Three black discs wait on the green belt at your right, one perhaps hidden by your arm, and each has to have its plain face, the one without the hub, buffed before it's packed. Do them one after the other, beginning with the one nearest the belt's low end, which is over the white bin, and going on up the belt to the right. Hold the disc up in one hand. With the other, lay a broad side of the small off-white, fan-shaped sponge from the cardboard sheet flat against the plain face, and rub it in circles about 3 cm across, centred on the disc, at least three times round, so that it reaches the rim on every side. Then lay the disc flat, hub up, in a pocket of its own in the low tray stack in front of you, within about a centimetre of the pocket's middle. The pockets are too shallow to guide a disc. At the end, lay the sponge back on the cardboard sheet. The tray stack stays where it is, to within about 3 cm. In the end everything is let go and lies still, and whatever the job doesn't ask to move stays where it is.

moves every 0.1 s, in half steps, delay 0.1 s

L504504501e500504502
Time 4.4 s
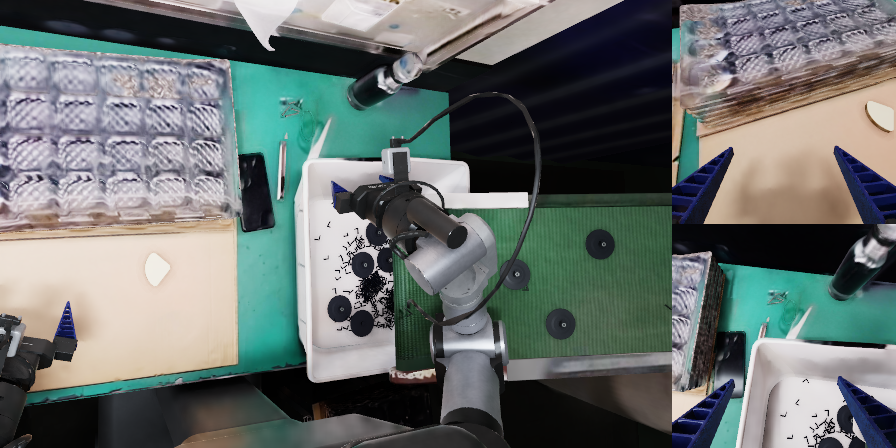C564 R609698283491584554599499517104e650667206 L476728231520559578597500475103e452646125

L518512506495500497500e498516509
L540524514490502492500e496532519
L560530521489504488500e497546531
L577536526487508489500e497556542
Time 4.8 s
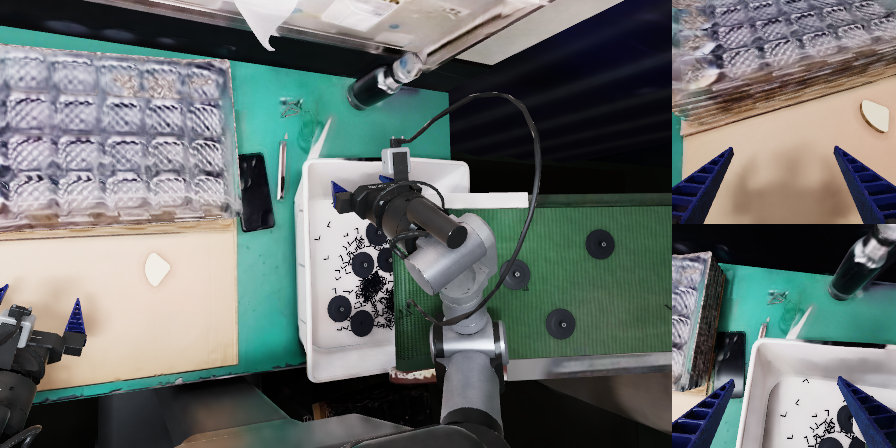C564 R609698283491584554599499517104e650667206 L485733234525563573596493473103e451652131

L592540525481510490500e496564556
L604536526479512490500e499568568
L612530524480514492500e501568578
L613524522479518497500e504564589
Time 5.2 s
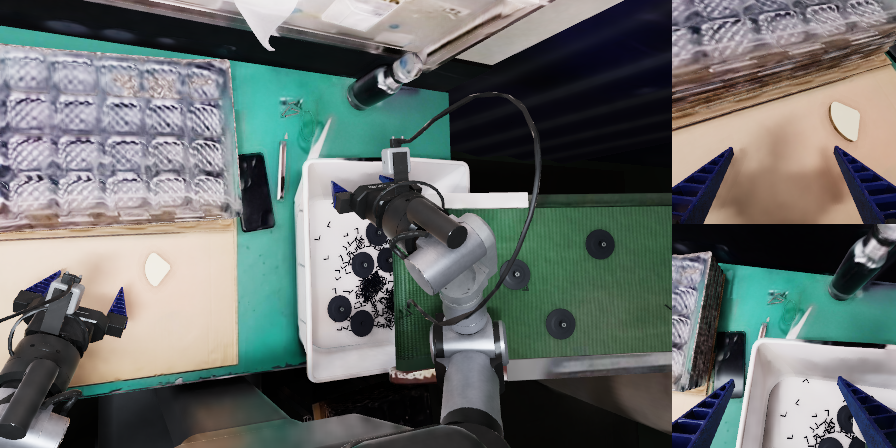C564 R609698283491584554599499517104e650667206 L502740237533571562593483469103e451663142

L608520515480522502500e506558599
L597514511481522508500e509550603
L581508506485522514500e513540604
L567500508487520517500e517530603
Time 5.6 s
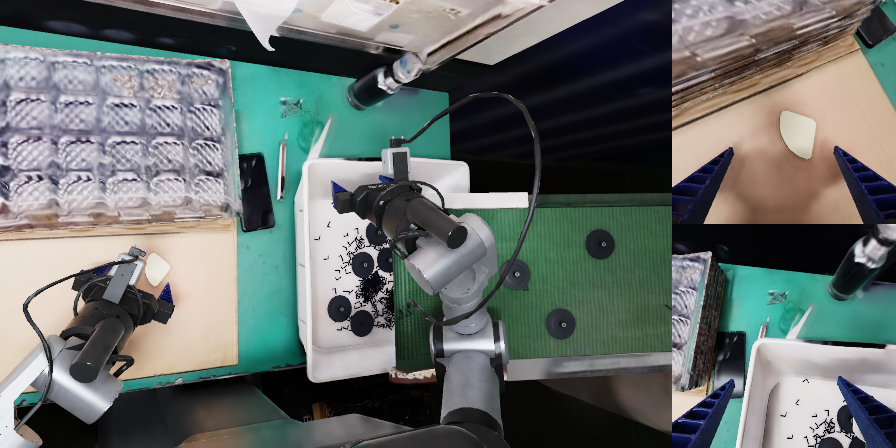C564 R609698283491584554599499517104e650667206 L522744239537581545589483458103e453673161

L551498507490518521500e518520598
L535494509495518522500e519512592
L521494510497514521500e517504578
L510492510500510518500e516500564
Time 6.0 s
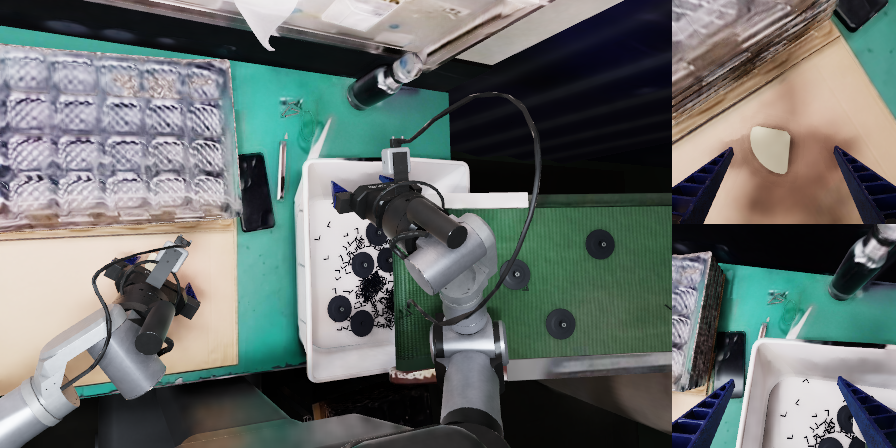C564 R609698283491584554599499517104e650667206 L529744240528589536586493449103e456676179

L506492509502508516500e513498548
L503494505500506510500e508498529
L505496503e505500511
hold
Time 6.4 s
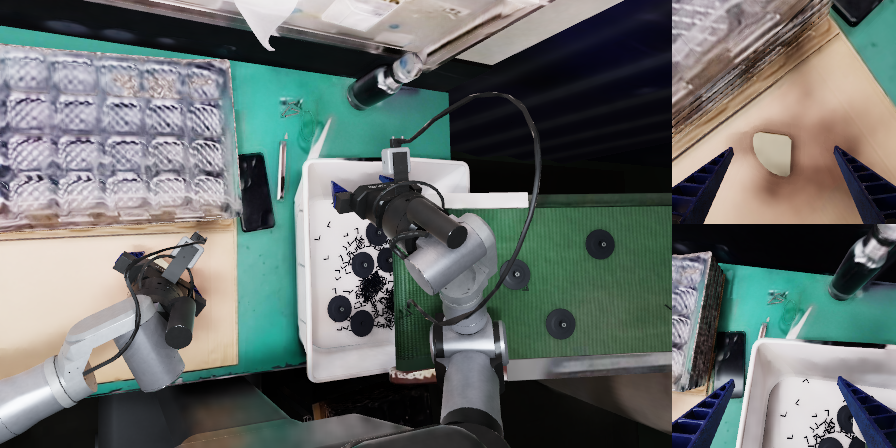C564 R609698283491584554599499517104e650667206 L529743241523591535584500446103e458676186

hold
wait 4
R500498500e502496502
R502492502501500496500e510484508
R505484505502502491500e522466516
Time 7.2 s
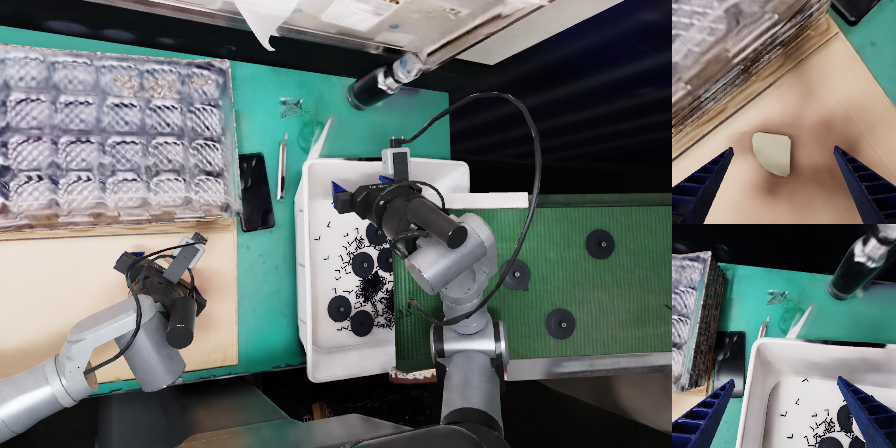C564 R610697283493584554599498516104e652665207 L529743241523591535584500445103e458676186

R511476504504502489500e531448522
R521472502505504485500e540432522
R536472498504510481500e544416521
R556472494503516479500e544402515
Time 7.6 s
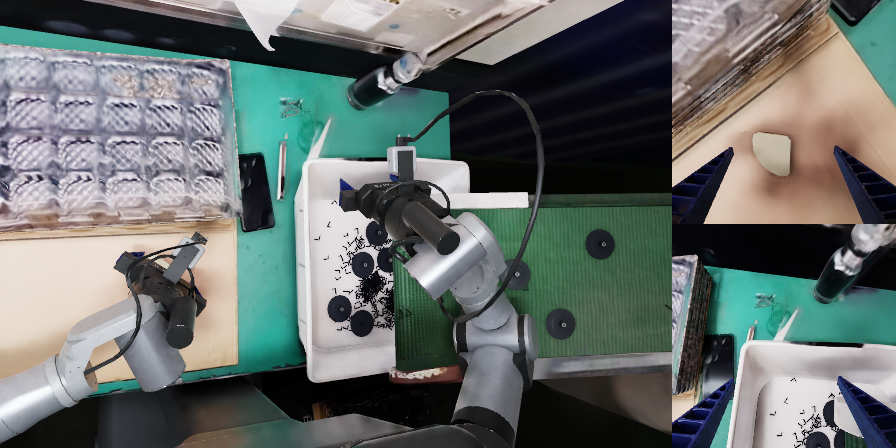C564 R616692283507582556599486509104e660649211 L529743241523591535584500445103e458676186

R579470488505522478500e546392504
R600468480505530478500e545384490
R622464469506538480500e540380477
R640460457506546482500e536380461
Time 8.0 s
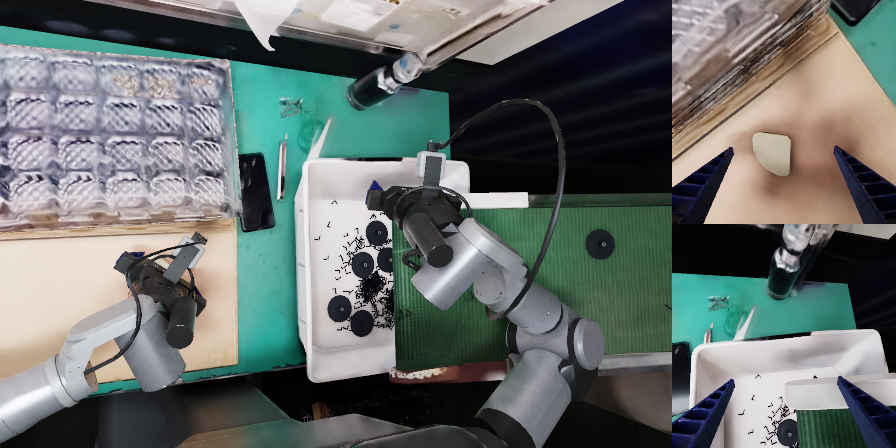C564 R639685278532578554595473483104e668627207 L529743241523591535584500445103e458676186

R651456442509554486500e529388446
R652454427512560489500e524398433
R649456414513564493500e518410422
R636460404514564499500e514426415
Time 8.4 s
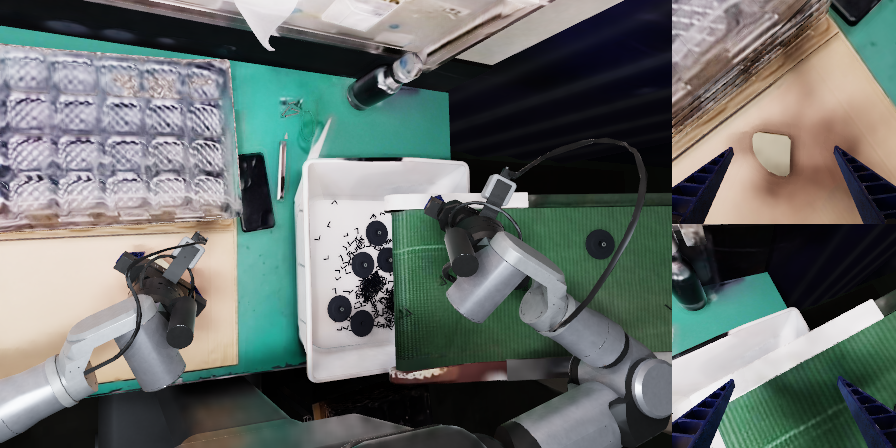C564 R666677265556571542579470446104e673609196 L529743241523591535584500445103e458676186

R619468398517562502500e509440410
R596478397517558504500e506456415
R573488404516552507500e501470424
R554494418514544507500e500482434
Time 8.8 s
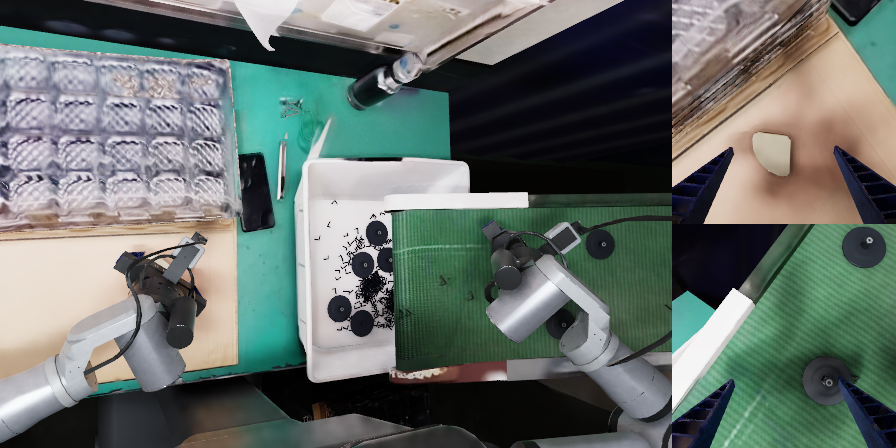C564 R689672242568569522546483413104e674598179 L529743241523591535584500445103e458676186

R536498439512532506500e499490451
R519500465507518505500e499496469
R505500487502506502500e499498488
hold
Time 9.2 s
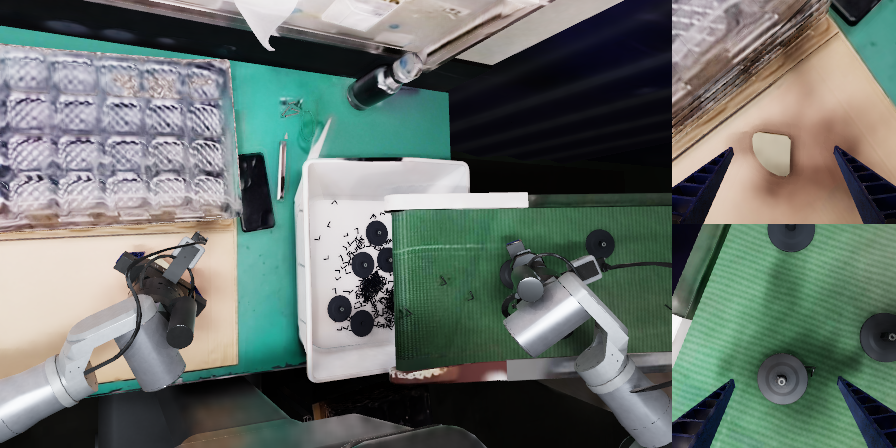C564 R692672236569570517536488407104e674596173 L529743241523591535584500445103e458676186

hold
hold
hold
R498510500500500500474 L493506504500500500488
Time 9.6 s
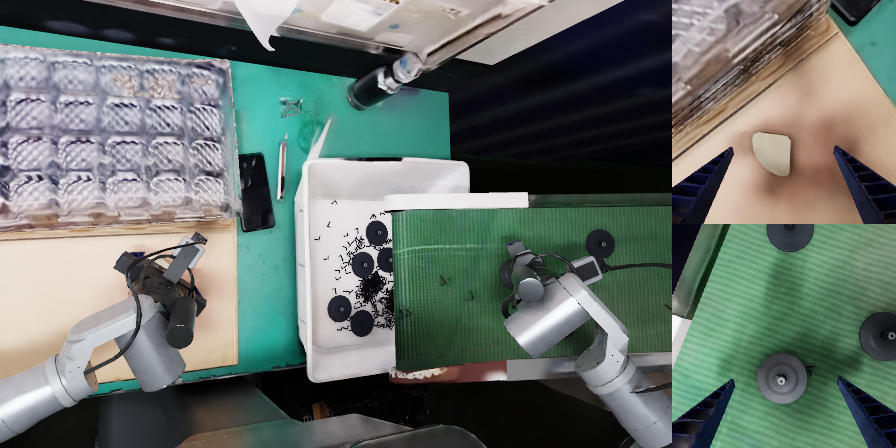C564 R692672236569570517536488408104e674596173 L529743241523591535584500445103e458676186

R498518502500500500474 L487512507500500500488
R498524502498500500460 L483516506500500500482
R500522500498500500472 L485518505500498500487
R504522501500500500460 L486520503500498500482
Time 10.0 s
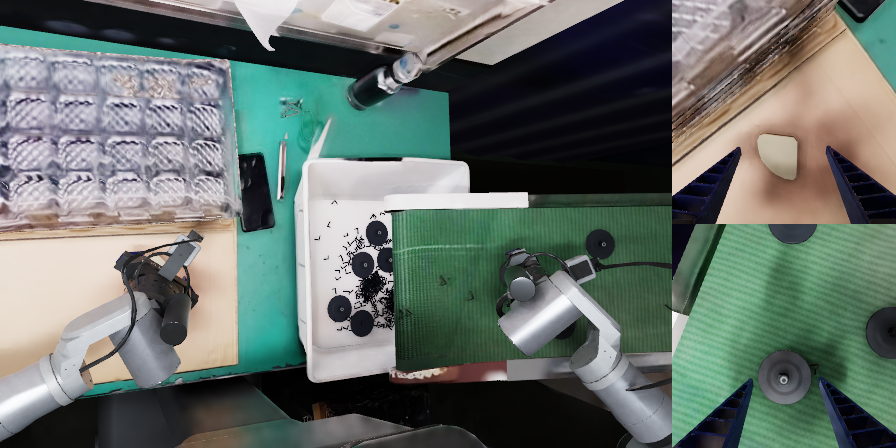C564 R692675236569570517536487408054e674597174 L527745242523591535584500445082e457676186

R506522501500500500472 L490522502500500500487
R506520499498500500485 L492524500500500500481
R506516499 L496524499498500500487
R504510499 L497522497498500500493
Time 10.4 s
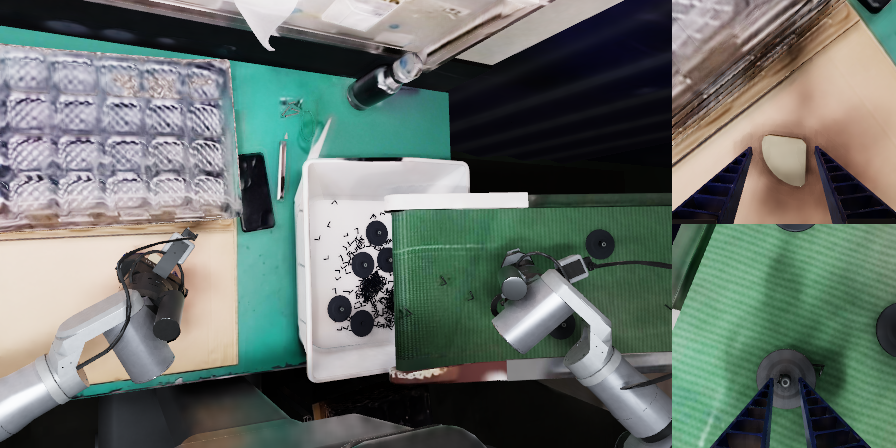C564 R693679236569570517536487408027e675598175 L526750243523591536584500445059e457676185

R502504500 L502518498
R500502500500500502474 L502510498500498500467
R500502500500500502474 L499504496500498498467
R502500498500502500487 L499502496500500498480
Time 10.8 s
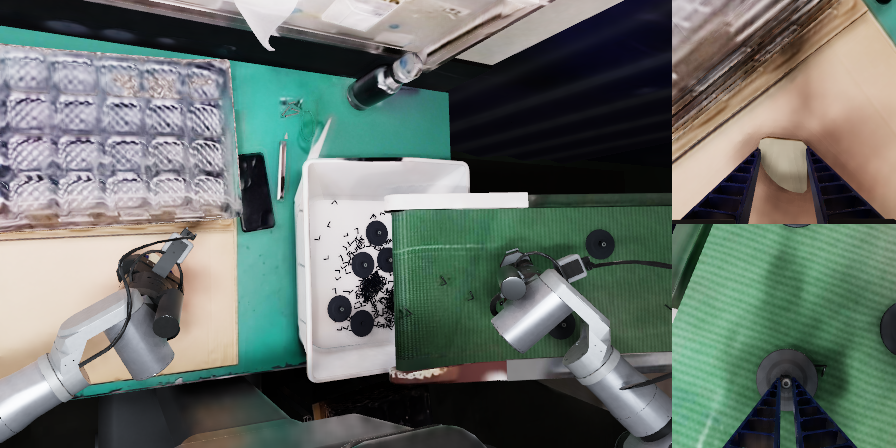C564 R693679236569570518536488408010e675598176 L526752243523591536584500445041e458677185

R502500498500502500491 L500500498500500500486
R500500500500500500491 L500500498500500500486
R500500500500500500491 L500500498500500500486
R496490501 L500488500
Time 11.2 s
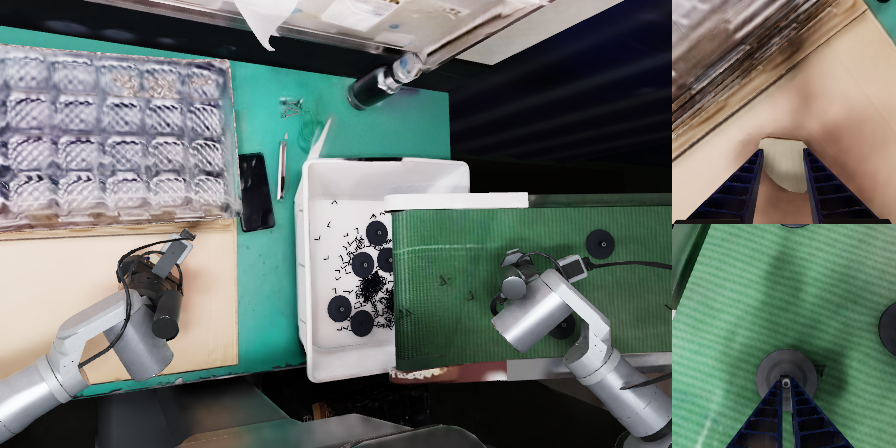C564 R693679236569570517536487407010e674598175 L526752243523591536584500445041e457676184

R492478500 L500476500
R490468502 L498470502
R493480504 L499480504
R493480504 L499484504
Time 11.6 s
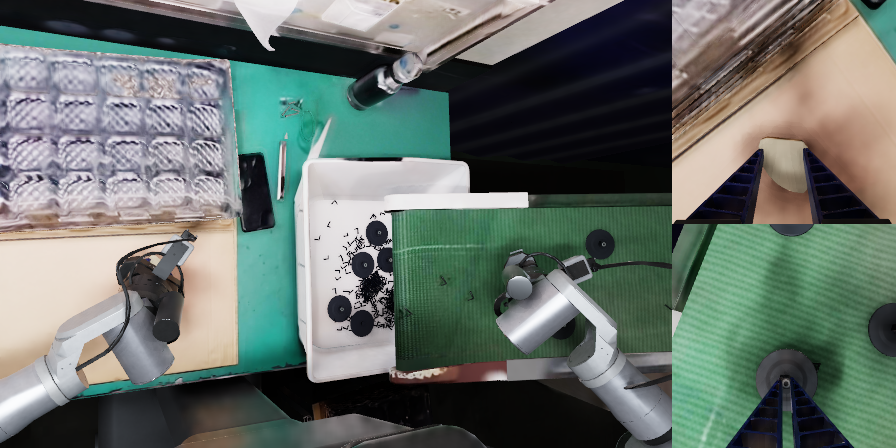C564 R692675236569570516535487407010e674597175 L526748242523591535584500445041e456675185

R490476502 L498482502
R489470505 L501478504
R488470503 L501480504
R488468503 L501480504
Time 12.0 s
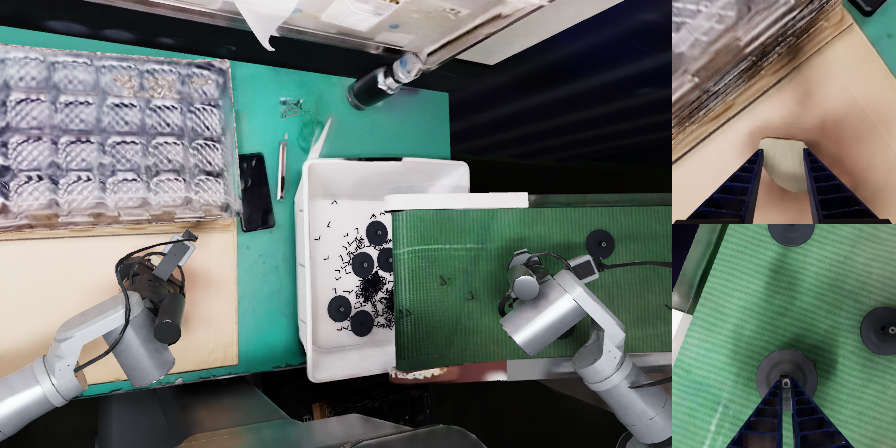C564 R690671236569570516535487407010e674597174 L526745242523591535584500445041e456675186

R488468503 L499480504
R489470505 L499478504
R493478504 L499484504
R497488503 L499492504
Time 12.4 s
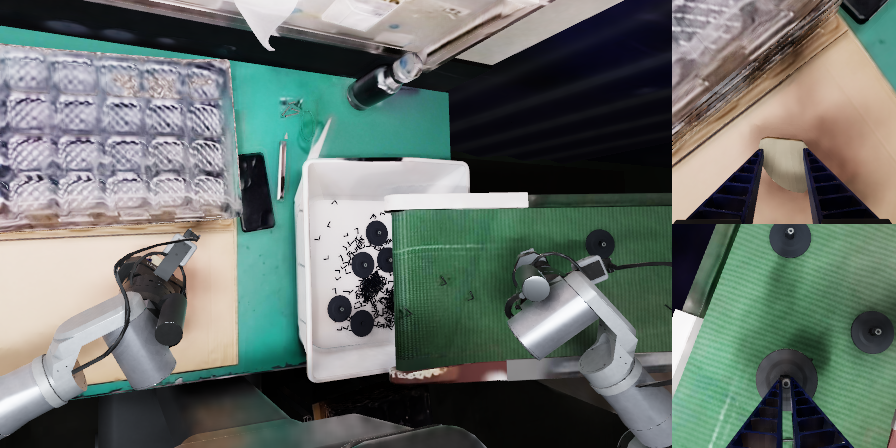C564 R688666236569570517535487407010e674596174 L526741242523591535584500445041e455674186

R498496502 L498496502
hold
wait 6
L502502500498498498490e502502500
L507502496494494493490e505506495
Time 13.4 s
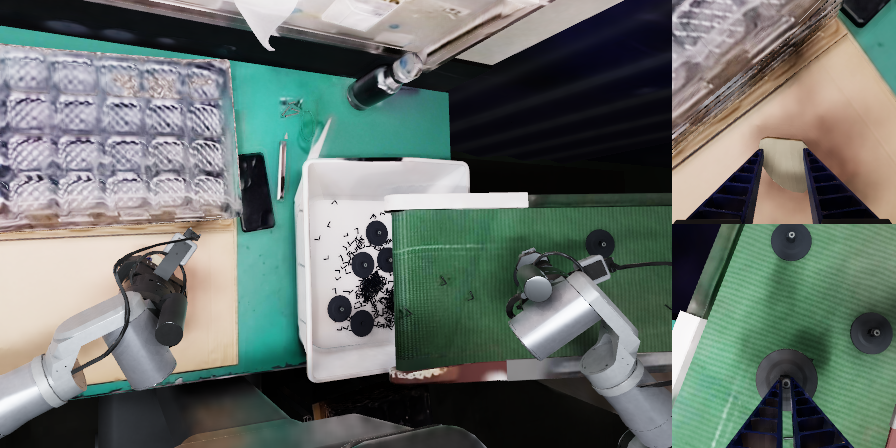C564 R688665236569570517536487407010e674596174 L526741242523591535584499446041e456675186

L517502492489488486490e510512488
L526504486481482480490e514518480
L531502485475476473490e520522477
L536496486472470467490e522524469
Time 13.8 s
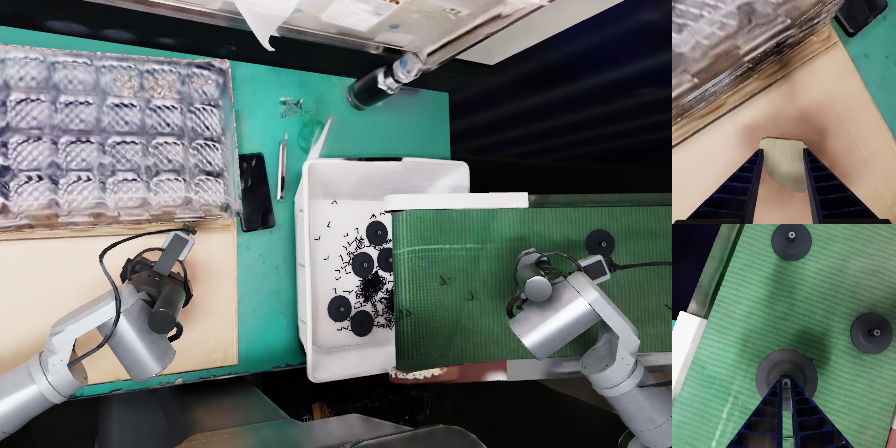C564 R688665236569570517536487407010e674596174 L532740240534590526589478460041e459678182

L541490489471464461490e527526463
L543480492467460454490e529526457
L538472498464456449490e533526454
L529462510464452447490e536526449
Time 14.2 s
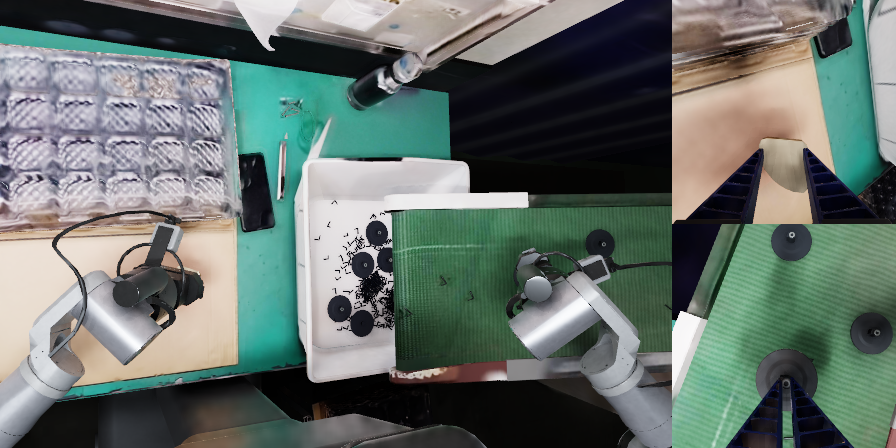C564 R688665236569570517536487407010e674596174 L541735238558579518581442495041e465683174

L518452518465450442490e539524446
L502442528466446438490e541520444
L482440537468442438490e540516442
L459438544470442437490e542512441
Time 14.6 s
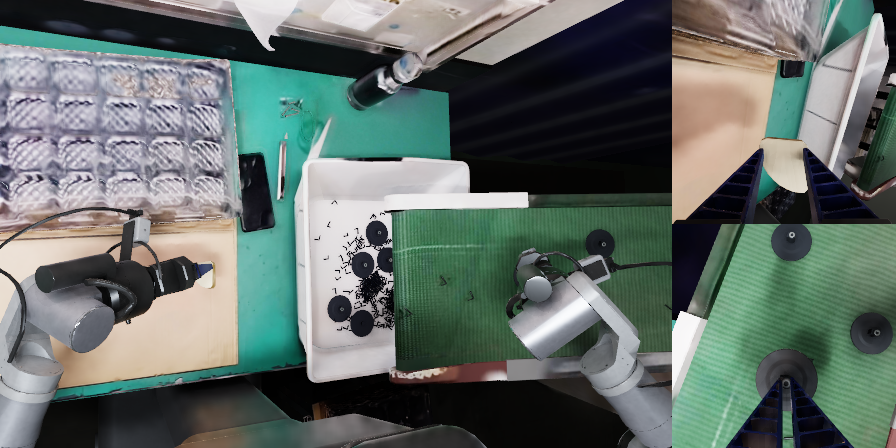C564 R688665236569570517536487407010e674596174 L543723243579556526548418532041e472687165

L435440547474442438490e545510443
L412446546479440441490e545506443
L394452538482440445490e543500443
L379460527484442448490e542498448
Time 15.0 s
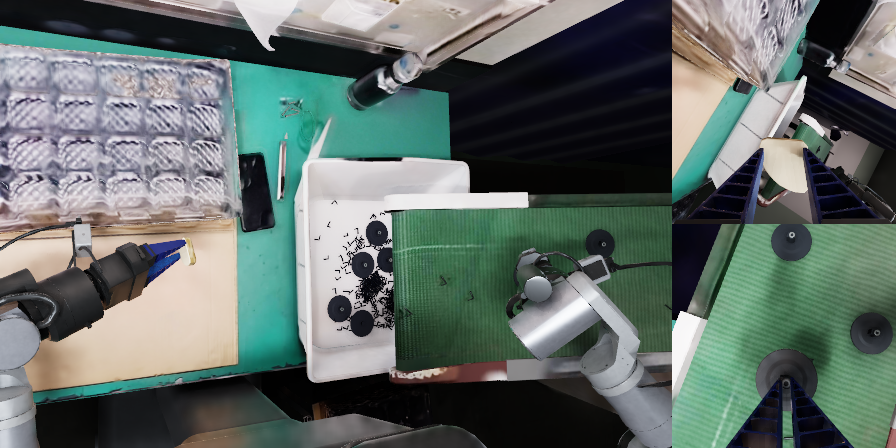C564 R688665236569570517536487407010e674596174 L527710253581526553491416554041e481688154

L372468514490446453490e539496452
L376478503491450461490e536494457
L386484495493456469490e531494464
L403488489496464474490e526494472
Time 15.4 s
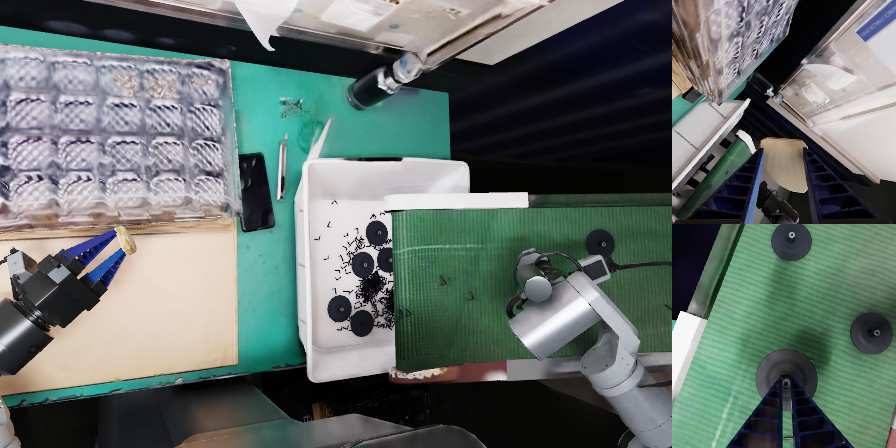C564 R688665236569570517536487407010e674596174 L500702254561506579447429546041e488687146

L426494488498472482490e520494479
L455500490498482490490e511496487
L480502494499492496490e505498495
L493502497
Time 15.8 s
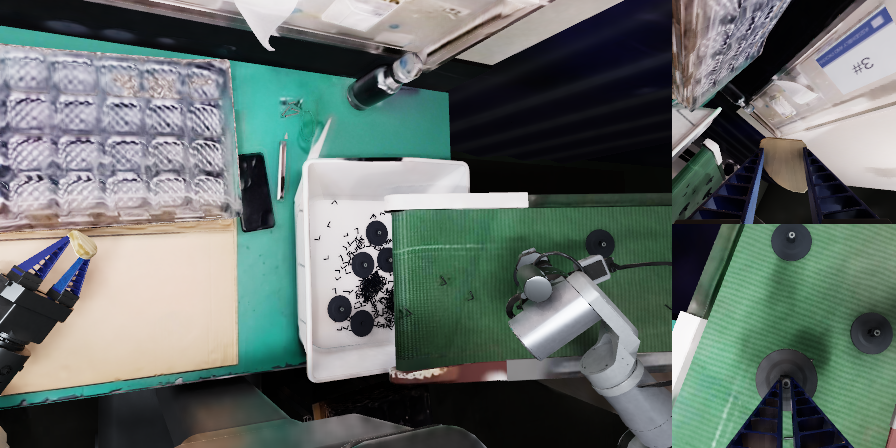C564 R688665236569570517536487407010e674596174 L493702253553503585438433541041e491686143

L498502498
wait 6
R495504503498498502491e500500502
R482518510493494508491e501504514
R462536521487490515491e501508533
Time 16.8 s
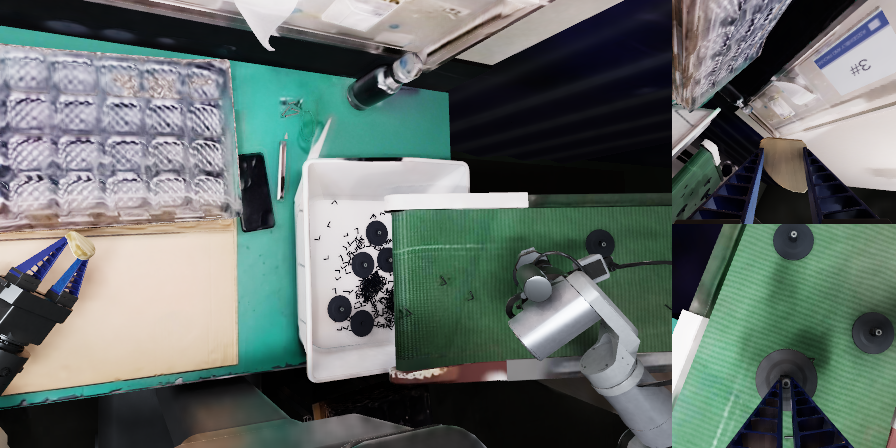C564 R685668238566573517539486409010e674597177 L493702252552503585438433541041e491686143

R439552532483484524491e501512549
R417566539478478531491e497516560
R395574542475476536491e494522575
R370578543473472543491e487526587
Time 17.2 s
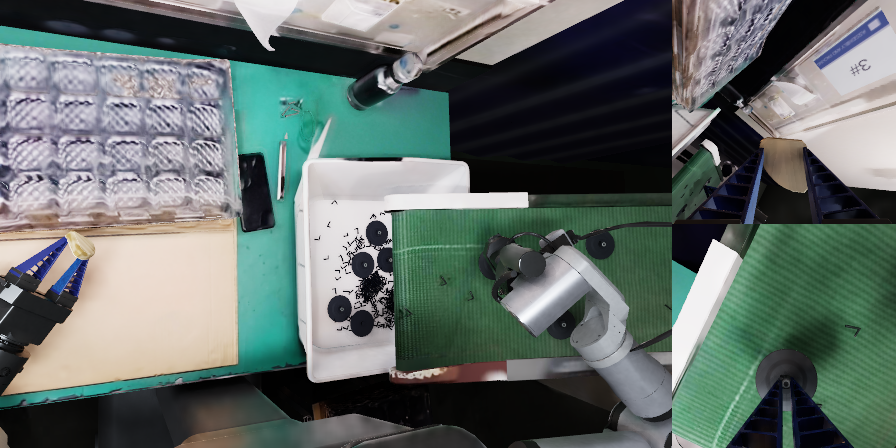C564 R669679245548587514555483418010e673600188 L493702252552503585438433541041e491686143

R347578540472468547491e480532593
R328572536472468551491e470536597
R306564531473468555491e459542599
R292554524474468557491e448544600
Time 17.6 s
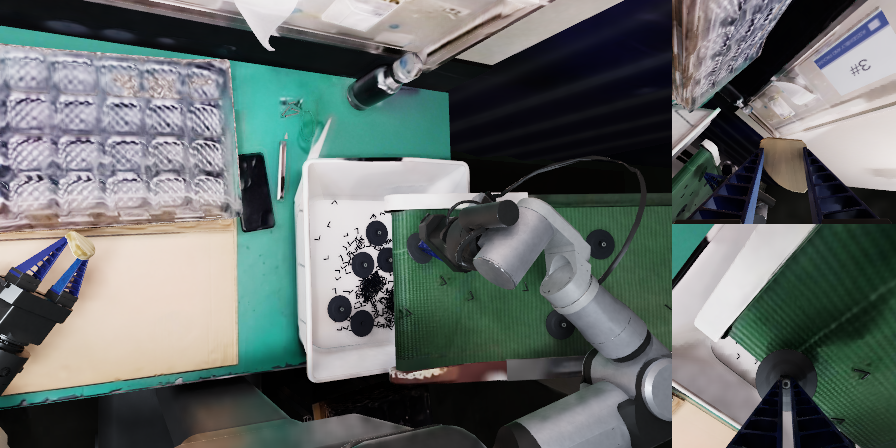C564 R626696252504600499580496441010e665609210 L493702252552503585438433541041e491686143

R280540516476470559491e437548596
R277526513481474560491e428550590
R274512507482478559491e418550582
R277502503484482557491e410552573
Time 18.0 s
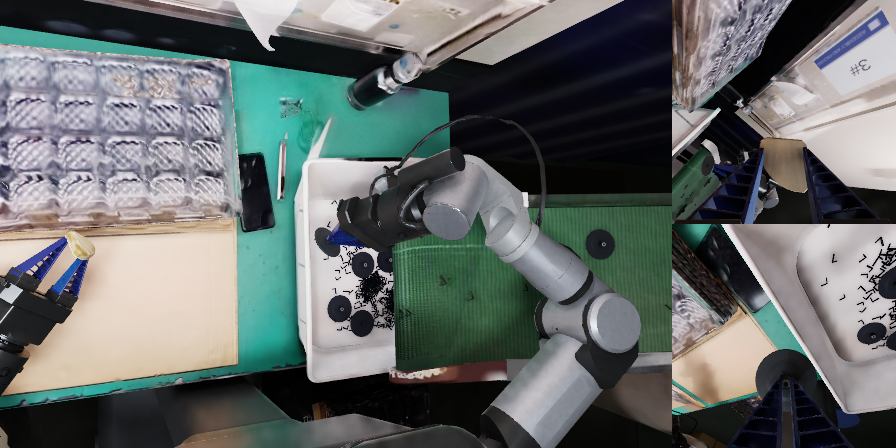C564 R584700253467593483586522455010e652617226 L493702252552503585438433541041e491686143

R283492501487486554491e405550562
R297484500489490550491e403548550
R311480497490494545491e404544540
R328478499493500541491e410540528
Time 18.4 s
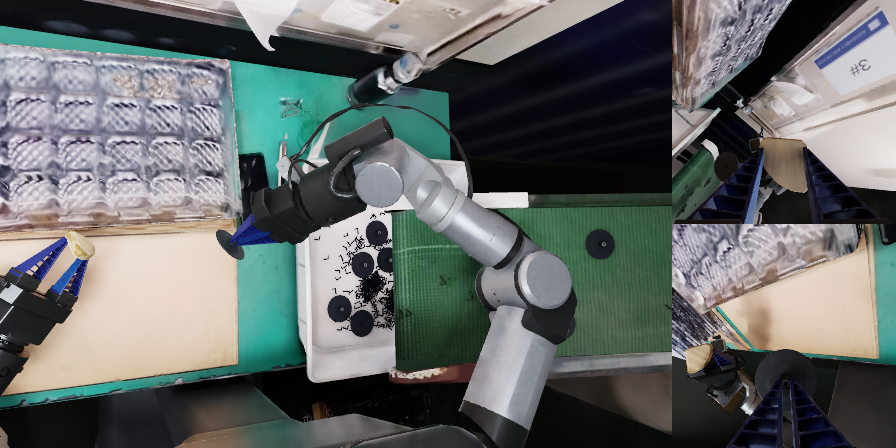C564 R535696252435570471575553459010e631628237 L493702252552503585438433541041e491686143

R348480499496502536491e416536519
R368482497496502530491e425532511
R391486498497504523491e434526507
R414486499498506519491e447520502
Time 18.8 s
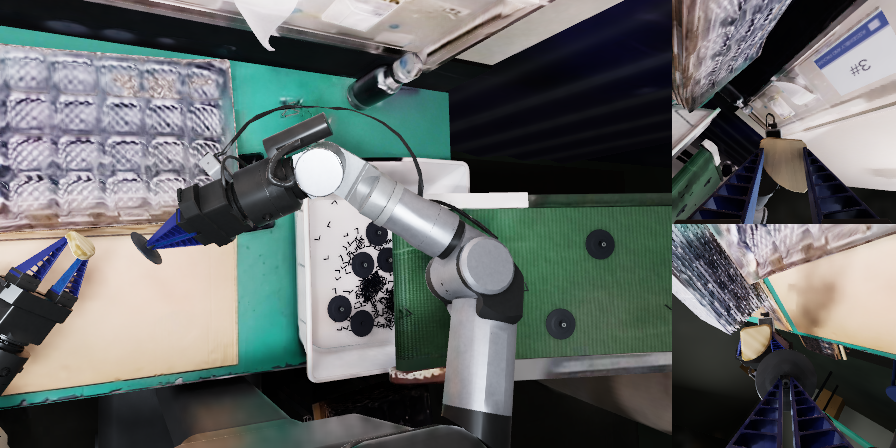C564 R509692250421554470562566457010e617634240 L493702252552503585438433541041e491686143

R441492501499504513491e463514500
R466496502497502507491e475508499
R489502505e490504500
R499502504
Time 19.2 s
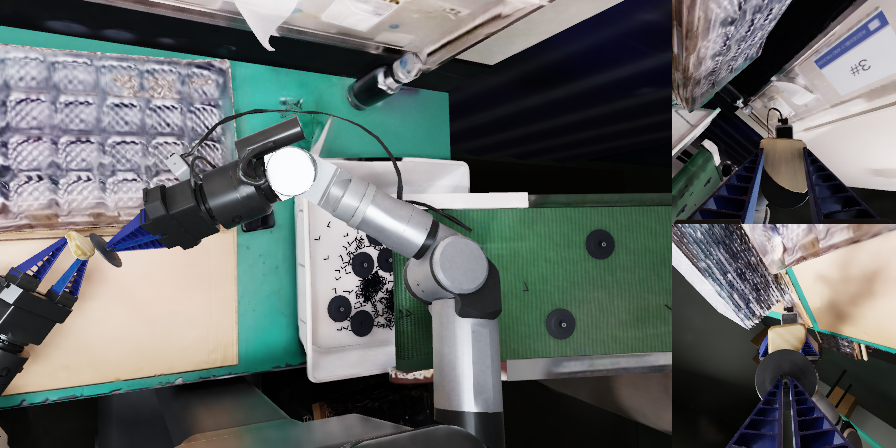C564 R502691250419550470558568455010e611636240 L493702252552503585438433541040e491686142

hold
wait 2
L505486503497504505490
L509470504494508510490
L523472501498508509490e466482475
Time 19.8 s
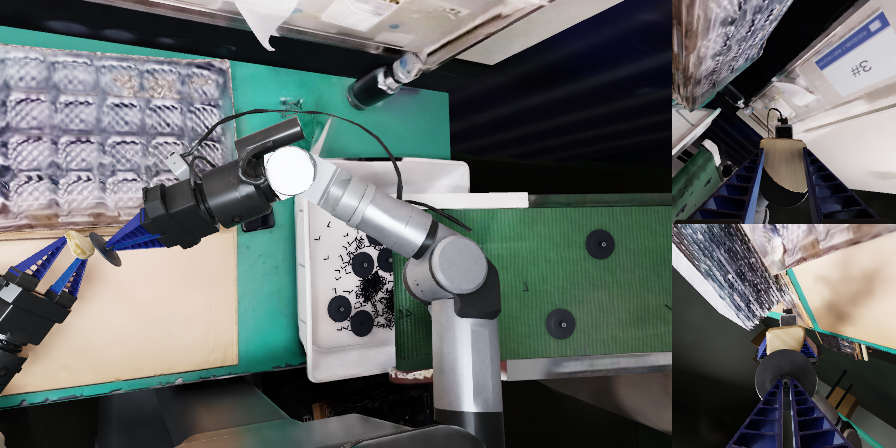C564 R502691250419550470558568455010e611636240 L493699253554507584440433544040e489685141

L532486497e477480470
L539502489
L538502487
L531500483e495480470
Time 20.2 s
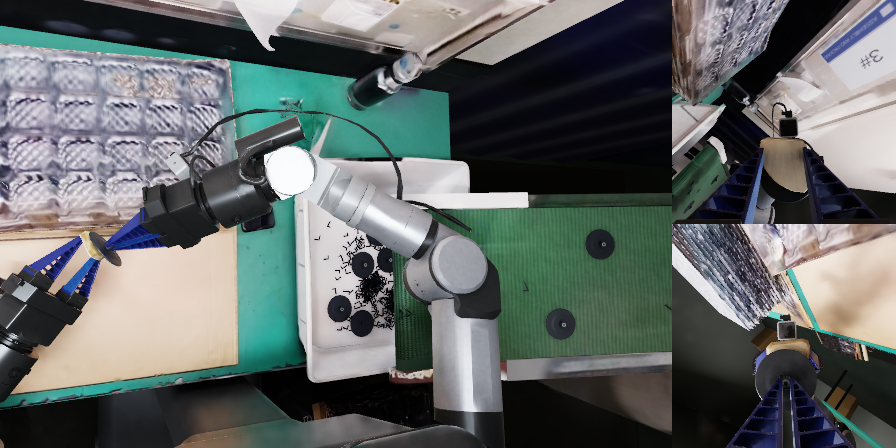C564 R502691250419550471558568455010e611636240 L499698251555507583442432544040e486682136

L526494480e483474463
L522488479
L516478482
L506472488e472474476
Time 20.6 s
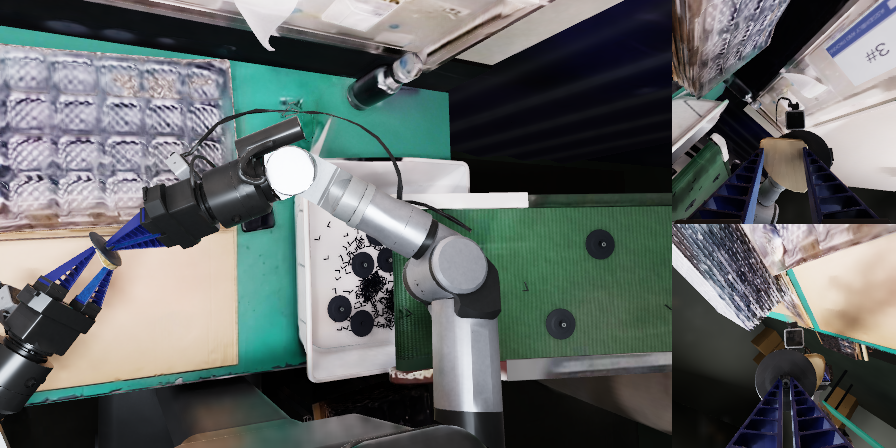C564 R502691250419550471558568455010e611636240 L502696248555508583442432544040e485679131

L499470494e460472478
L496474501
L492476508
L485484518
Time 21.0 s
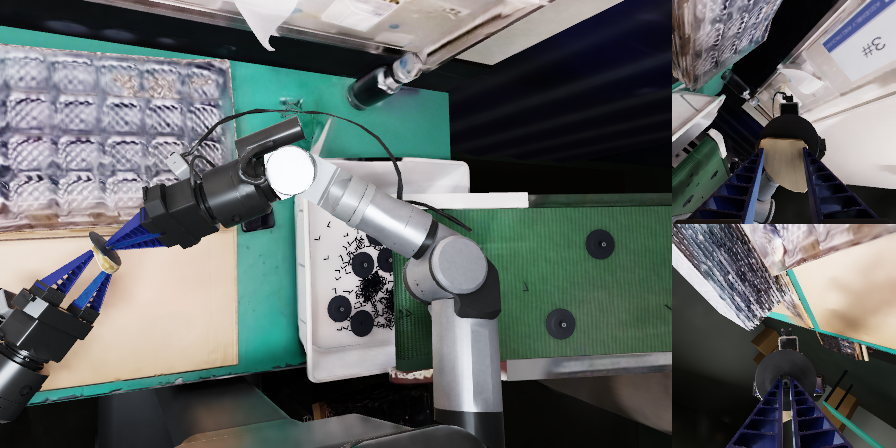C564 R502691251419550471558568455010e611636240 L500691248555508583442432545040e479676130

L485490524e465498516
L485502524e469500519
L491512523
L498520517
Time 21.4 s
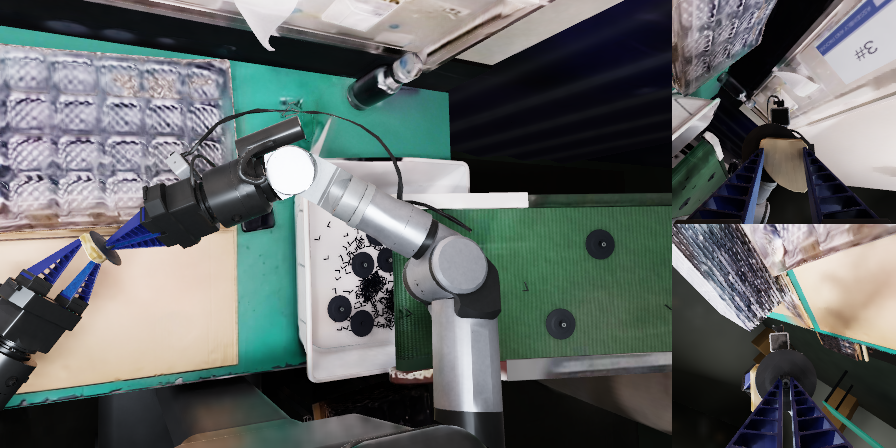C564 R502691251418550471558568455010e611636240 L497691252555508583442432544040e475676132

L505524513
L511526504
L516524498
L522520489
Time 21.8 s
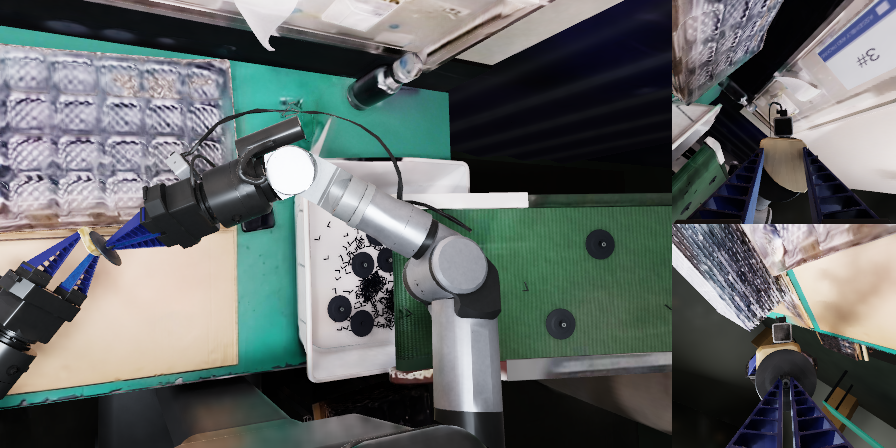C564 R502691251419550471558568455010e611636240 L497696253554507584442432544040e476678134

L525514484
L524504478e501486477
L523496476e496480474
L520486477
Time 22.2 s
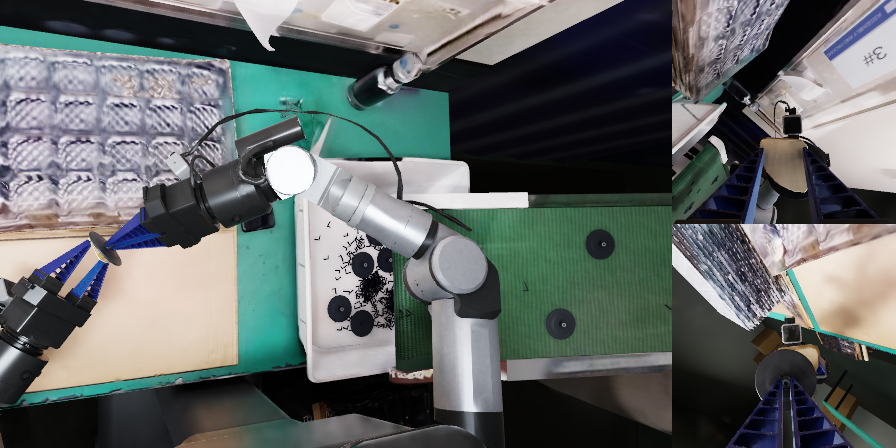C564 R502691251419550471558568455010e611636240 L501698250555507583442431544040e478677132

L514478480
L506472488
L499470494
L493470504
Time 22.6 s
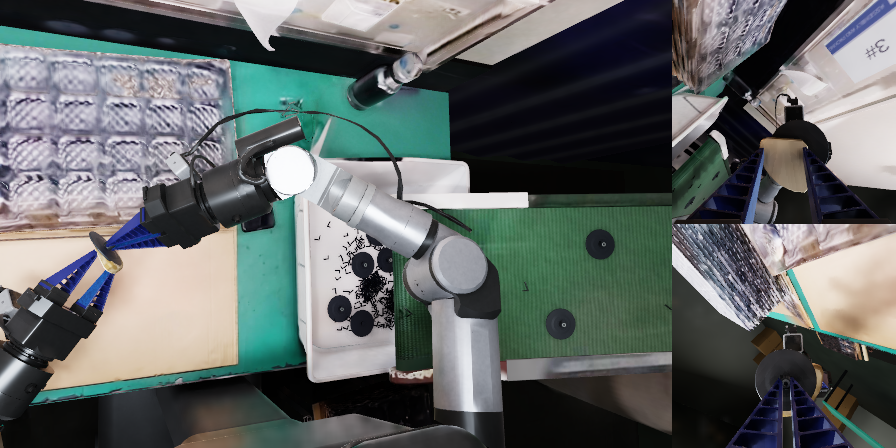C564 R502691251419550471558568455010e611636240 L502693247555508583442432545040e476674129

L488474511e472488502
L484484518e472494510
L484492522
L487502523
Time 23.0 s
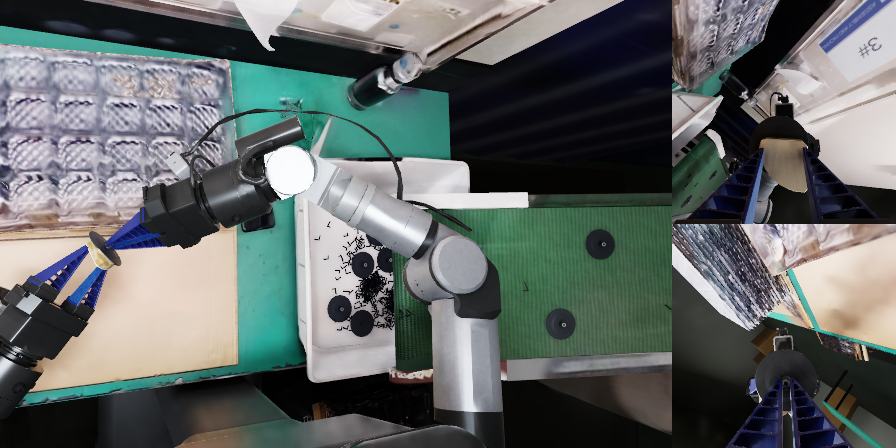C564 R502691251419550471558568455010e611636240 L498690251555508583442432545040e472673130

L489510523
L494518518
L501522512
L511524504
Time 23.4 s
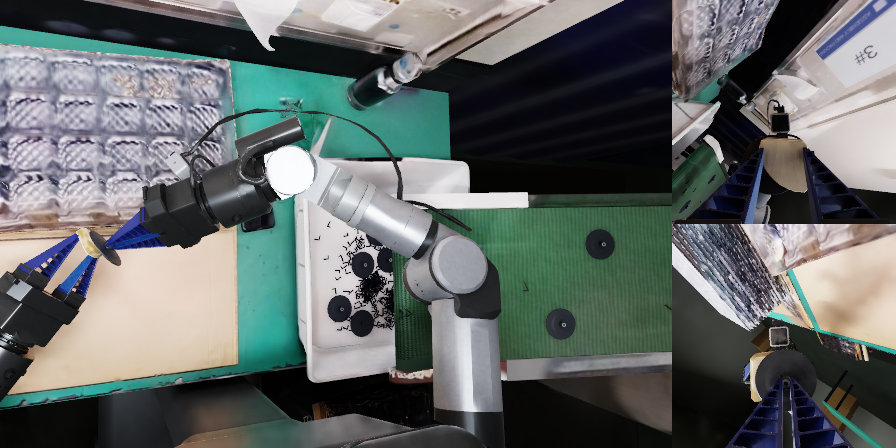C564 R502691251419550471558568455010e611636240 L496694254555508583442431544040e472675133

L518524498
L522520489
L525514484
L524504478
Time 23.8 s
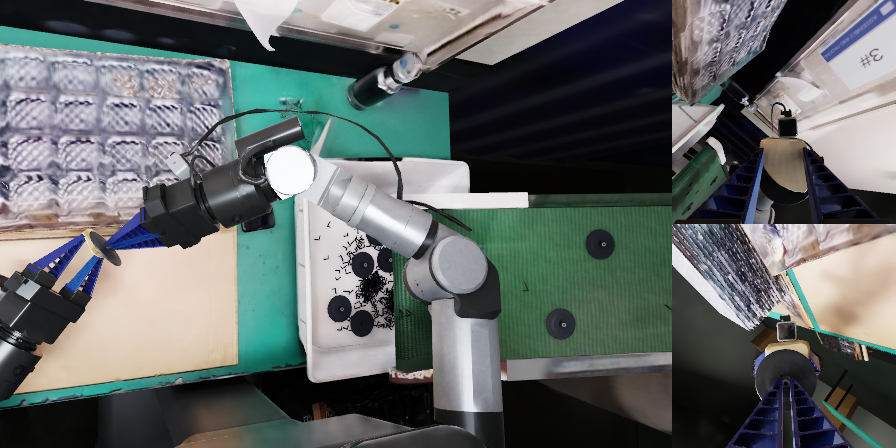C564 R502691251419550471558568455010e611636240 L499698252554507584442431544040e474676133

L523496476
L520486477
L516478480
L508472488
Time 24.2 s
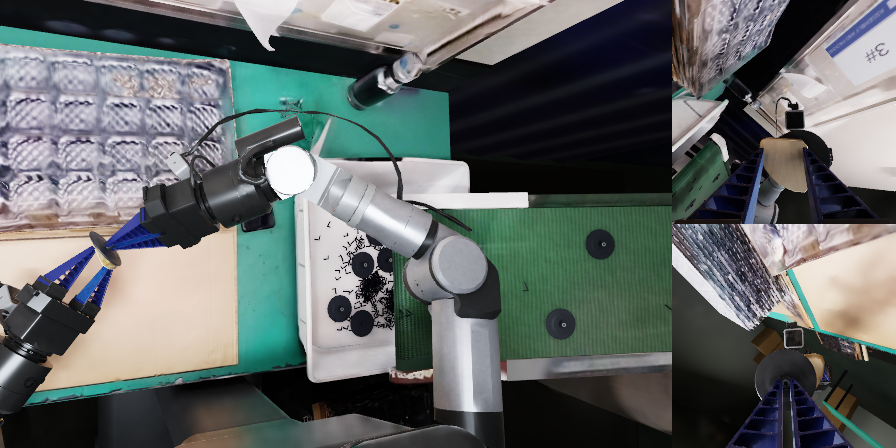C564 R502691251419550471558568455010e611636240 L502696248555507583442432544040e476674129

L499470494
L491472504
L488476511
L485484518
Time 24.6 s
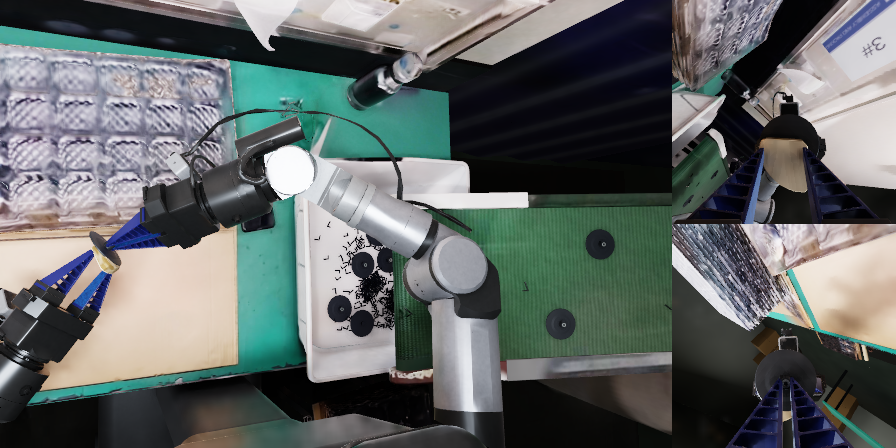C564 R502691251419550471558568455010e611636240 L500691248555508583442432545040e474673129

L484490522
L485502524
L487510523
L494518518
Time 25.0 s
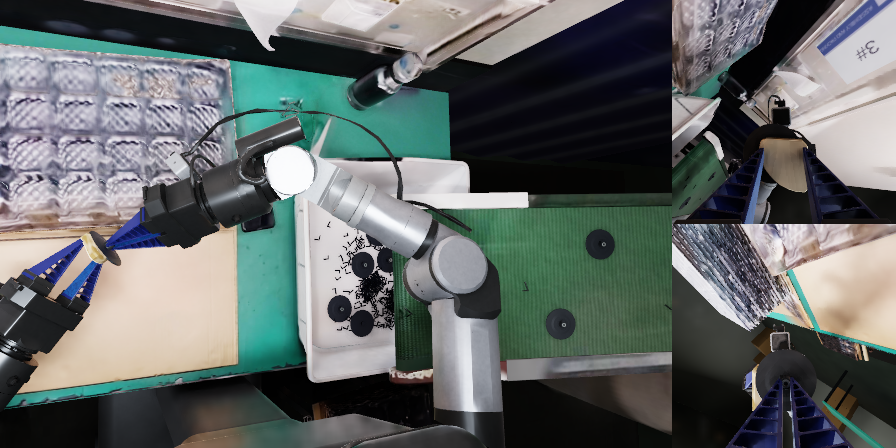C564 R502691251419550471558568455010e611636240 L497692253555508583442432544040e472674132

L501522514
L512524506
L518524498
L522520489
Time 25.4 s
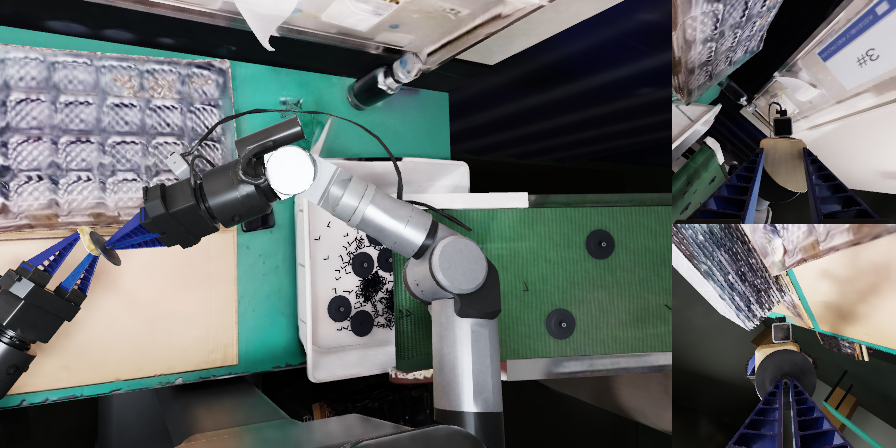C564 R502691251419550471558568455010e611636240 L497696254554507584442432544040e473676134

L523514483
L523506476
L525496476
L520484479
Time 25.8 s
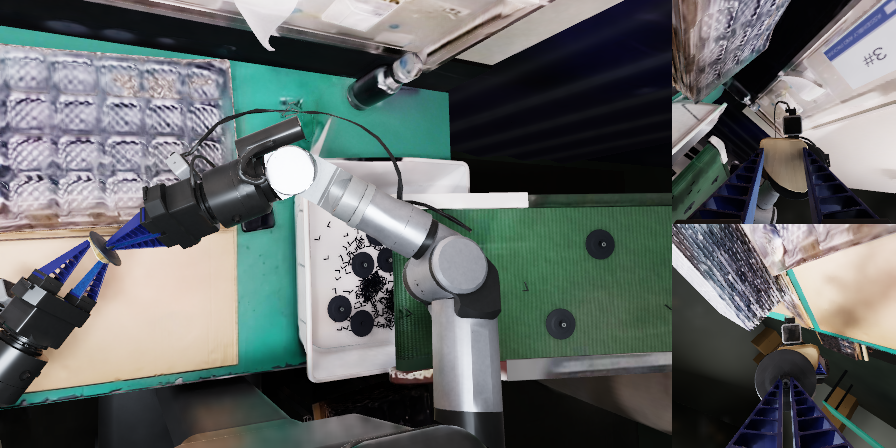C564 R502691251419550471558568455010e611636240 L501697249555507583442432544040e475675131

L514478480
L505474487e488480482
L499470494e481480488
L495472503
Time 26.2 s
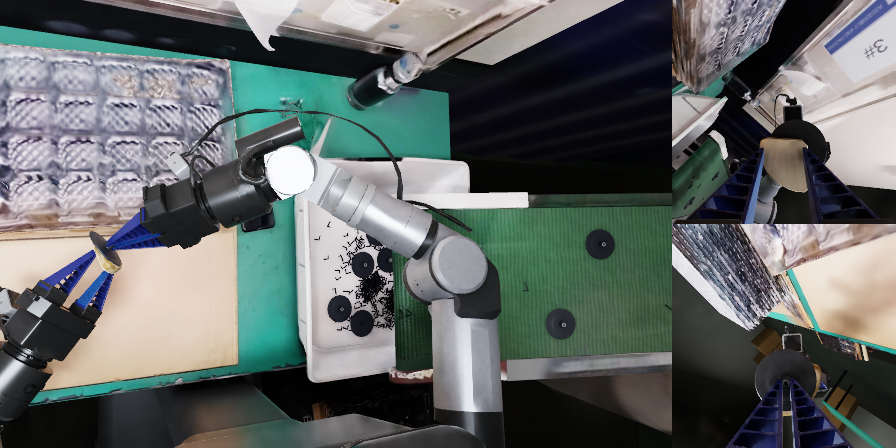C564 R502691251419550471558568455010e611636240 L502692247555508583442432545040e474672128

L488476511
L484484518
L484490522
L487502523
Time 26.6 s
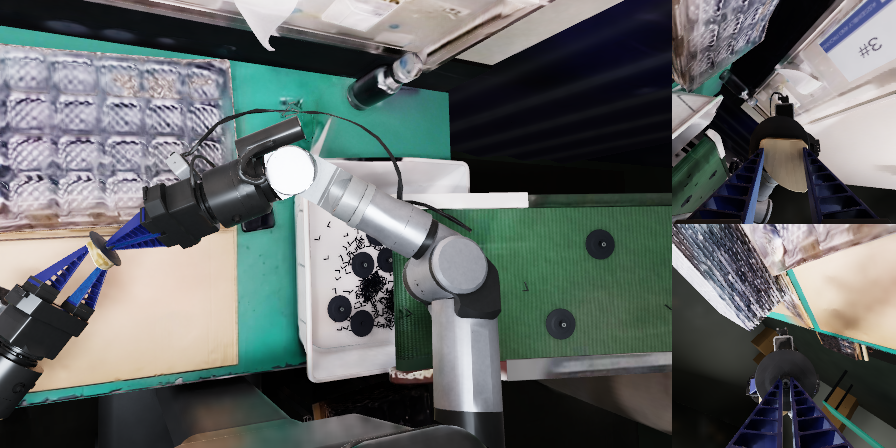C564 R502691251419550471558568455010e611636240 L499690250555508583442432545040e471672130

L487510523
L494518520
L501524514
L508526500
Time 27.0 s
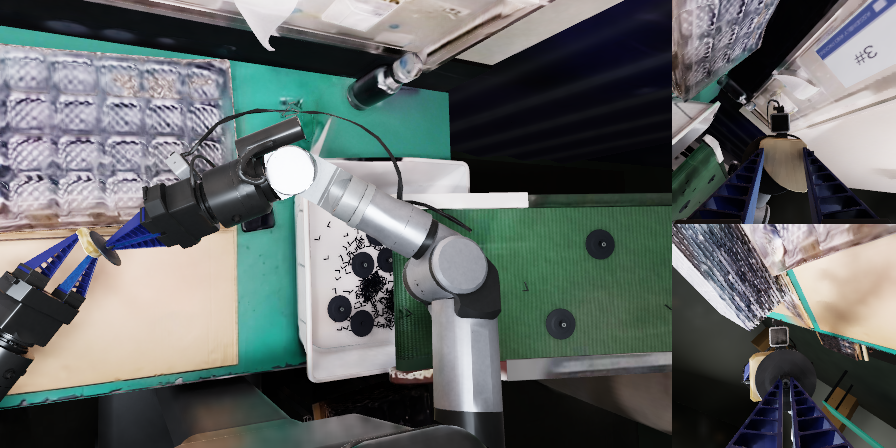C564 R502691251419550471558568455010e611636240 L496694254555508583442431544040e470674133

L510528492
L503528487
L495528487
L494520491
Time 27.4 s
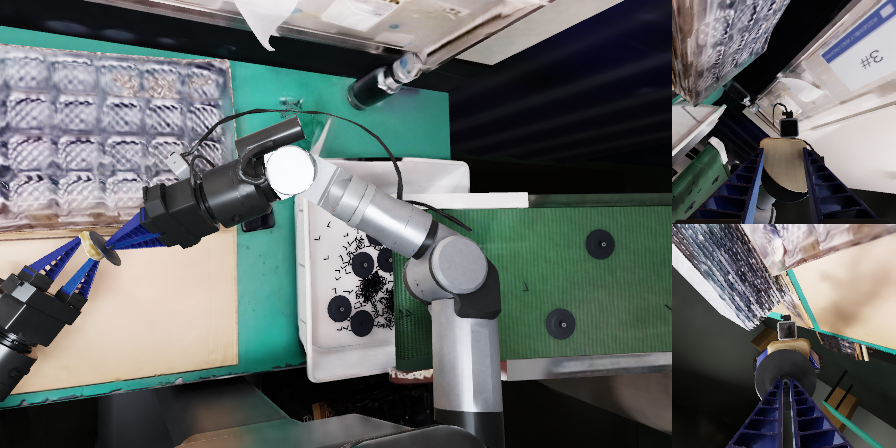C564 R502691251419550471558568455010e611636240 L497700251555508583442432545040e472676134

L489510498
L489502505
L487502505
L491502504
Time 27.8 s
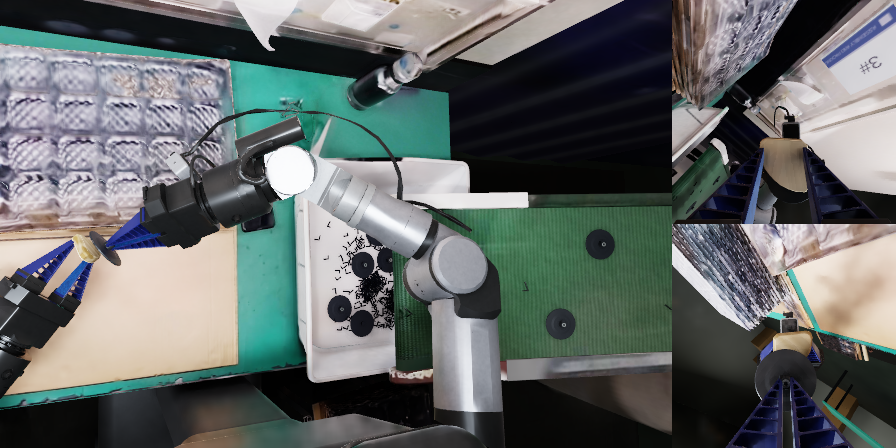C564 R502691251419550471558568455010e611636240 L494702251555508583442432544040e472676135

L493502504
L493500504
L493500504
L493500504
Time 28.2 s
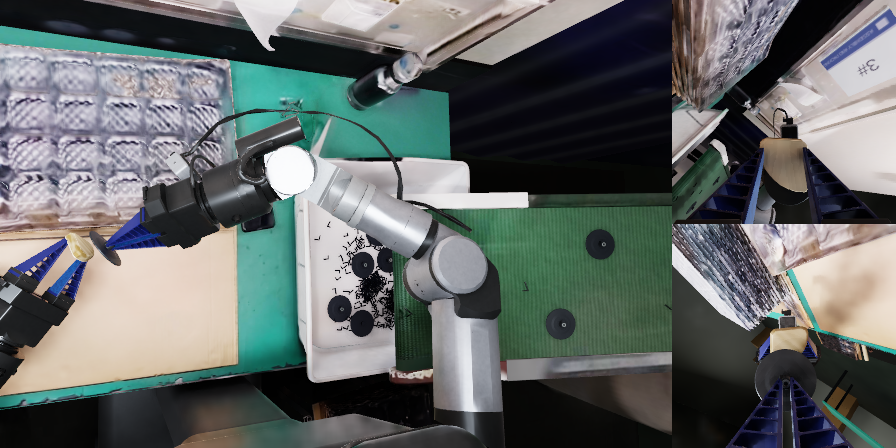C564 R502691251419550471558568455010e611636240 L492702252555508583442432544040e471677136

L497498503
hold
hold
hold
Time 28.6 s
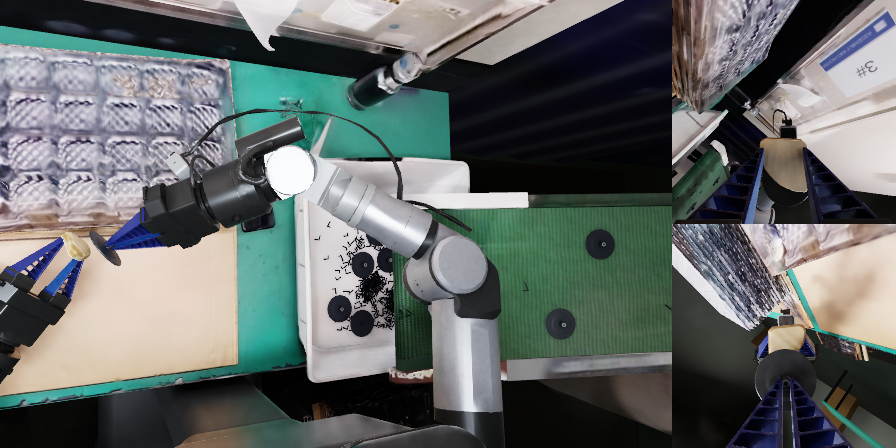C564 R502691251419550471558568456010e611636240 L491702252555507583442432545040e471677136

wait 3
R502506500506498501492e502500500
R509524502518492498492e500498500
R519546504531484493492e496494501
R526564508547476490492e494490501
R536576513559466489492e492488502
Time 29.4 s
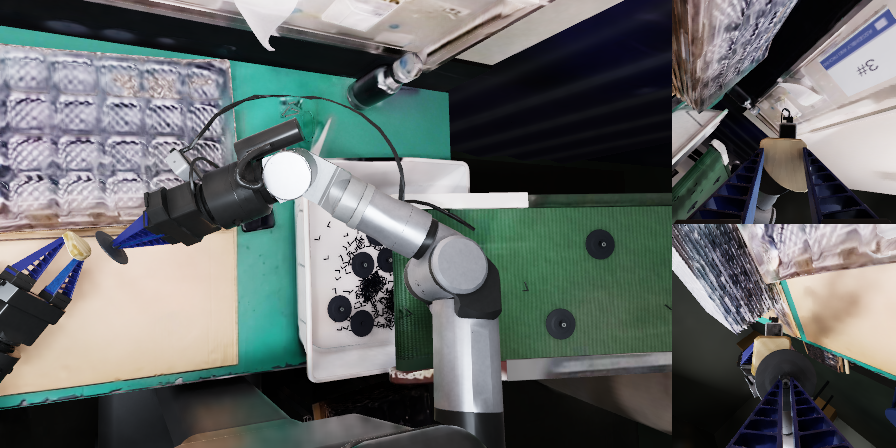C564 R506699252424560474565573479010e611635241 L491702252555507583442432545040e471677137

R545582517565456488492e492488502
R551586526571450486491e490486502
R555580535573444486492e490484502
R560572540572438484492e490484502
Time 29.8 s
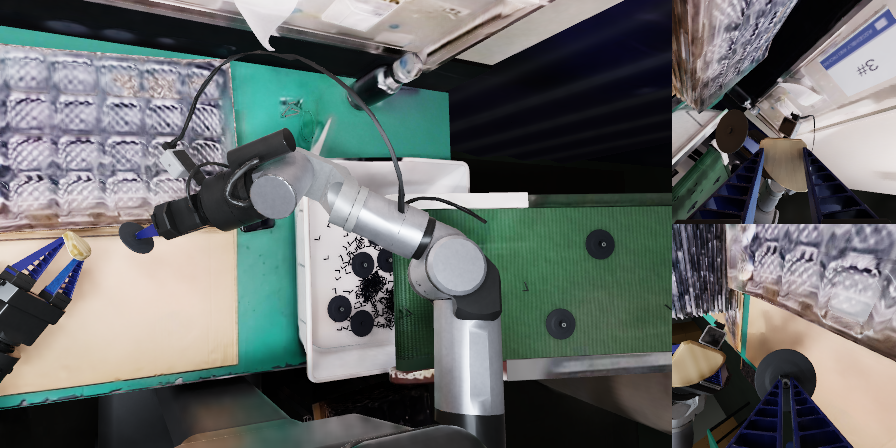C564 R517717257438577485567562541010e609632241 L491702252555507583442432545040e471677137

R559562546570436482491e490484502
R556552547564436482491e490484502
R549540546556438483491e490486502
R543530544547444483492e492488502
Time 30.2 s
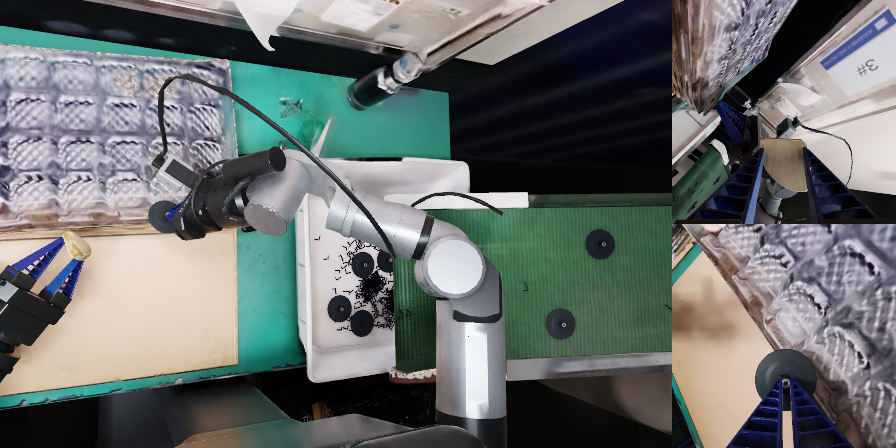C564 R529728268452588499540523589010e608629241 L491702252555507583442432545040e471677137

R535520537538452485491e494490501
R522512526526464490491e494492501
R514506515517480494491e498494500
R503502505507492496492e498498500
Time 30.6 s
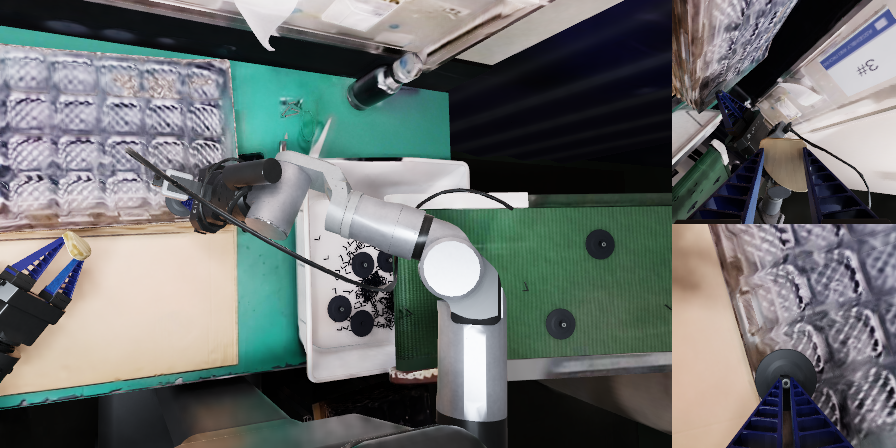C564 R534731274459591506516500599010e607628241 L491702252555507583442432545040e471677137

hold
hold
hold
hold
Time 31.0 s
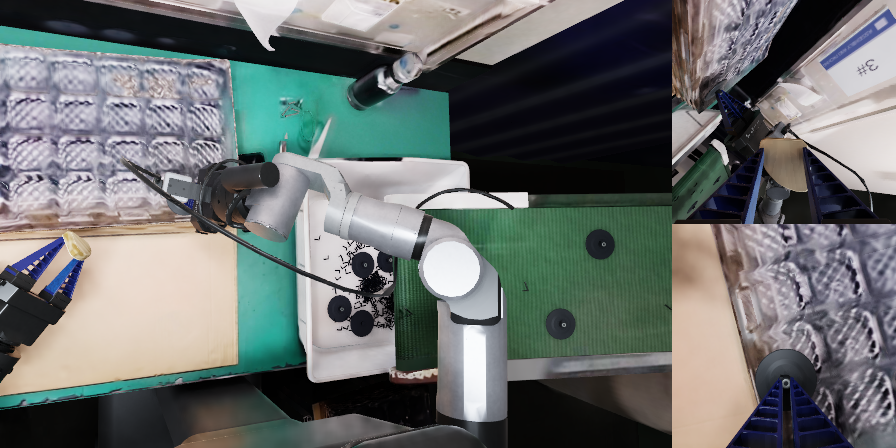C564 R534731274460591507515500599010e606628241 L491702252555507583442432545040e471677137

R491504504
R482508510
R481514508
R486516509e490536494
R493520506e499536494
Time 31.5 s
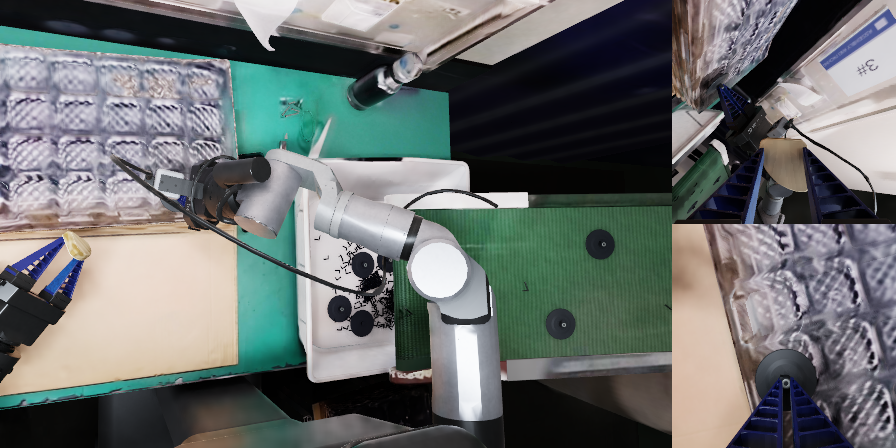C564 R530734276460591507515499599010e603632241 L491702252555507583442432545040e471677137

R496520501
R500512498498500500522
R500504498498500500521
R500502500500502500516
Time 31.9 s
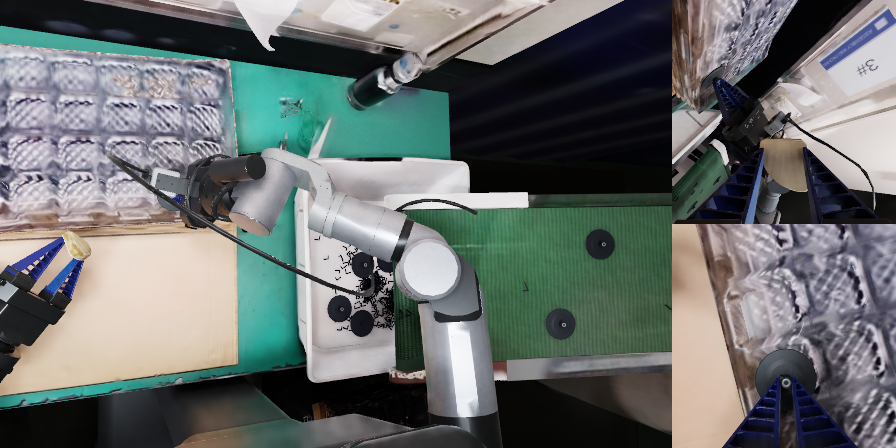C564 R530735276460591507516500599029e603635240 L491702252555507583442432545040e471677137

hold
hold
hold
hold
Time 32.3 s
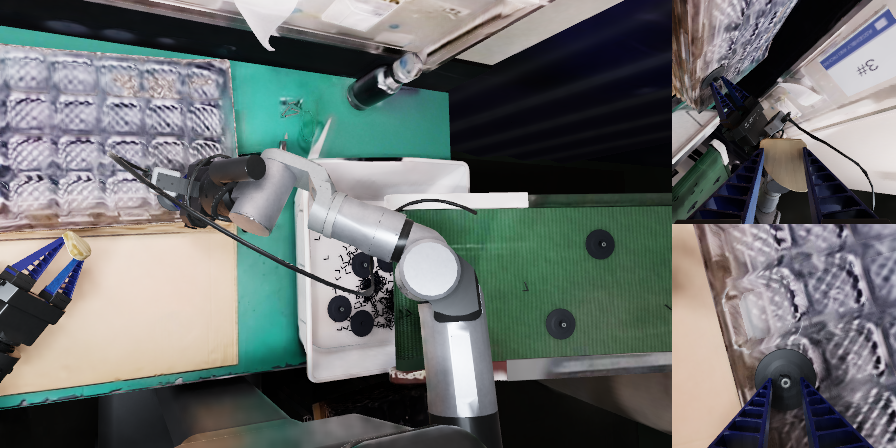C564 R530736276460591507516500599030e603635240 L491702252555507583442432545040e471677137

R500488500500500500517
R502476500500500500517
R503470503500500502509
R502474502
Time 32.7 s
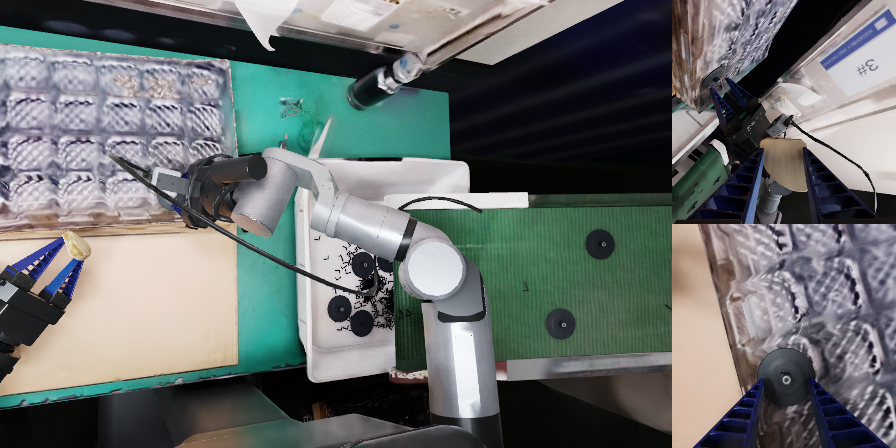C564 R530731276459591507515500599046e604632241 L491702252555507583442432545040e471677137

R505474503500500500518
R505472505500500500518
R506470507500500500510
R507470505
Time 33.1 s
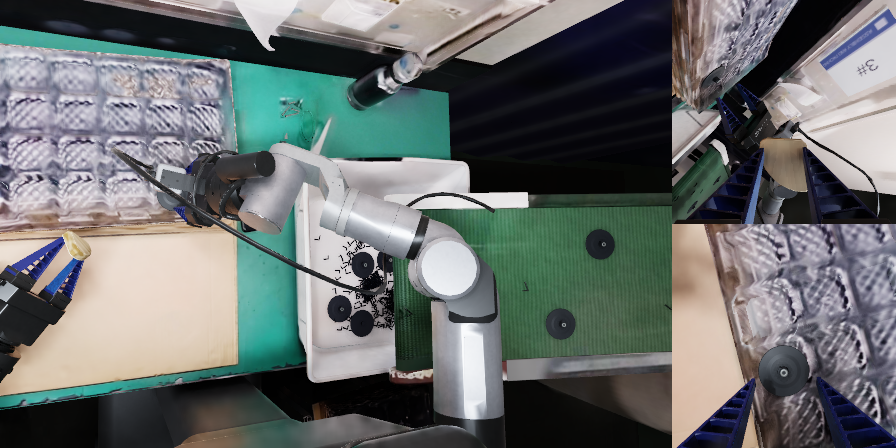C564 R531727277459591506515500599063e606629241 L491702252555507583442432545040e471677137

R507470505
R507470505
R505474505
R503484503
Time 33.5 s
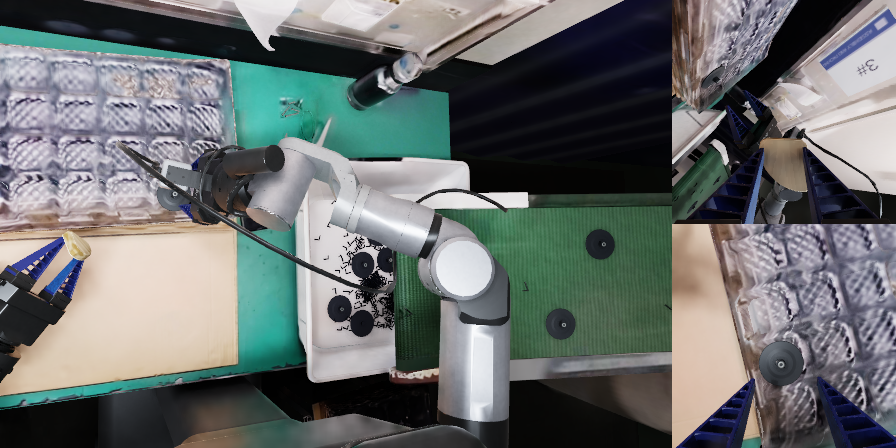C564 R533721277459591506515500599063e608626242 L491702252555507583442432545040e471677137

R500494502
hold
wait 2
R507498503500504500500e504498499
R521496510500508498500e512494499
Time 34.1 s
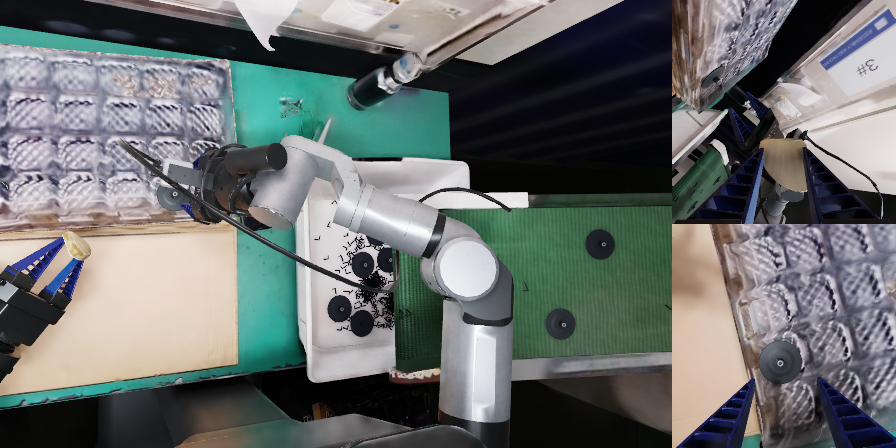C564 R533720278459591507517500599063e610624242 L491702252555507583442432545040e471677137

R544492521499512494500e522490499
R568490530500518492500e533484499
R586484536500524490500e547478498
R607480538499530488500e554476494
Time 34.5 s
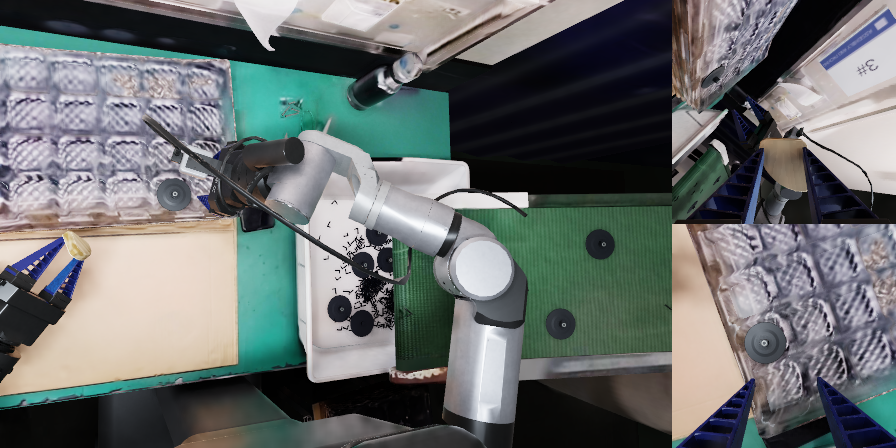C564 R549718284467594512532499595063e617621241 L491702252555507583442432545040e471677137

R624472540501536487500e565470490
R640466539501542485500e572466484
R654464531501546485500e577464479
R666458527503550485500e583462469
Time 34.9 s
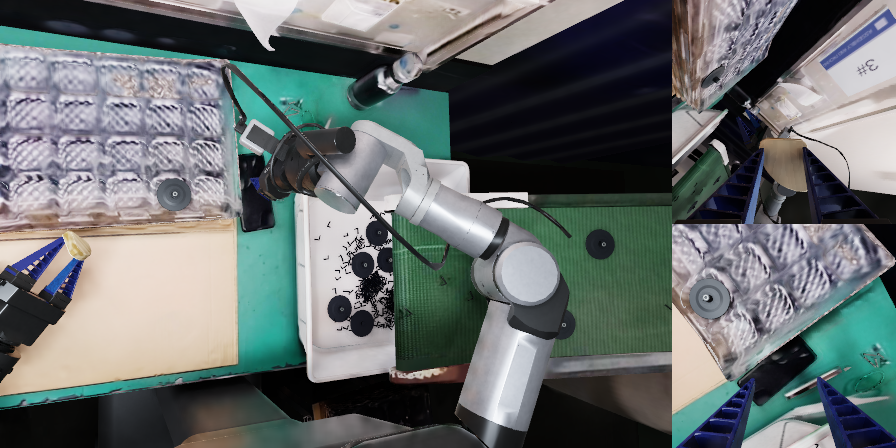C564 R574712291479596520556495583063e630615238 L491702252555507583442432545040e471677137

R678452518505554485500e585462460
R683448504507558484500e588462452
R691444492509562486500e587462442
R690442478509564486500e585464432
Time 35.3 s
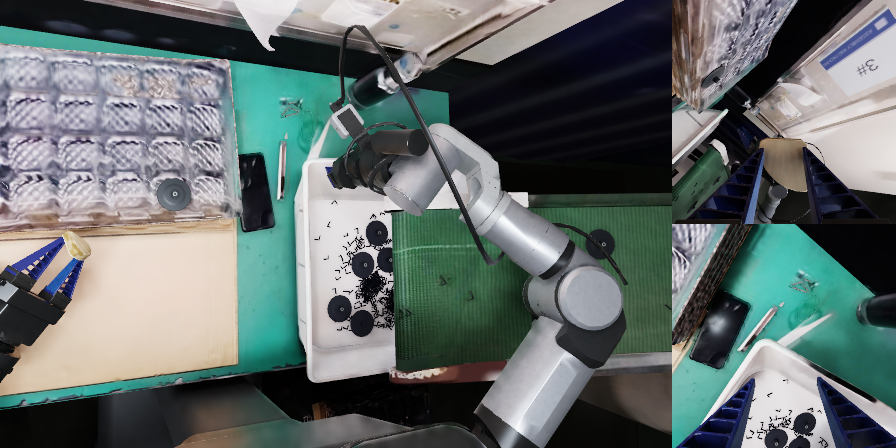C564 R618699292504596529588483545063e649607226 L491702252555507583442432545040e471677137

R690438462511568487500e581468422
R685438448514568489500e577472413
R680438433516570488500e571476404
R668442419518570488500e562480400
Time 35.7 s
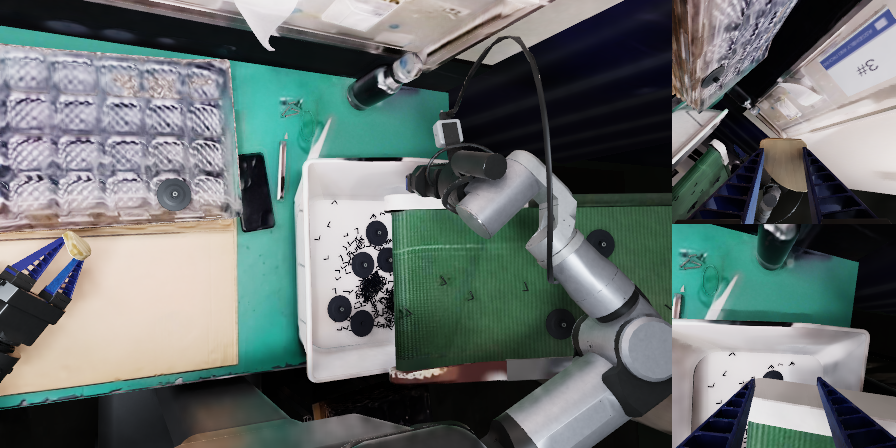C564 R652688283525592531596473500063e663602211 L491702252555507583442432545040e471677137

R658444407520570489500e554486394
R645448398523568491500e545492390
R631450391525566490500e537496389
R614456386525564490500e527502392
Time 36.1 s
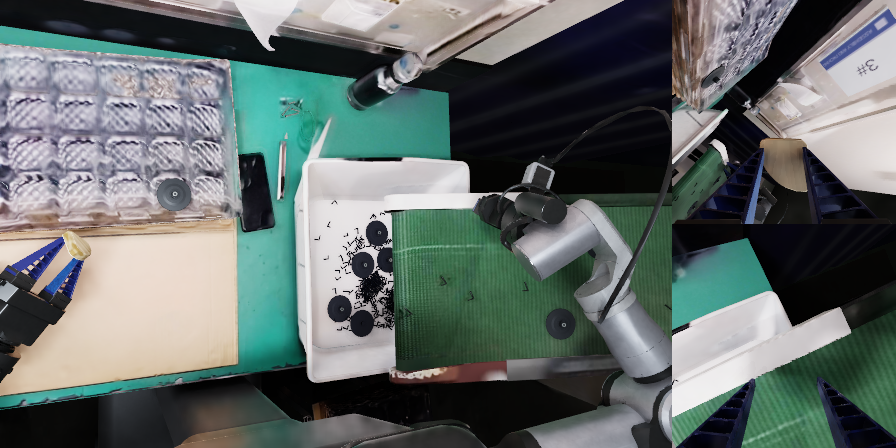C564 R687675259550583526577472442063e673600186 L491702252555507583442432545040e471677137

R601462383525564492500e518506396
R586468382525560492500e510512399
R571472386523556493500e503514405
R558478391523552493500e497516413
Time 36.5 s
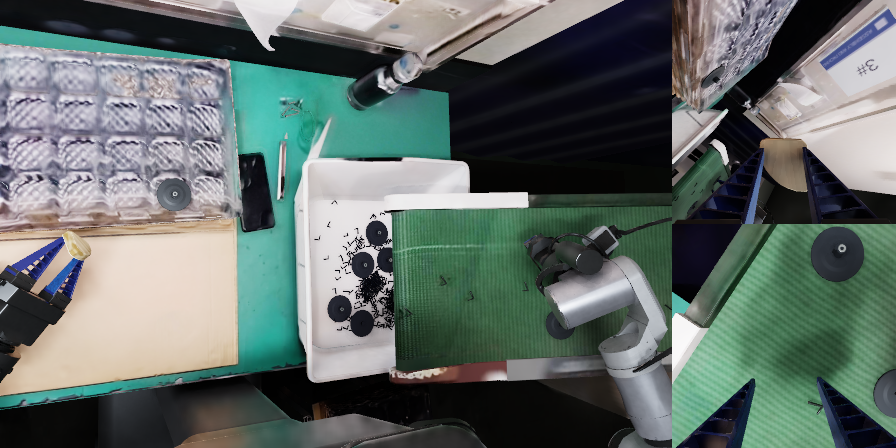C564 R703669238562577517547481414063e675602168 L491702252555507583442432545040e471677137

R547480399523548493500e492518420
R535484408521542493500e490518428
R527488420517536494500e488518439
R520492432515530495500e489516451
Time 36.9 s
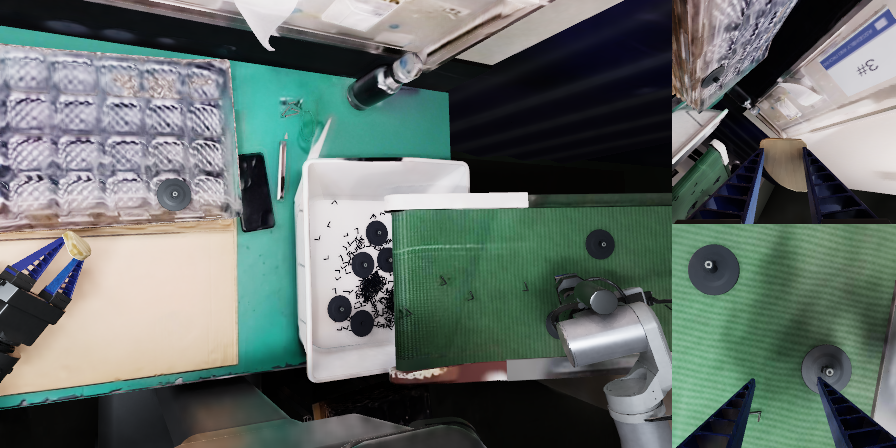C564 R712665217570571506513495401063e674605152 L491702252555507583442432545040e471677137

R514496446513524495500e489512461
R507498459507518496500e492508473
R505498476503510497500e495506487
R502500491e498504492
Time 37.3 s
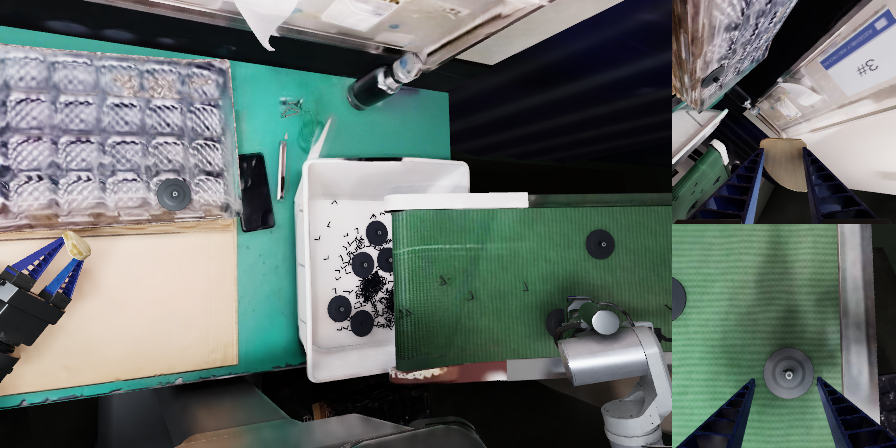C564 R713664210572569502502500400063e672607147 L491702252555507583442432545040e471677137

hold
hold
hold
hold
R502508500500500500488
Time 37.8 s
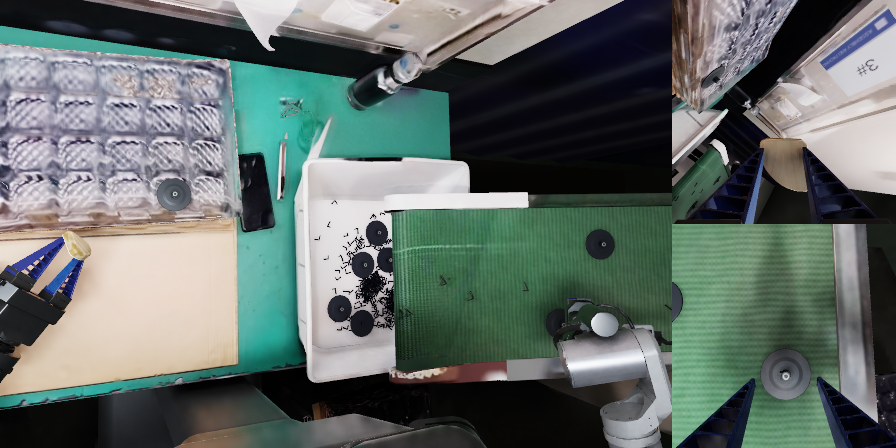C564 R713664210573569502502500400061e672607146 L491702252555507583442432545040e471677137

R504514501500500500488
R506518501500500502481
R508520498500500500487e493470504
R509520496500502500480e493464506
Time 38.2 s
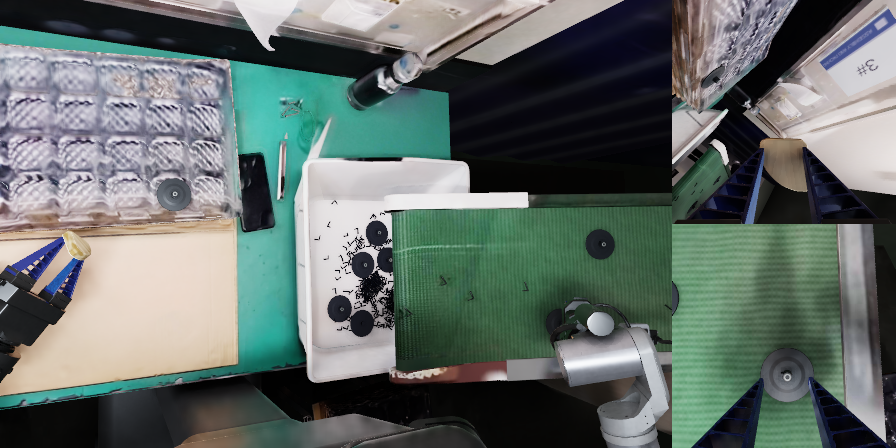C564 R714668210572569503502502400041e672606146 L491702252555507583442432545040e471677137

R507518496496500501486
R508516498498500500492
R506514499
R504508499500500500473
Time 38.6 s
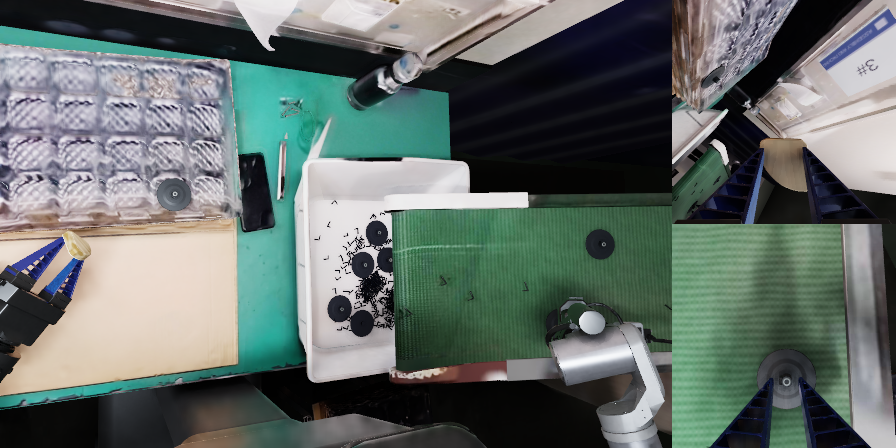C564 R716671210572569502502501400027e671603147 L491702252555507583442432545040e471677137

R502504500500500500474e497486505
R502502500500500500487e497486505
R502500498498500498491
R500500498498500500491
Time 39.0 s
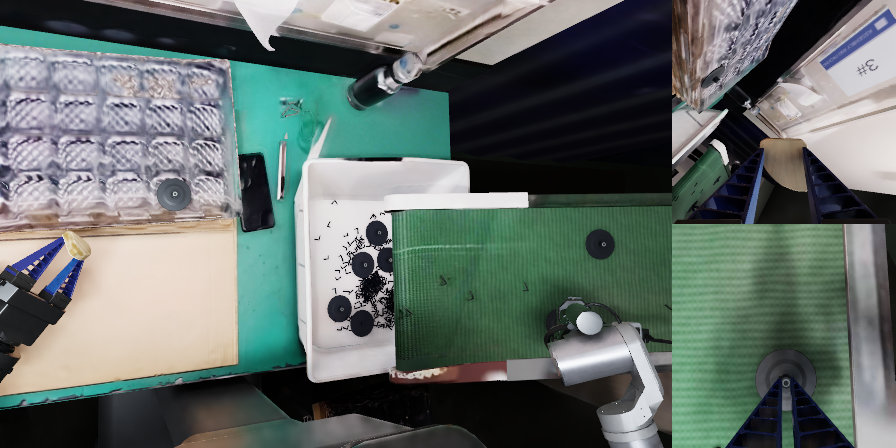C564 R716671210572569502502501400010e671601147 L491702252555507583442432545040e471677137

R500502498498500500491
R496490501
R492478500
R490470502
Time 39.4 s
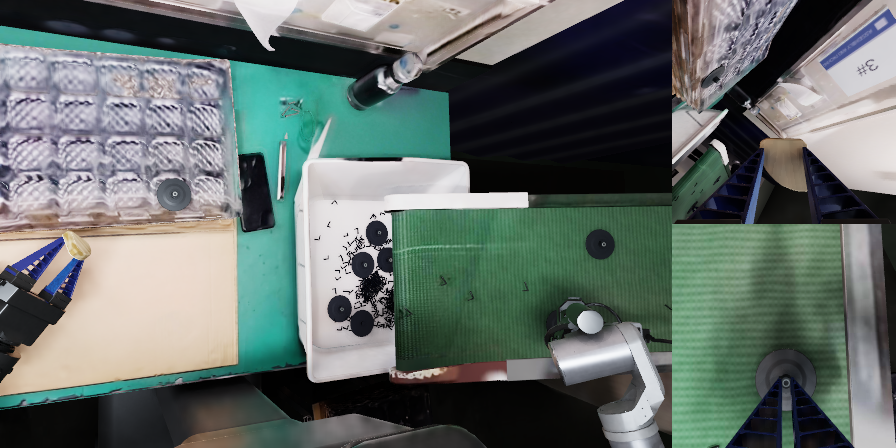C564 R715668210572569501502500400010e671601147 L491702252555507583442432545040e471677137

R488472503
R488472503
R488470503
R488470503e493484497
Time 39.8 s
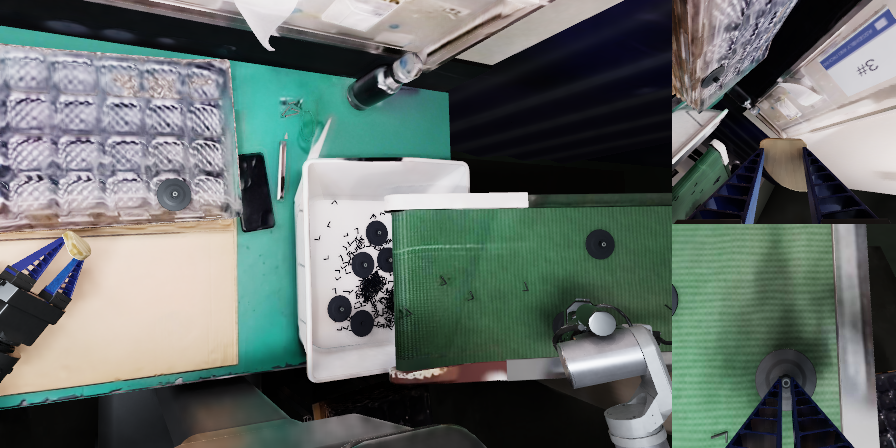C564 R713664210572569501502500400010e670600147 L491702252555507583442432545040e471677137

R488472503e491480498
R489472498
R494478499
R496490501
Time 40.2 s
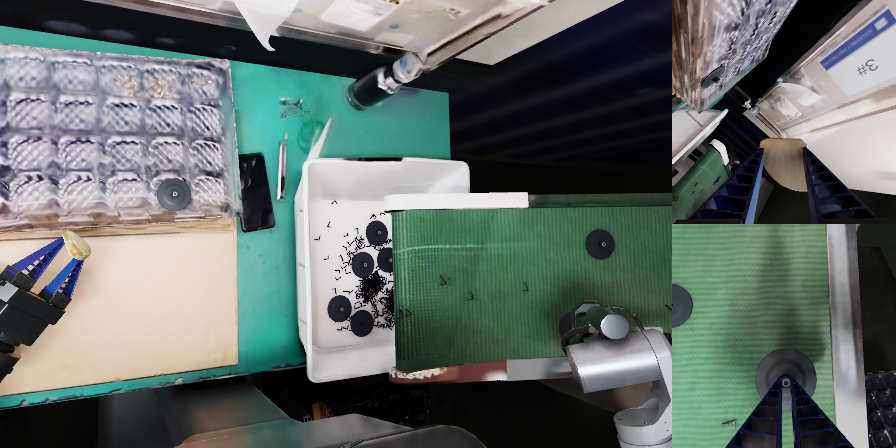C564 R711658210572569501502500400010e670599146 L491702252555507583442432545040e471677137

hold
hold
hold
R497500505e500500502
R491506516499494504491e505498511
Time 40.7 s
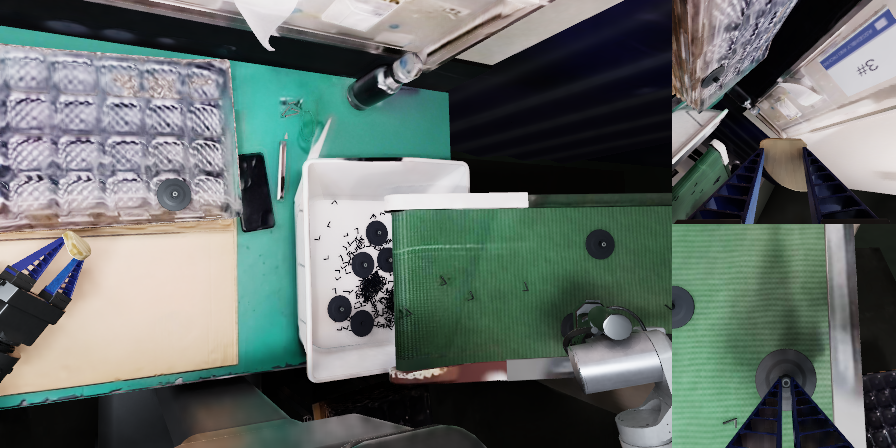C564 R710658210572570502503500400010e670598148 L491702252555507583442432545040e471677137

R481516535496488509491e510498525
R471524552493484514491e513496540
R459532566492478518491e516496554
R448538577490474521491e516496564
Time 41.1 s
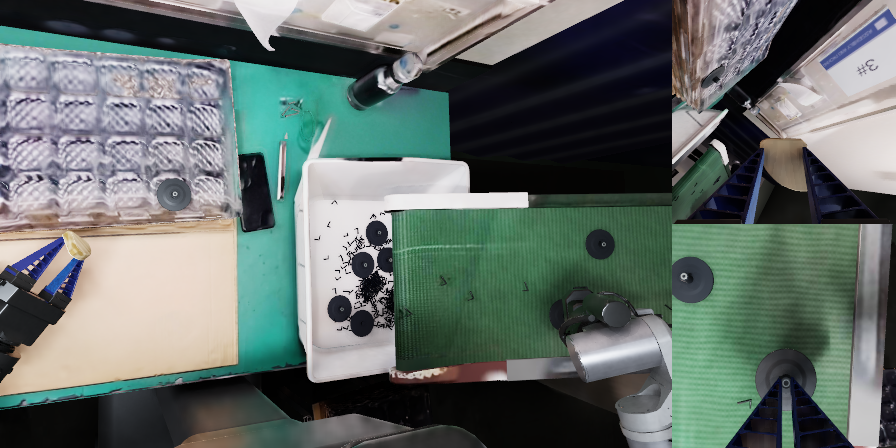C564 R703664222563578507517496401010e672598157 L491702252555507583442432545040e471677137

R433544587489472523491e515498579
R415550595488468527491e514500589
R397554599487464532491e507502597
R381556598487462534491e500506602
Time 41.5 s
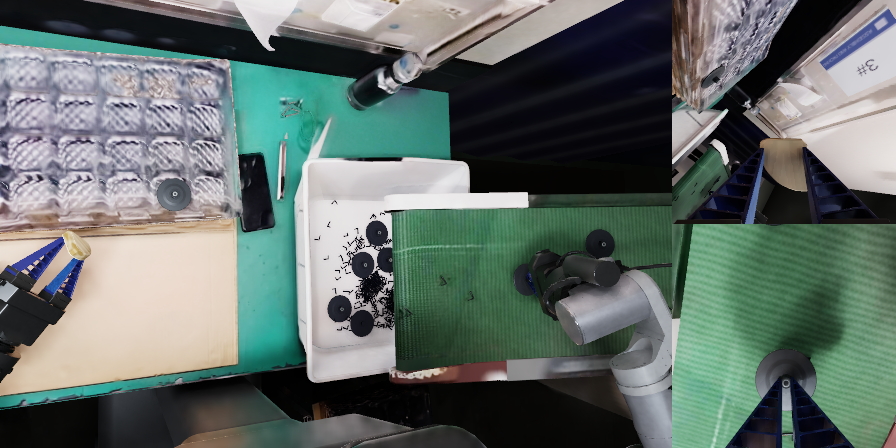C564 R683675242542590513542493410010e674599175 L491702252555507583442432545040e471677137

R362558596487462536491e493512608
R342558591486462540491e484518614
R326554584487460542491e475522616
R311552573489462541491e464528615
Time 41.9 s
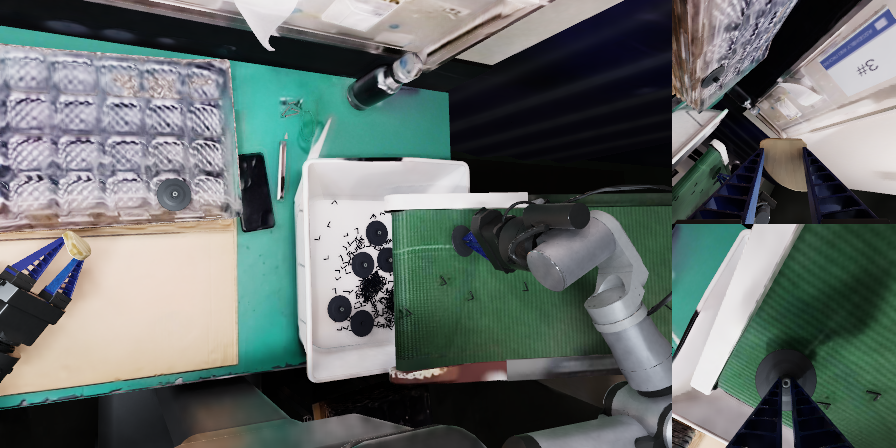C564 R653685258514598512565500424010e671602195 L491702252555507583442432545040e471677137

R298548559489462543491e453532613
R287542545490464545491e442538607
R284536534489468543491e432542601
R281528518489468543491e423546595
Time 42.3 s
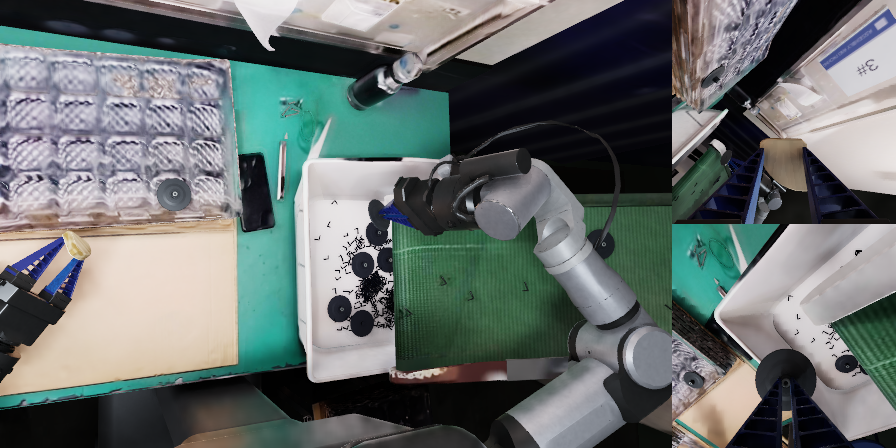C564 R609694268480598503580518443010e660609217 L491702252555507583442432545040e471677137

R280518506490472545491e416548584
R286512495489476543491e414550573
R294506485489478541491e409550561
R304498476489482541491e408548549
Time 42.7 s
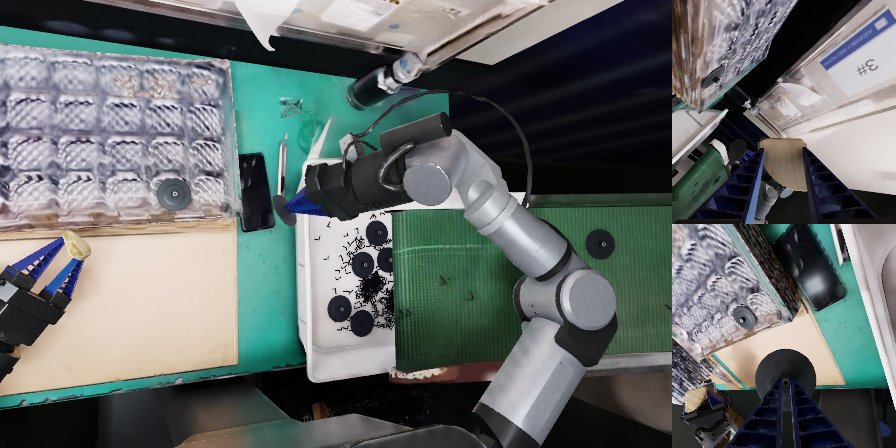C564 R558696266447584487580544458010e640620234 L491702252555507583442432545040e471677137

R317494471490486537491e412546538
R333492466491490533491e414544529
R348488462490492531491e420540520
R369488464492494526491e427536512
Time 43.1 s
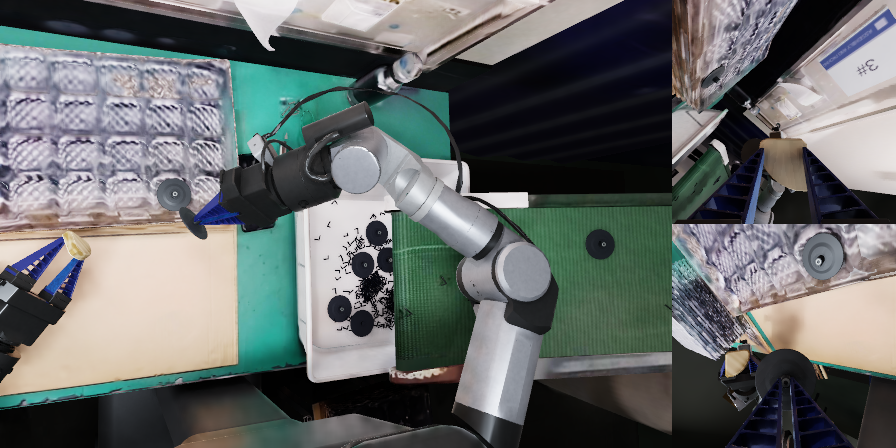C564 R524694258430568477571559461010e623628240 L491702252555507583442432545040e471677137

R386488466493496524491e436532506
R405488470492496520491e445526502
R429490475493498514491e455522500
R449494483496500509491e471516498
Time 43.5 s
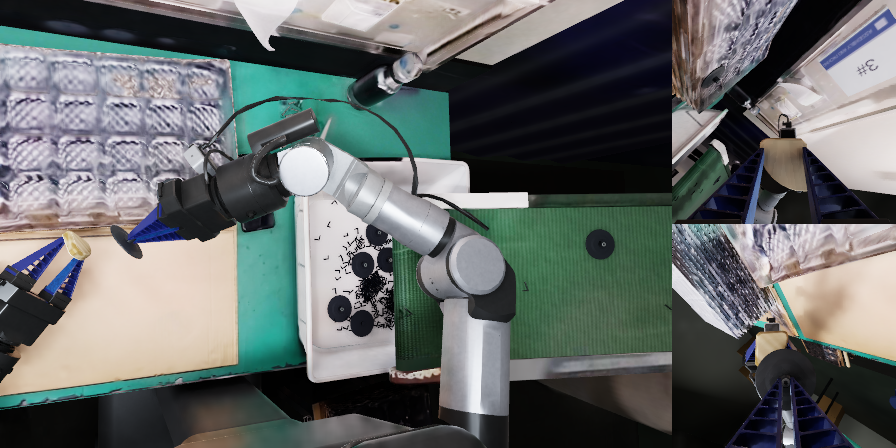C564 R505691252423557472564566460010e613632241 L491702252555507583442432545040e471677137

R469496490497500507491e484510500
R489500496e494504499
hold
hold
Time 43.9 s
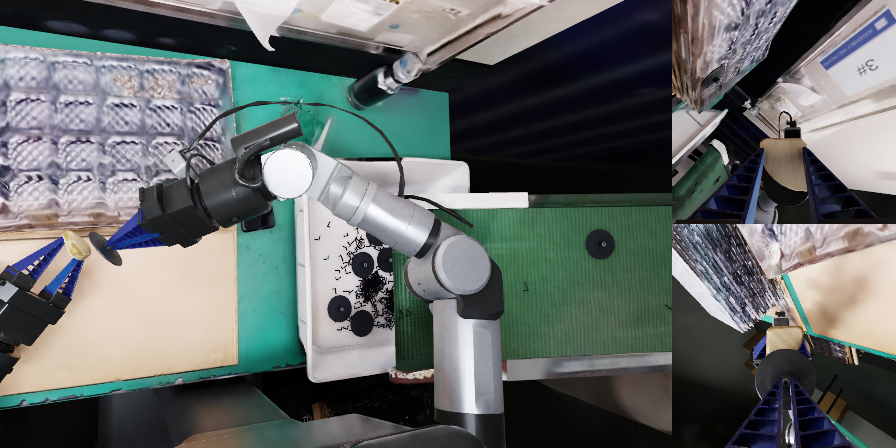C564 R503691251422555471562567460010e610634241 L491702252555507583442432545040e472677136

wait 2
L511486502503494493490
L522472505506490488490
L531478501502494491490
L532490497
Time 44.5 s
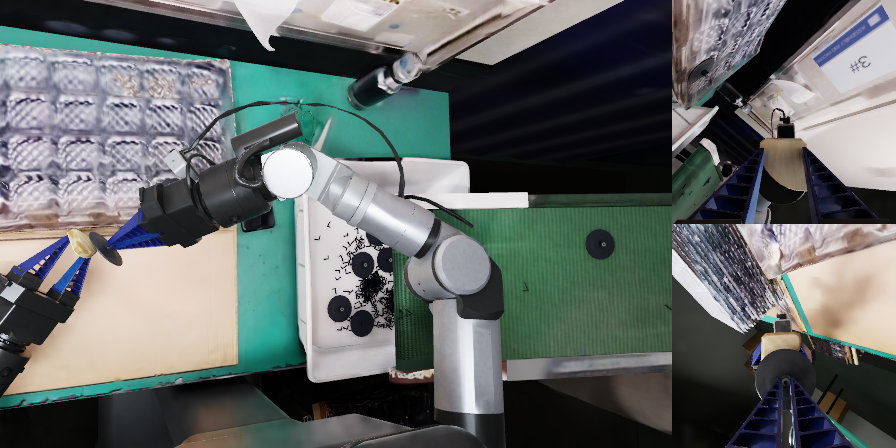C564 R503691251422555471562567459010e610634241 L496698253552503585437433540040e475677134

L533500491
L534504486
L529500483
L524494480
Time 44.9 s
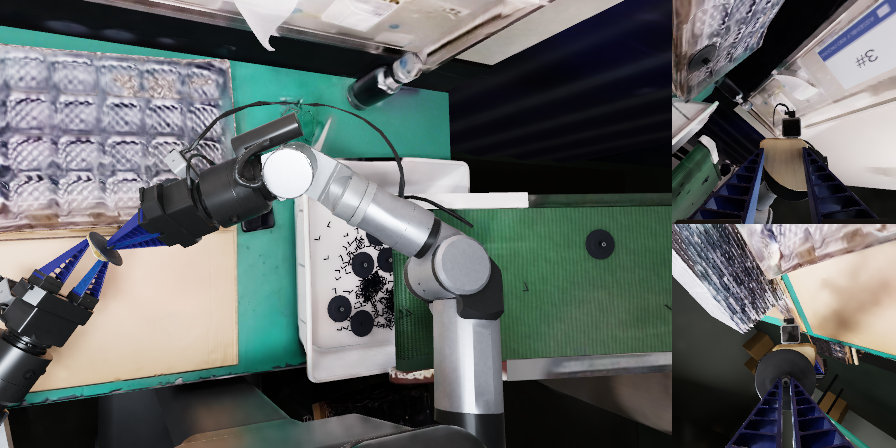C564 R503691251422555471562567459010e610634241 L501698250552503585437434541040e478676131

L516486480e495480477
L510480481e488476476
L505474487
L498472492
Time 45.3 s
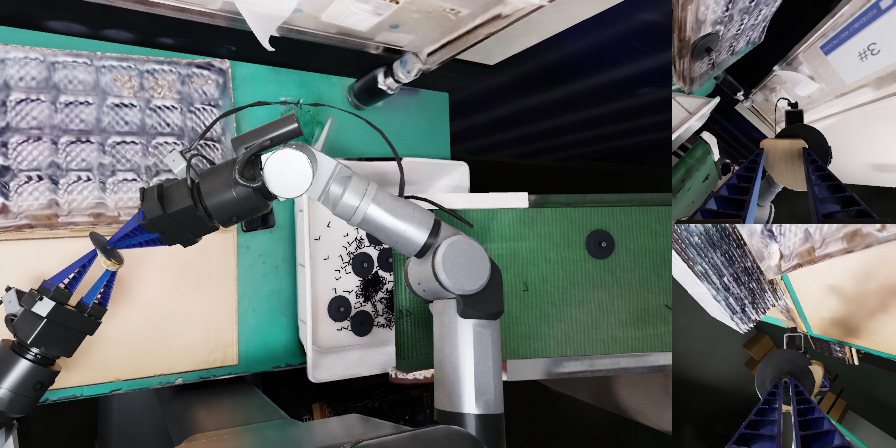C564 R503691251422555471562567459010e610634241 L503694248552503585437434541040e477673128

L490474502
L483476508
L481484517
L480492521
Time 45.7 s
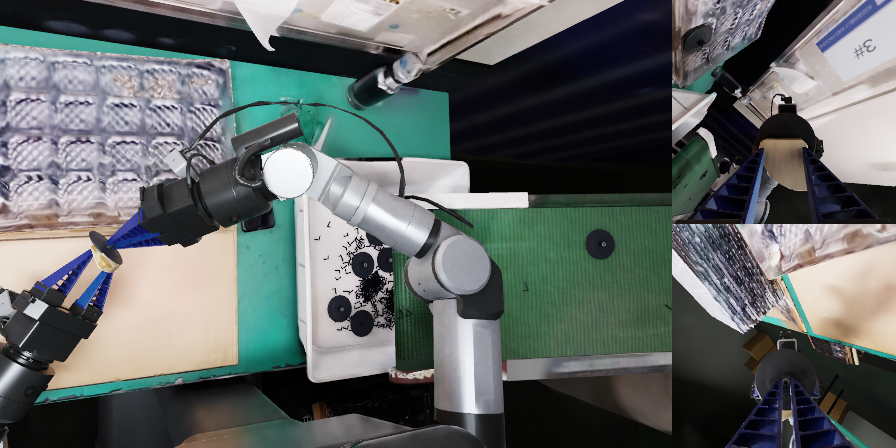C564 R503691251422555471562567459010e610634241 L500690249552503585437434541040e474672129

L480504523
L483512524
L492520518
L499524513
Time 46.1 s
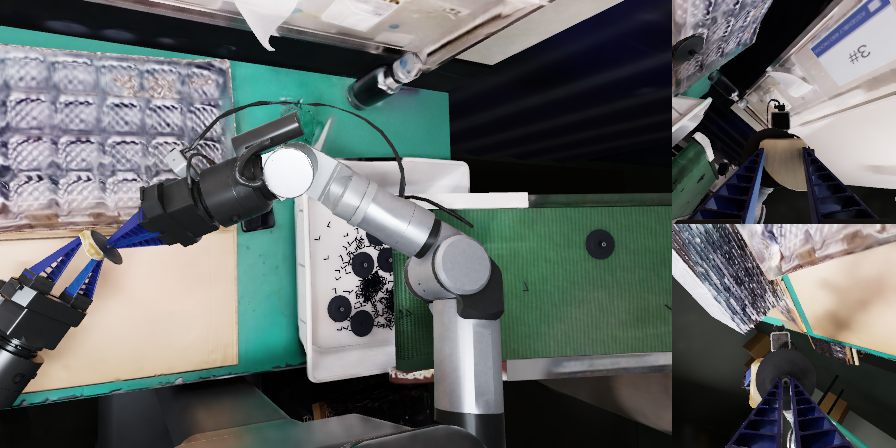C564 R503691251422555471562567459010e610634241 L497692253552503585437433541040e472674132

L509526504
L514526499
L520520489
L523514485
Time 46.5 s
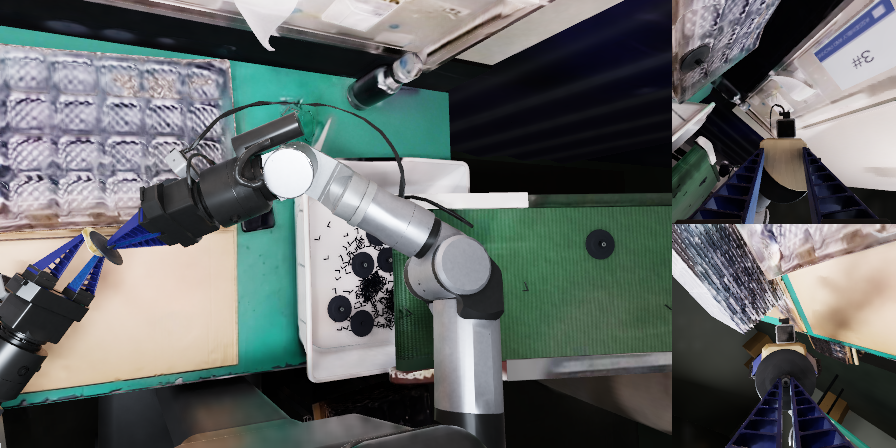C564 R503691251422555471562567459010e610634241 L500697253552503586437434540040e475676132

L524506478
L521498475
L515486476
L512480479
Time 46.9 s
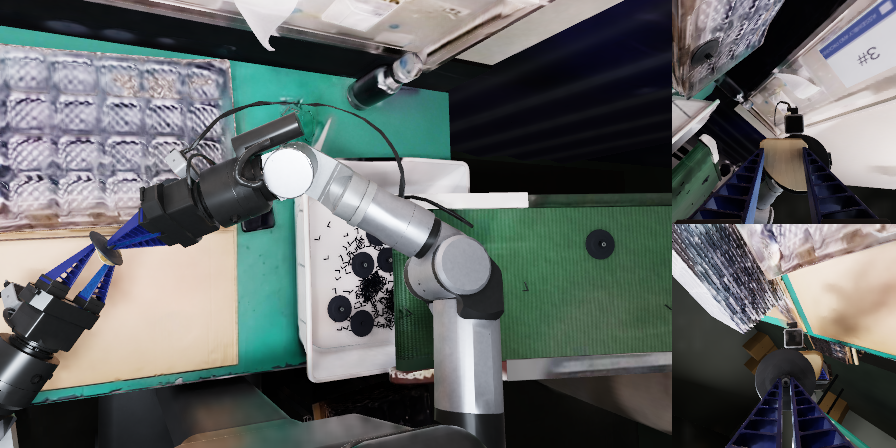C564 R503691251422555471562567459010e610634241 L502697249552503585437434541040e477675129

L503474487
L496472493e481480488
L488474503e477484497
L486478509
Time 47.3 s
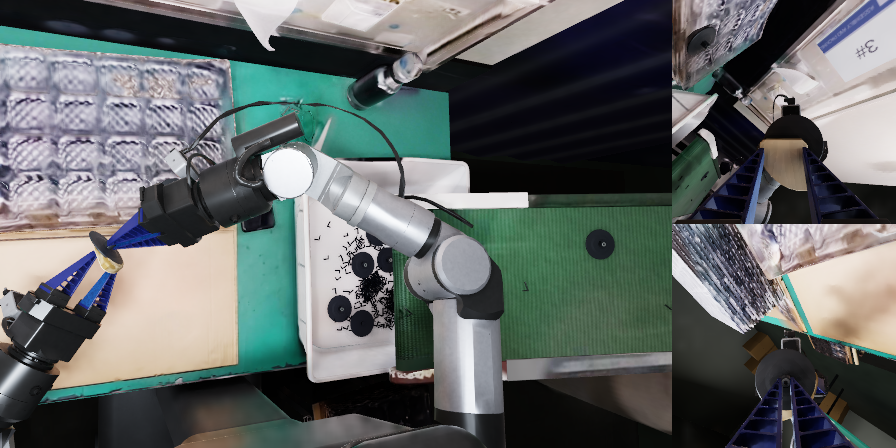C564 R503691251422555471562567459010e610634241 L502691248552503585437434541040e474672128

L481486517
L480492521
L482504522
L485510524
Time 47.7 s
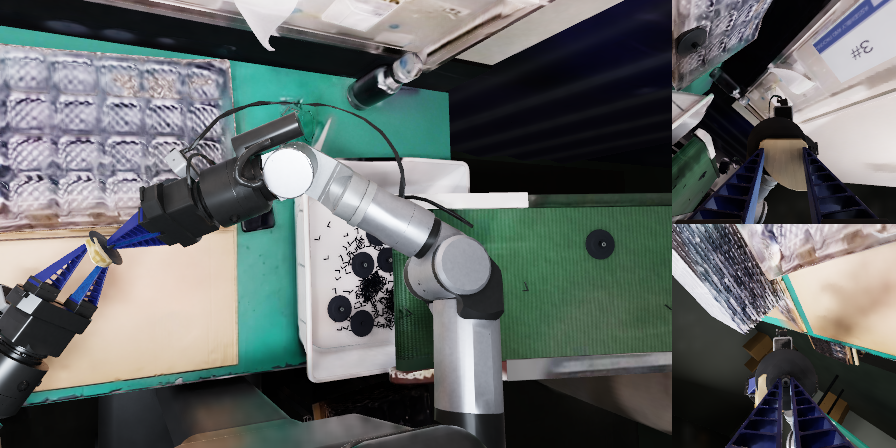C564 R503691251422555471562567459010e610634241 L499690251552503585437434541040e472672130

L492520518
L499524515
L507526505
L514526499
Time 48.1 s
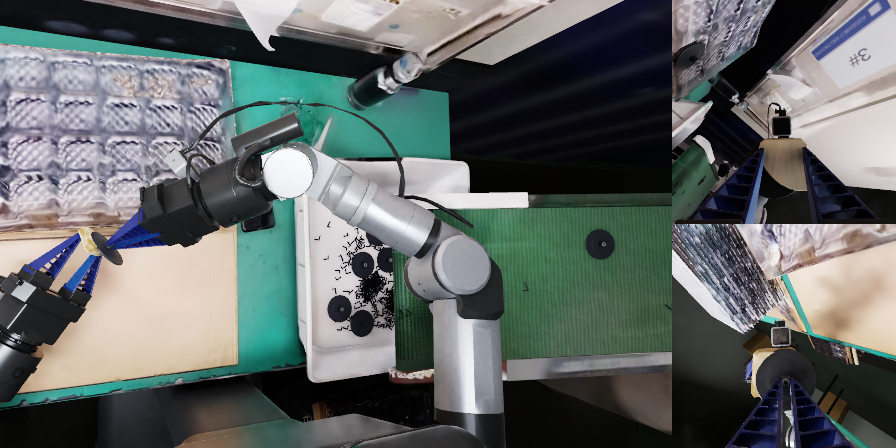C564 R503691251422555471562567459010e610634241 L498695254552503586437434540040e472675133

L520522489
L523516485
L523506476
L521496475
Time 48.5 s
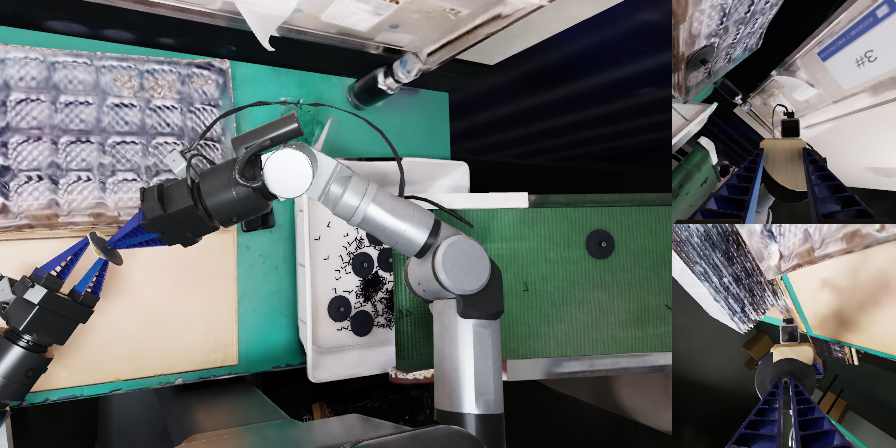C564 R503691251422555471562567459010e610634241 L501698251552503586437434540040e475675131

L518486478
L512480479
L503474487
L496472493
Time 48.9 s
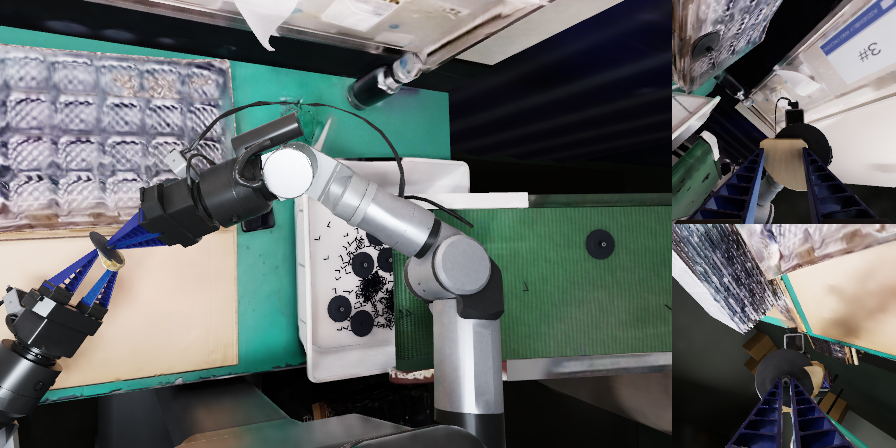C564 R503691251422555471562567459010e610634241 L503694248552503585437434541040e476673128

L488474503
L484476510
L481484517
L480490521
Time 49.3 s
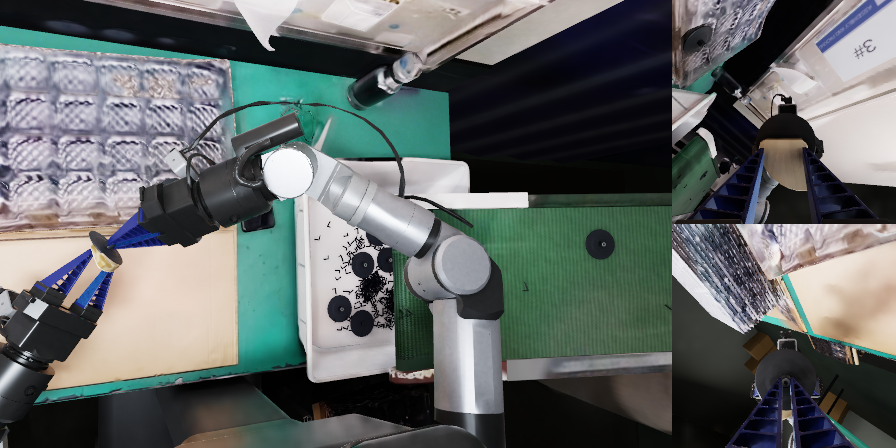C564 R503691251422555471562567459010e610634241 L500690249552503585437434541040e473671128

L480504523
L483512524
L492520518
L499524513
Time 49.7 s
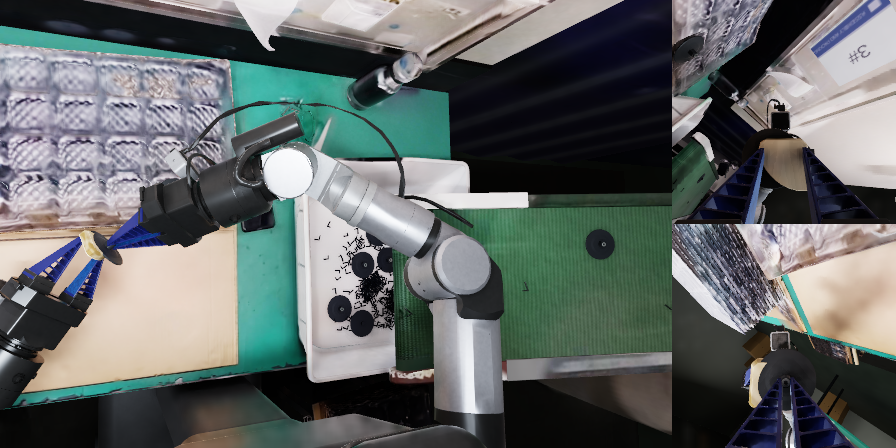C564 R503691251422555471562567459010e610634241 L497692253552503585437434541040e471673132

L509526504
L514526499
L520522489
L523516485
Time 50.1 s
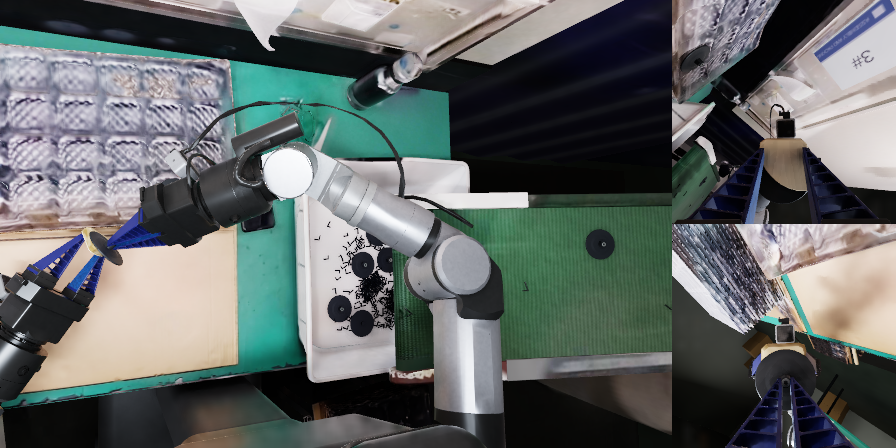C564 R503691251422555471562567459010e610634241 L500697253552503586437434540040e474675132

L522506479
L521496475
L517486476
L512480479
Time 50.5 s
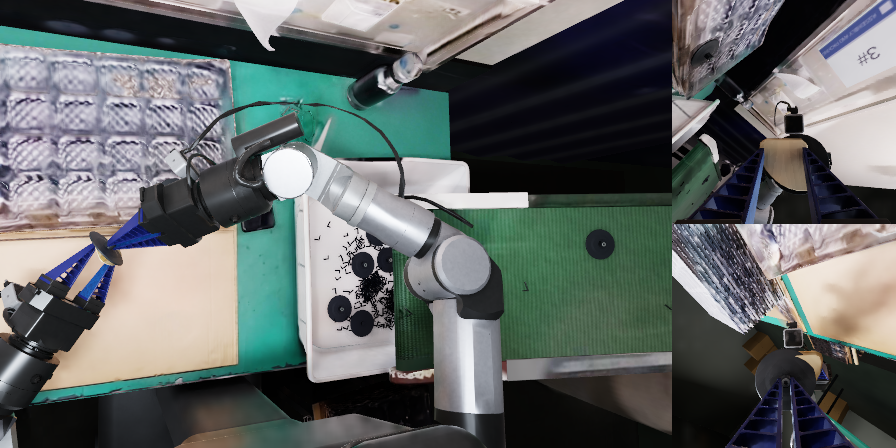C564 R503691251422555471562567459010e610634241 L503696249552503585437434541040e476674129

L503476487
L496472493
L488474503
L484476510
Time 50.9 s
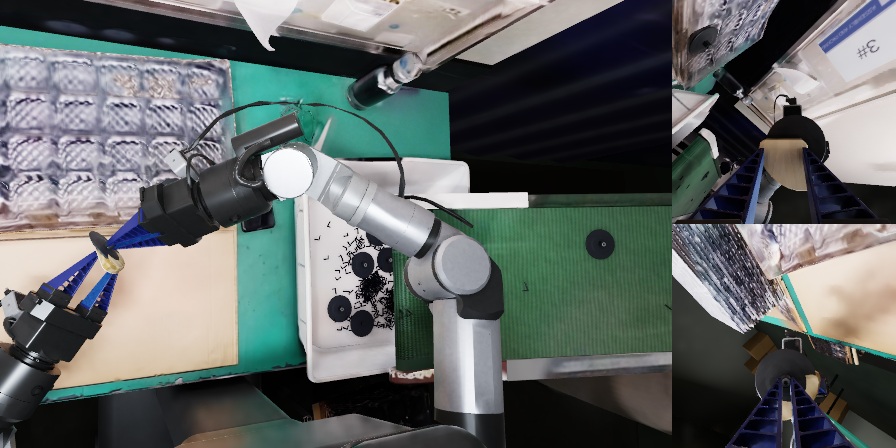C564 R503691251422555471562567459010e610634241 L502692248552503585437434541040e474672128

L479484517
L480490521
L482504522
L485512524
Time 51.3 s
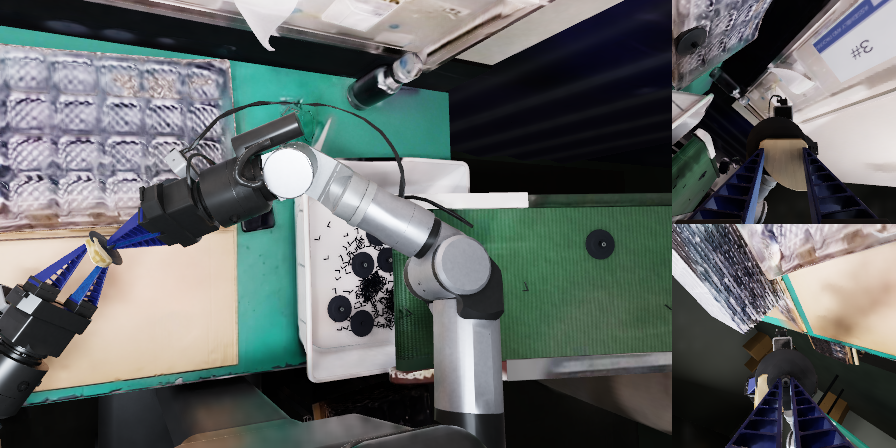C564 R503691251422555471562567459010e610634241 L498691252552503585437434541040e472672130

L492520518
L499524515
L505528503
L507530492
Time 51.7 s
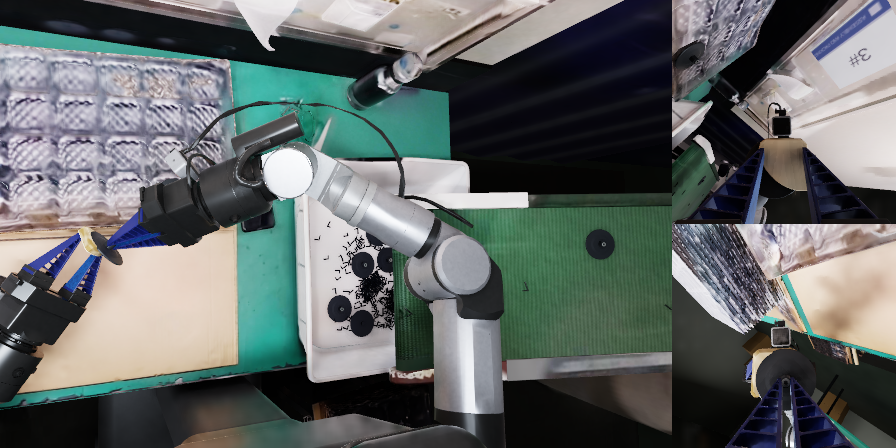C564 R503691251422555471562567459010e610634241 L498696253552503585437433540040e472675133

L501532485
L495530487
L492522492
L487512499
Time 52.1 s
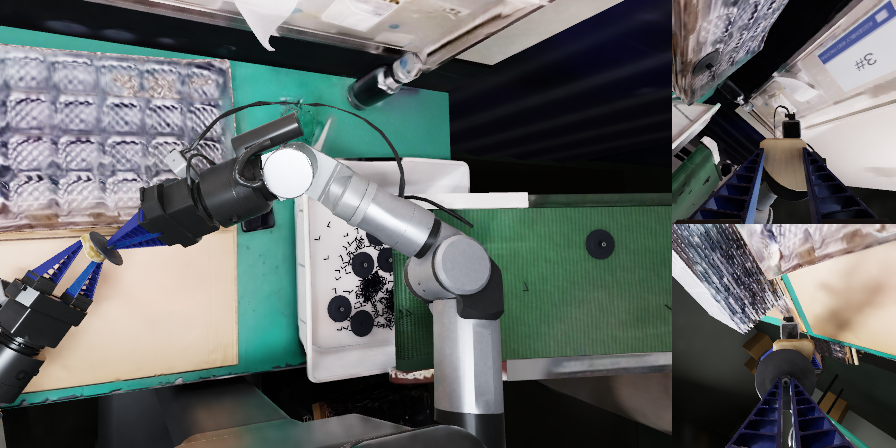C564 R503691251422555471562567459010e610634241 L497701251552503585437434541040e474676133

L484506503
L484504503
L486504503
L488504503
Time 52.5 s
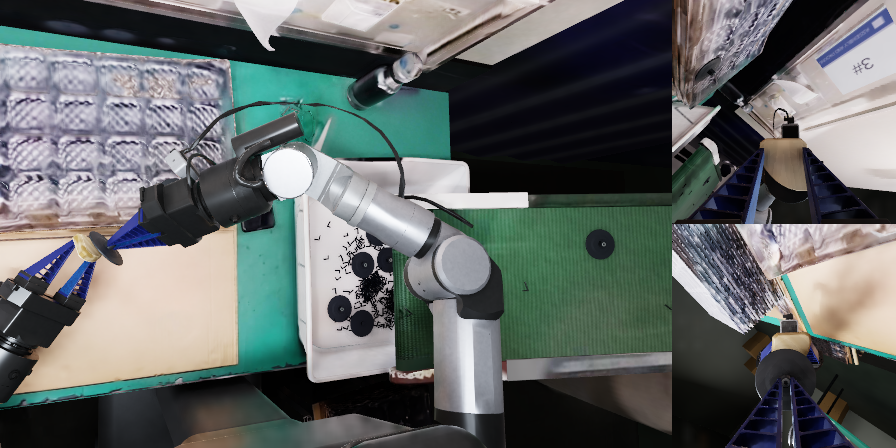C564 R503691251422555471562567459010e610634241 L495702252552503585437434541040e473676134

L490504502
L490504502
L489502505
L493502504
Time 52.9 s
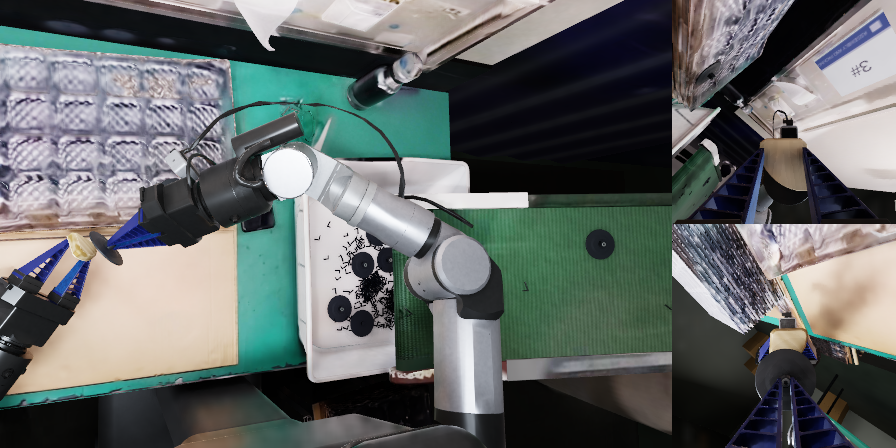C564 R503691251422555471562567459010e610634241 L493703252552503585437434541040e473677135

hold
hold
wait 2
R501510504506498499491e498500500
R509536514519494494491e492500500
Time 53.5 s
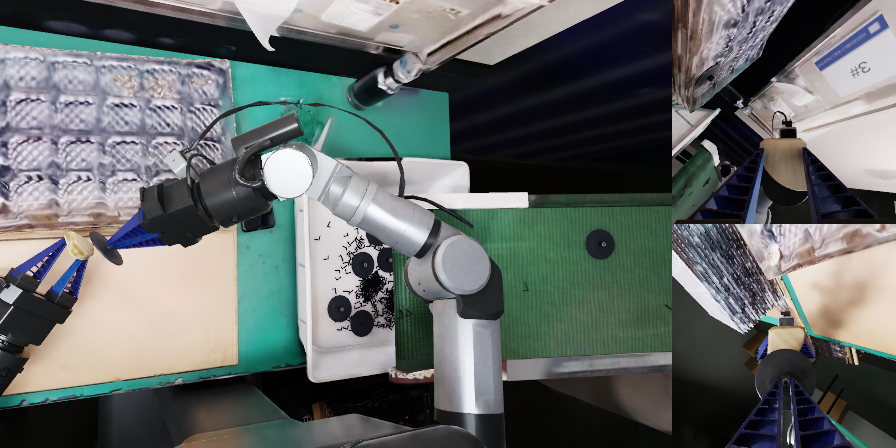C564 R503693251423557472564568463010e609634241 L492703252552503585437434541040e472677136

R521570530538486487491e484502500
R531594548555478482491e475502499
R543608564564470475491e469502499
R553610580572462472491e465504498
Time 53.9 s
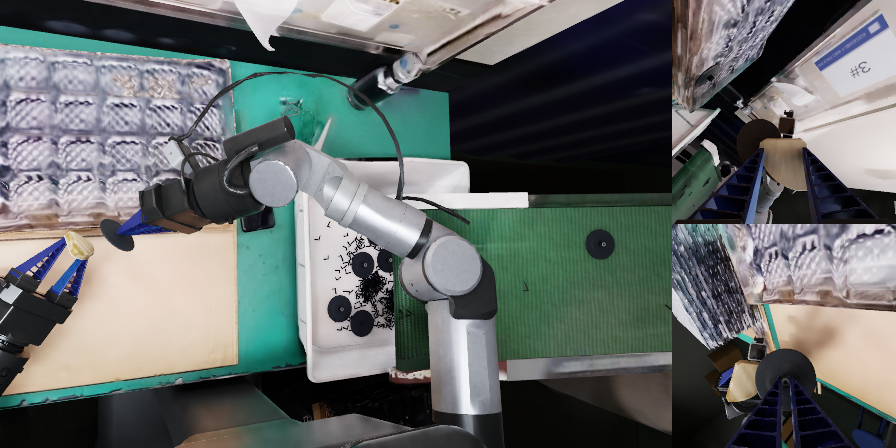C564 R509710260434573484575567498010e605635240 L492703252552503585437434541040e472677136

R560600595575454469491e464504496
R563582601575450467491e464502496
R562562605570452466491e468500495
R557542600562452466491e470500494
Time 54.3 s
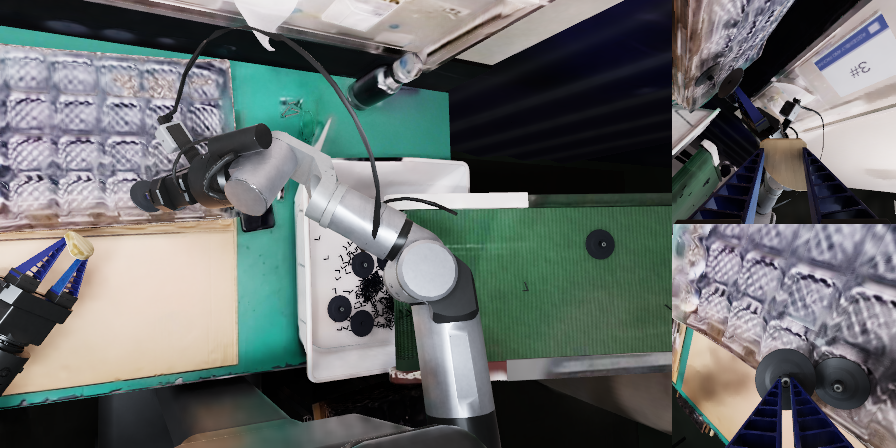C564 R523729282457590512575528560010e598636239 L492703252552503585437434541040e472677136

R544522587553458470491e474502494
R532508569540468477491e483500496
R517502541523480485491e487500497
R508500519509494494491e493500497
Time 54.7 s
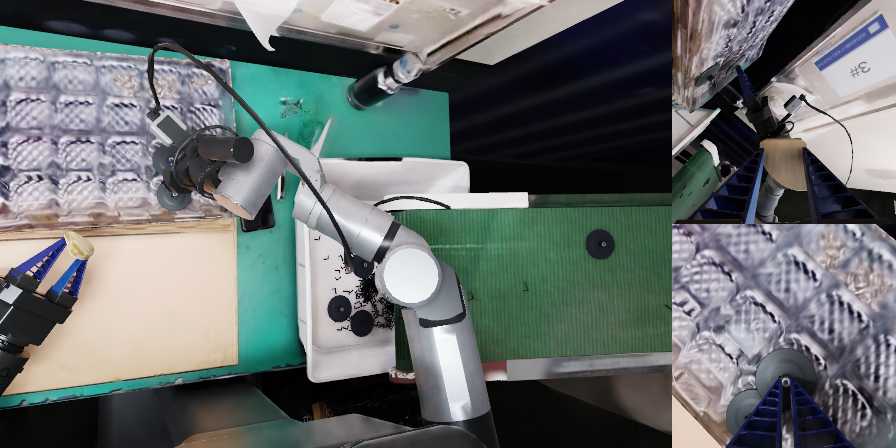C564 R529731294466591526563501578010e594636239 L492703252552503585437434541040e472677136

R503498505
R503498503
R501498504
R501498504
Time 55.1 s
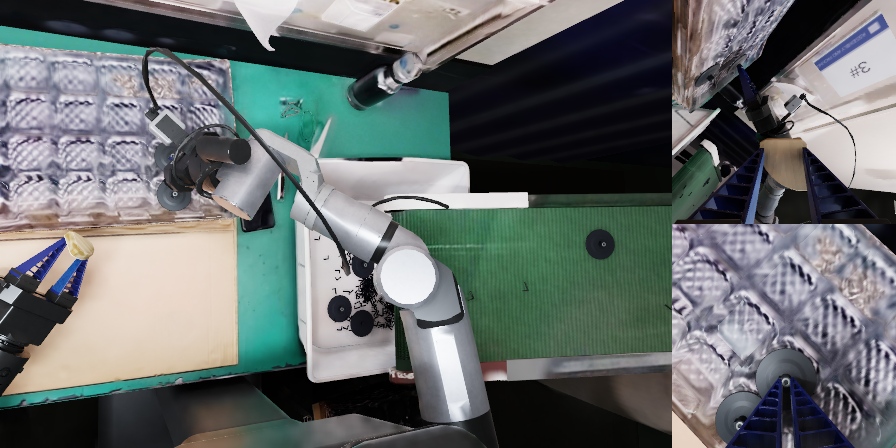C564 R529731294467591526563501578010e594636239 L492703252552503585437434541040e472677136

R501498504
hold
hold
hold
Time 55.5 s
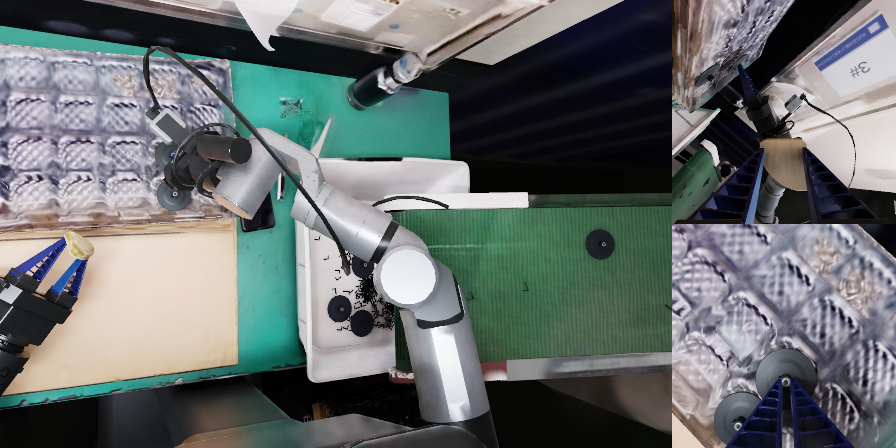C564 R529731294467590527563500578010e594636238 L492703252552503585437434541040e472677136

hold
R502508500
R502518498
R502524498
R502524498
R502514500500500500521
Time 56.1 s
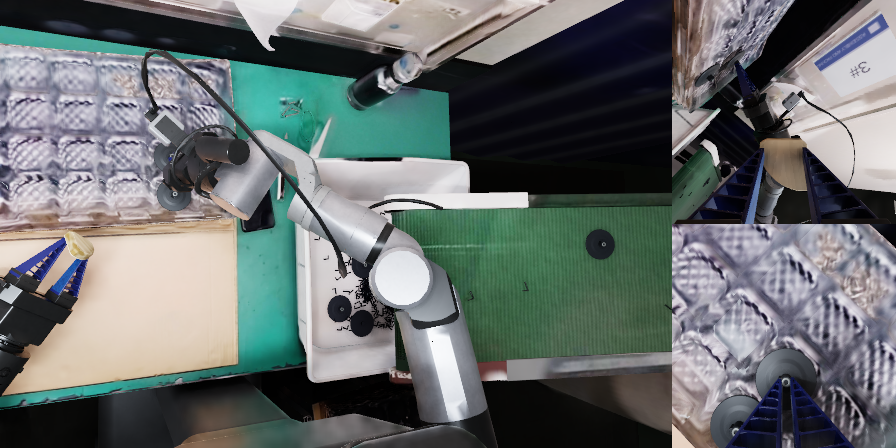C564 R529735294467590527563500578012e593638238 L492703252552503585437434541040e472677136

R502508500500500500521
R502504500500500500516
R502504500
R502504500
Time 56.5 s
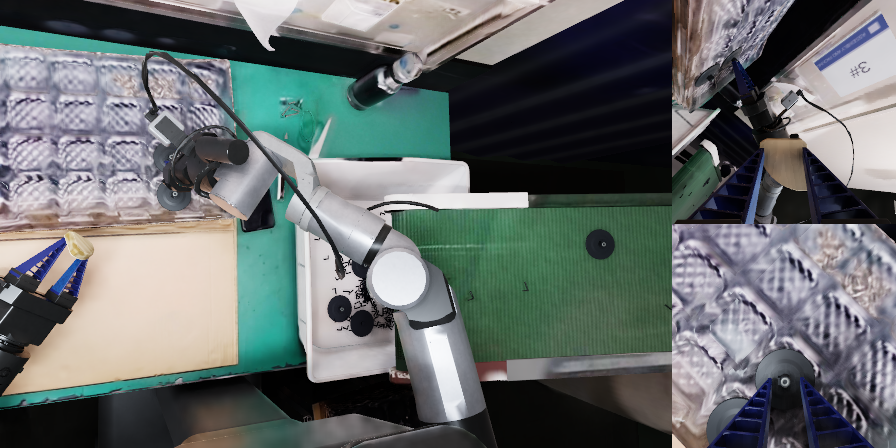C564 R529735294467590527562500578030e592639238 L492703252552503585437434541040e472677136

R502504498
hold
R504488499500500500516
R506476501500500500516
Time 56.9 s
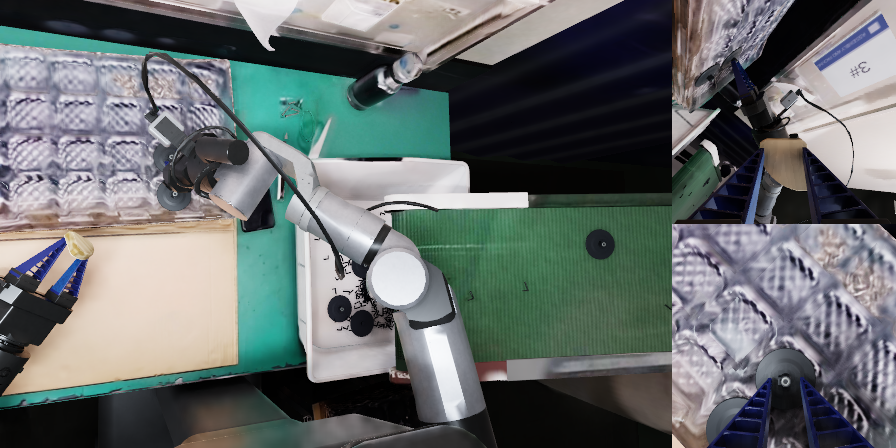C564 R529735294466590526563501578037e593638238 L492703252552503585437434541040e472677136

R507468505500500500509
R505472503
R509474504500500500519
R513474503500500500519
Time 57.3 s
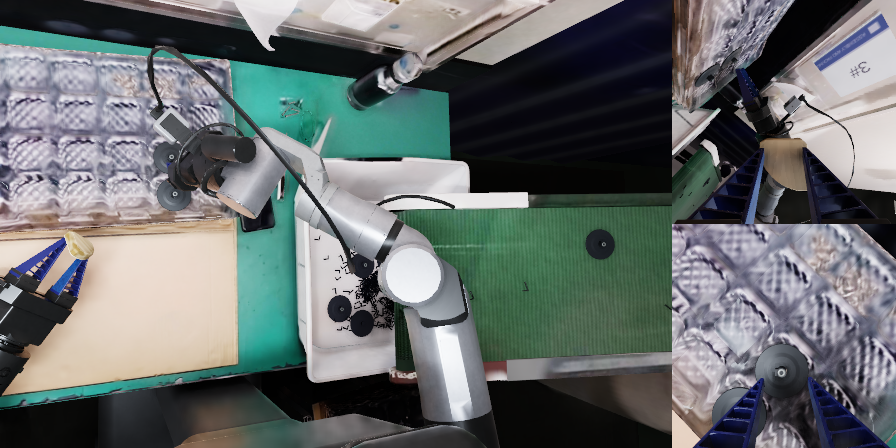C564 R531729294467591526563501578058e597634240 L492703252552503585437434541040e472677136

R517474504500500500510
R515474505
R515474505
R515474505
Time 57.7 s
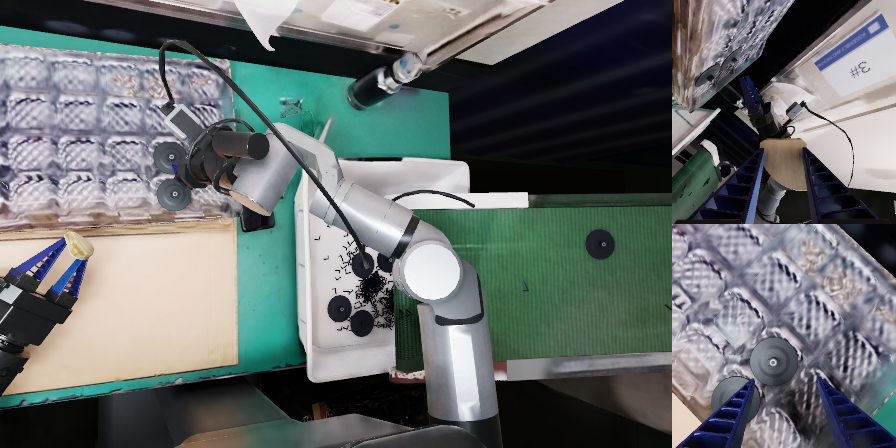C564 R535724295467591526563501578064e601630241 L492703252552503585437434541040e472677136

R517474504
R517472504
R511480502
R502490502
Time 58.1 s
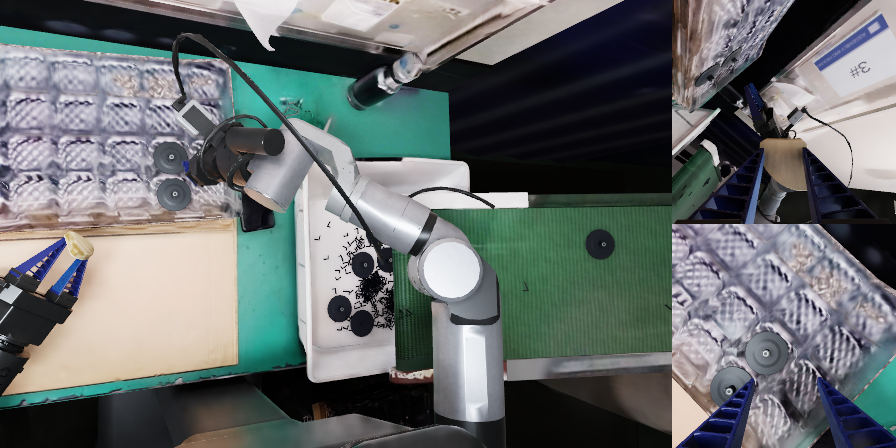C564 R538721296467591526563501578064e604627241 L492703252552503585437434541040e472677136

hold
hold
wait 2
R508496507502502500500e504496501
R533490521503508497500e515492501
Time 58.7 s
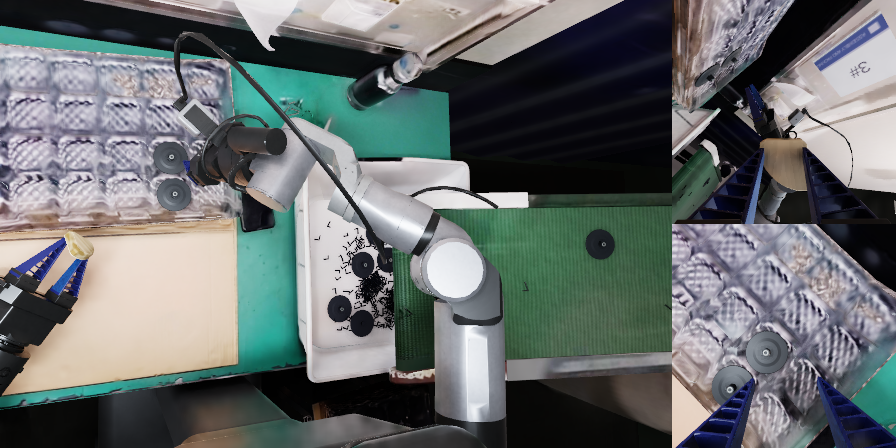C564 R538720296467591526563501577064e606626242 L492703252552503585437434541040e472677136

R570482540503516493500e531484501
R609472556504526491500e548476502
R640460567506534490500e563470498
R671450570508540488500e576464493
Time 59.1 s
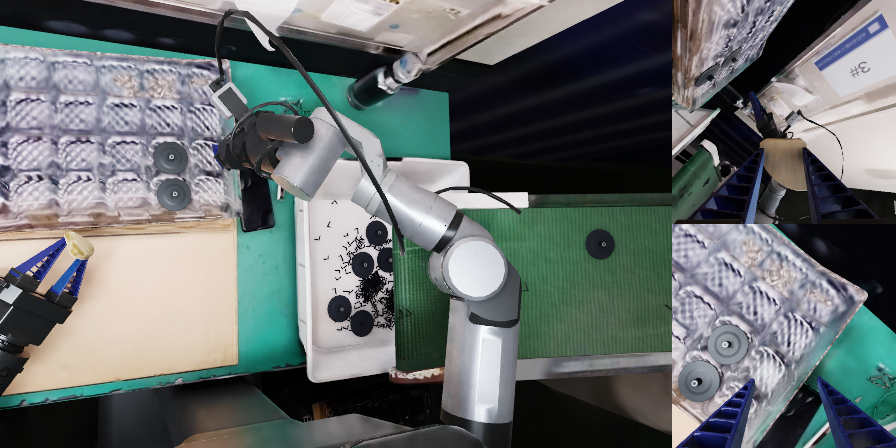C564 R563713309480591536578493562064e617621241 L492703252552503585437434541040e472677136

R697440567510546488500e587460487
R719430556511552487500e595456477
R738420539511556487500e601454465
R750414518512560489500e602452453
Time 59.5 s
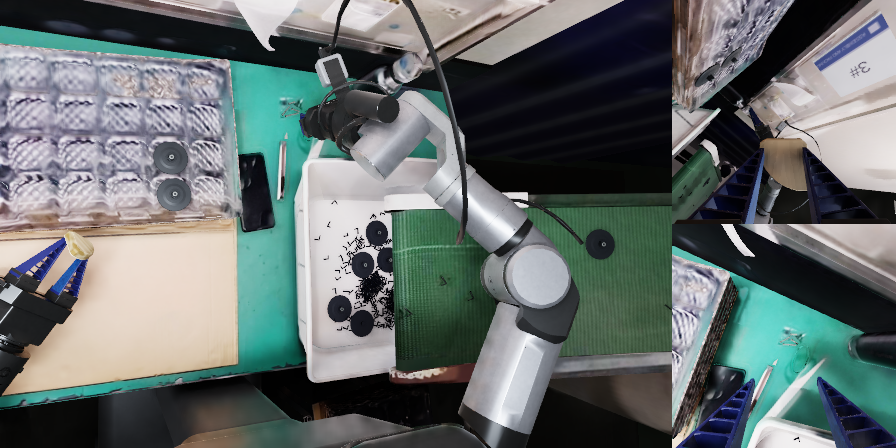C564 R611698319504589546595482526064e636612234 L492703252552503585437434541040e472677136

R761408495514564489500e603454440
R763408468514566491500e599458429
R755410441517568492500e594462417
R746412417517568492500e586468409
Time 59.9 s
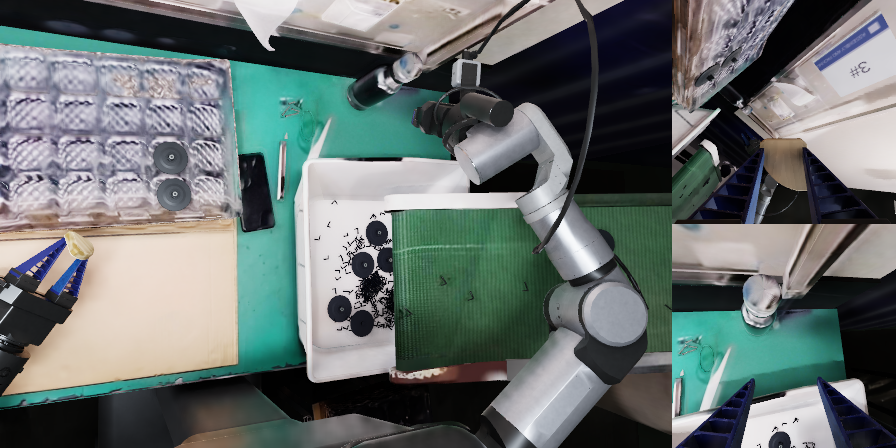C564 R659681313530583547595476481064e653605222 L492703252552503585437434541040e472677136

R728418394517566492500e577474403
R710426377517566494500e566480399
R685438366518562496500e555486400
R662446361516558497500e544492402
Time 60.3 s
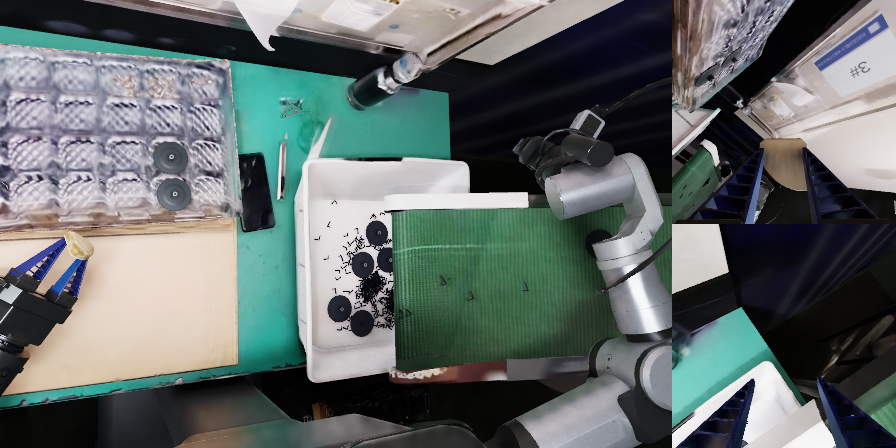C564 R704665288554576537574478436064e668600202 L492703252552503585437434541040e472677136

R635456361514554497500e535496408
R611466371514548497500e526500414
R588478382512540497500e518502424
R566484401510532498500e513504438
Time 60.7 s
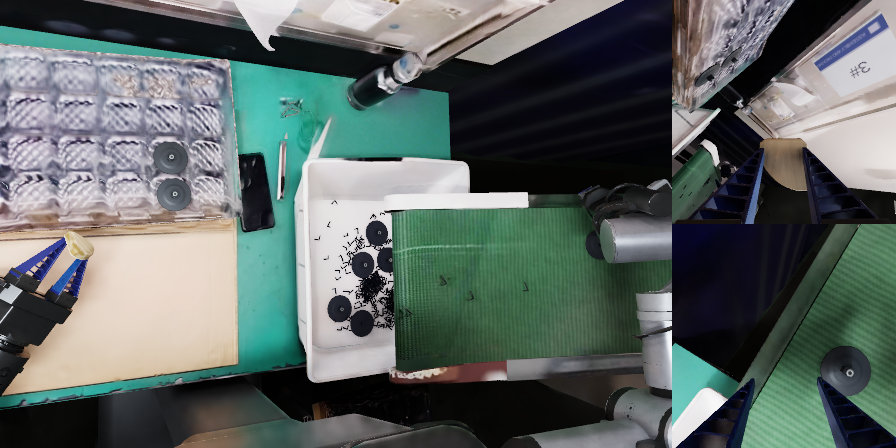C564 R728657261566571522546485413064e674600185 L492703252552503585437434541040e472677136

R543490427506524499500e508504455
R523496458504512499500e505504474
R507498486e502502489
hold
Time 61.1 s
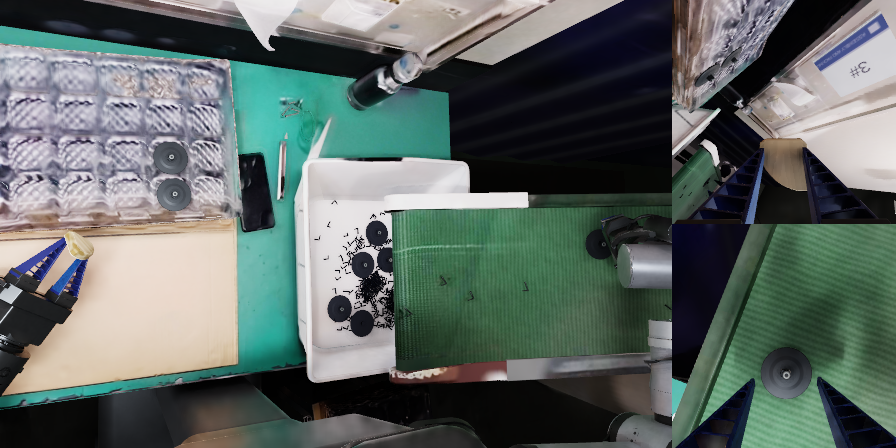C564 R735656251569570517536487408064e675600178 L492703252552503585437434541040e472677136

hold
hold
hold
R504510501500500500482
R509518502500500500482
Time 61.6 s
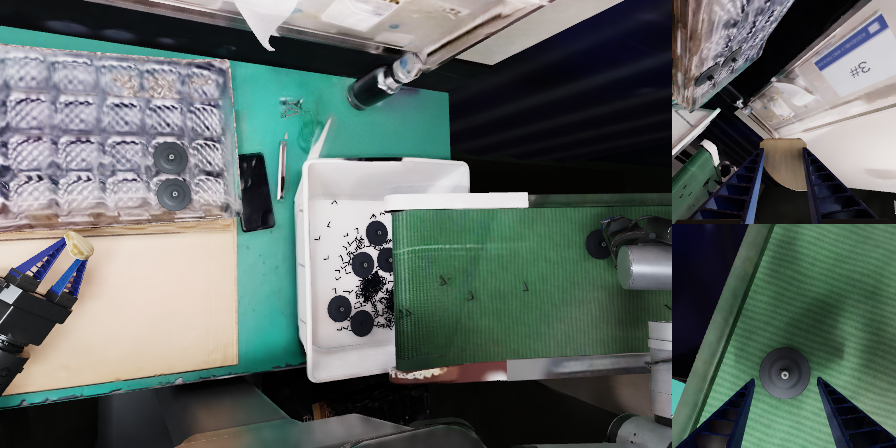C564 R734656252569570518536488408056e675600178 L492703252552503585437434541040e472677136

R512526497498502500470
R512526497498502500479
R510524498500500500489
R509522496
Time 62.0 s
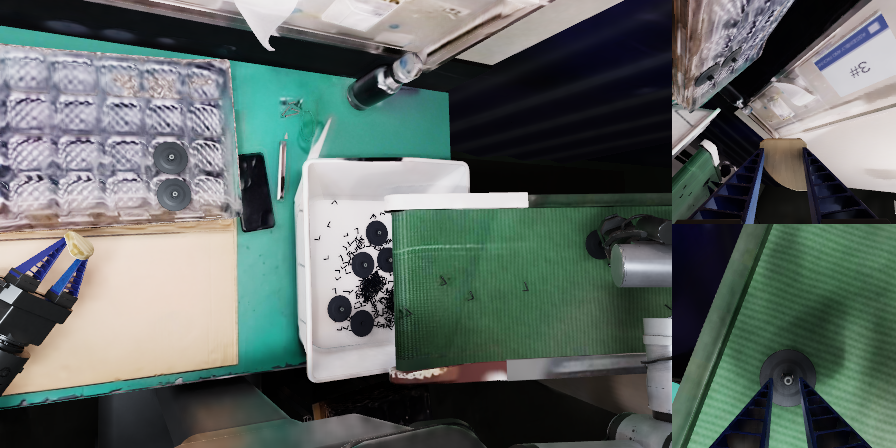C564 R737661252569570518536488408027e675600179 L492703252552503585437434541040e472677136

R507514494498502500473
R503506495498502500473
R502502498500500500487
R501502496500500500492
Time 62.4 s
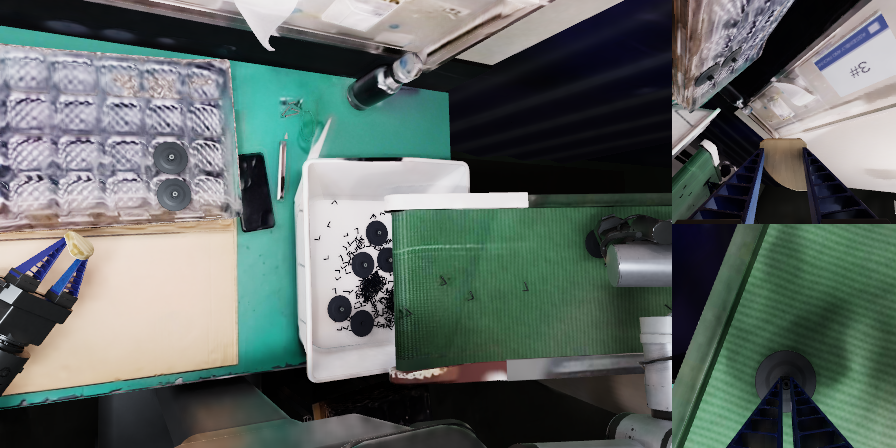C564 R737662252569570518536488408010e675601179 L492703252552503585437434541040e472677136

R501502496498500500492
R501504496498502500492
R497492497
R493480495
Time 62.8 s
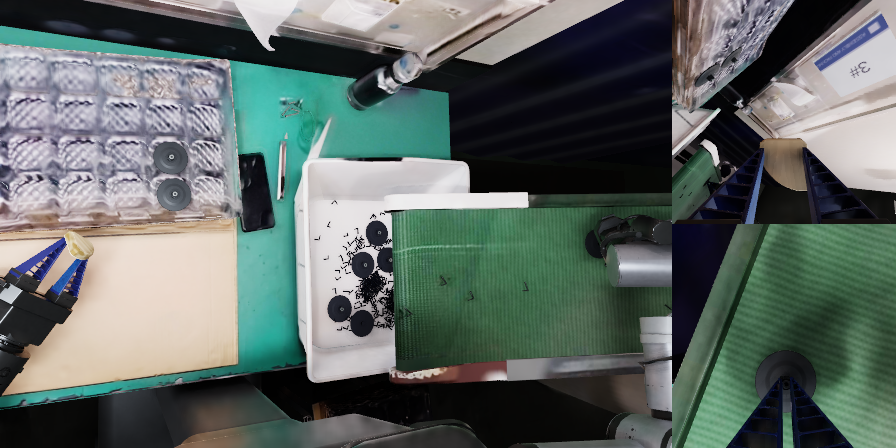C564 R737662251569570516535487407010e675600179 L492703252552503585437434541040e472677136

R488470503
R491480504
R493482504
R490476502
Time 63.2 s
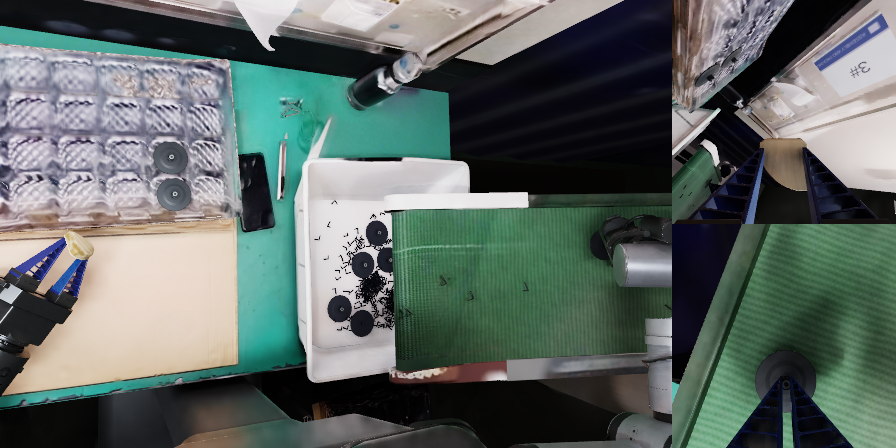C564 R736658251569570516535487407010e675600179 L492703252552503585437434541040e472677136

R487470505
R487470505
R488470503
R488468503
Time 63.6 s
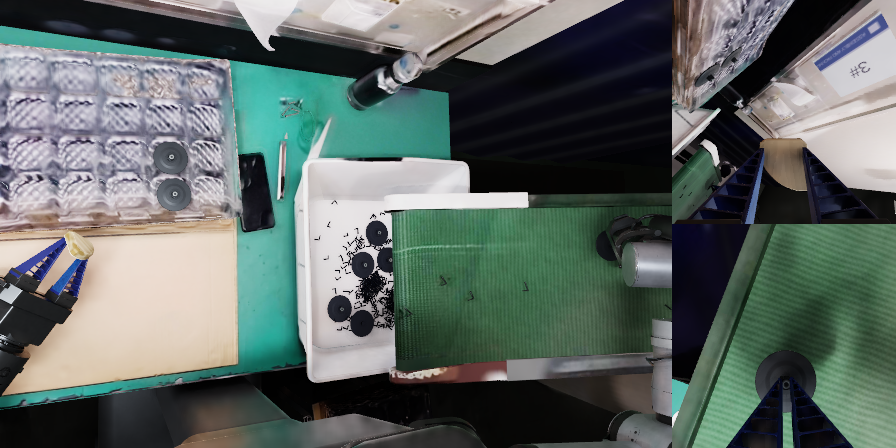C564 R733652251569571516535487407010e675600178 L492703252552503585437434541040e472677136

R488470503
R491474504
R495484503
R497494505
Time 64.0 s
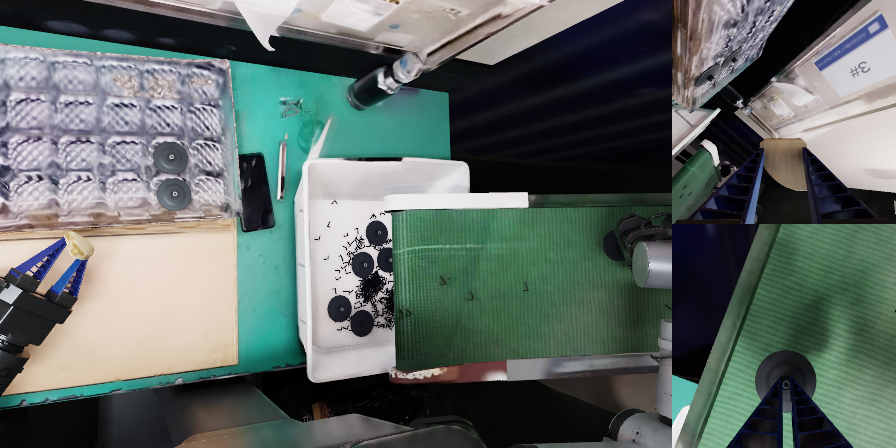C564 R732648251569571516535487407010e675600178 L492703252552503585437434541040e472677136

R498498502
R498498502
R498498502
R498498502
hold
R494500510500496500492e500500502
R474510530499490504492e497498515
R444524560496482511492e495496532
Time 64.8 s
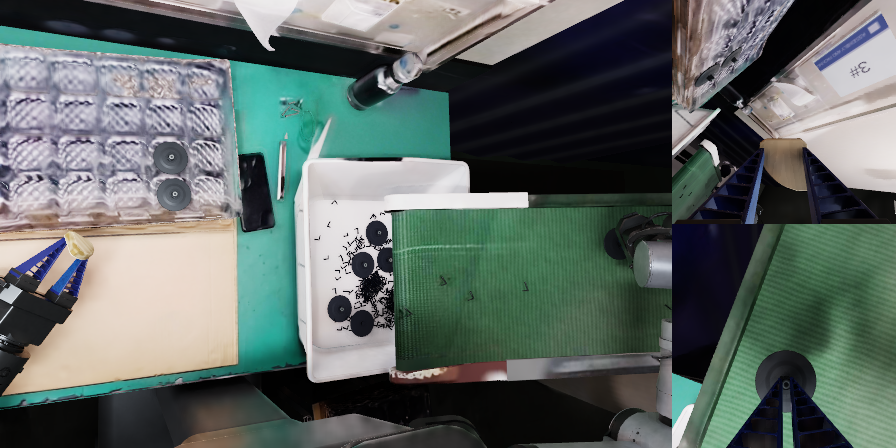C564 R727649256566572520540488409010e674599182 L492703252552503585437434541040e472677136

R412538585496474517492e489494552
R383550602495468522492e484494565
R352564609492464526492e479496579
R318576612489458531492e469500591
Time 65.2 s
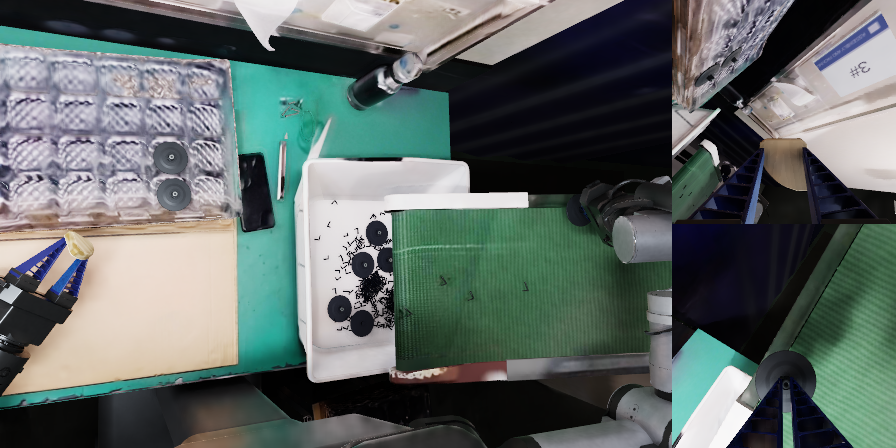C564 R699660277546584530563493423010e670599195 L492703252552503585437434541040e472677136

R286582605488456538492e460506597
R258588591487454542492e450514599
R235590569485454544492e443522601
R214590541482456547492e432530599
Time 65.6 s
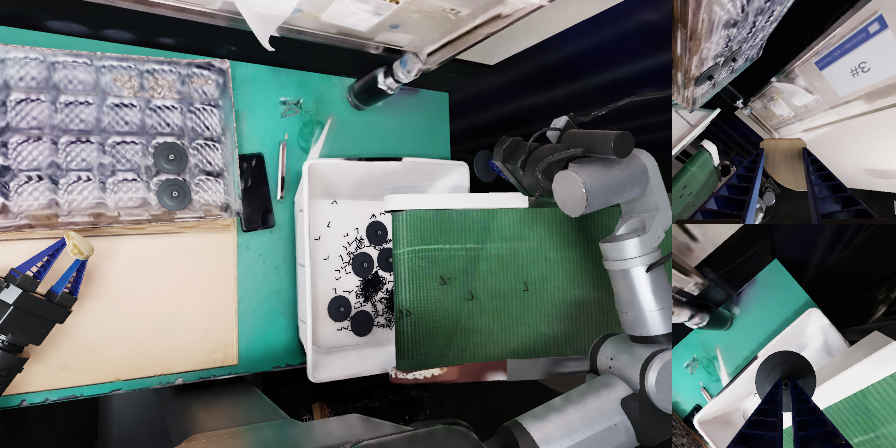C564 R646678294506595530585511448010e659602215 L492703252552503585437434541040e472677136

R202584513480458549492e423536595
R200574485479462552492e415544587
R206560457475466553492e410550575
R217546434473472553492e406554566
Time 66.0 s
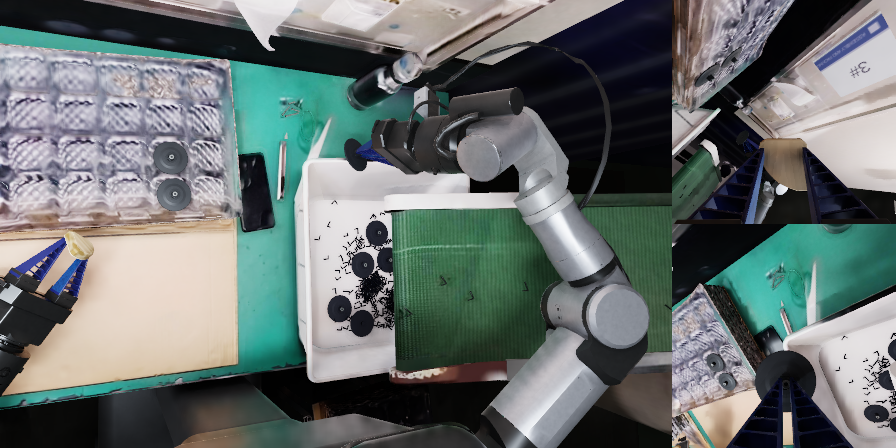C564 R590691291468594513588534467009e644609230 L492703252552503585437434541040e472677136

R234532418472478551492e407556551
R255520405472482547492e409558541
R279506400473486543492e410556530
R306496402473490537492e416552519
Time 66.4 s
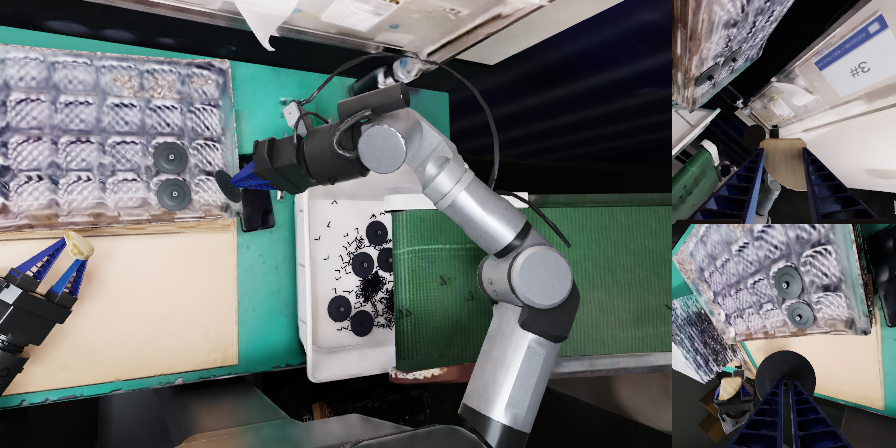C564 R537695272437577488576558469009e626620239 L492703252552503585437434541040e472677136

R336490409474492532492e423548511
R366486421476494528492e433542505
R398488437480498521492e447534502
R428490454487500513492e465524500
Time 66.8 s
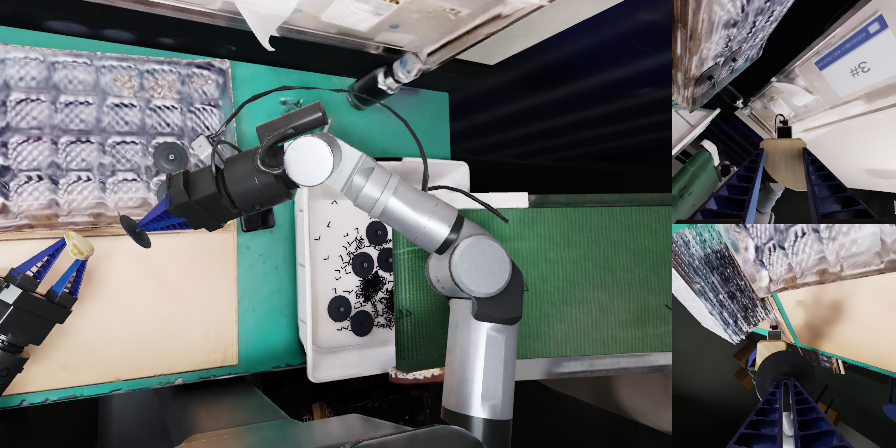C564 R508692255424559473565566462009e612628241 L492703252552503585437434541040e472677136

R459494474492500508492e479514498
R484498491e492506500
hold
hold
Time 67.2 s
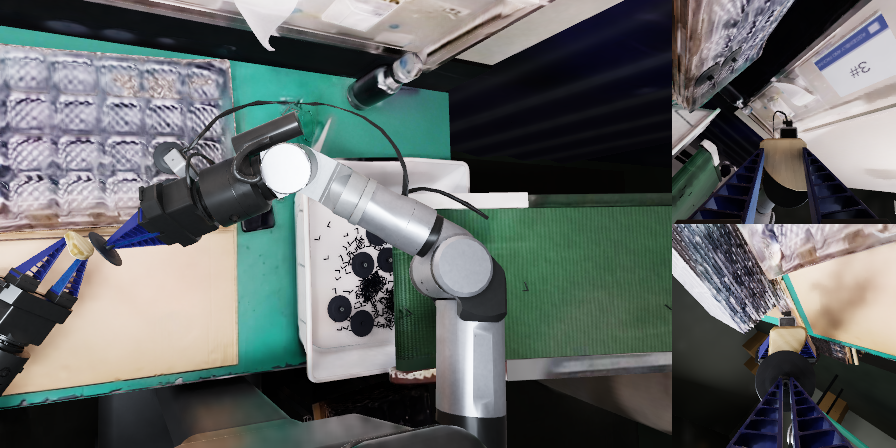C564 R503691251422555471562567460009e609630241 L492703252552503585437434541040e472677136

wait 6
L507484503
L515468505
L527474500
L532488495
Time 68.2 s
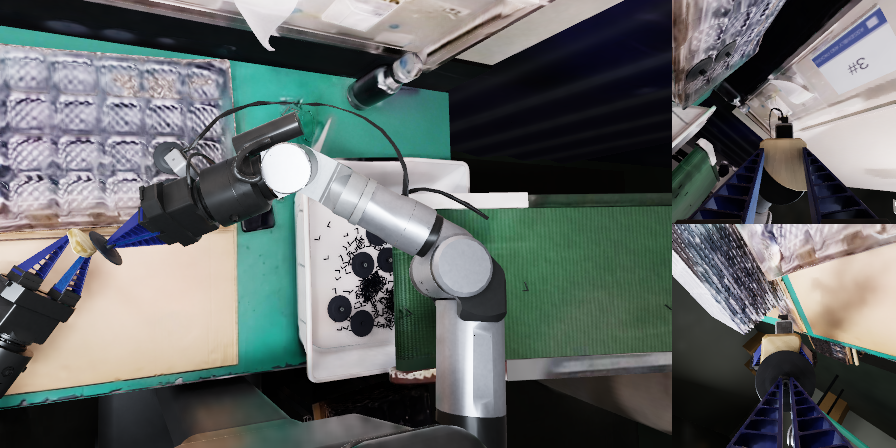C564 R503691251422555471562567459009e609630241 L495698253552503585437434540040e473676134

L533500491
L534504486
L529500483
L524494480
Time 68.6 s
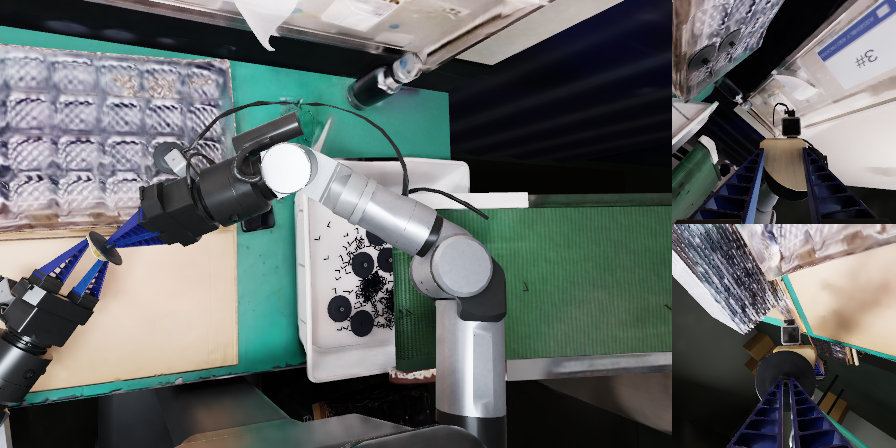C564 R503691251422555471562567459009e609630241 L501698251552503585437434540040e475675131

L518486480
L512480479
L503474487
L496472493
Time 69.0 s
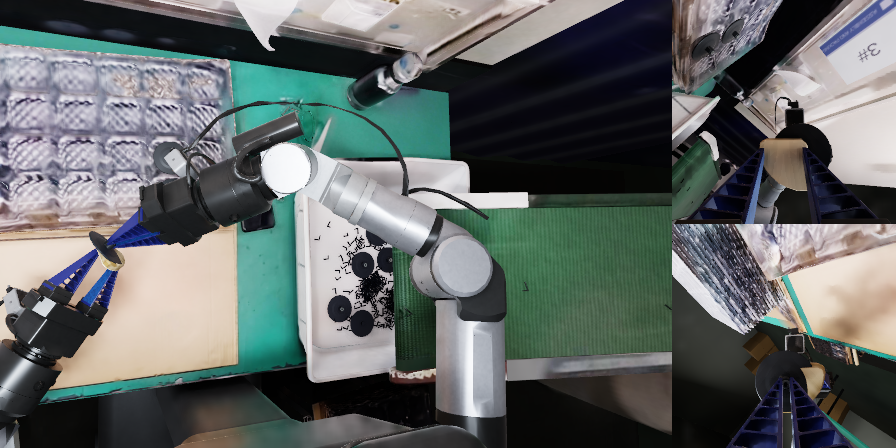C564 R503691251422555471562567459009e609630241 L503694248552503585437434541040e475672128

L488472503
L485476507
L481486515
L480492521
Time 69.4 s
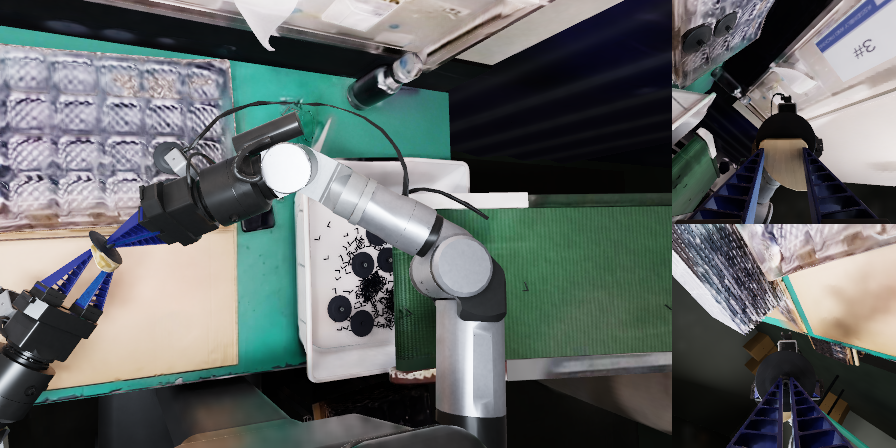C564 R503691252422555472562567459009e609630241 L500690249552503585437434541040e473672128

L483504524
L485512524
L492520518
L499524513
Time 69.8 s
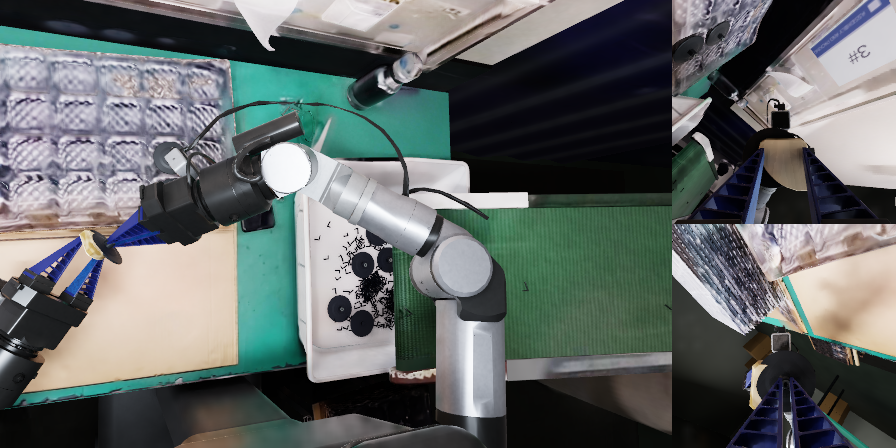C564 R503691252422555472562567459010e609630241 L497692253552503585437434541040e471673132

L509526504
L514526499
L520522489
L523516483
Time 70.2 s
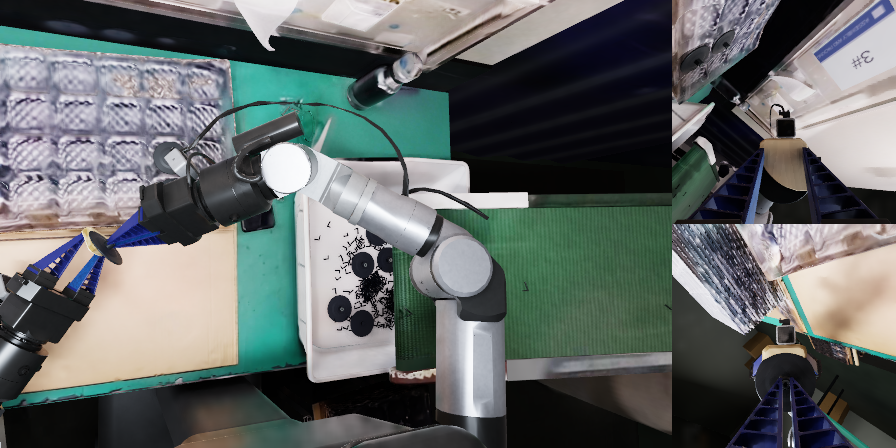C564 R503691251422555471562567459010e609630241 L499697253551503586437434540040e473675132

L523506476
L523496474
L516486478
L510480481
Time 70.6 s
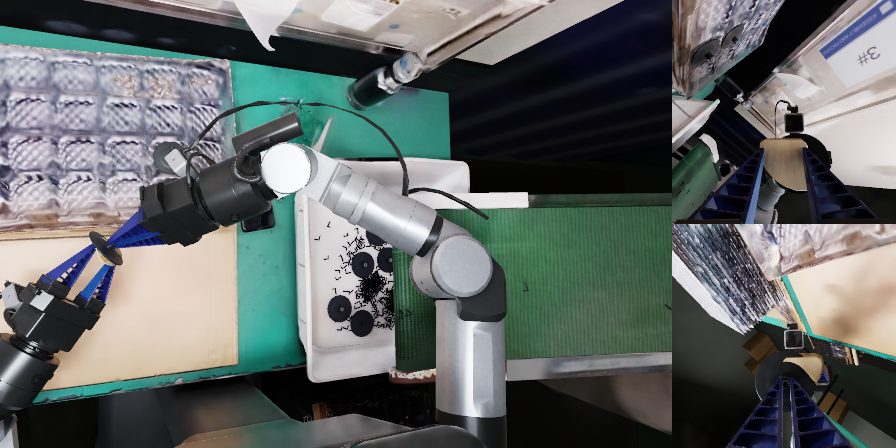C564 R503691251422555471562567459010e609630241 L503697249552503586437434540040e476674129

L503474487
L498472490
L490472500
L483476508
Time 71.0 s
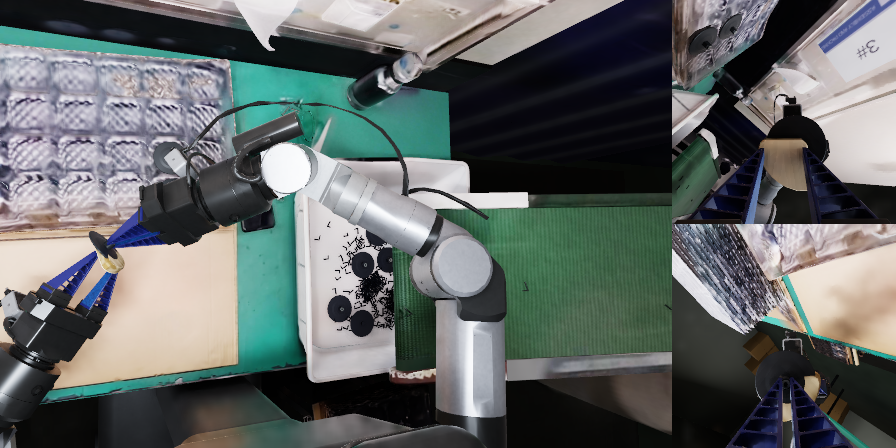C564 R503691251422555472562567459010e609630241 L502691248552503585437434541040e474672128

L481484517
L480492523
L483504524
L485512524
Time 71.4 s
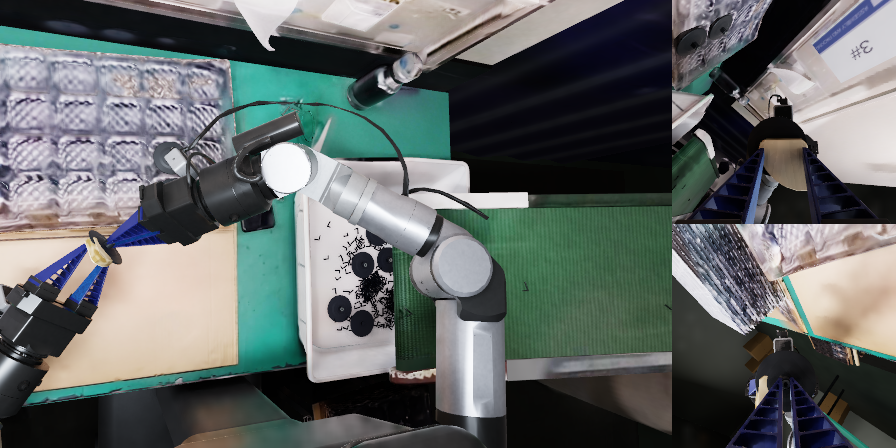C564 R503691252422555472562567459010e609630241 L498691252552503585437434541040e472673130

L492520518
L499524513
L507526505
L514526497
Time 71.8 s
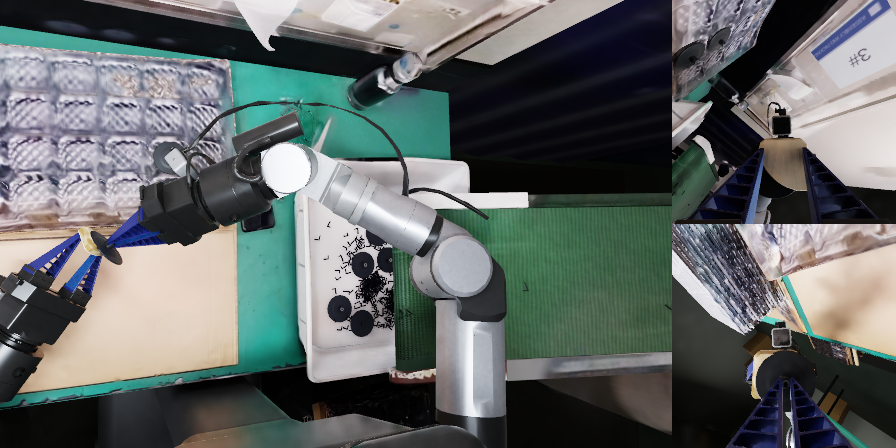C564 R503691251422555471562567459010e609630241 L498695254552503586437434540040e472675133

L520520489
L523516485
L524506478
L523496474
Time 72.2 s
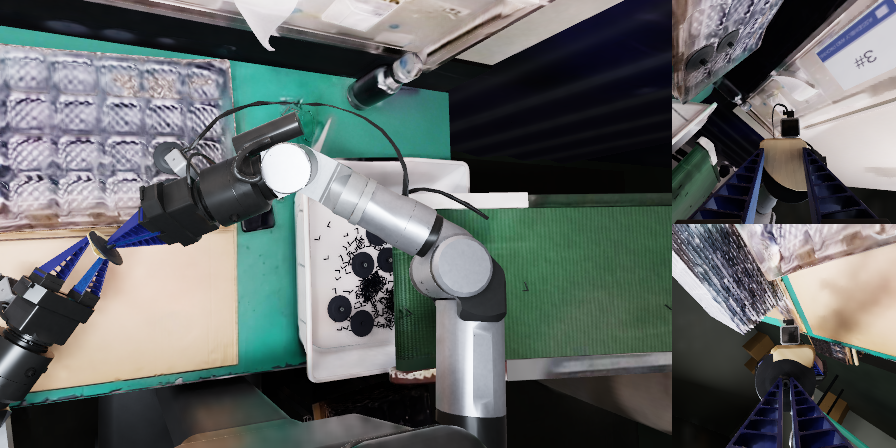C564 R503691251422555471562567459010e609630241 L501698251551503586437434540040e475675131

L517486476
L512480479
L503474487
L496472493
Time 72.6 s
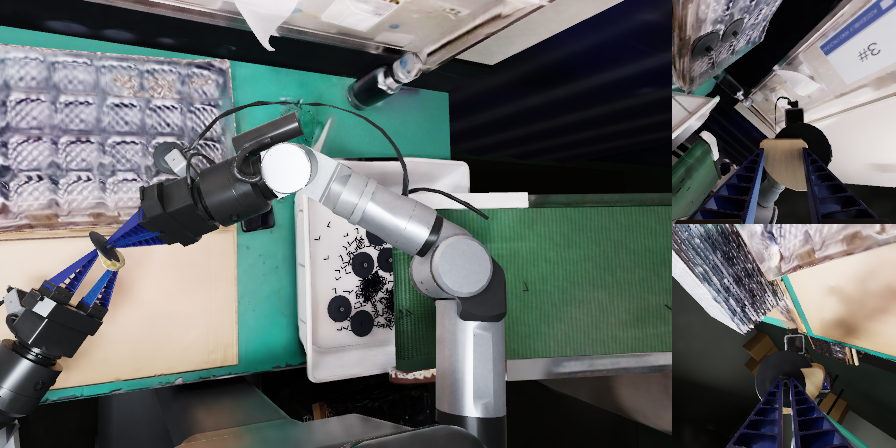C564 R503691251422555471562567459010e609630241 L503694248552503586437434541040e476673128

L488474503
L483476508
L481484517
L480492521
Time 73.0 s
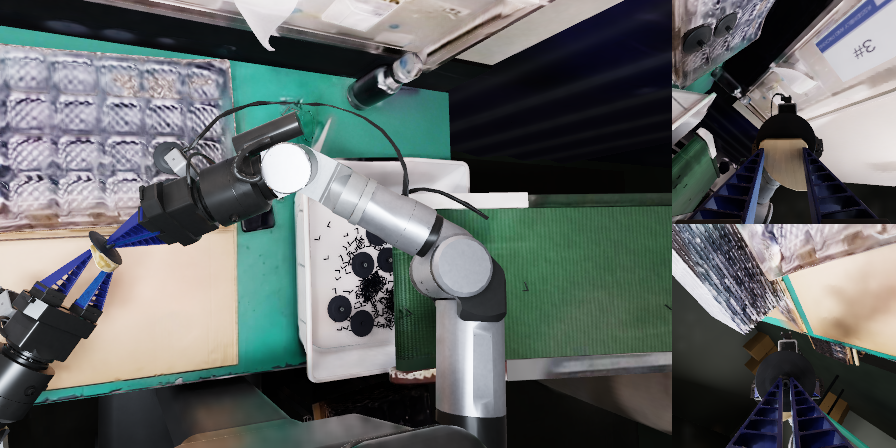C564 R503691251422555472562567459010e609630241 L500690249552503585437434541040e473672129

L482504522
L485512524
L492520518
L499524513
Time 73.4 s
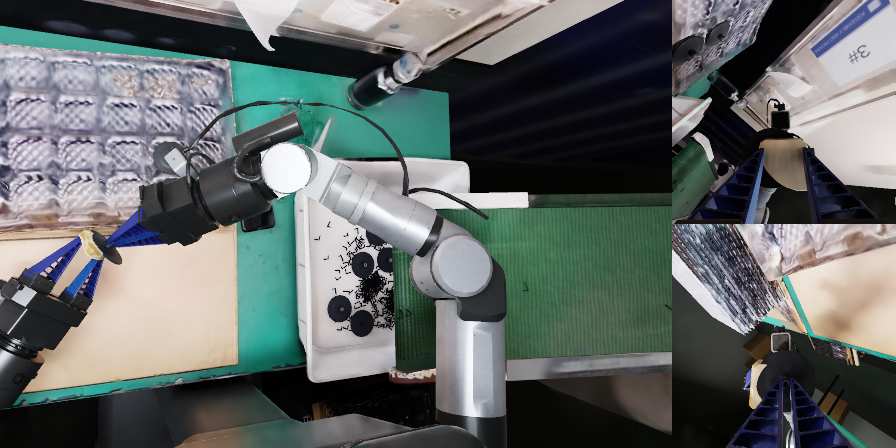C564 R503691251422555472562567459010e609630241 L497692253552503585437434541040e471673132

L509526504
L516526498
L520520489
L523514485
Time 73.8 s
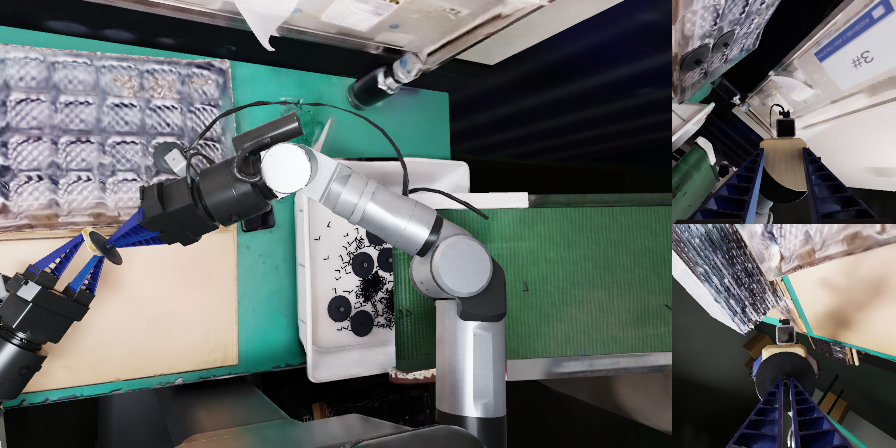C564 R503691251422555471562567459010e609630241 L499697253551503586437434540040e474675132

L523506476
L523498474
L517486476
L512478479
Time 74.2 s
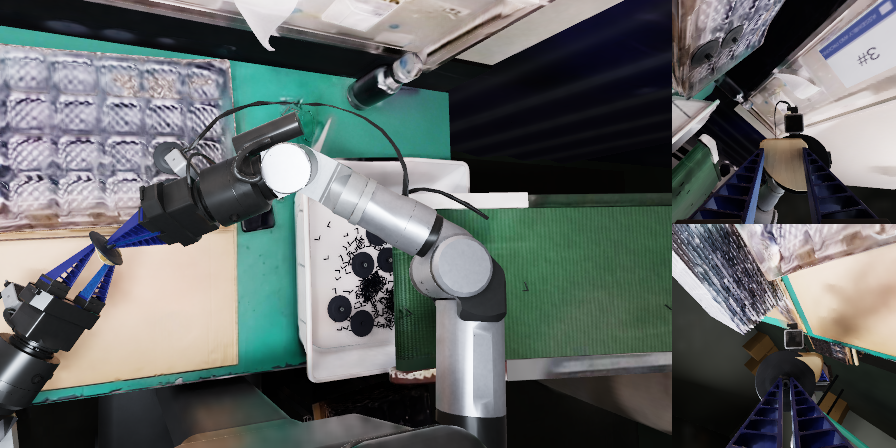C564 R503691251422555471562567459010e609630241 L503696249552503586437434540040e476674129

L503474487
L496472493
L488474503
L483476508
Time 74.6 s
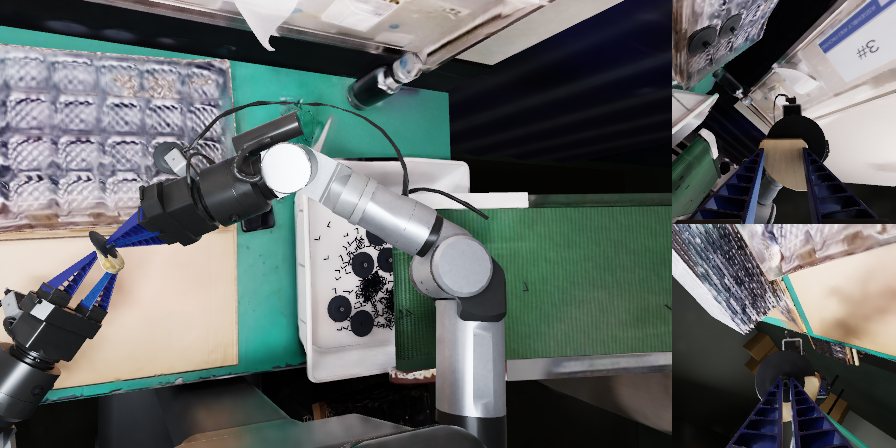C564 R503691251422555472562567459010e609630241 L502691248552503585437434541040e474672128

L481484517
L480492521
L482504522
L485512524
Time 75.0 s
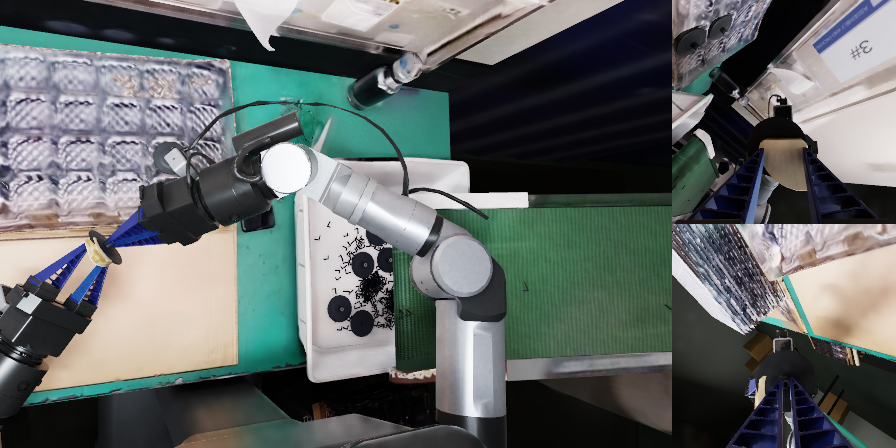C564 R503691252422555472562567459010e609630241 L498691252552503585437434541040e472672130

L492520518
L499524513
L504528501
L508530492
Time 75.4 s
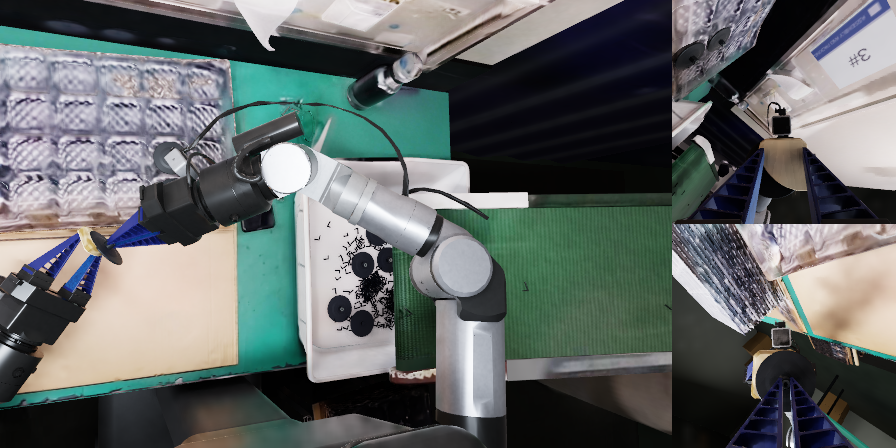C564 R503691251422555471562567459010e609630241 L498696253552503586437434540040e472675133

L501532487
L495528487
L492522492
L487512499
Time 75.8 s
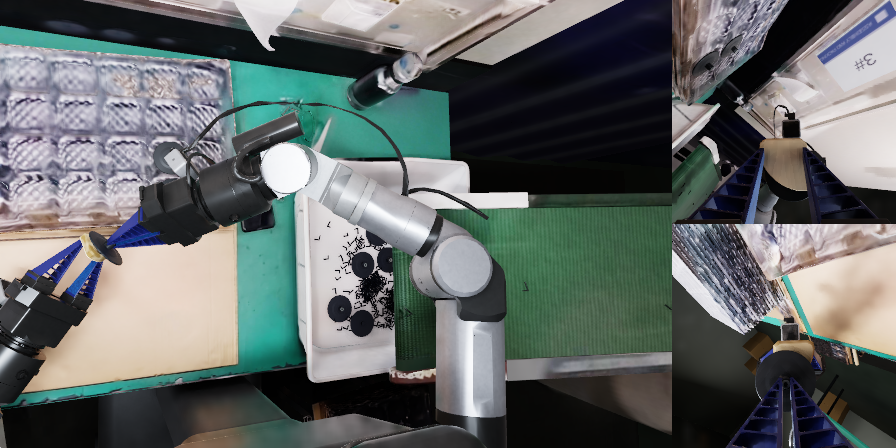C564 R503691251422555471562567459010e609630241 L497701251552503585437434541040e474676133

L484506503
L484504503
L488504503
L488504503
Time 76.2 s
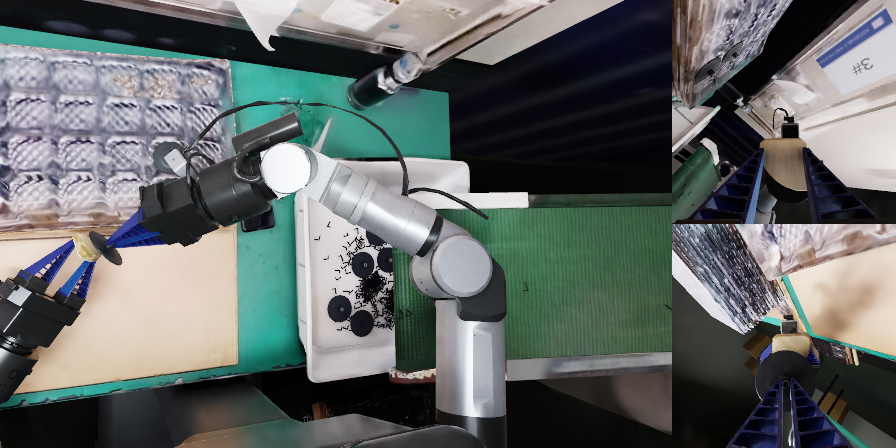C564 R503691251422555471562567459010e609630241 L495702252552503585437434541040e473677134

L490502502
L490502502
L490502502
L492502502
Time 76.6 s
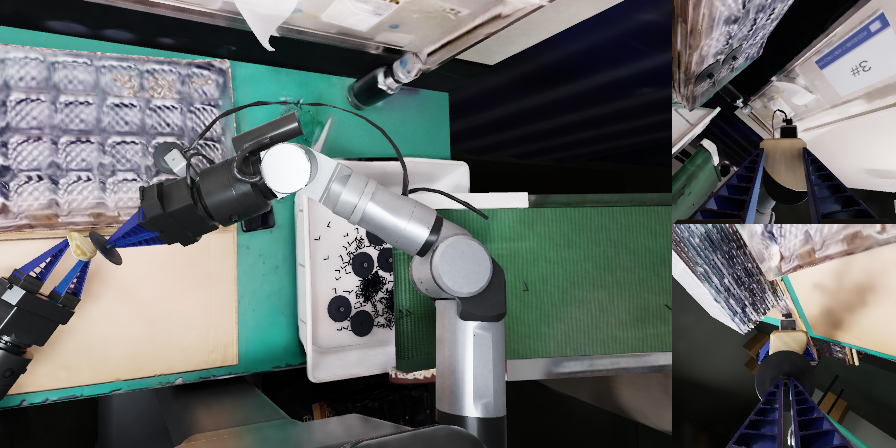C564 R503691251422555471562567459010e609630241 L493703252552503585437434541040e473677135

L496500501
hold
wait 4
L504504499501502504490e498500502
L514512497501508514490e493498504
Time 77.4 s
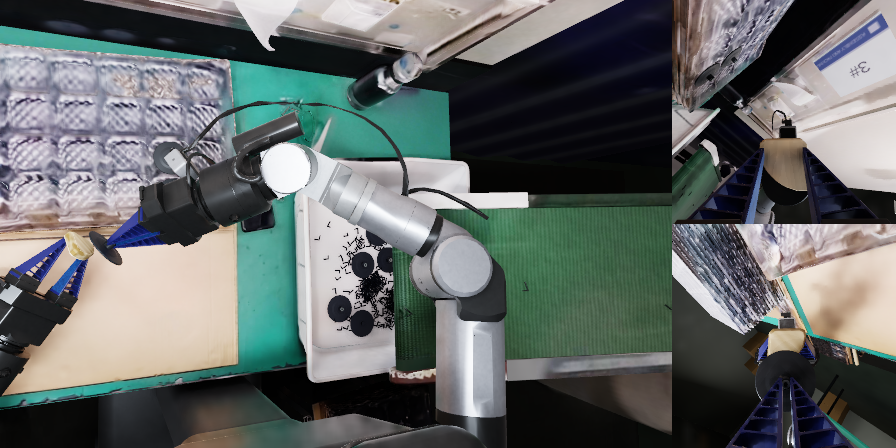C564 R503691251422555471562567459010e609630241 L492703252552503585438433541040e471676136

L526524490502514528490e482494504
L539534483507522541490e473488506
L548548475508530554490e465484510
L546558469510536561490e461482511
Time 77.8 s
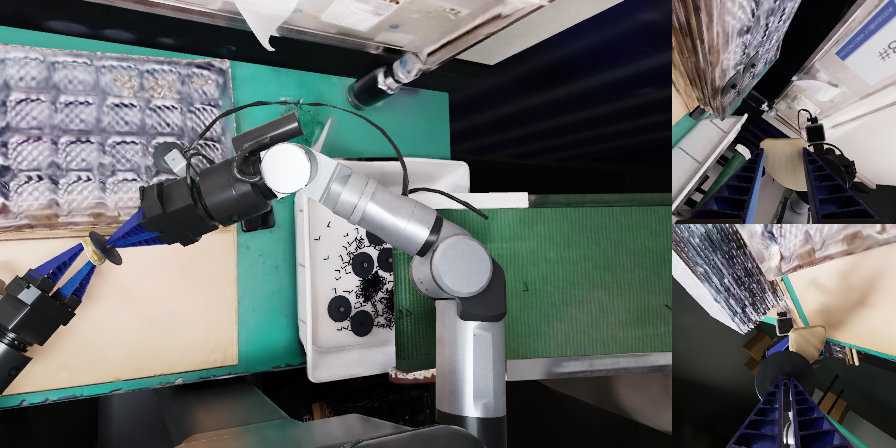C564 R503691251422555471562567459010e609630241 L499710249562517577467417545040e467674137

L541562462515542568490e456478514
L531572454518548574490e453474517
L517576447523554577490e451470519
L502574446526560578490e451468521
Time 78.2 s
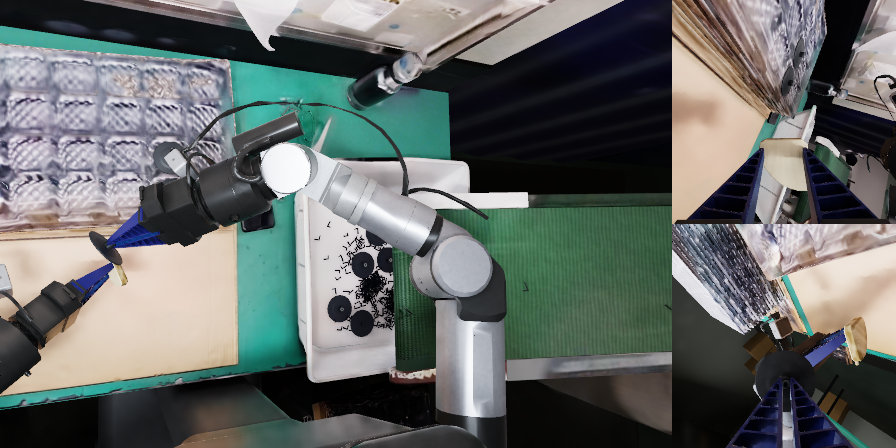C564 R503691251422555471562567459010e609630241 L505727238568548555539412529040e456668141

L486572446525564576490e452466523
L473564451529566574490e454462525
L459558456530568571490e456460524
L451546464529568565490e460460523
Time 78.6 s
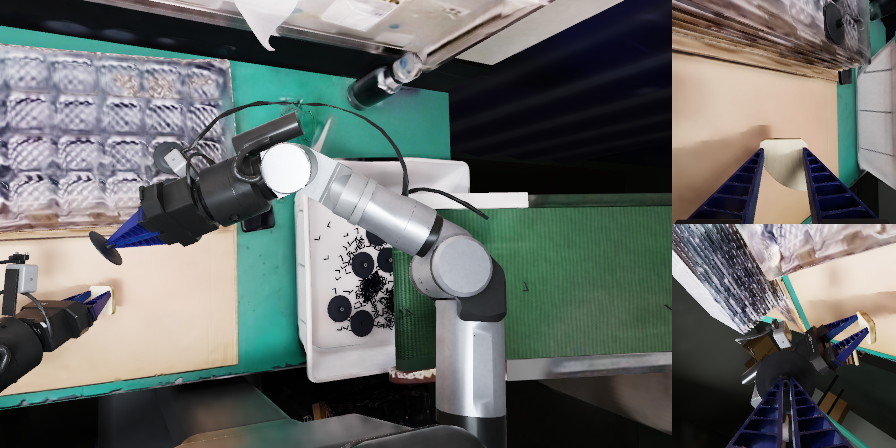C564 R503691251422555471562567459010e609630241 L498740229558571539580441488040e448661145

L446536471526566560490e464462524
L446528479522562554490e468462523
L452518486521556547490e474466520
L457510491519550539490e479470517
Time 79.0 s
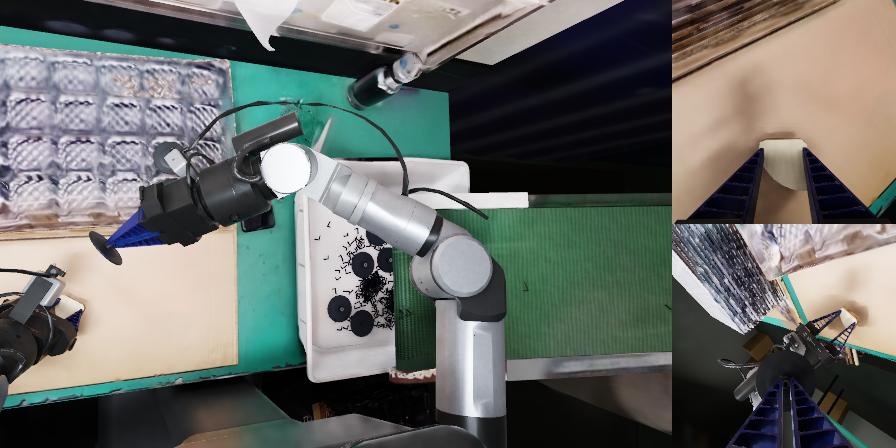C564 R503691251422555471562567459010e609630241 L485746225539587529578486439040e441653150

L466506493515542531490e483474514
L476504495509530523490e488482511
L489502496505518511490e493490508
L498500498501508504490e498496502
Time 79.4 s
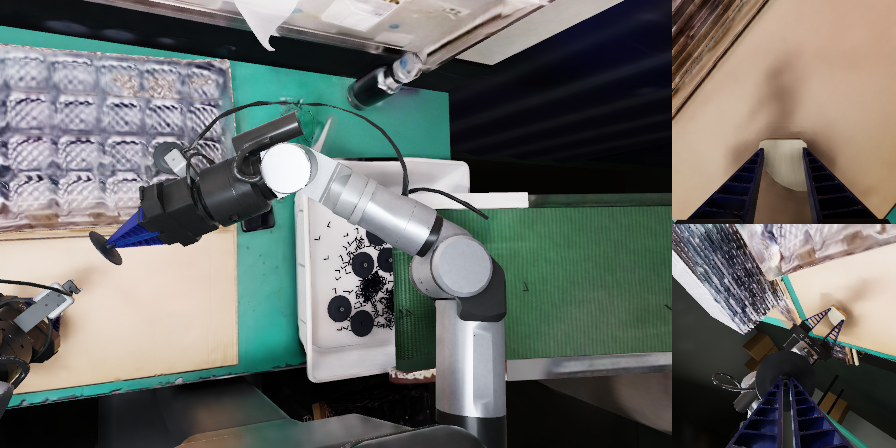C564 R503691251422555471562567459010e609630241 L480747224532590528566500425040e438650152

hold
hold
hold
hold
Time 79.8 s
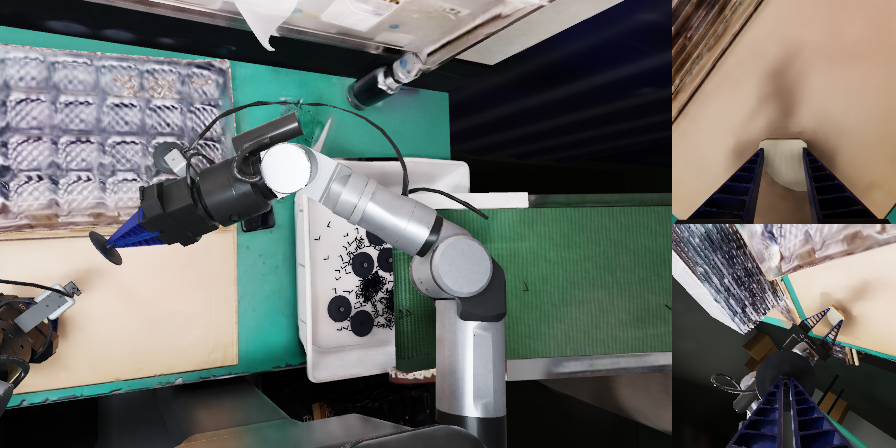C564 R503691251422555471562567459010e608630241 L480747224532591528566500424040e438650152

hold
R502510500506498499491e498500500
R504534501521488495491e488500501
R510566506541476489491e475500499
R513588513558464485491e463502498
R520600524570454484491e458502495
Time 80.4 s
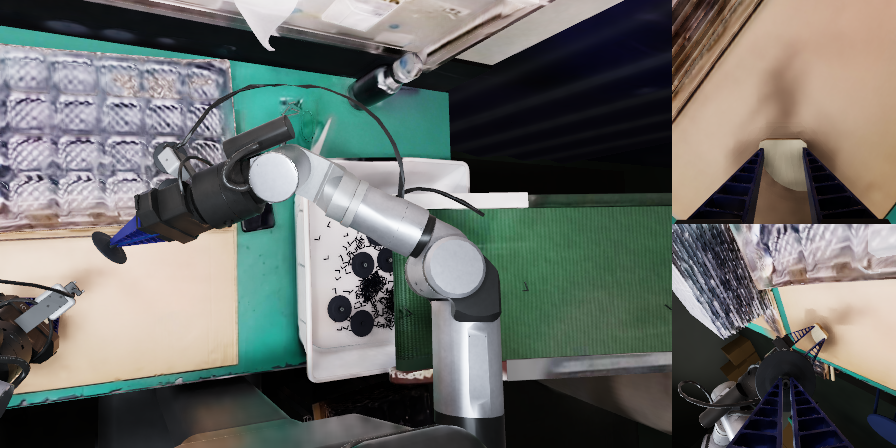C564 R505704253430568476571570490010e604631241 L480747224532591528565500424040e438650152

R522602536576444481491e452500494
R525596548581436478491e447500491
R523580556582432480491e451500490
R520562561575430479491e455500490
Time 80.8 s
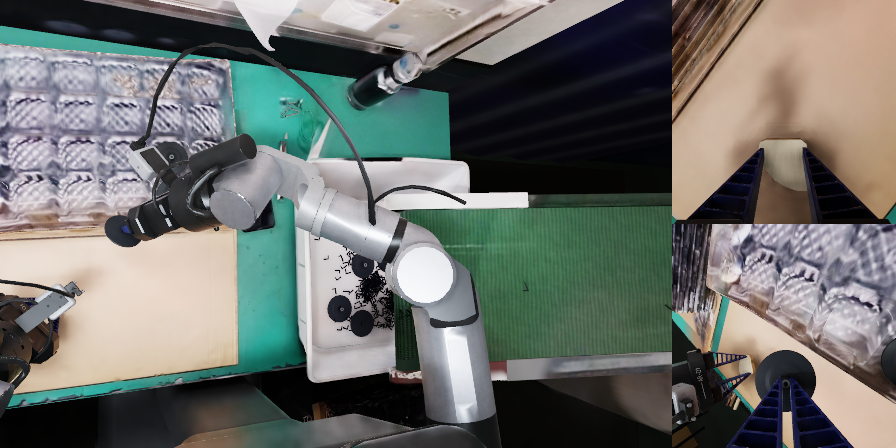C564 R510723262448585495567545560010e594631239 L480747224532591528565500424040e438650152

R513546561567434479492e454502488
R504528556555442482492e461500488
R501516543542456485492e471500490
R498506527525474490492e482500494
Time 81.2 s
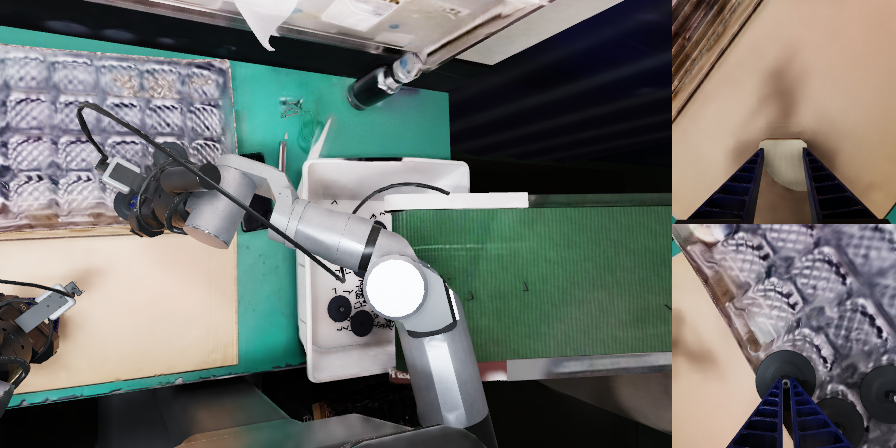C564 R512730273459590511537505593010e587631237 L480747224532591528565500424040e438650152

R498502511509490496492e493500497
R501500506
hold
hold
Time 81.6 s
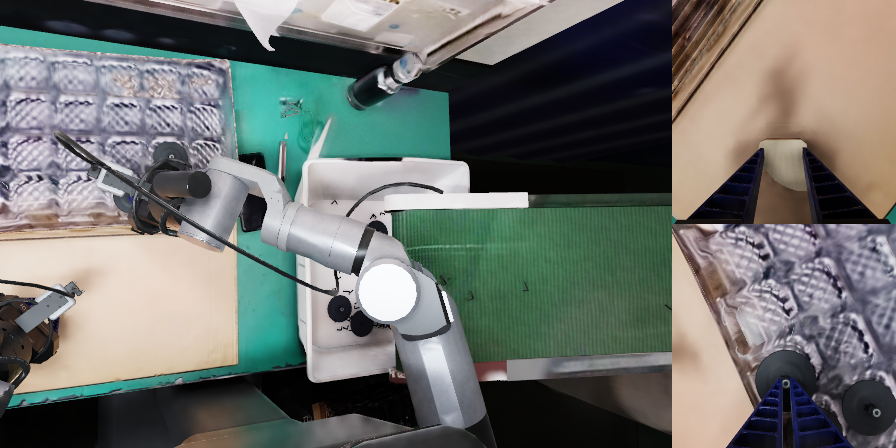C564 R511731274460591513533501595010e586632237 L480747224532591528565500424040e438650152

hold
R502508502 L500510500
R502518502 L500520500
R502524500 L498524500
R500520500e505530497 L498522502
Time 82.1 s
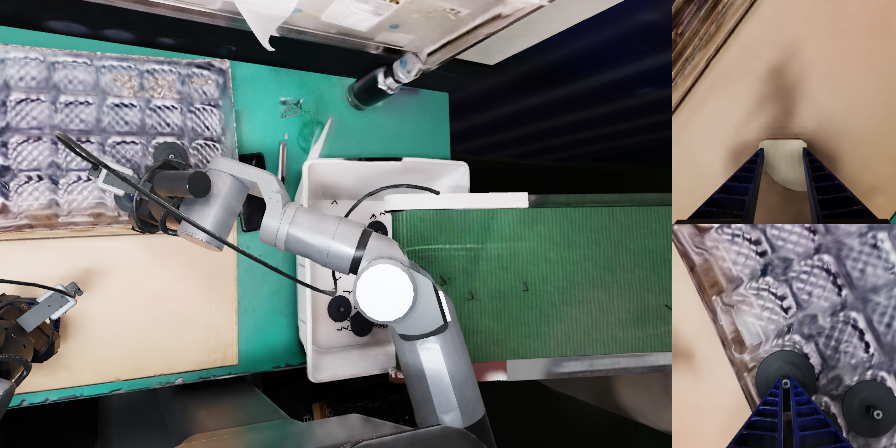C564 R512733275460591513533500595010e586634236 L481750224532591527565500424040e439652153

R500512500500500500522e508524498 L498512502
R497504495498502502522
R500500498500500502516
hold
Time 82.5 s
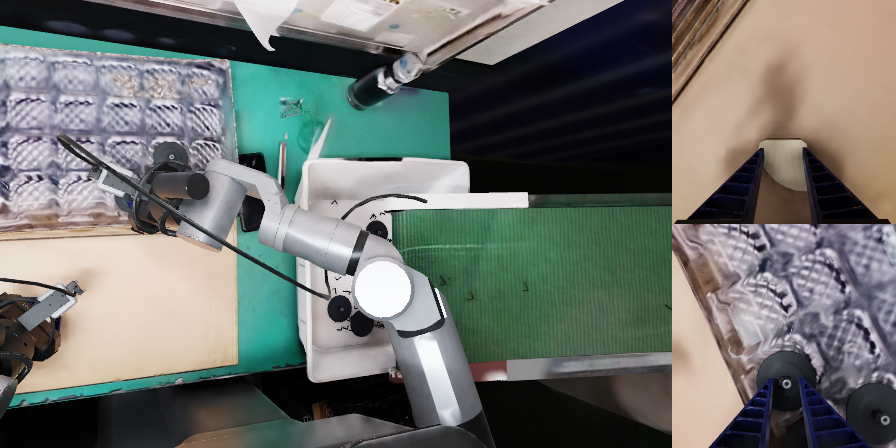C564 R511735275459590514533500595030e586636236 L481751224532591527565500424040e439653153

hold
hold
hold
R500490500500500500516 L500500500500500500523
R500480500500500500516 L500500500500500500523
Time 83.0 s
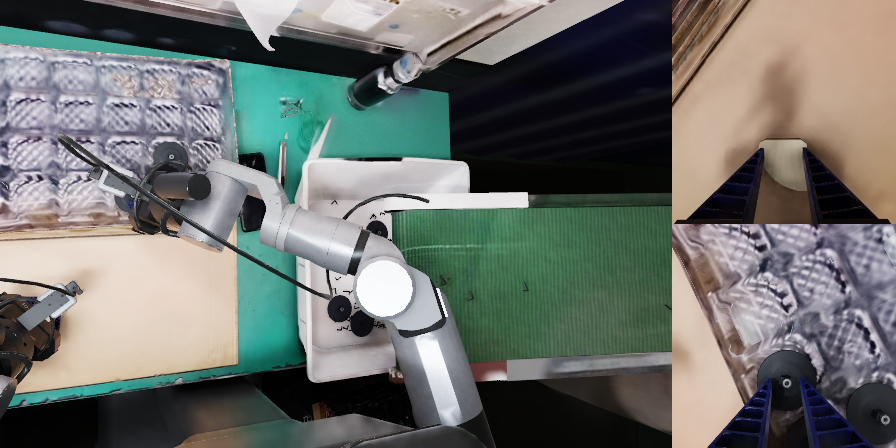C564 R512734274460590514532500595041e587635237 L480751224532591528565500424052e439653153

R500472502500500500509 L500490500500498500516
R498470500 L500480500
R498476500 L500482498
R498478500 L499480496
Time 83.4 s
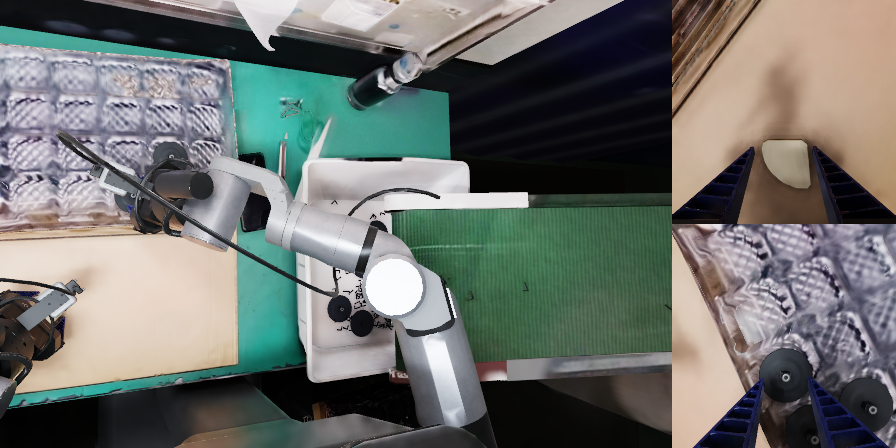C564 R512729275460590514532500595045e588632238 L481748225532590528566500425061e438651153

R498478498e509496504 L499474494
R498476500e509496504 L499470496
R497478497 L501472496
R500478498 L501470496
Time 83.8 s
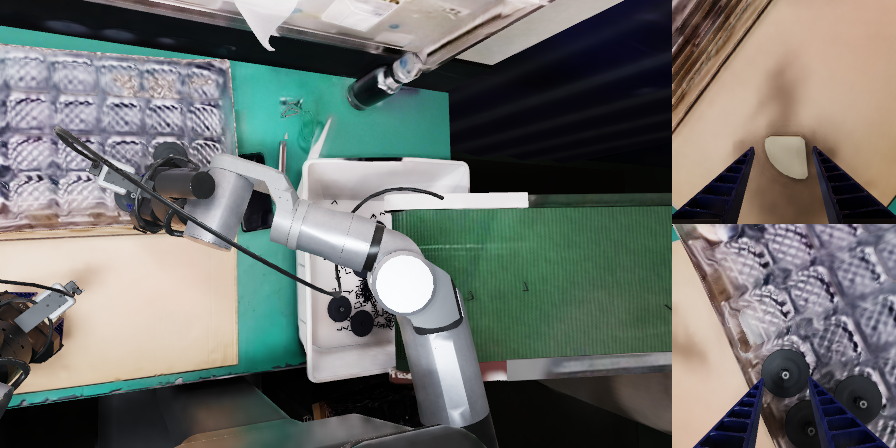C564 R512725275460591514532500595045e590631238 L481742225532590528566500425061e437647152

R496478501 L499474496
R498488500 L499488496
R498496500 L499498496
R500498500 L499500494
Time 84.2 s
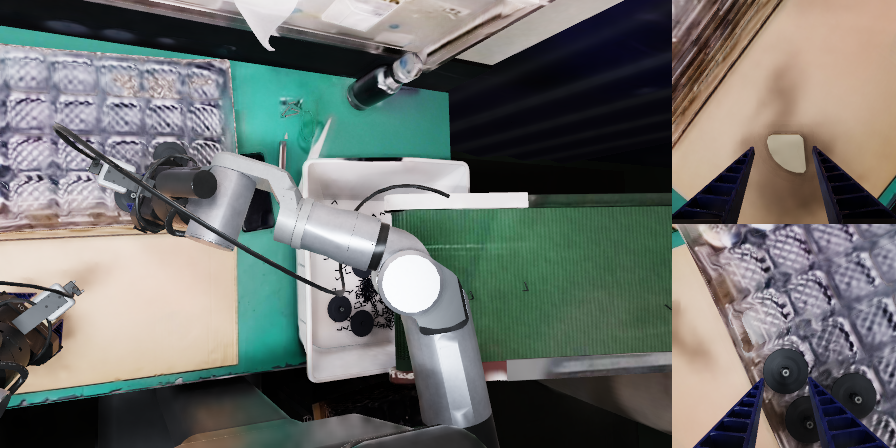C564 R512723275460590514532500595045e590629239 L480740224532590528566500425061e436645152

L499500496
L501500496
hold
hold
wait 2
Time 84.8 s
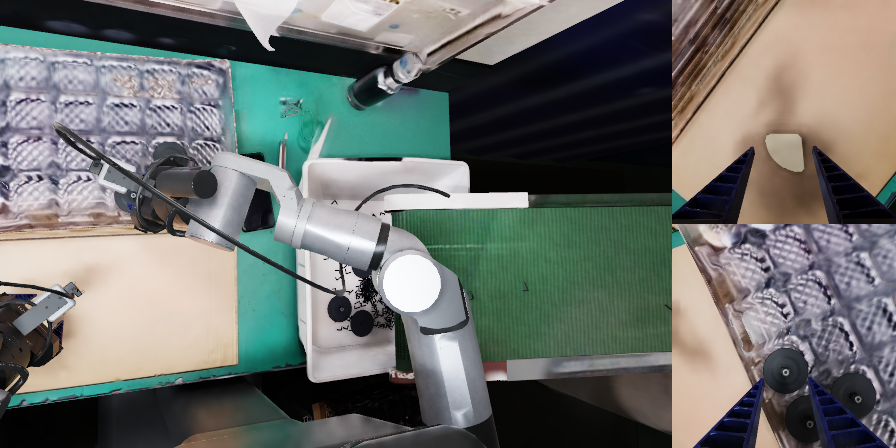C564 R512723275460590514532500595045e590629239 L481740224532591528566500425061e436645152

hold
hold
hold
hold
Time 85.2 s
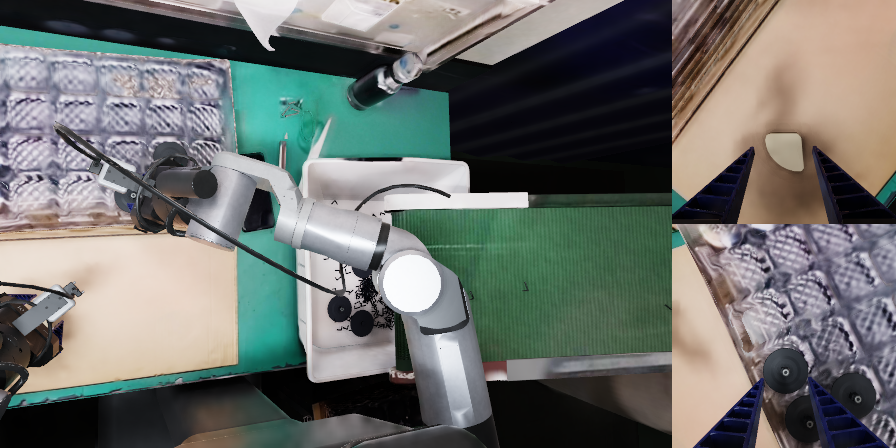C564 R512723275460590514532500595045e590629239 L481740224532591528566500425061e436645152

hold
hold
hold
hold
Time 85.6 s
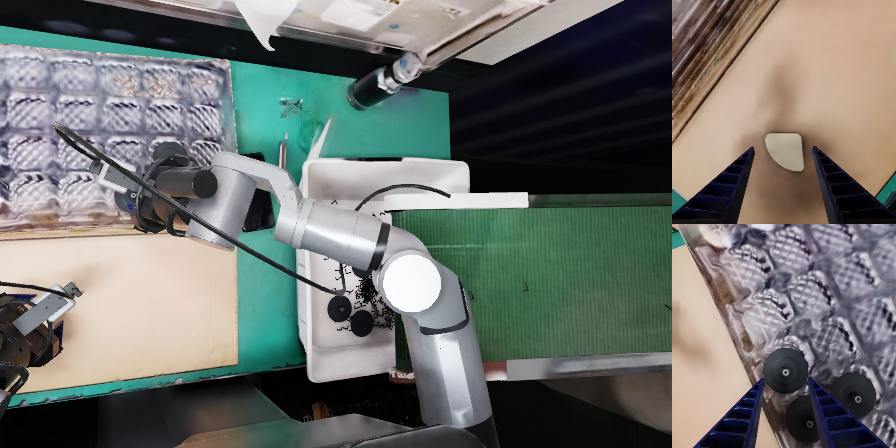C564 R512723275460590514532500595045e590629239 L481740224532591528566500425061e436645152

hold
hold
hold
hold
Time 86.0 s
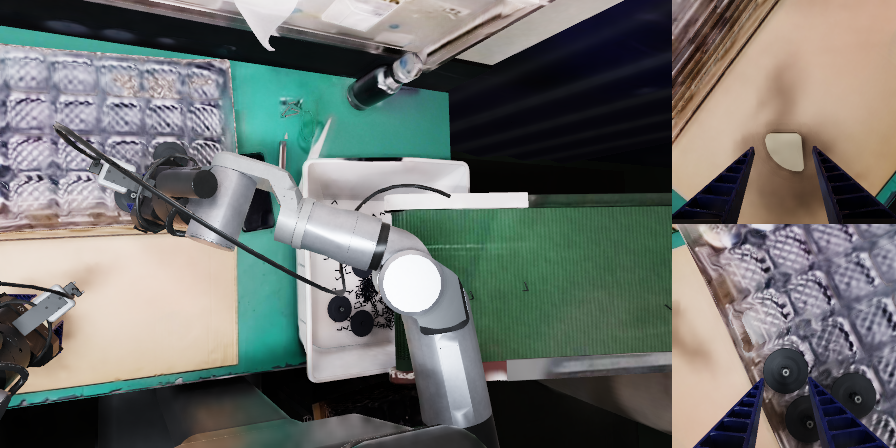C564 R512723275460590514532500595045e590629239 L481740224532591528566500425061e436645152

done
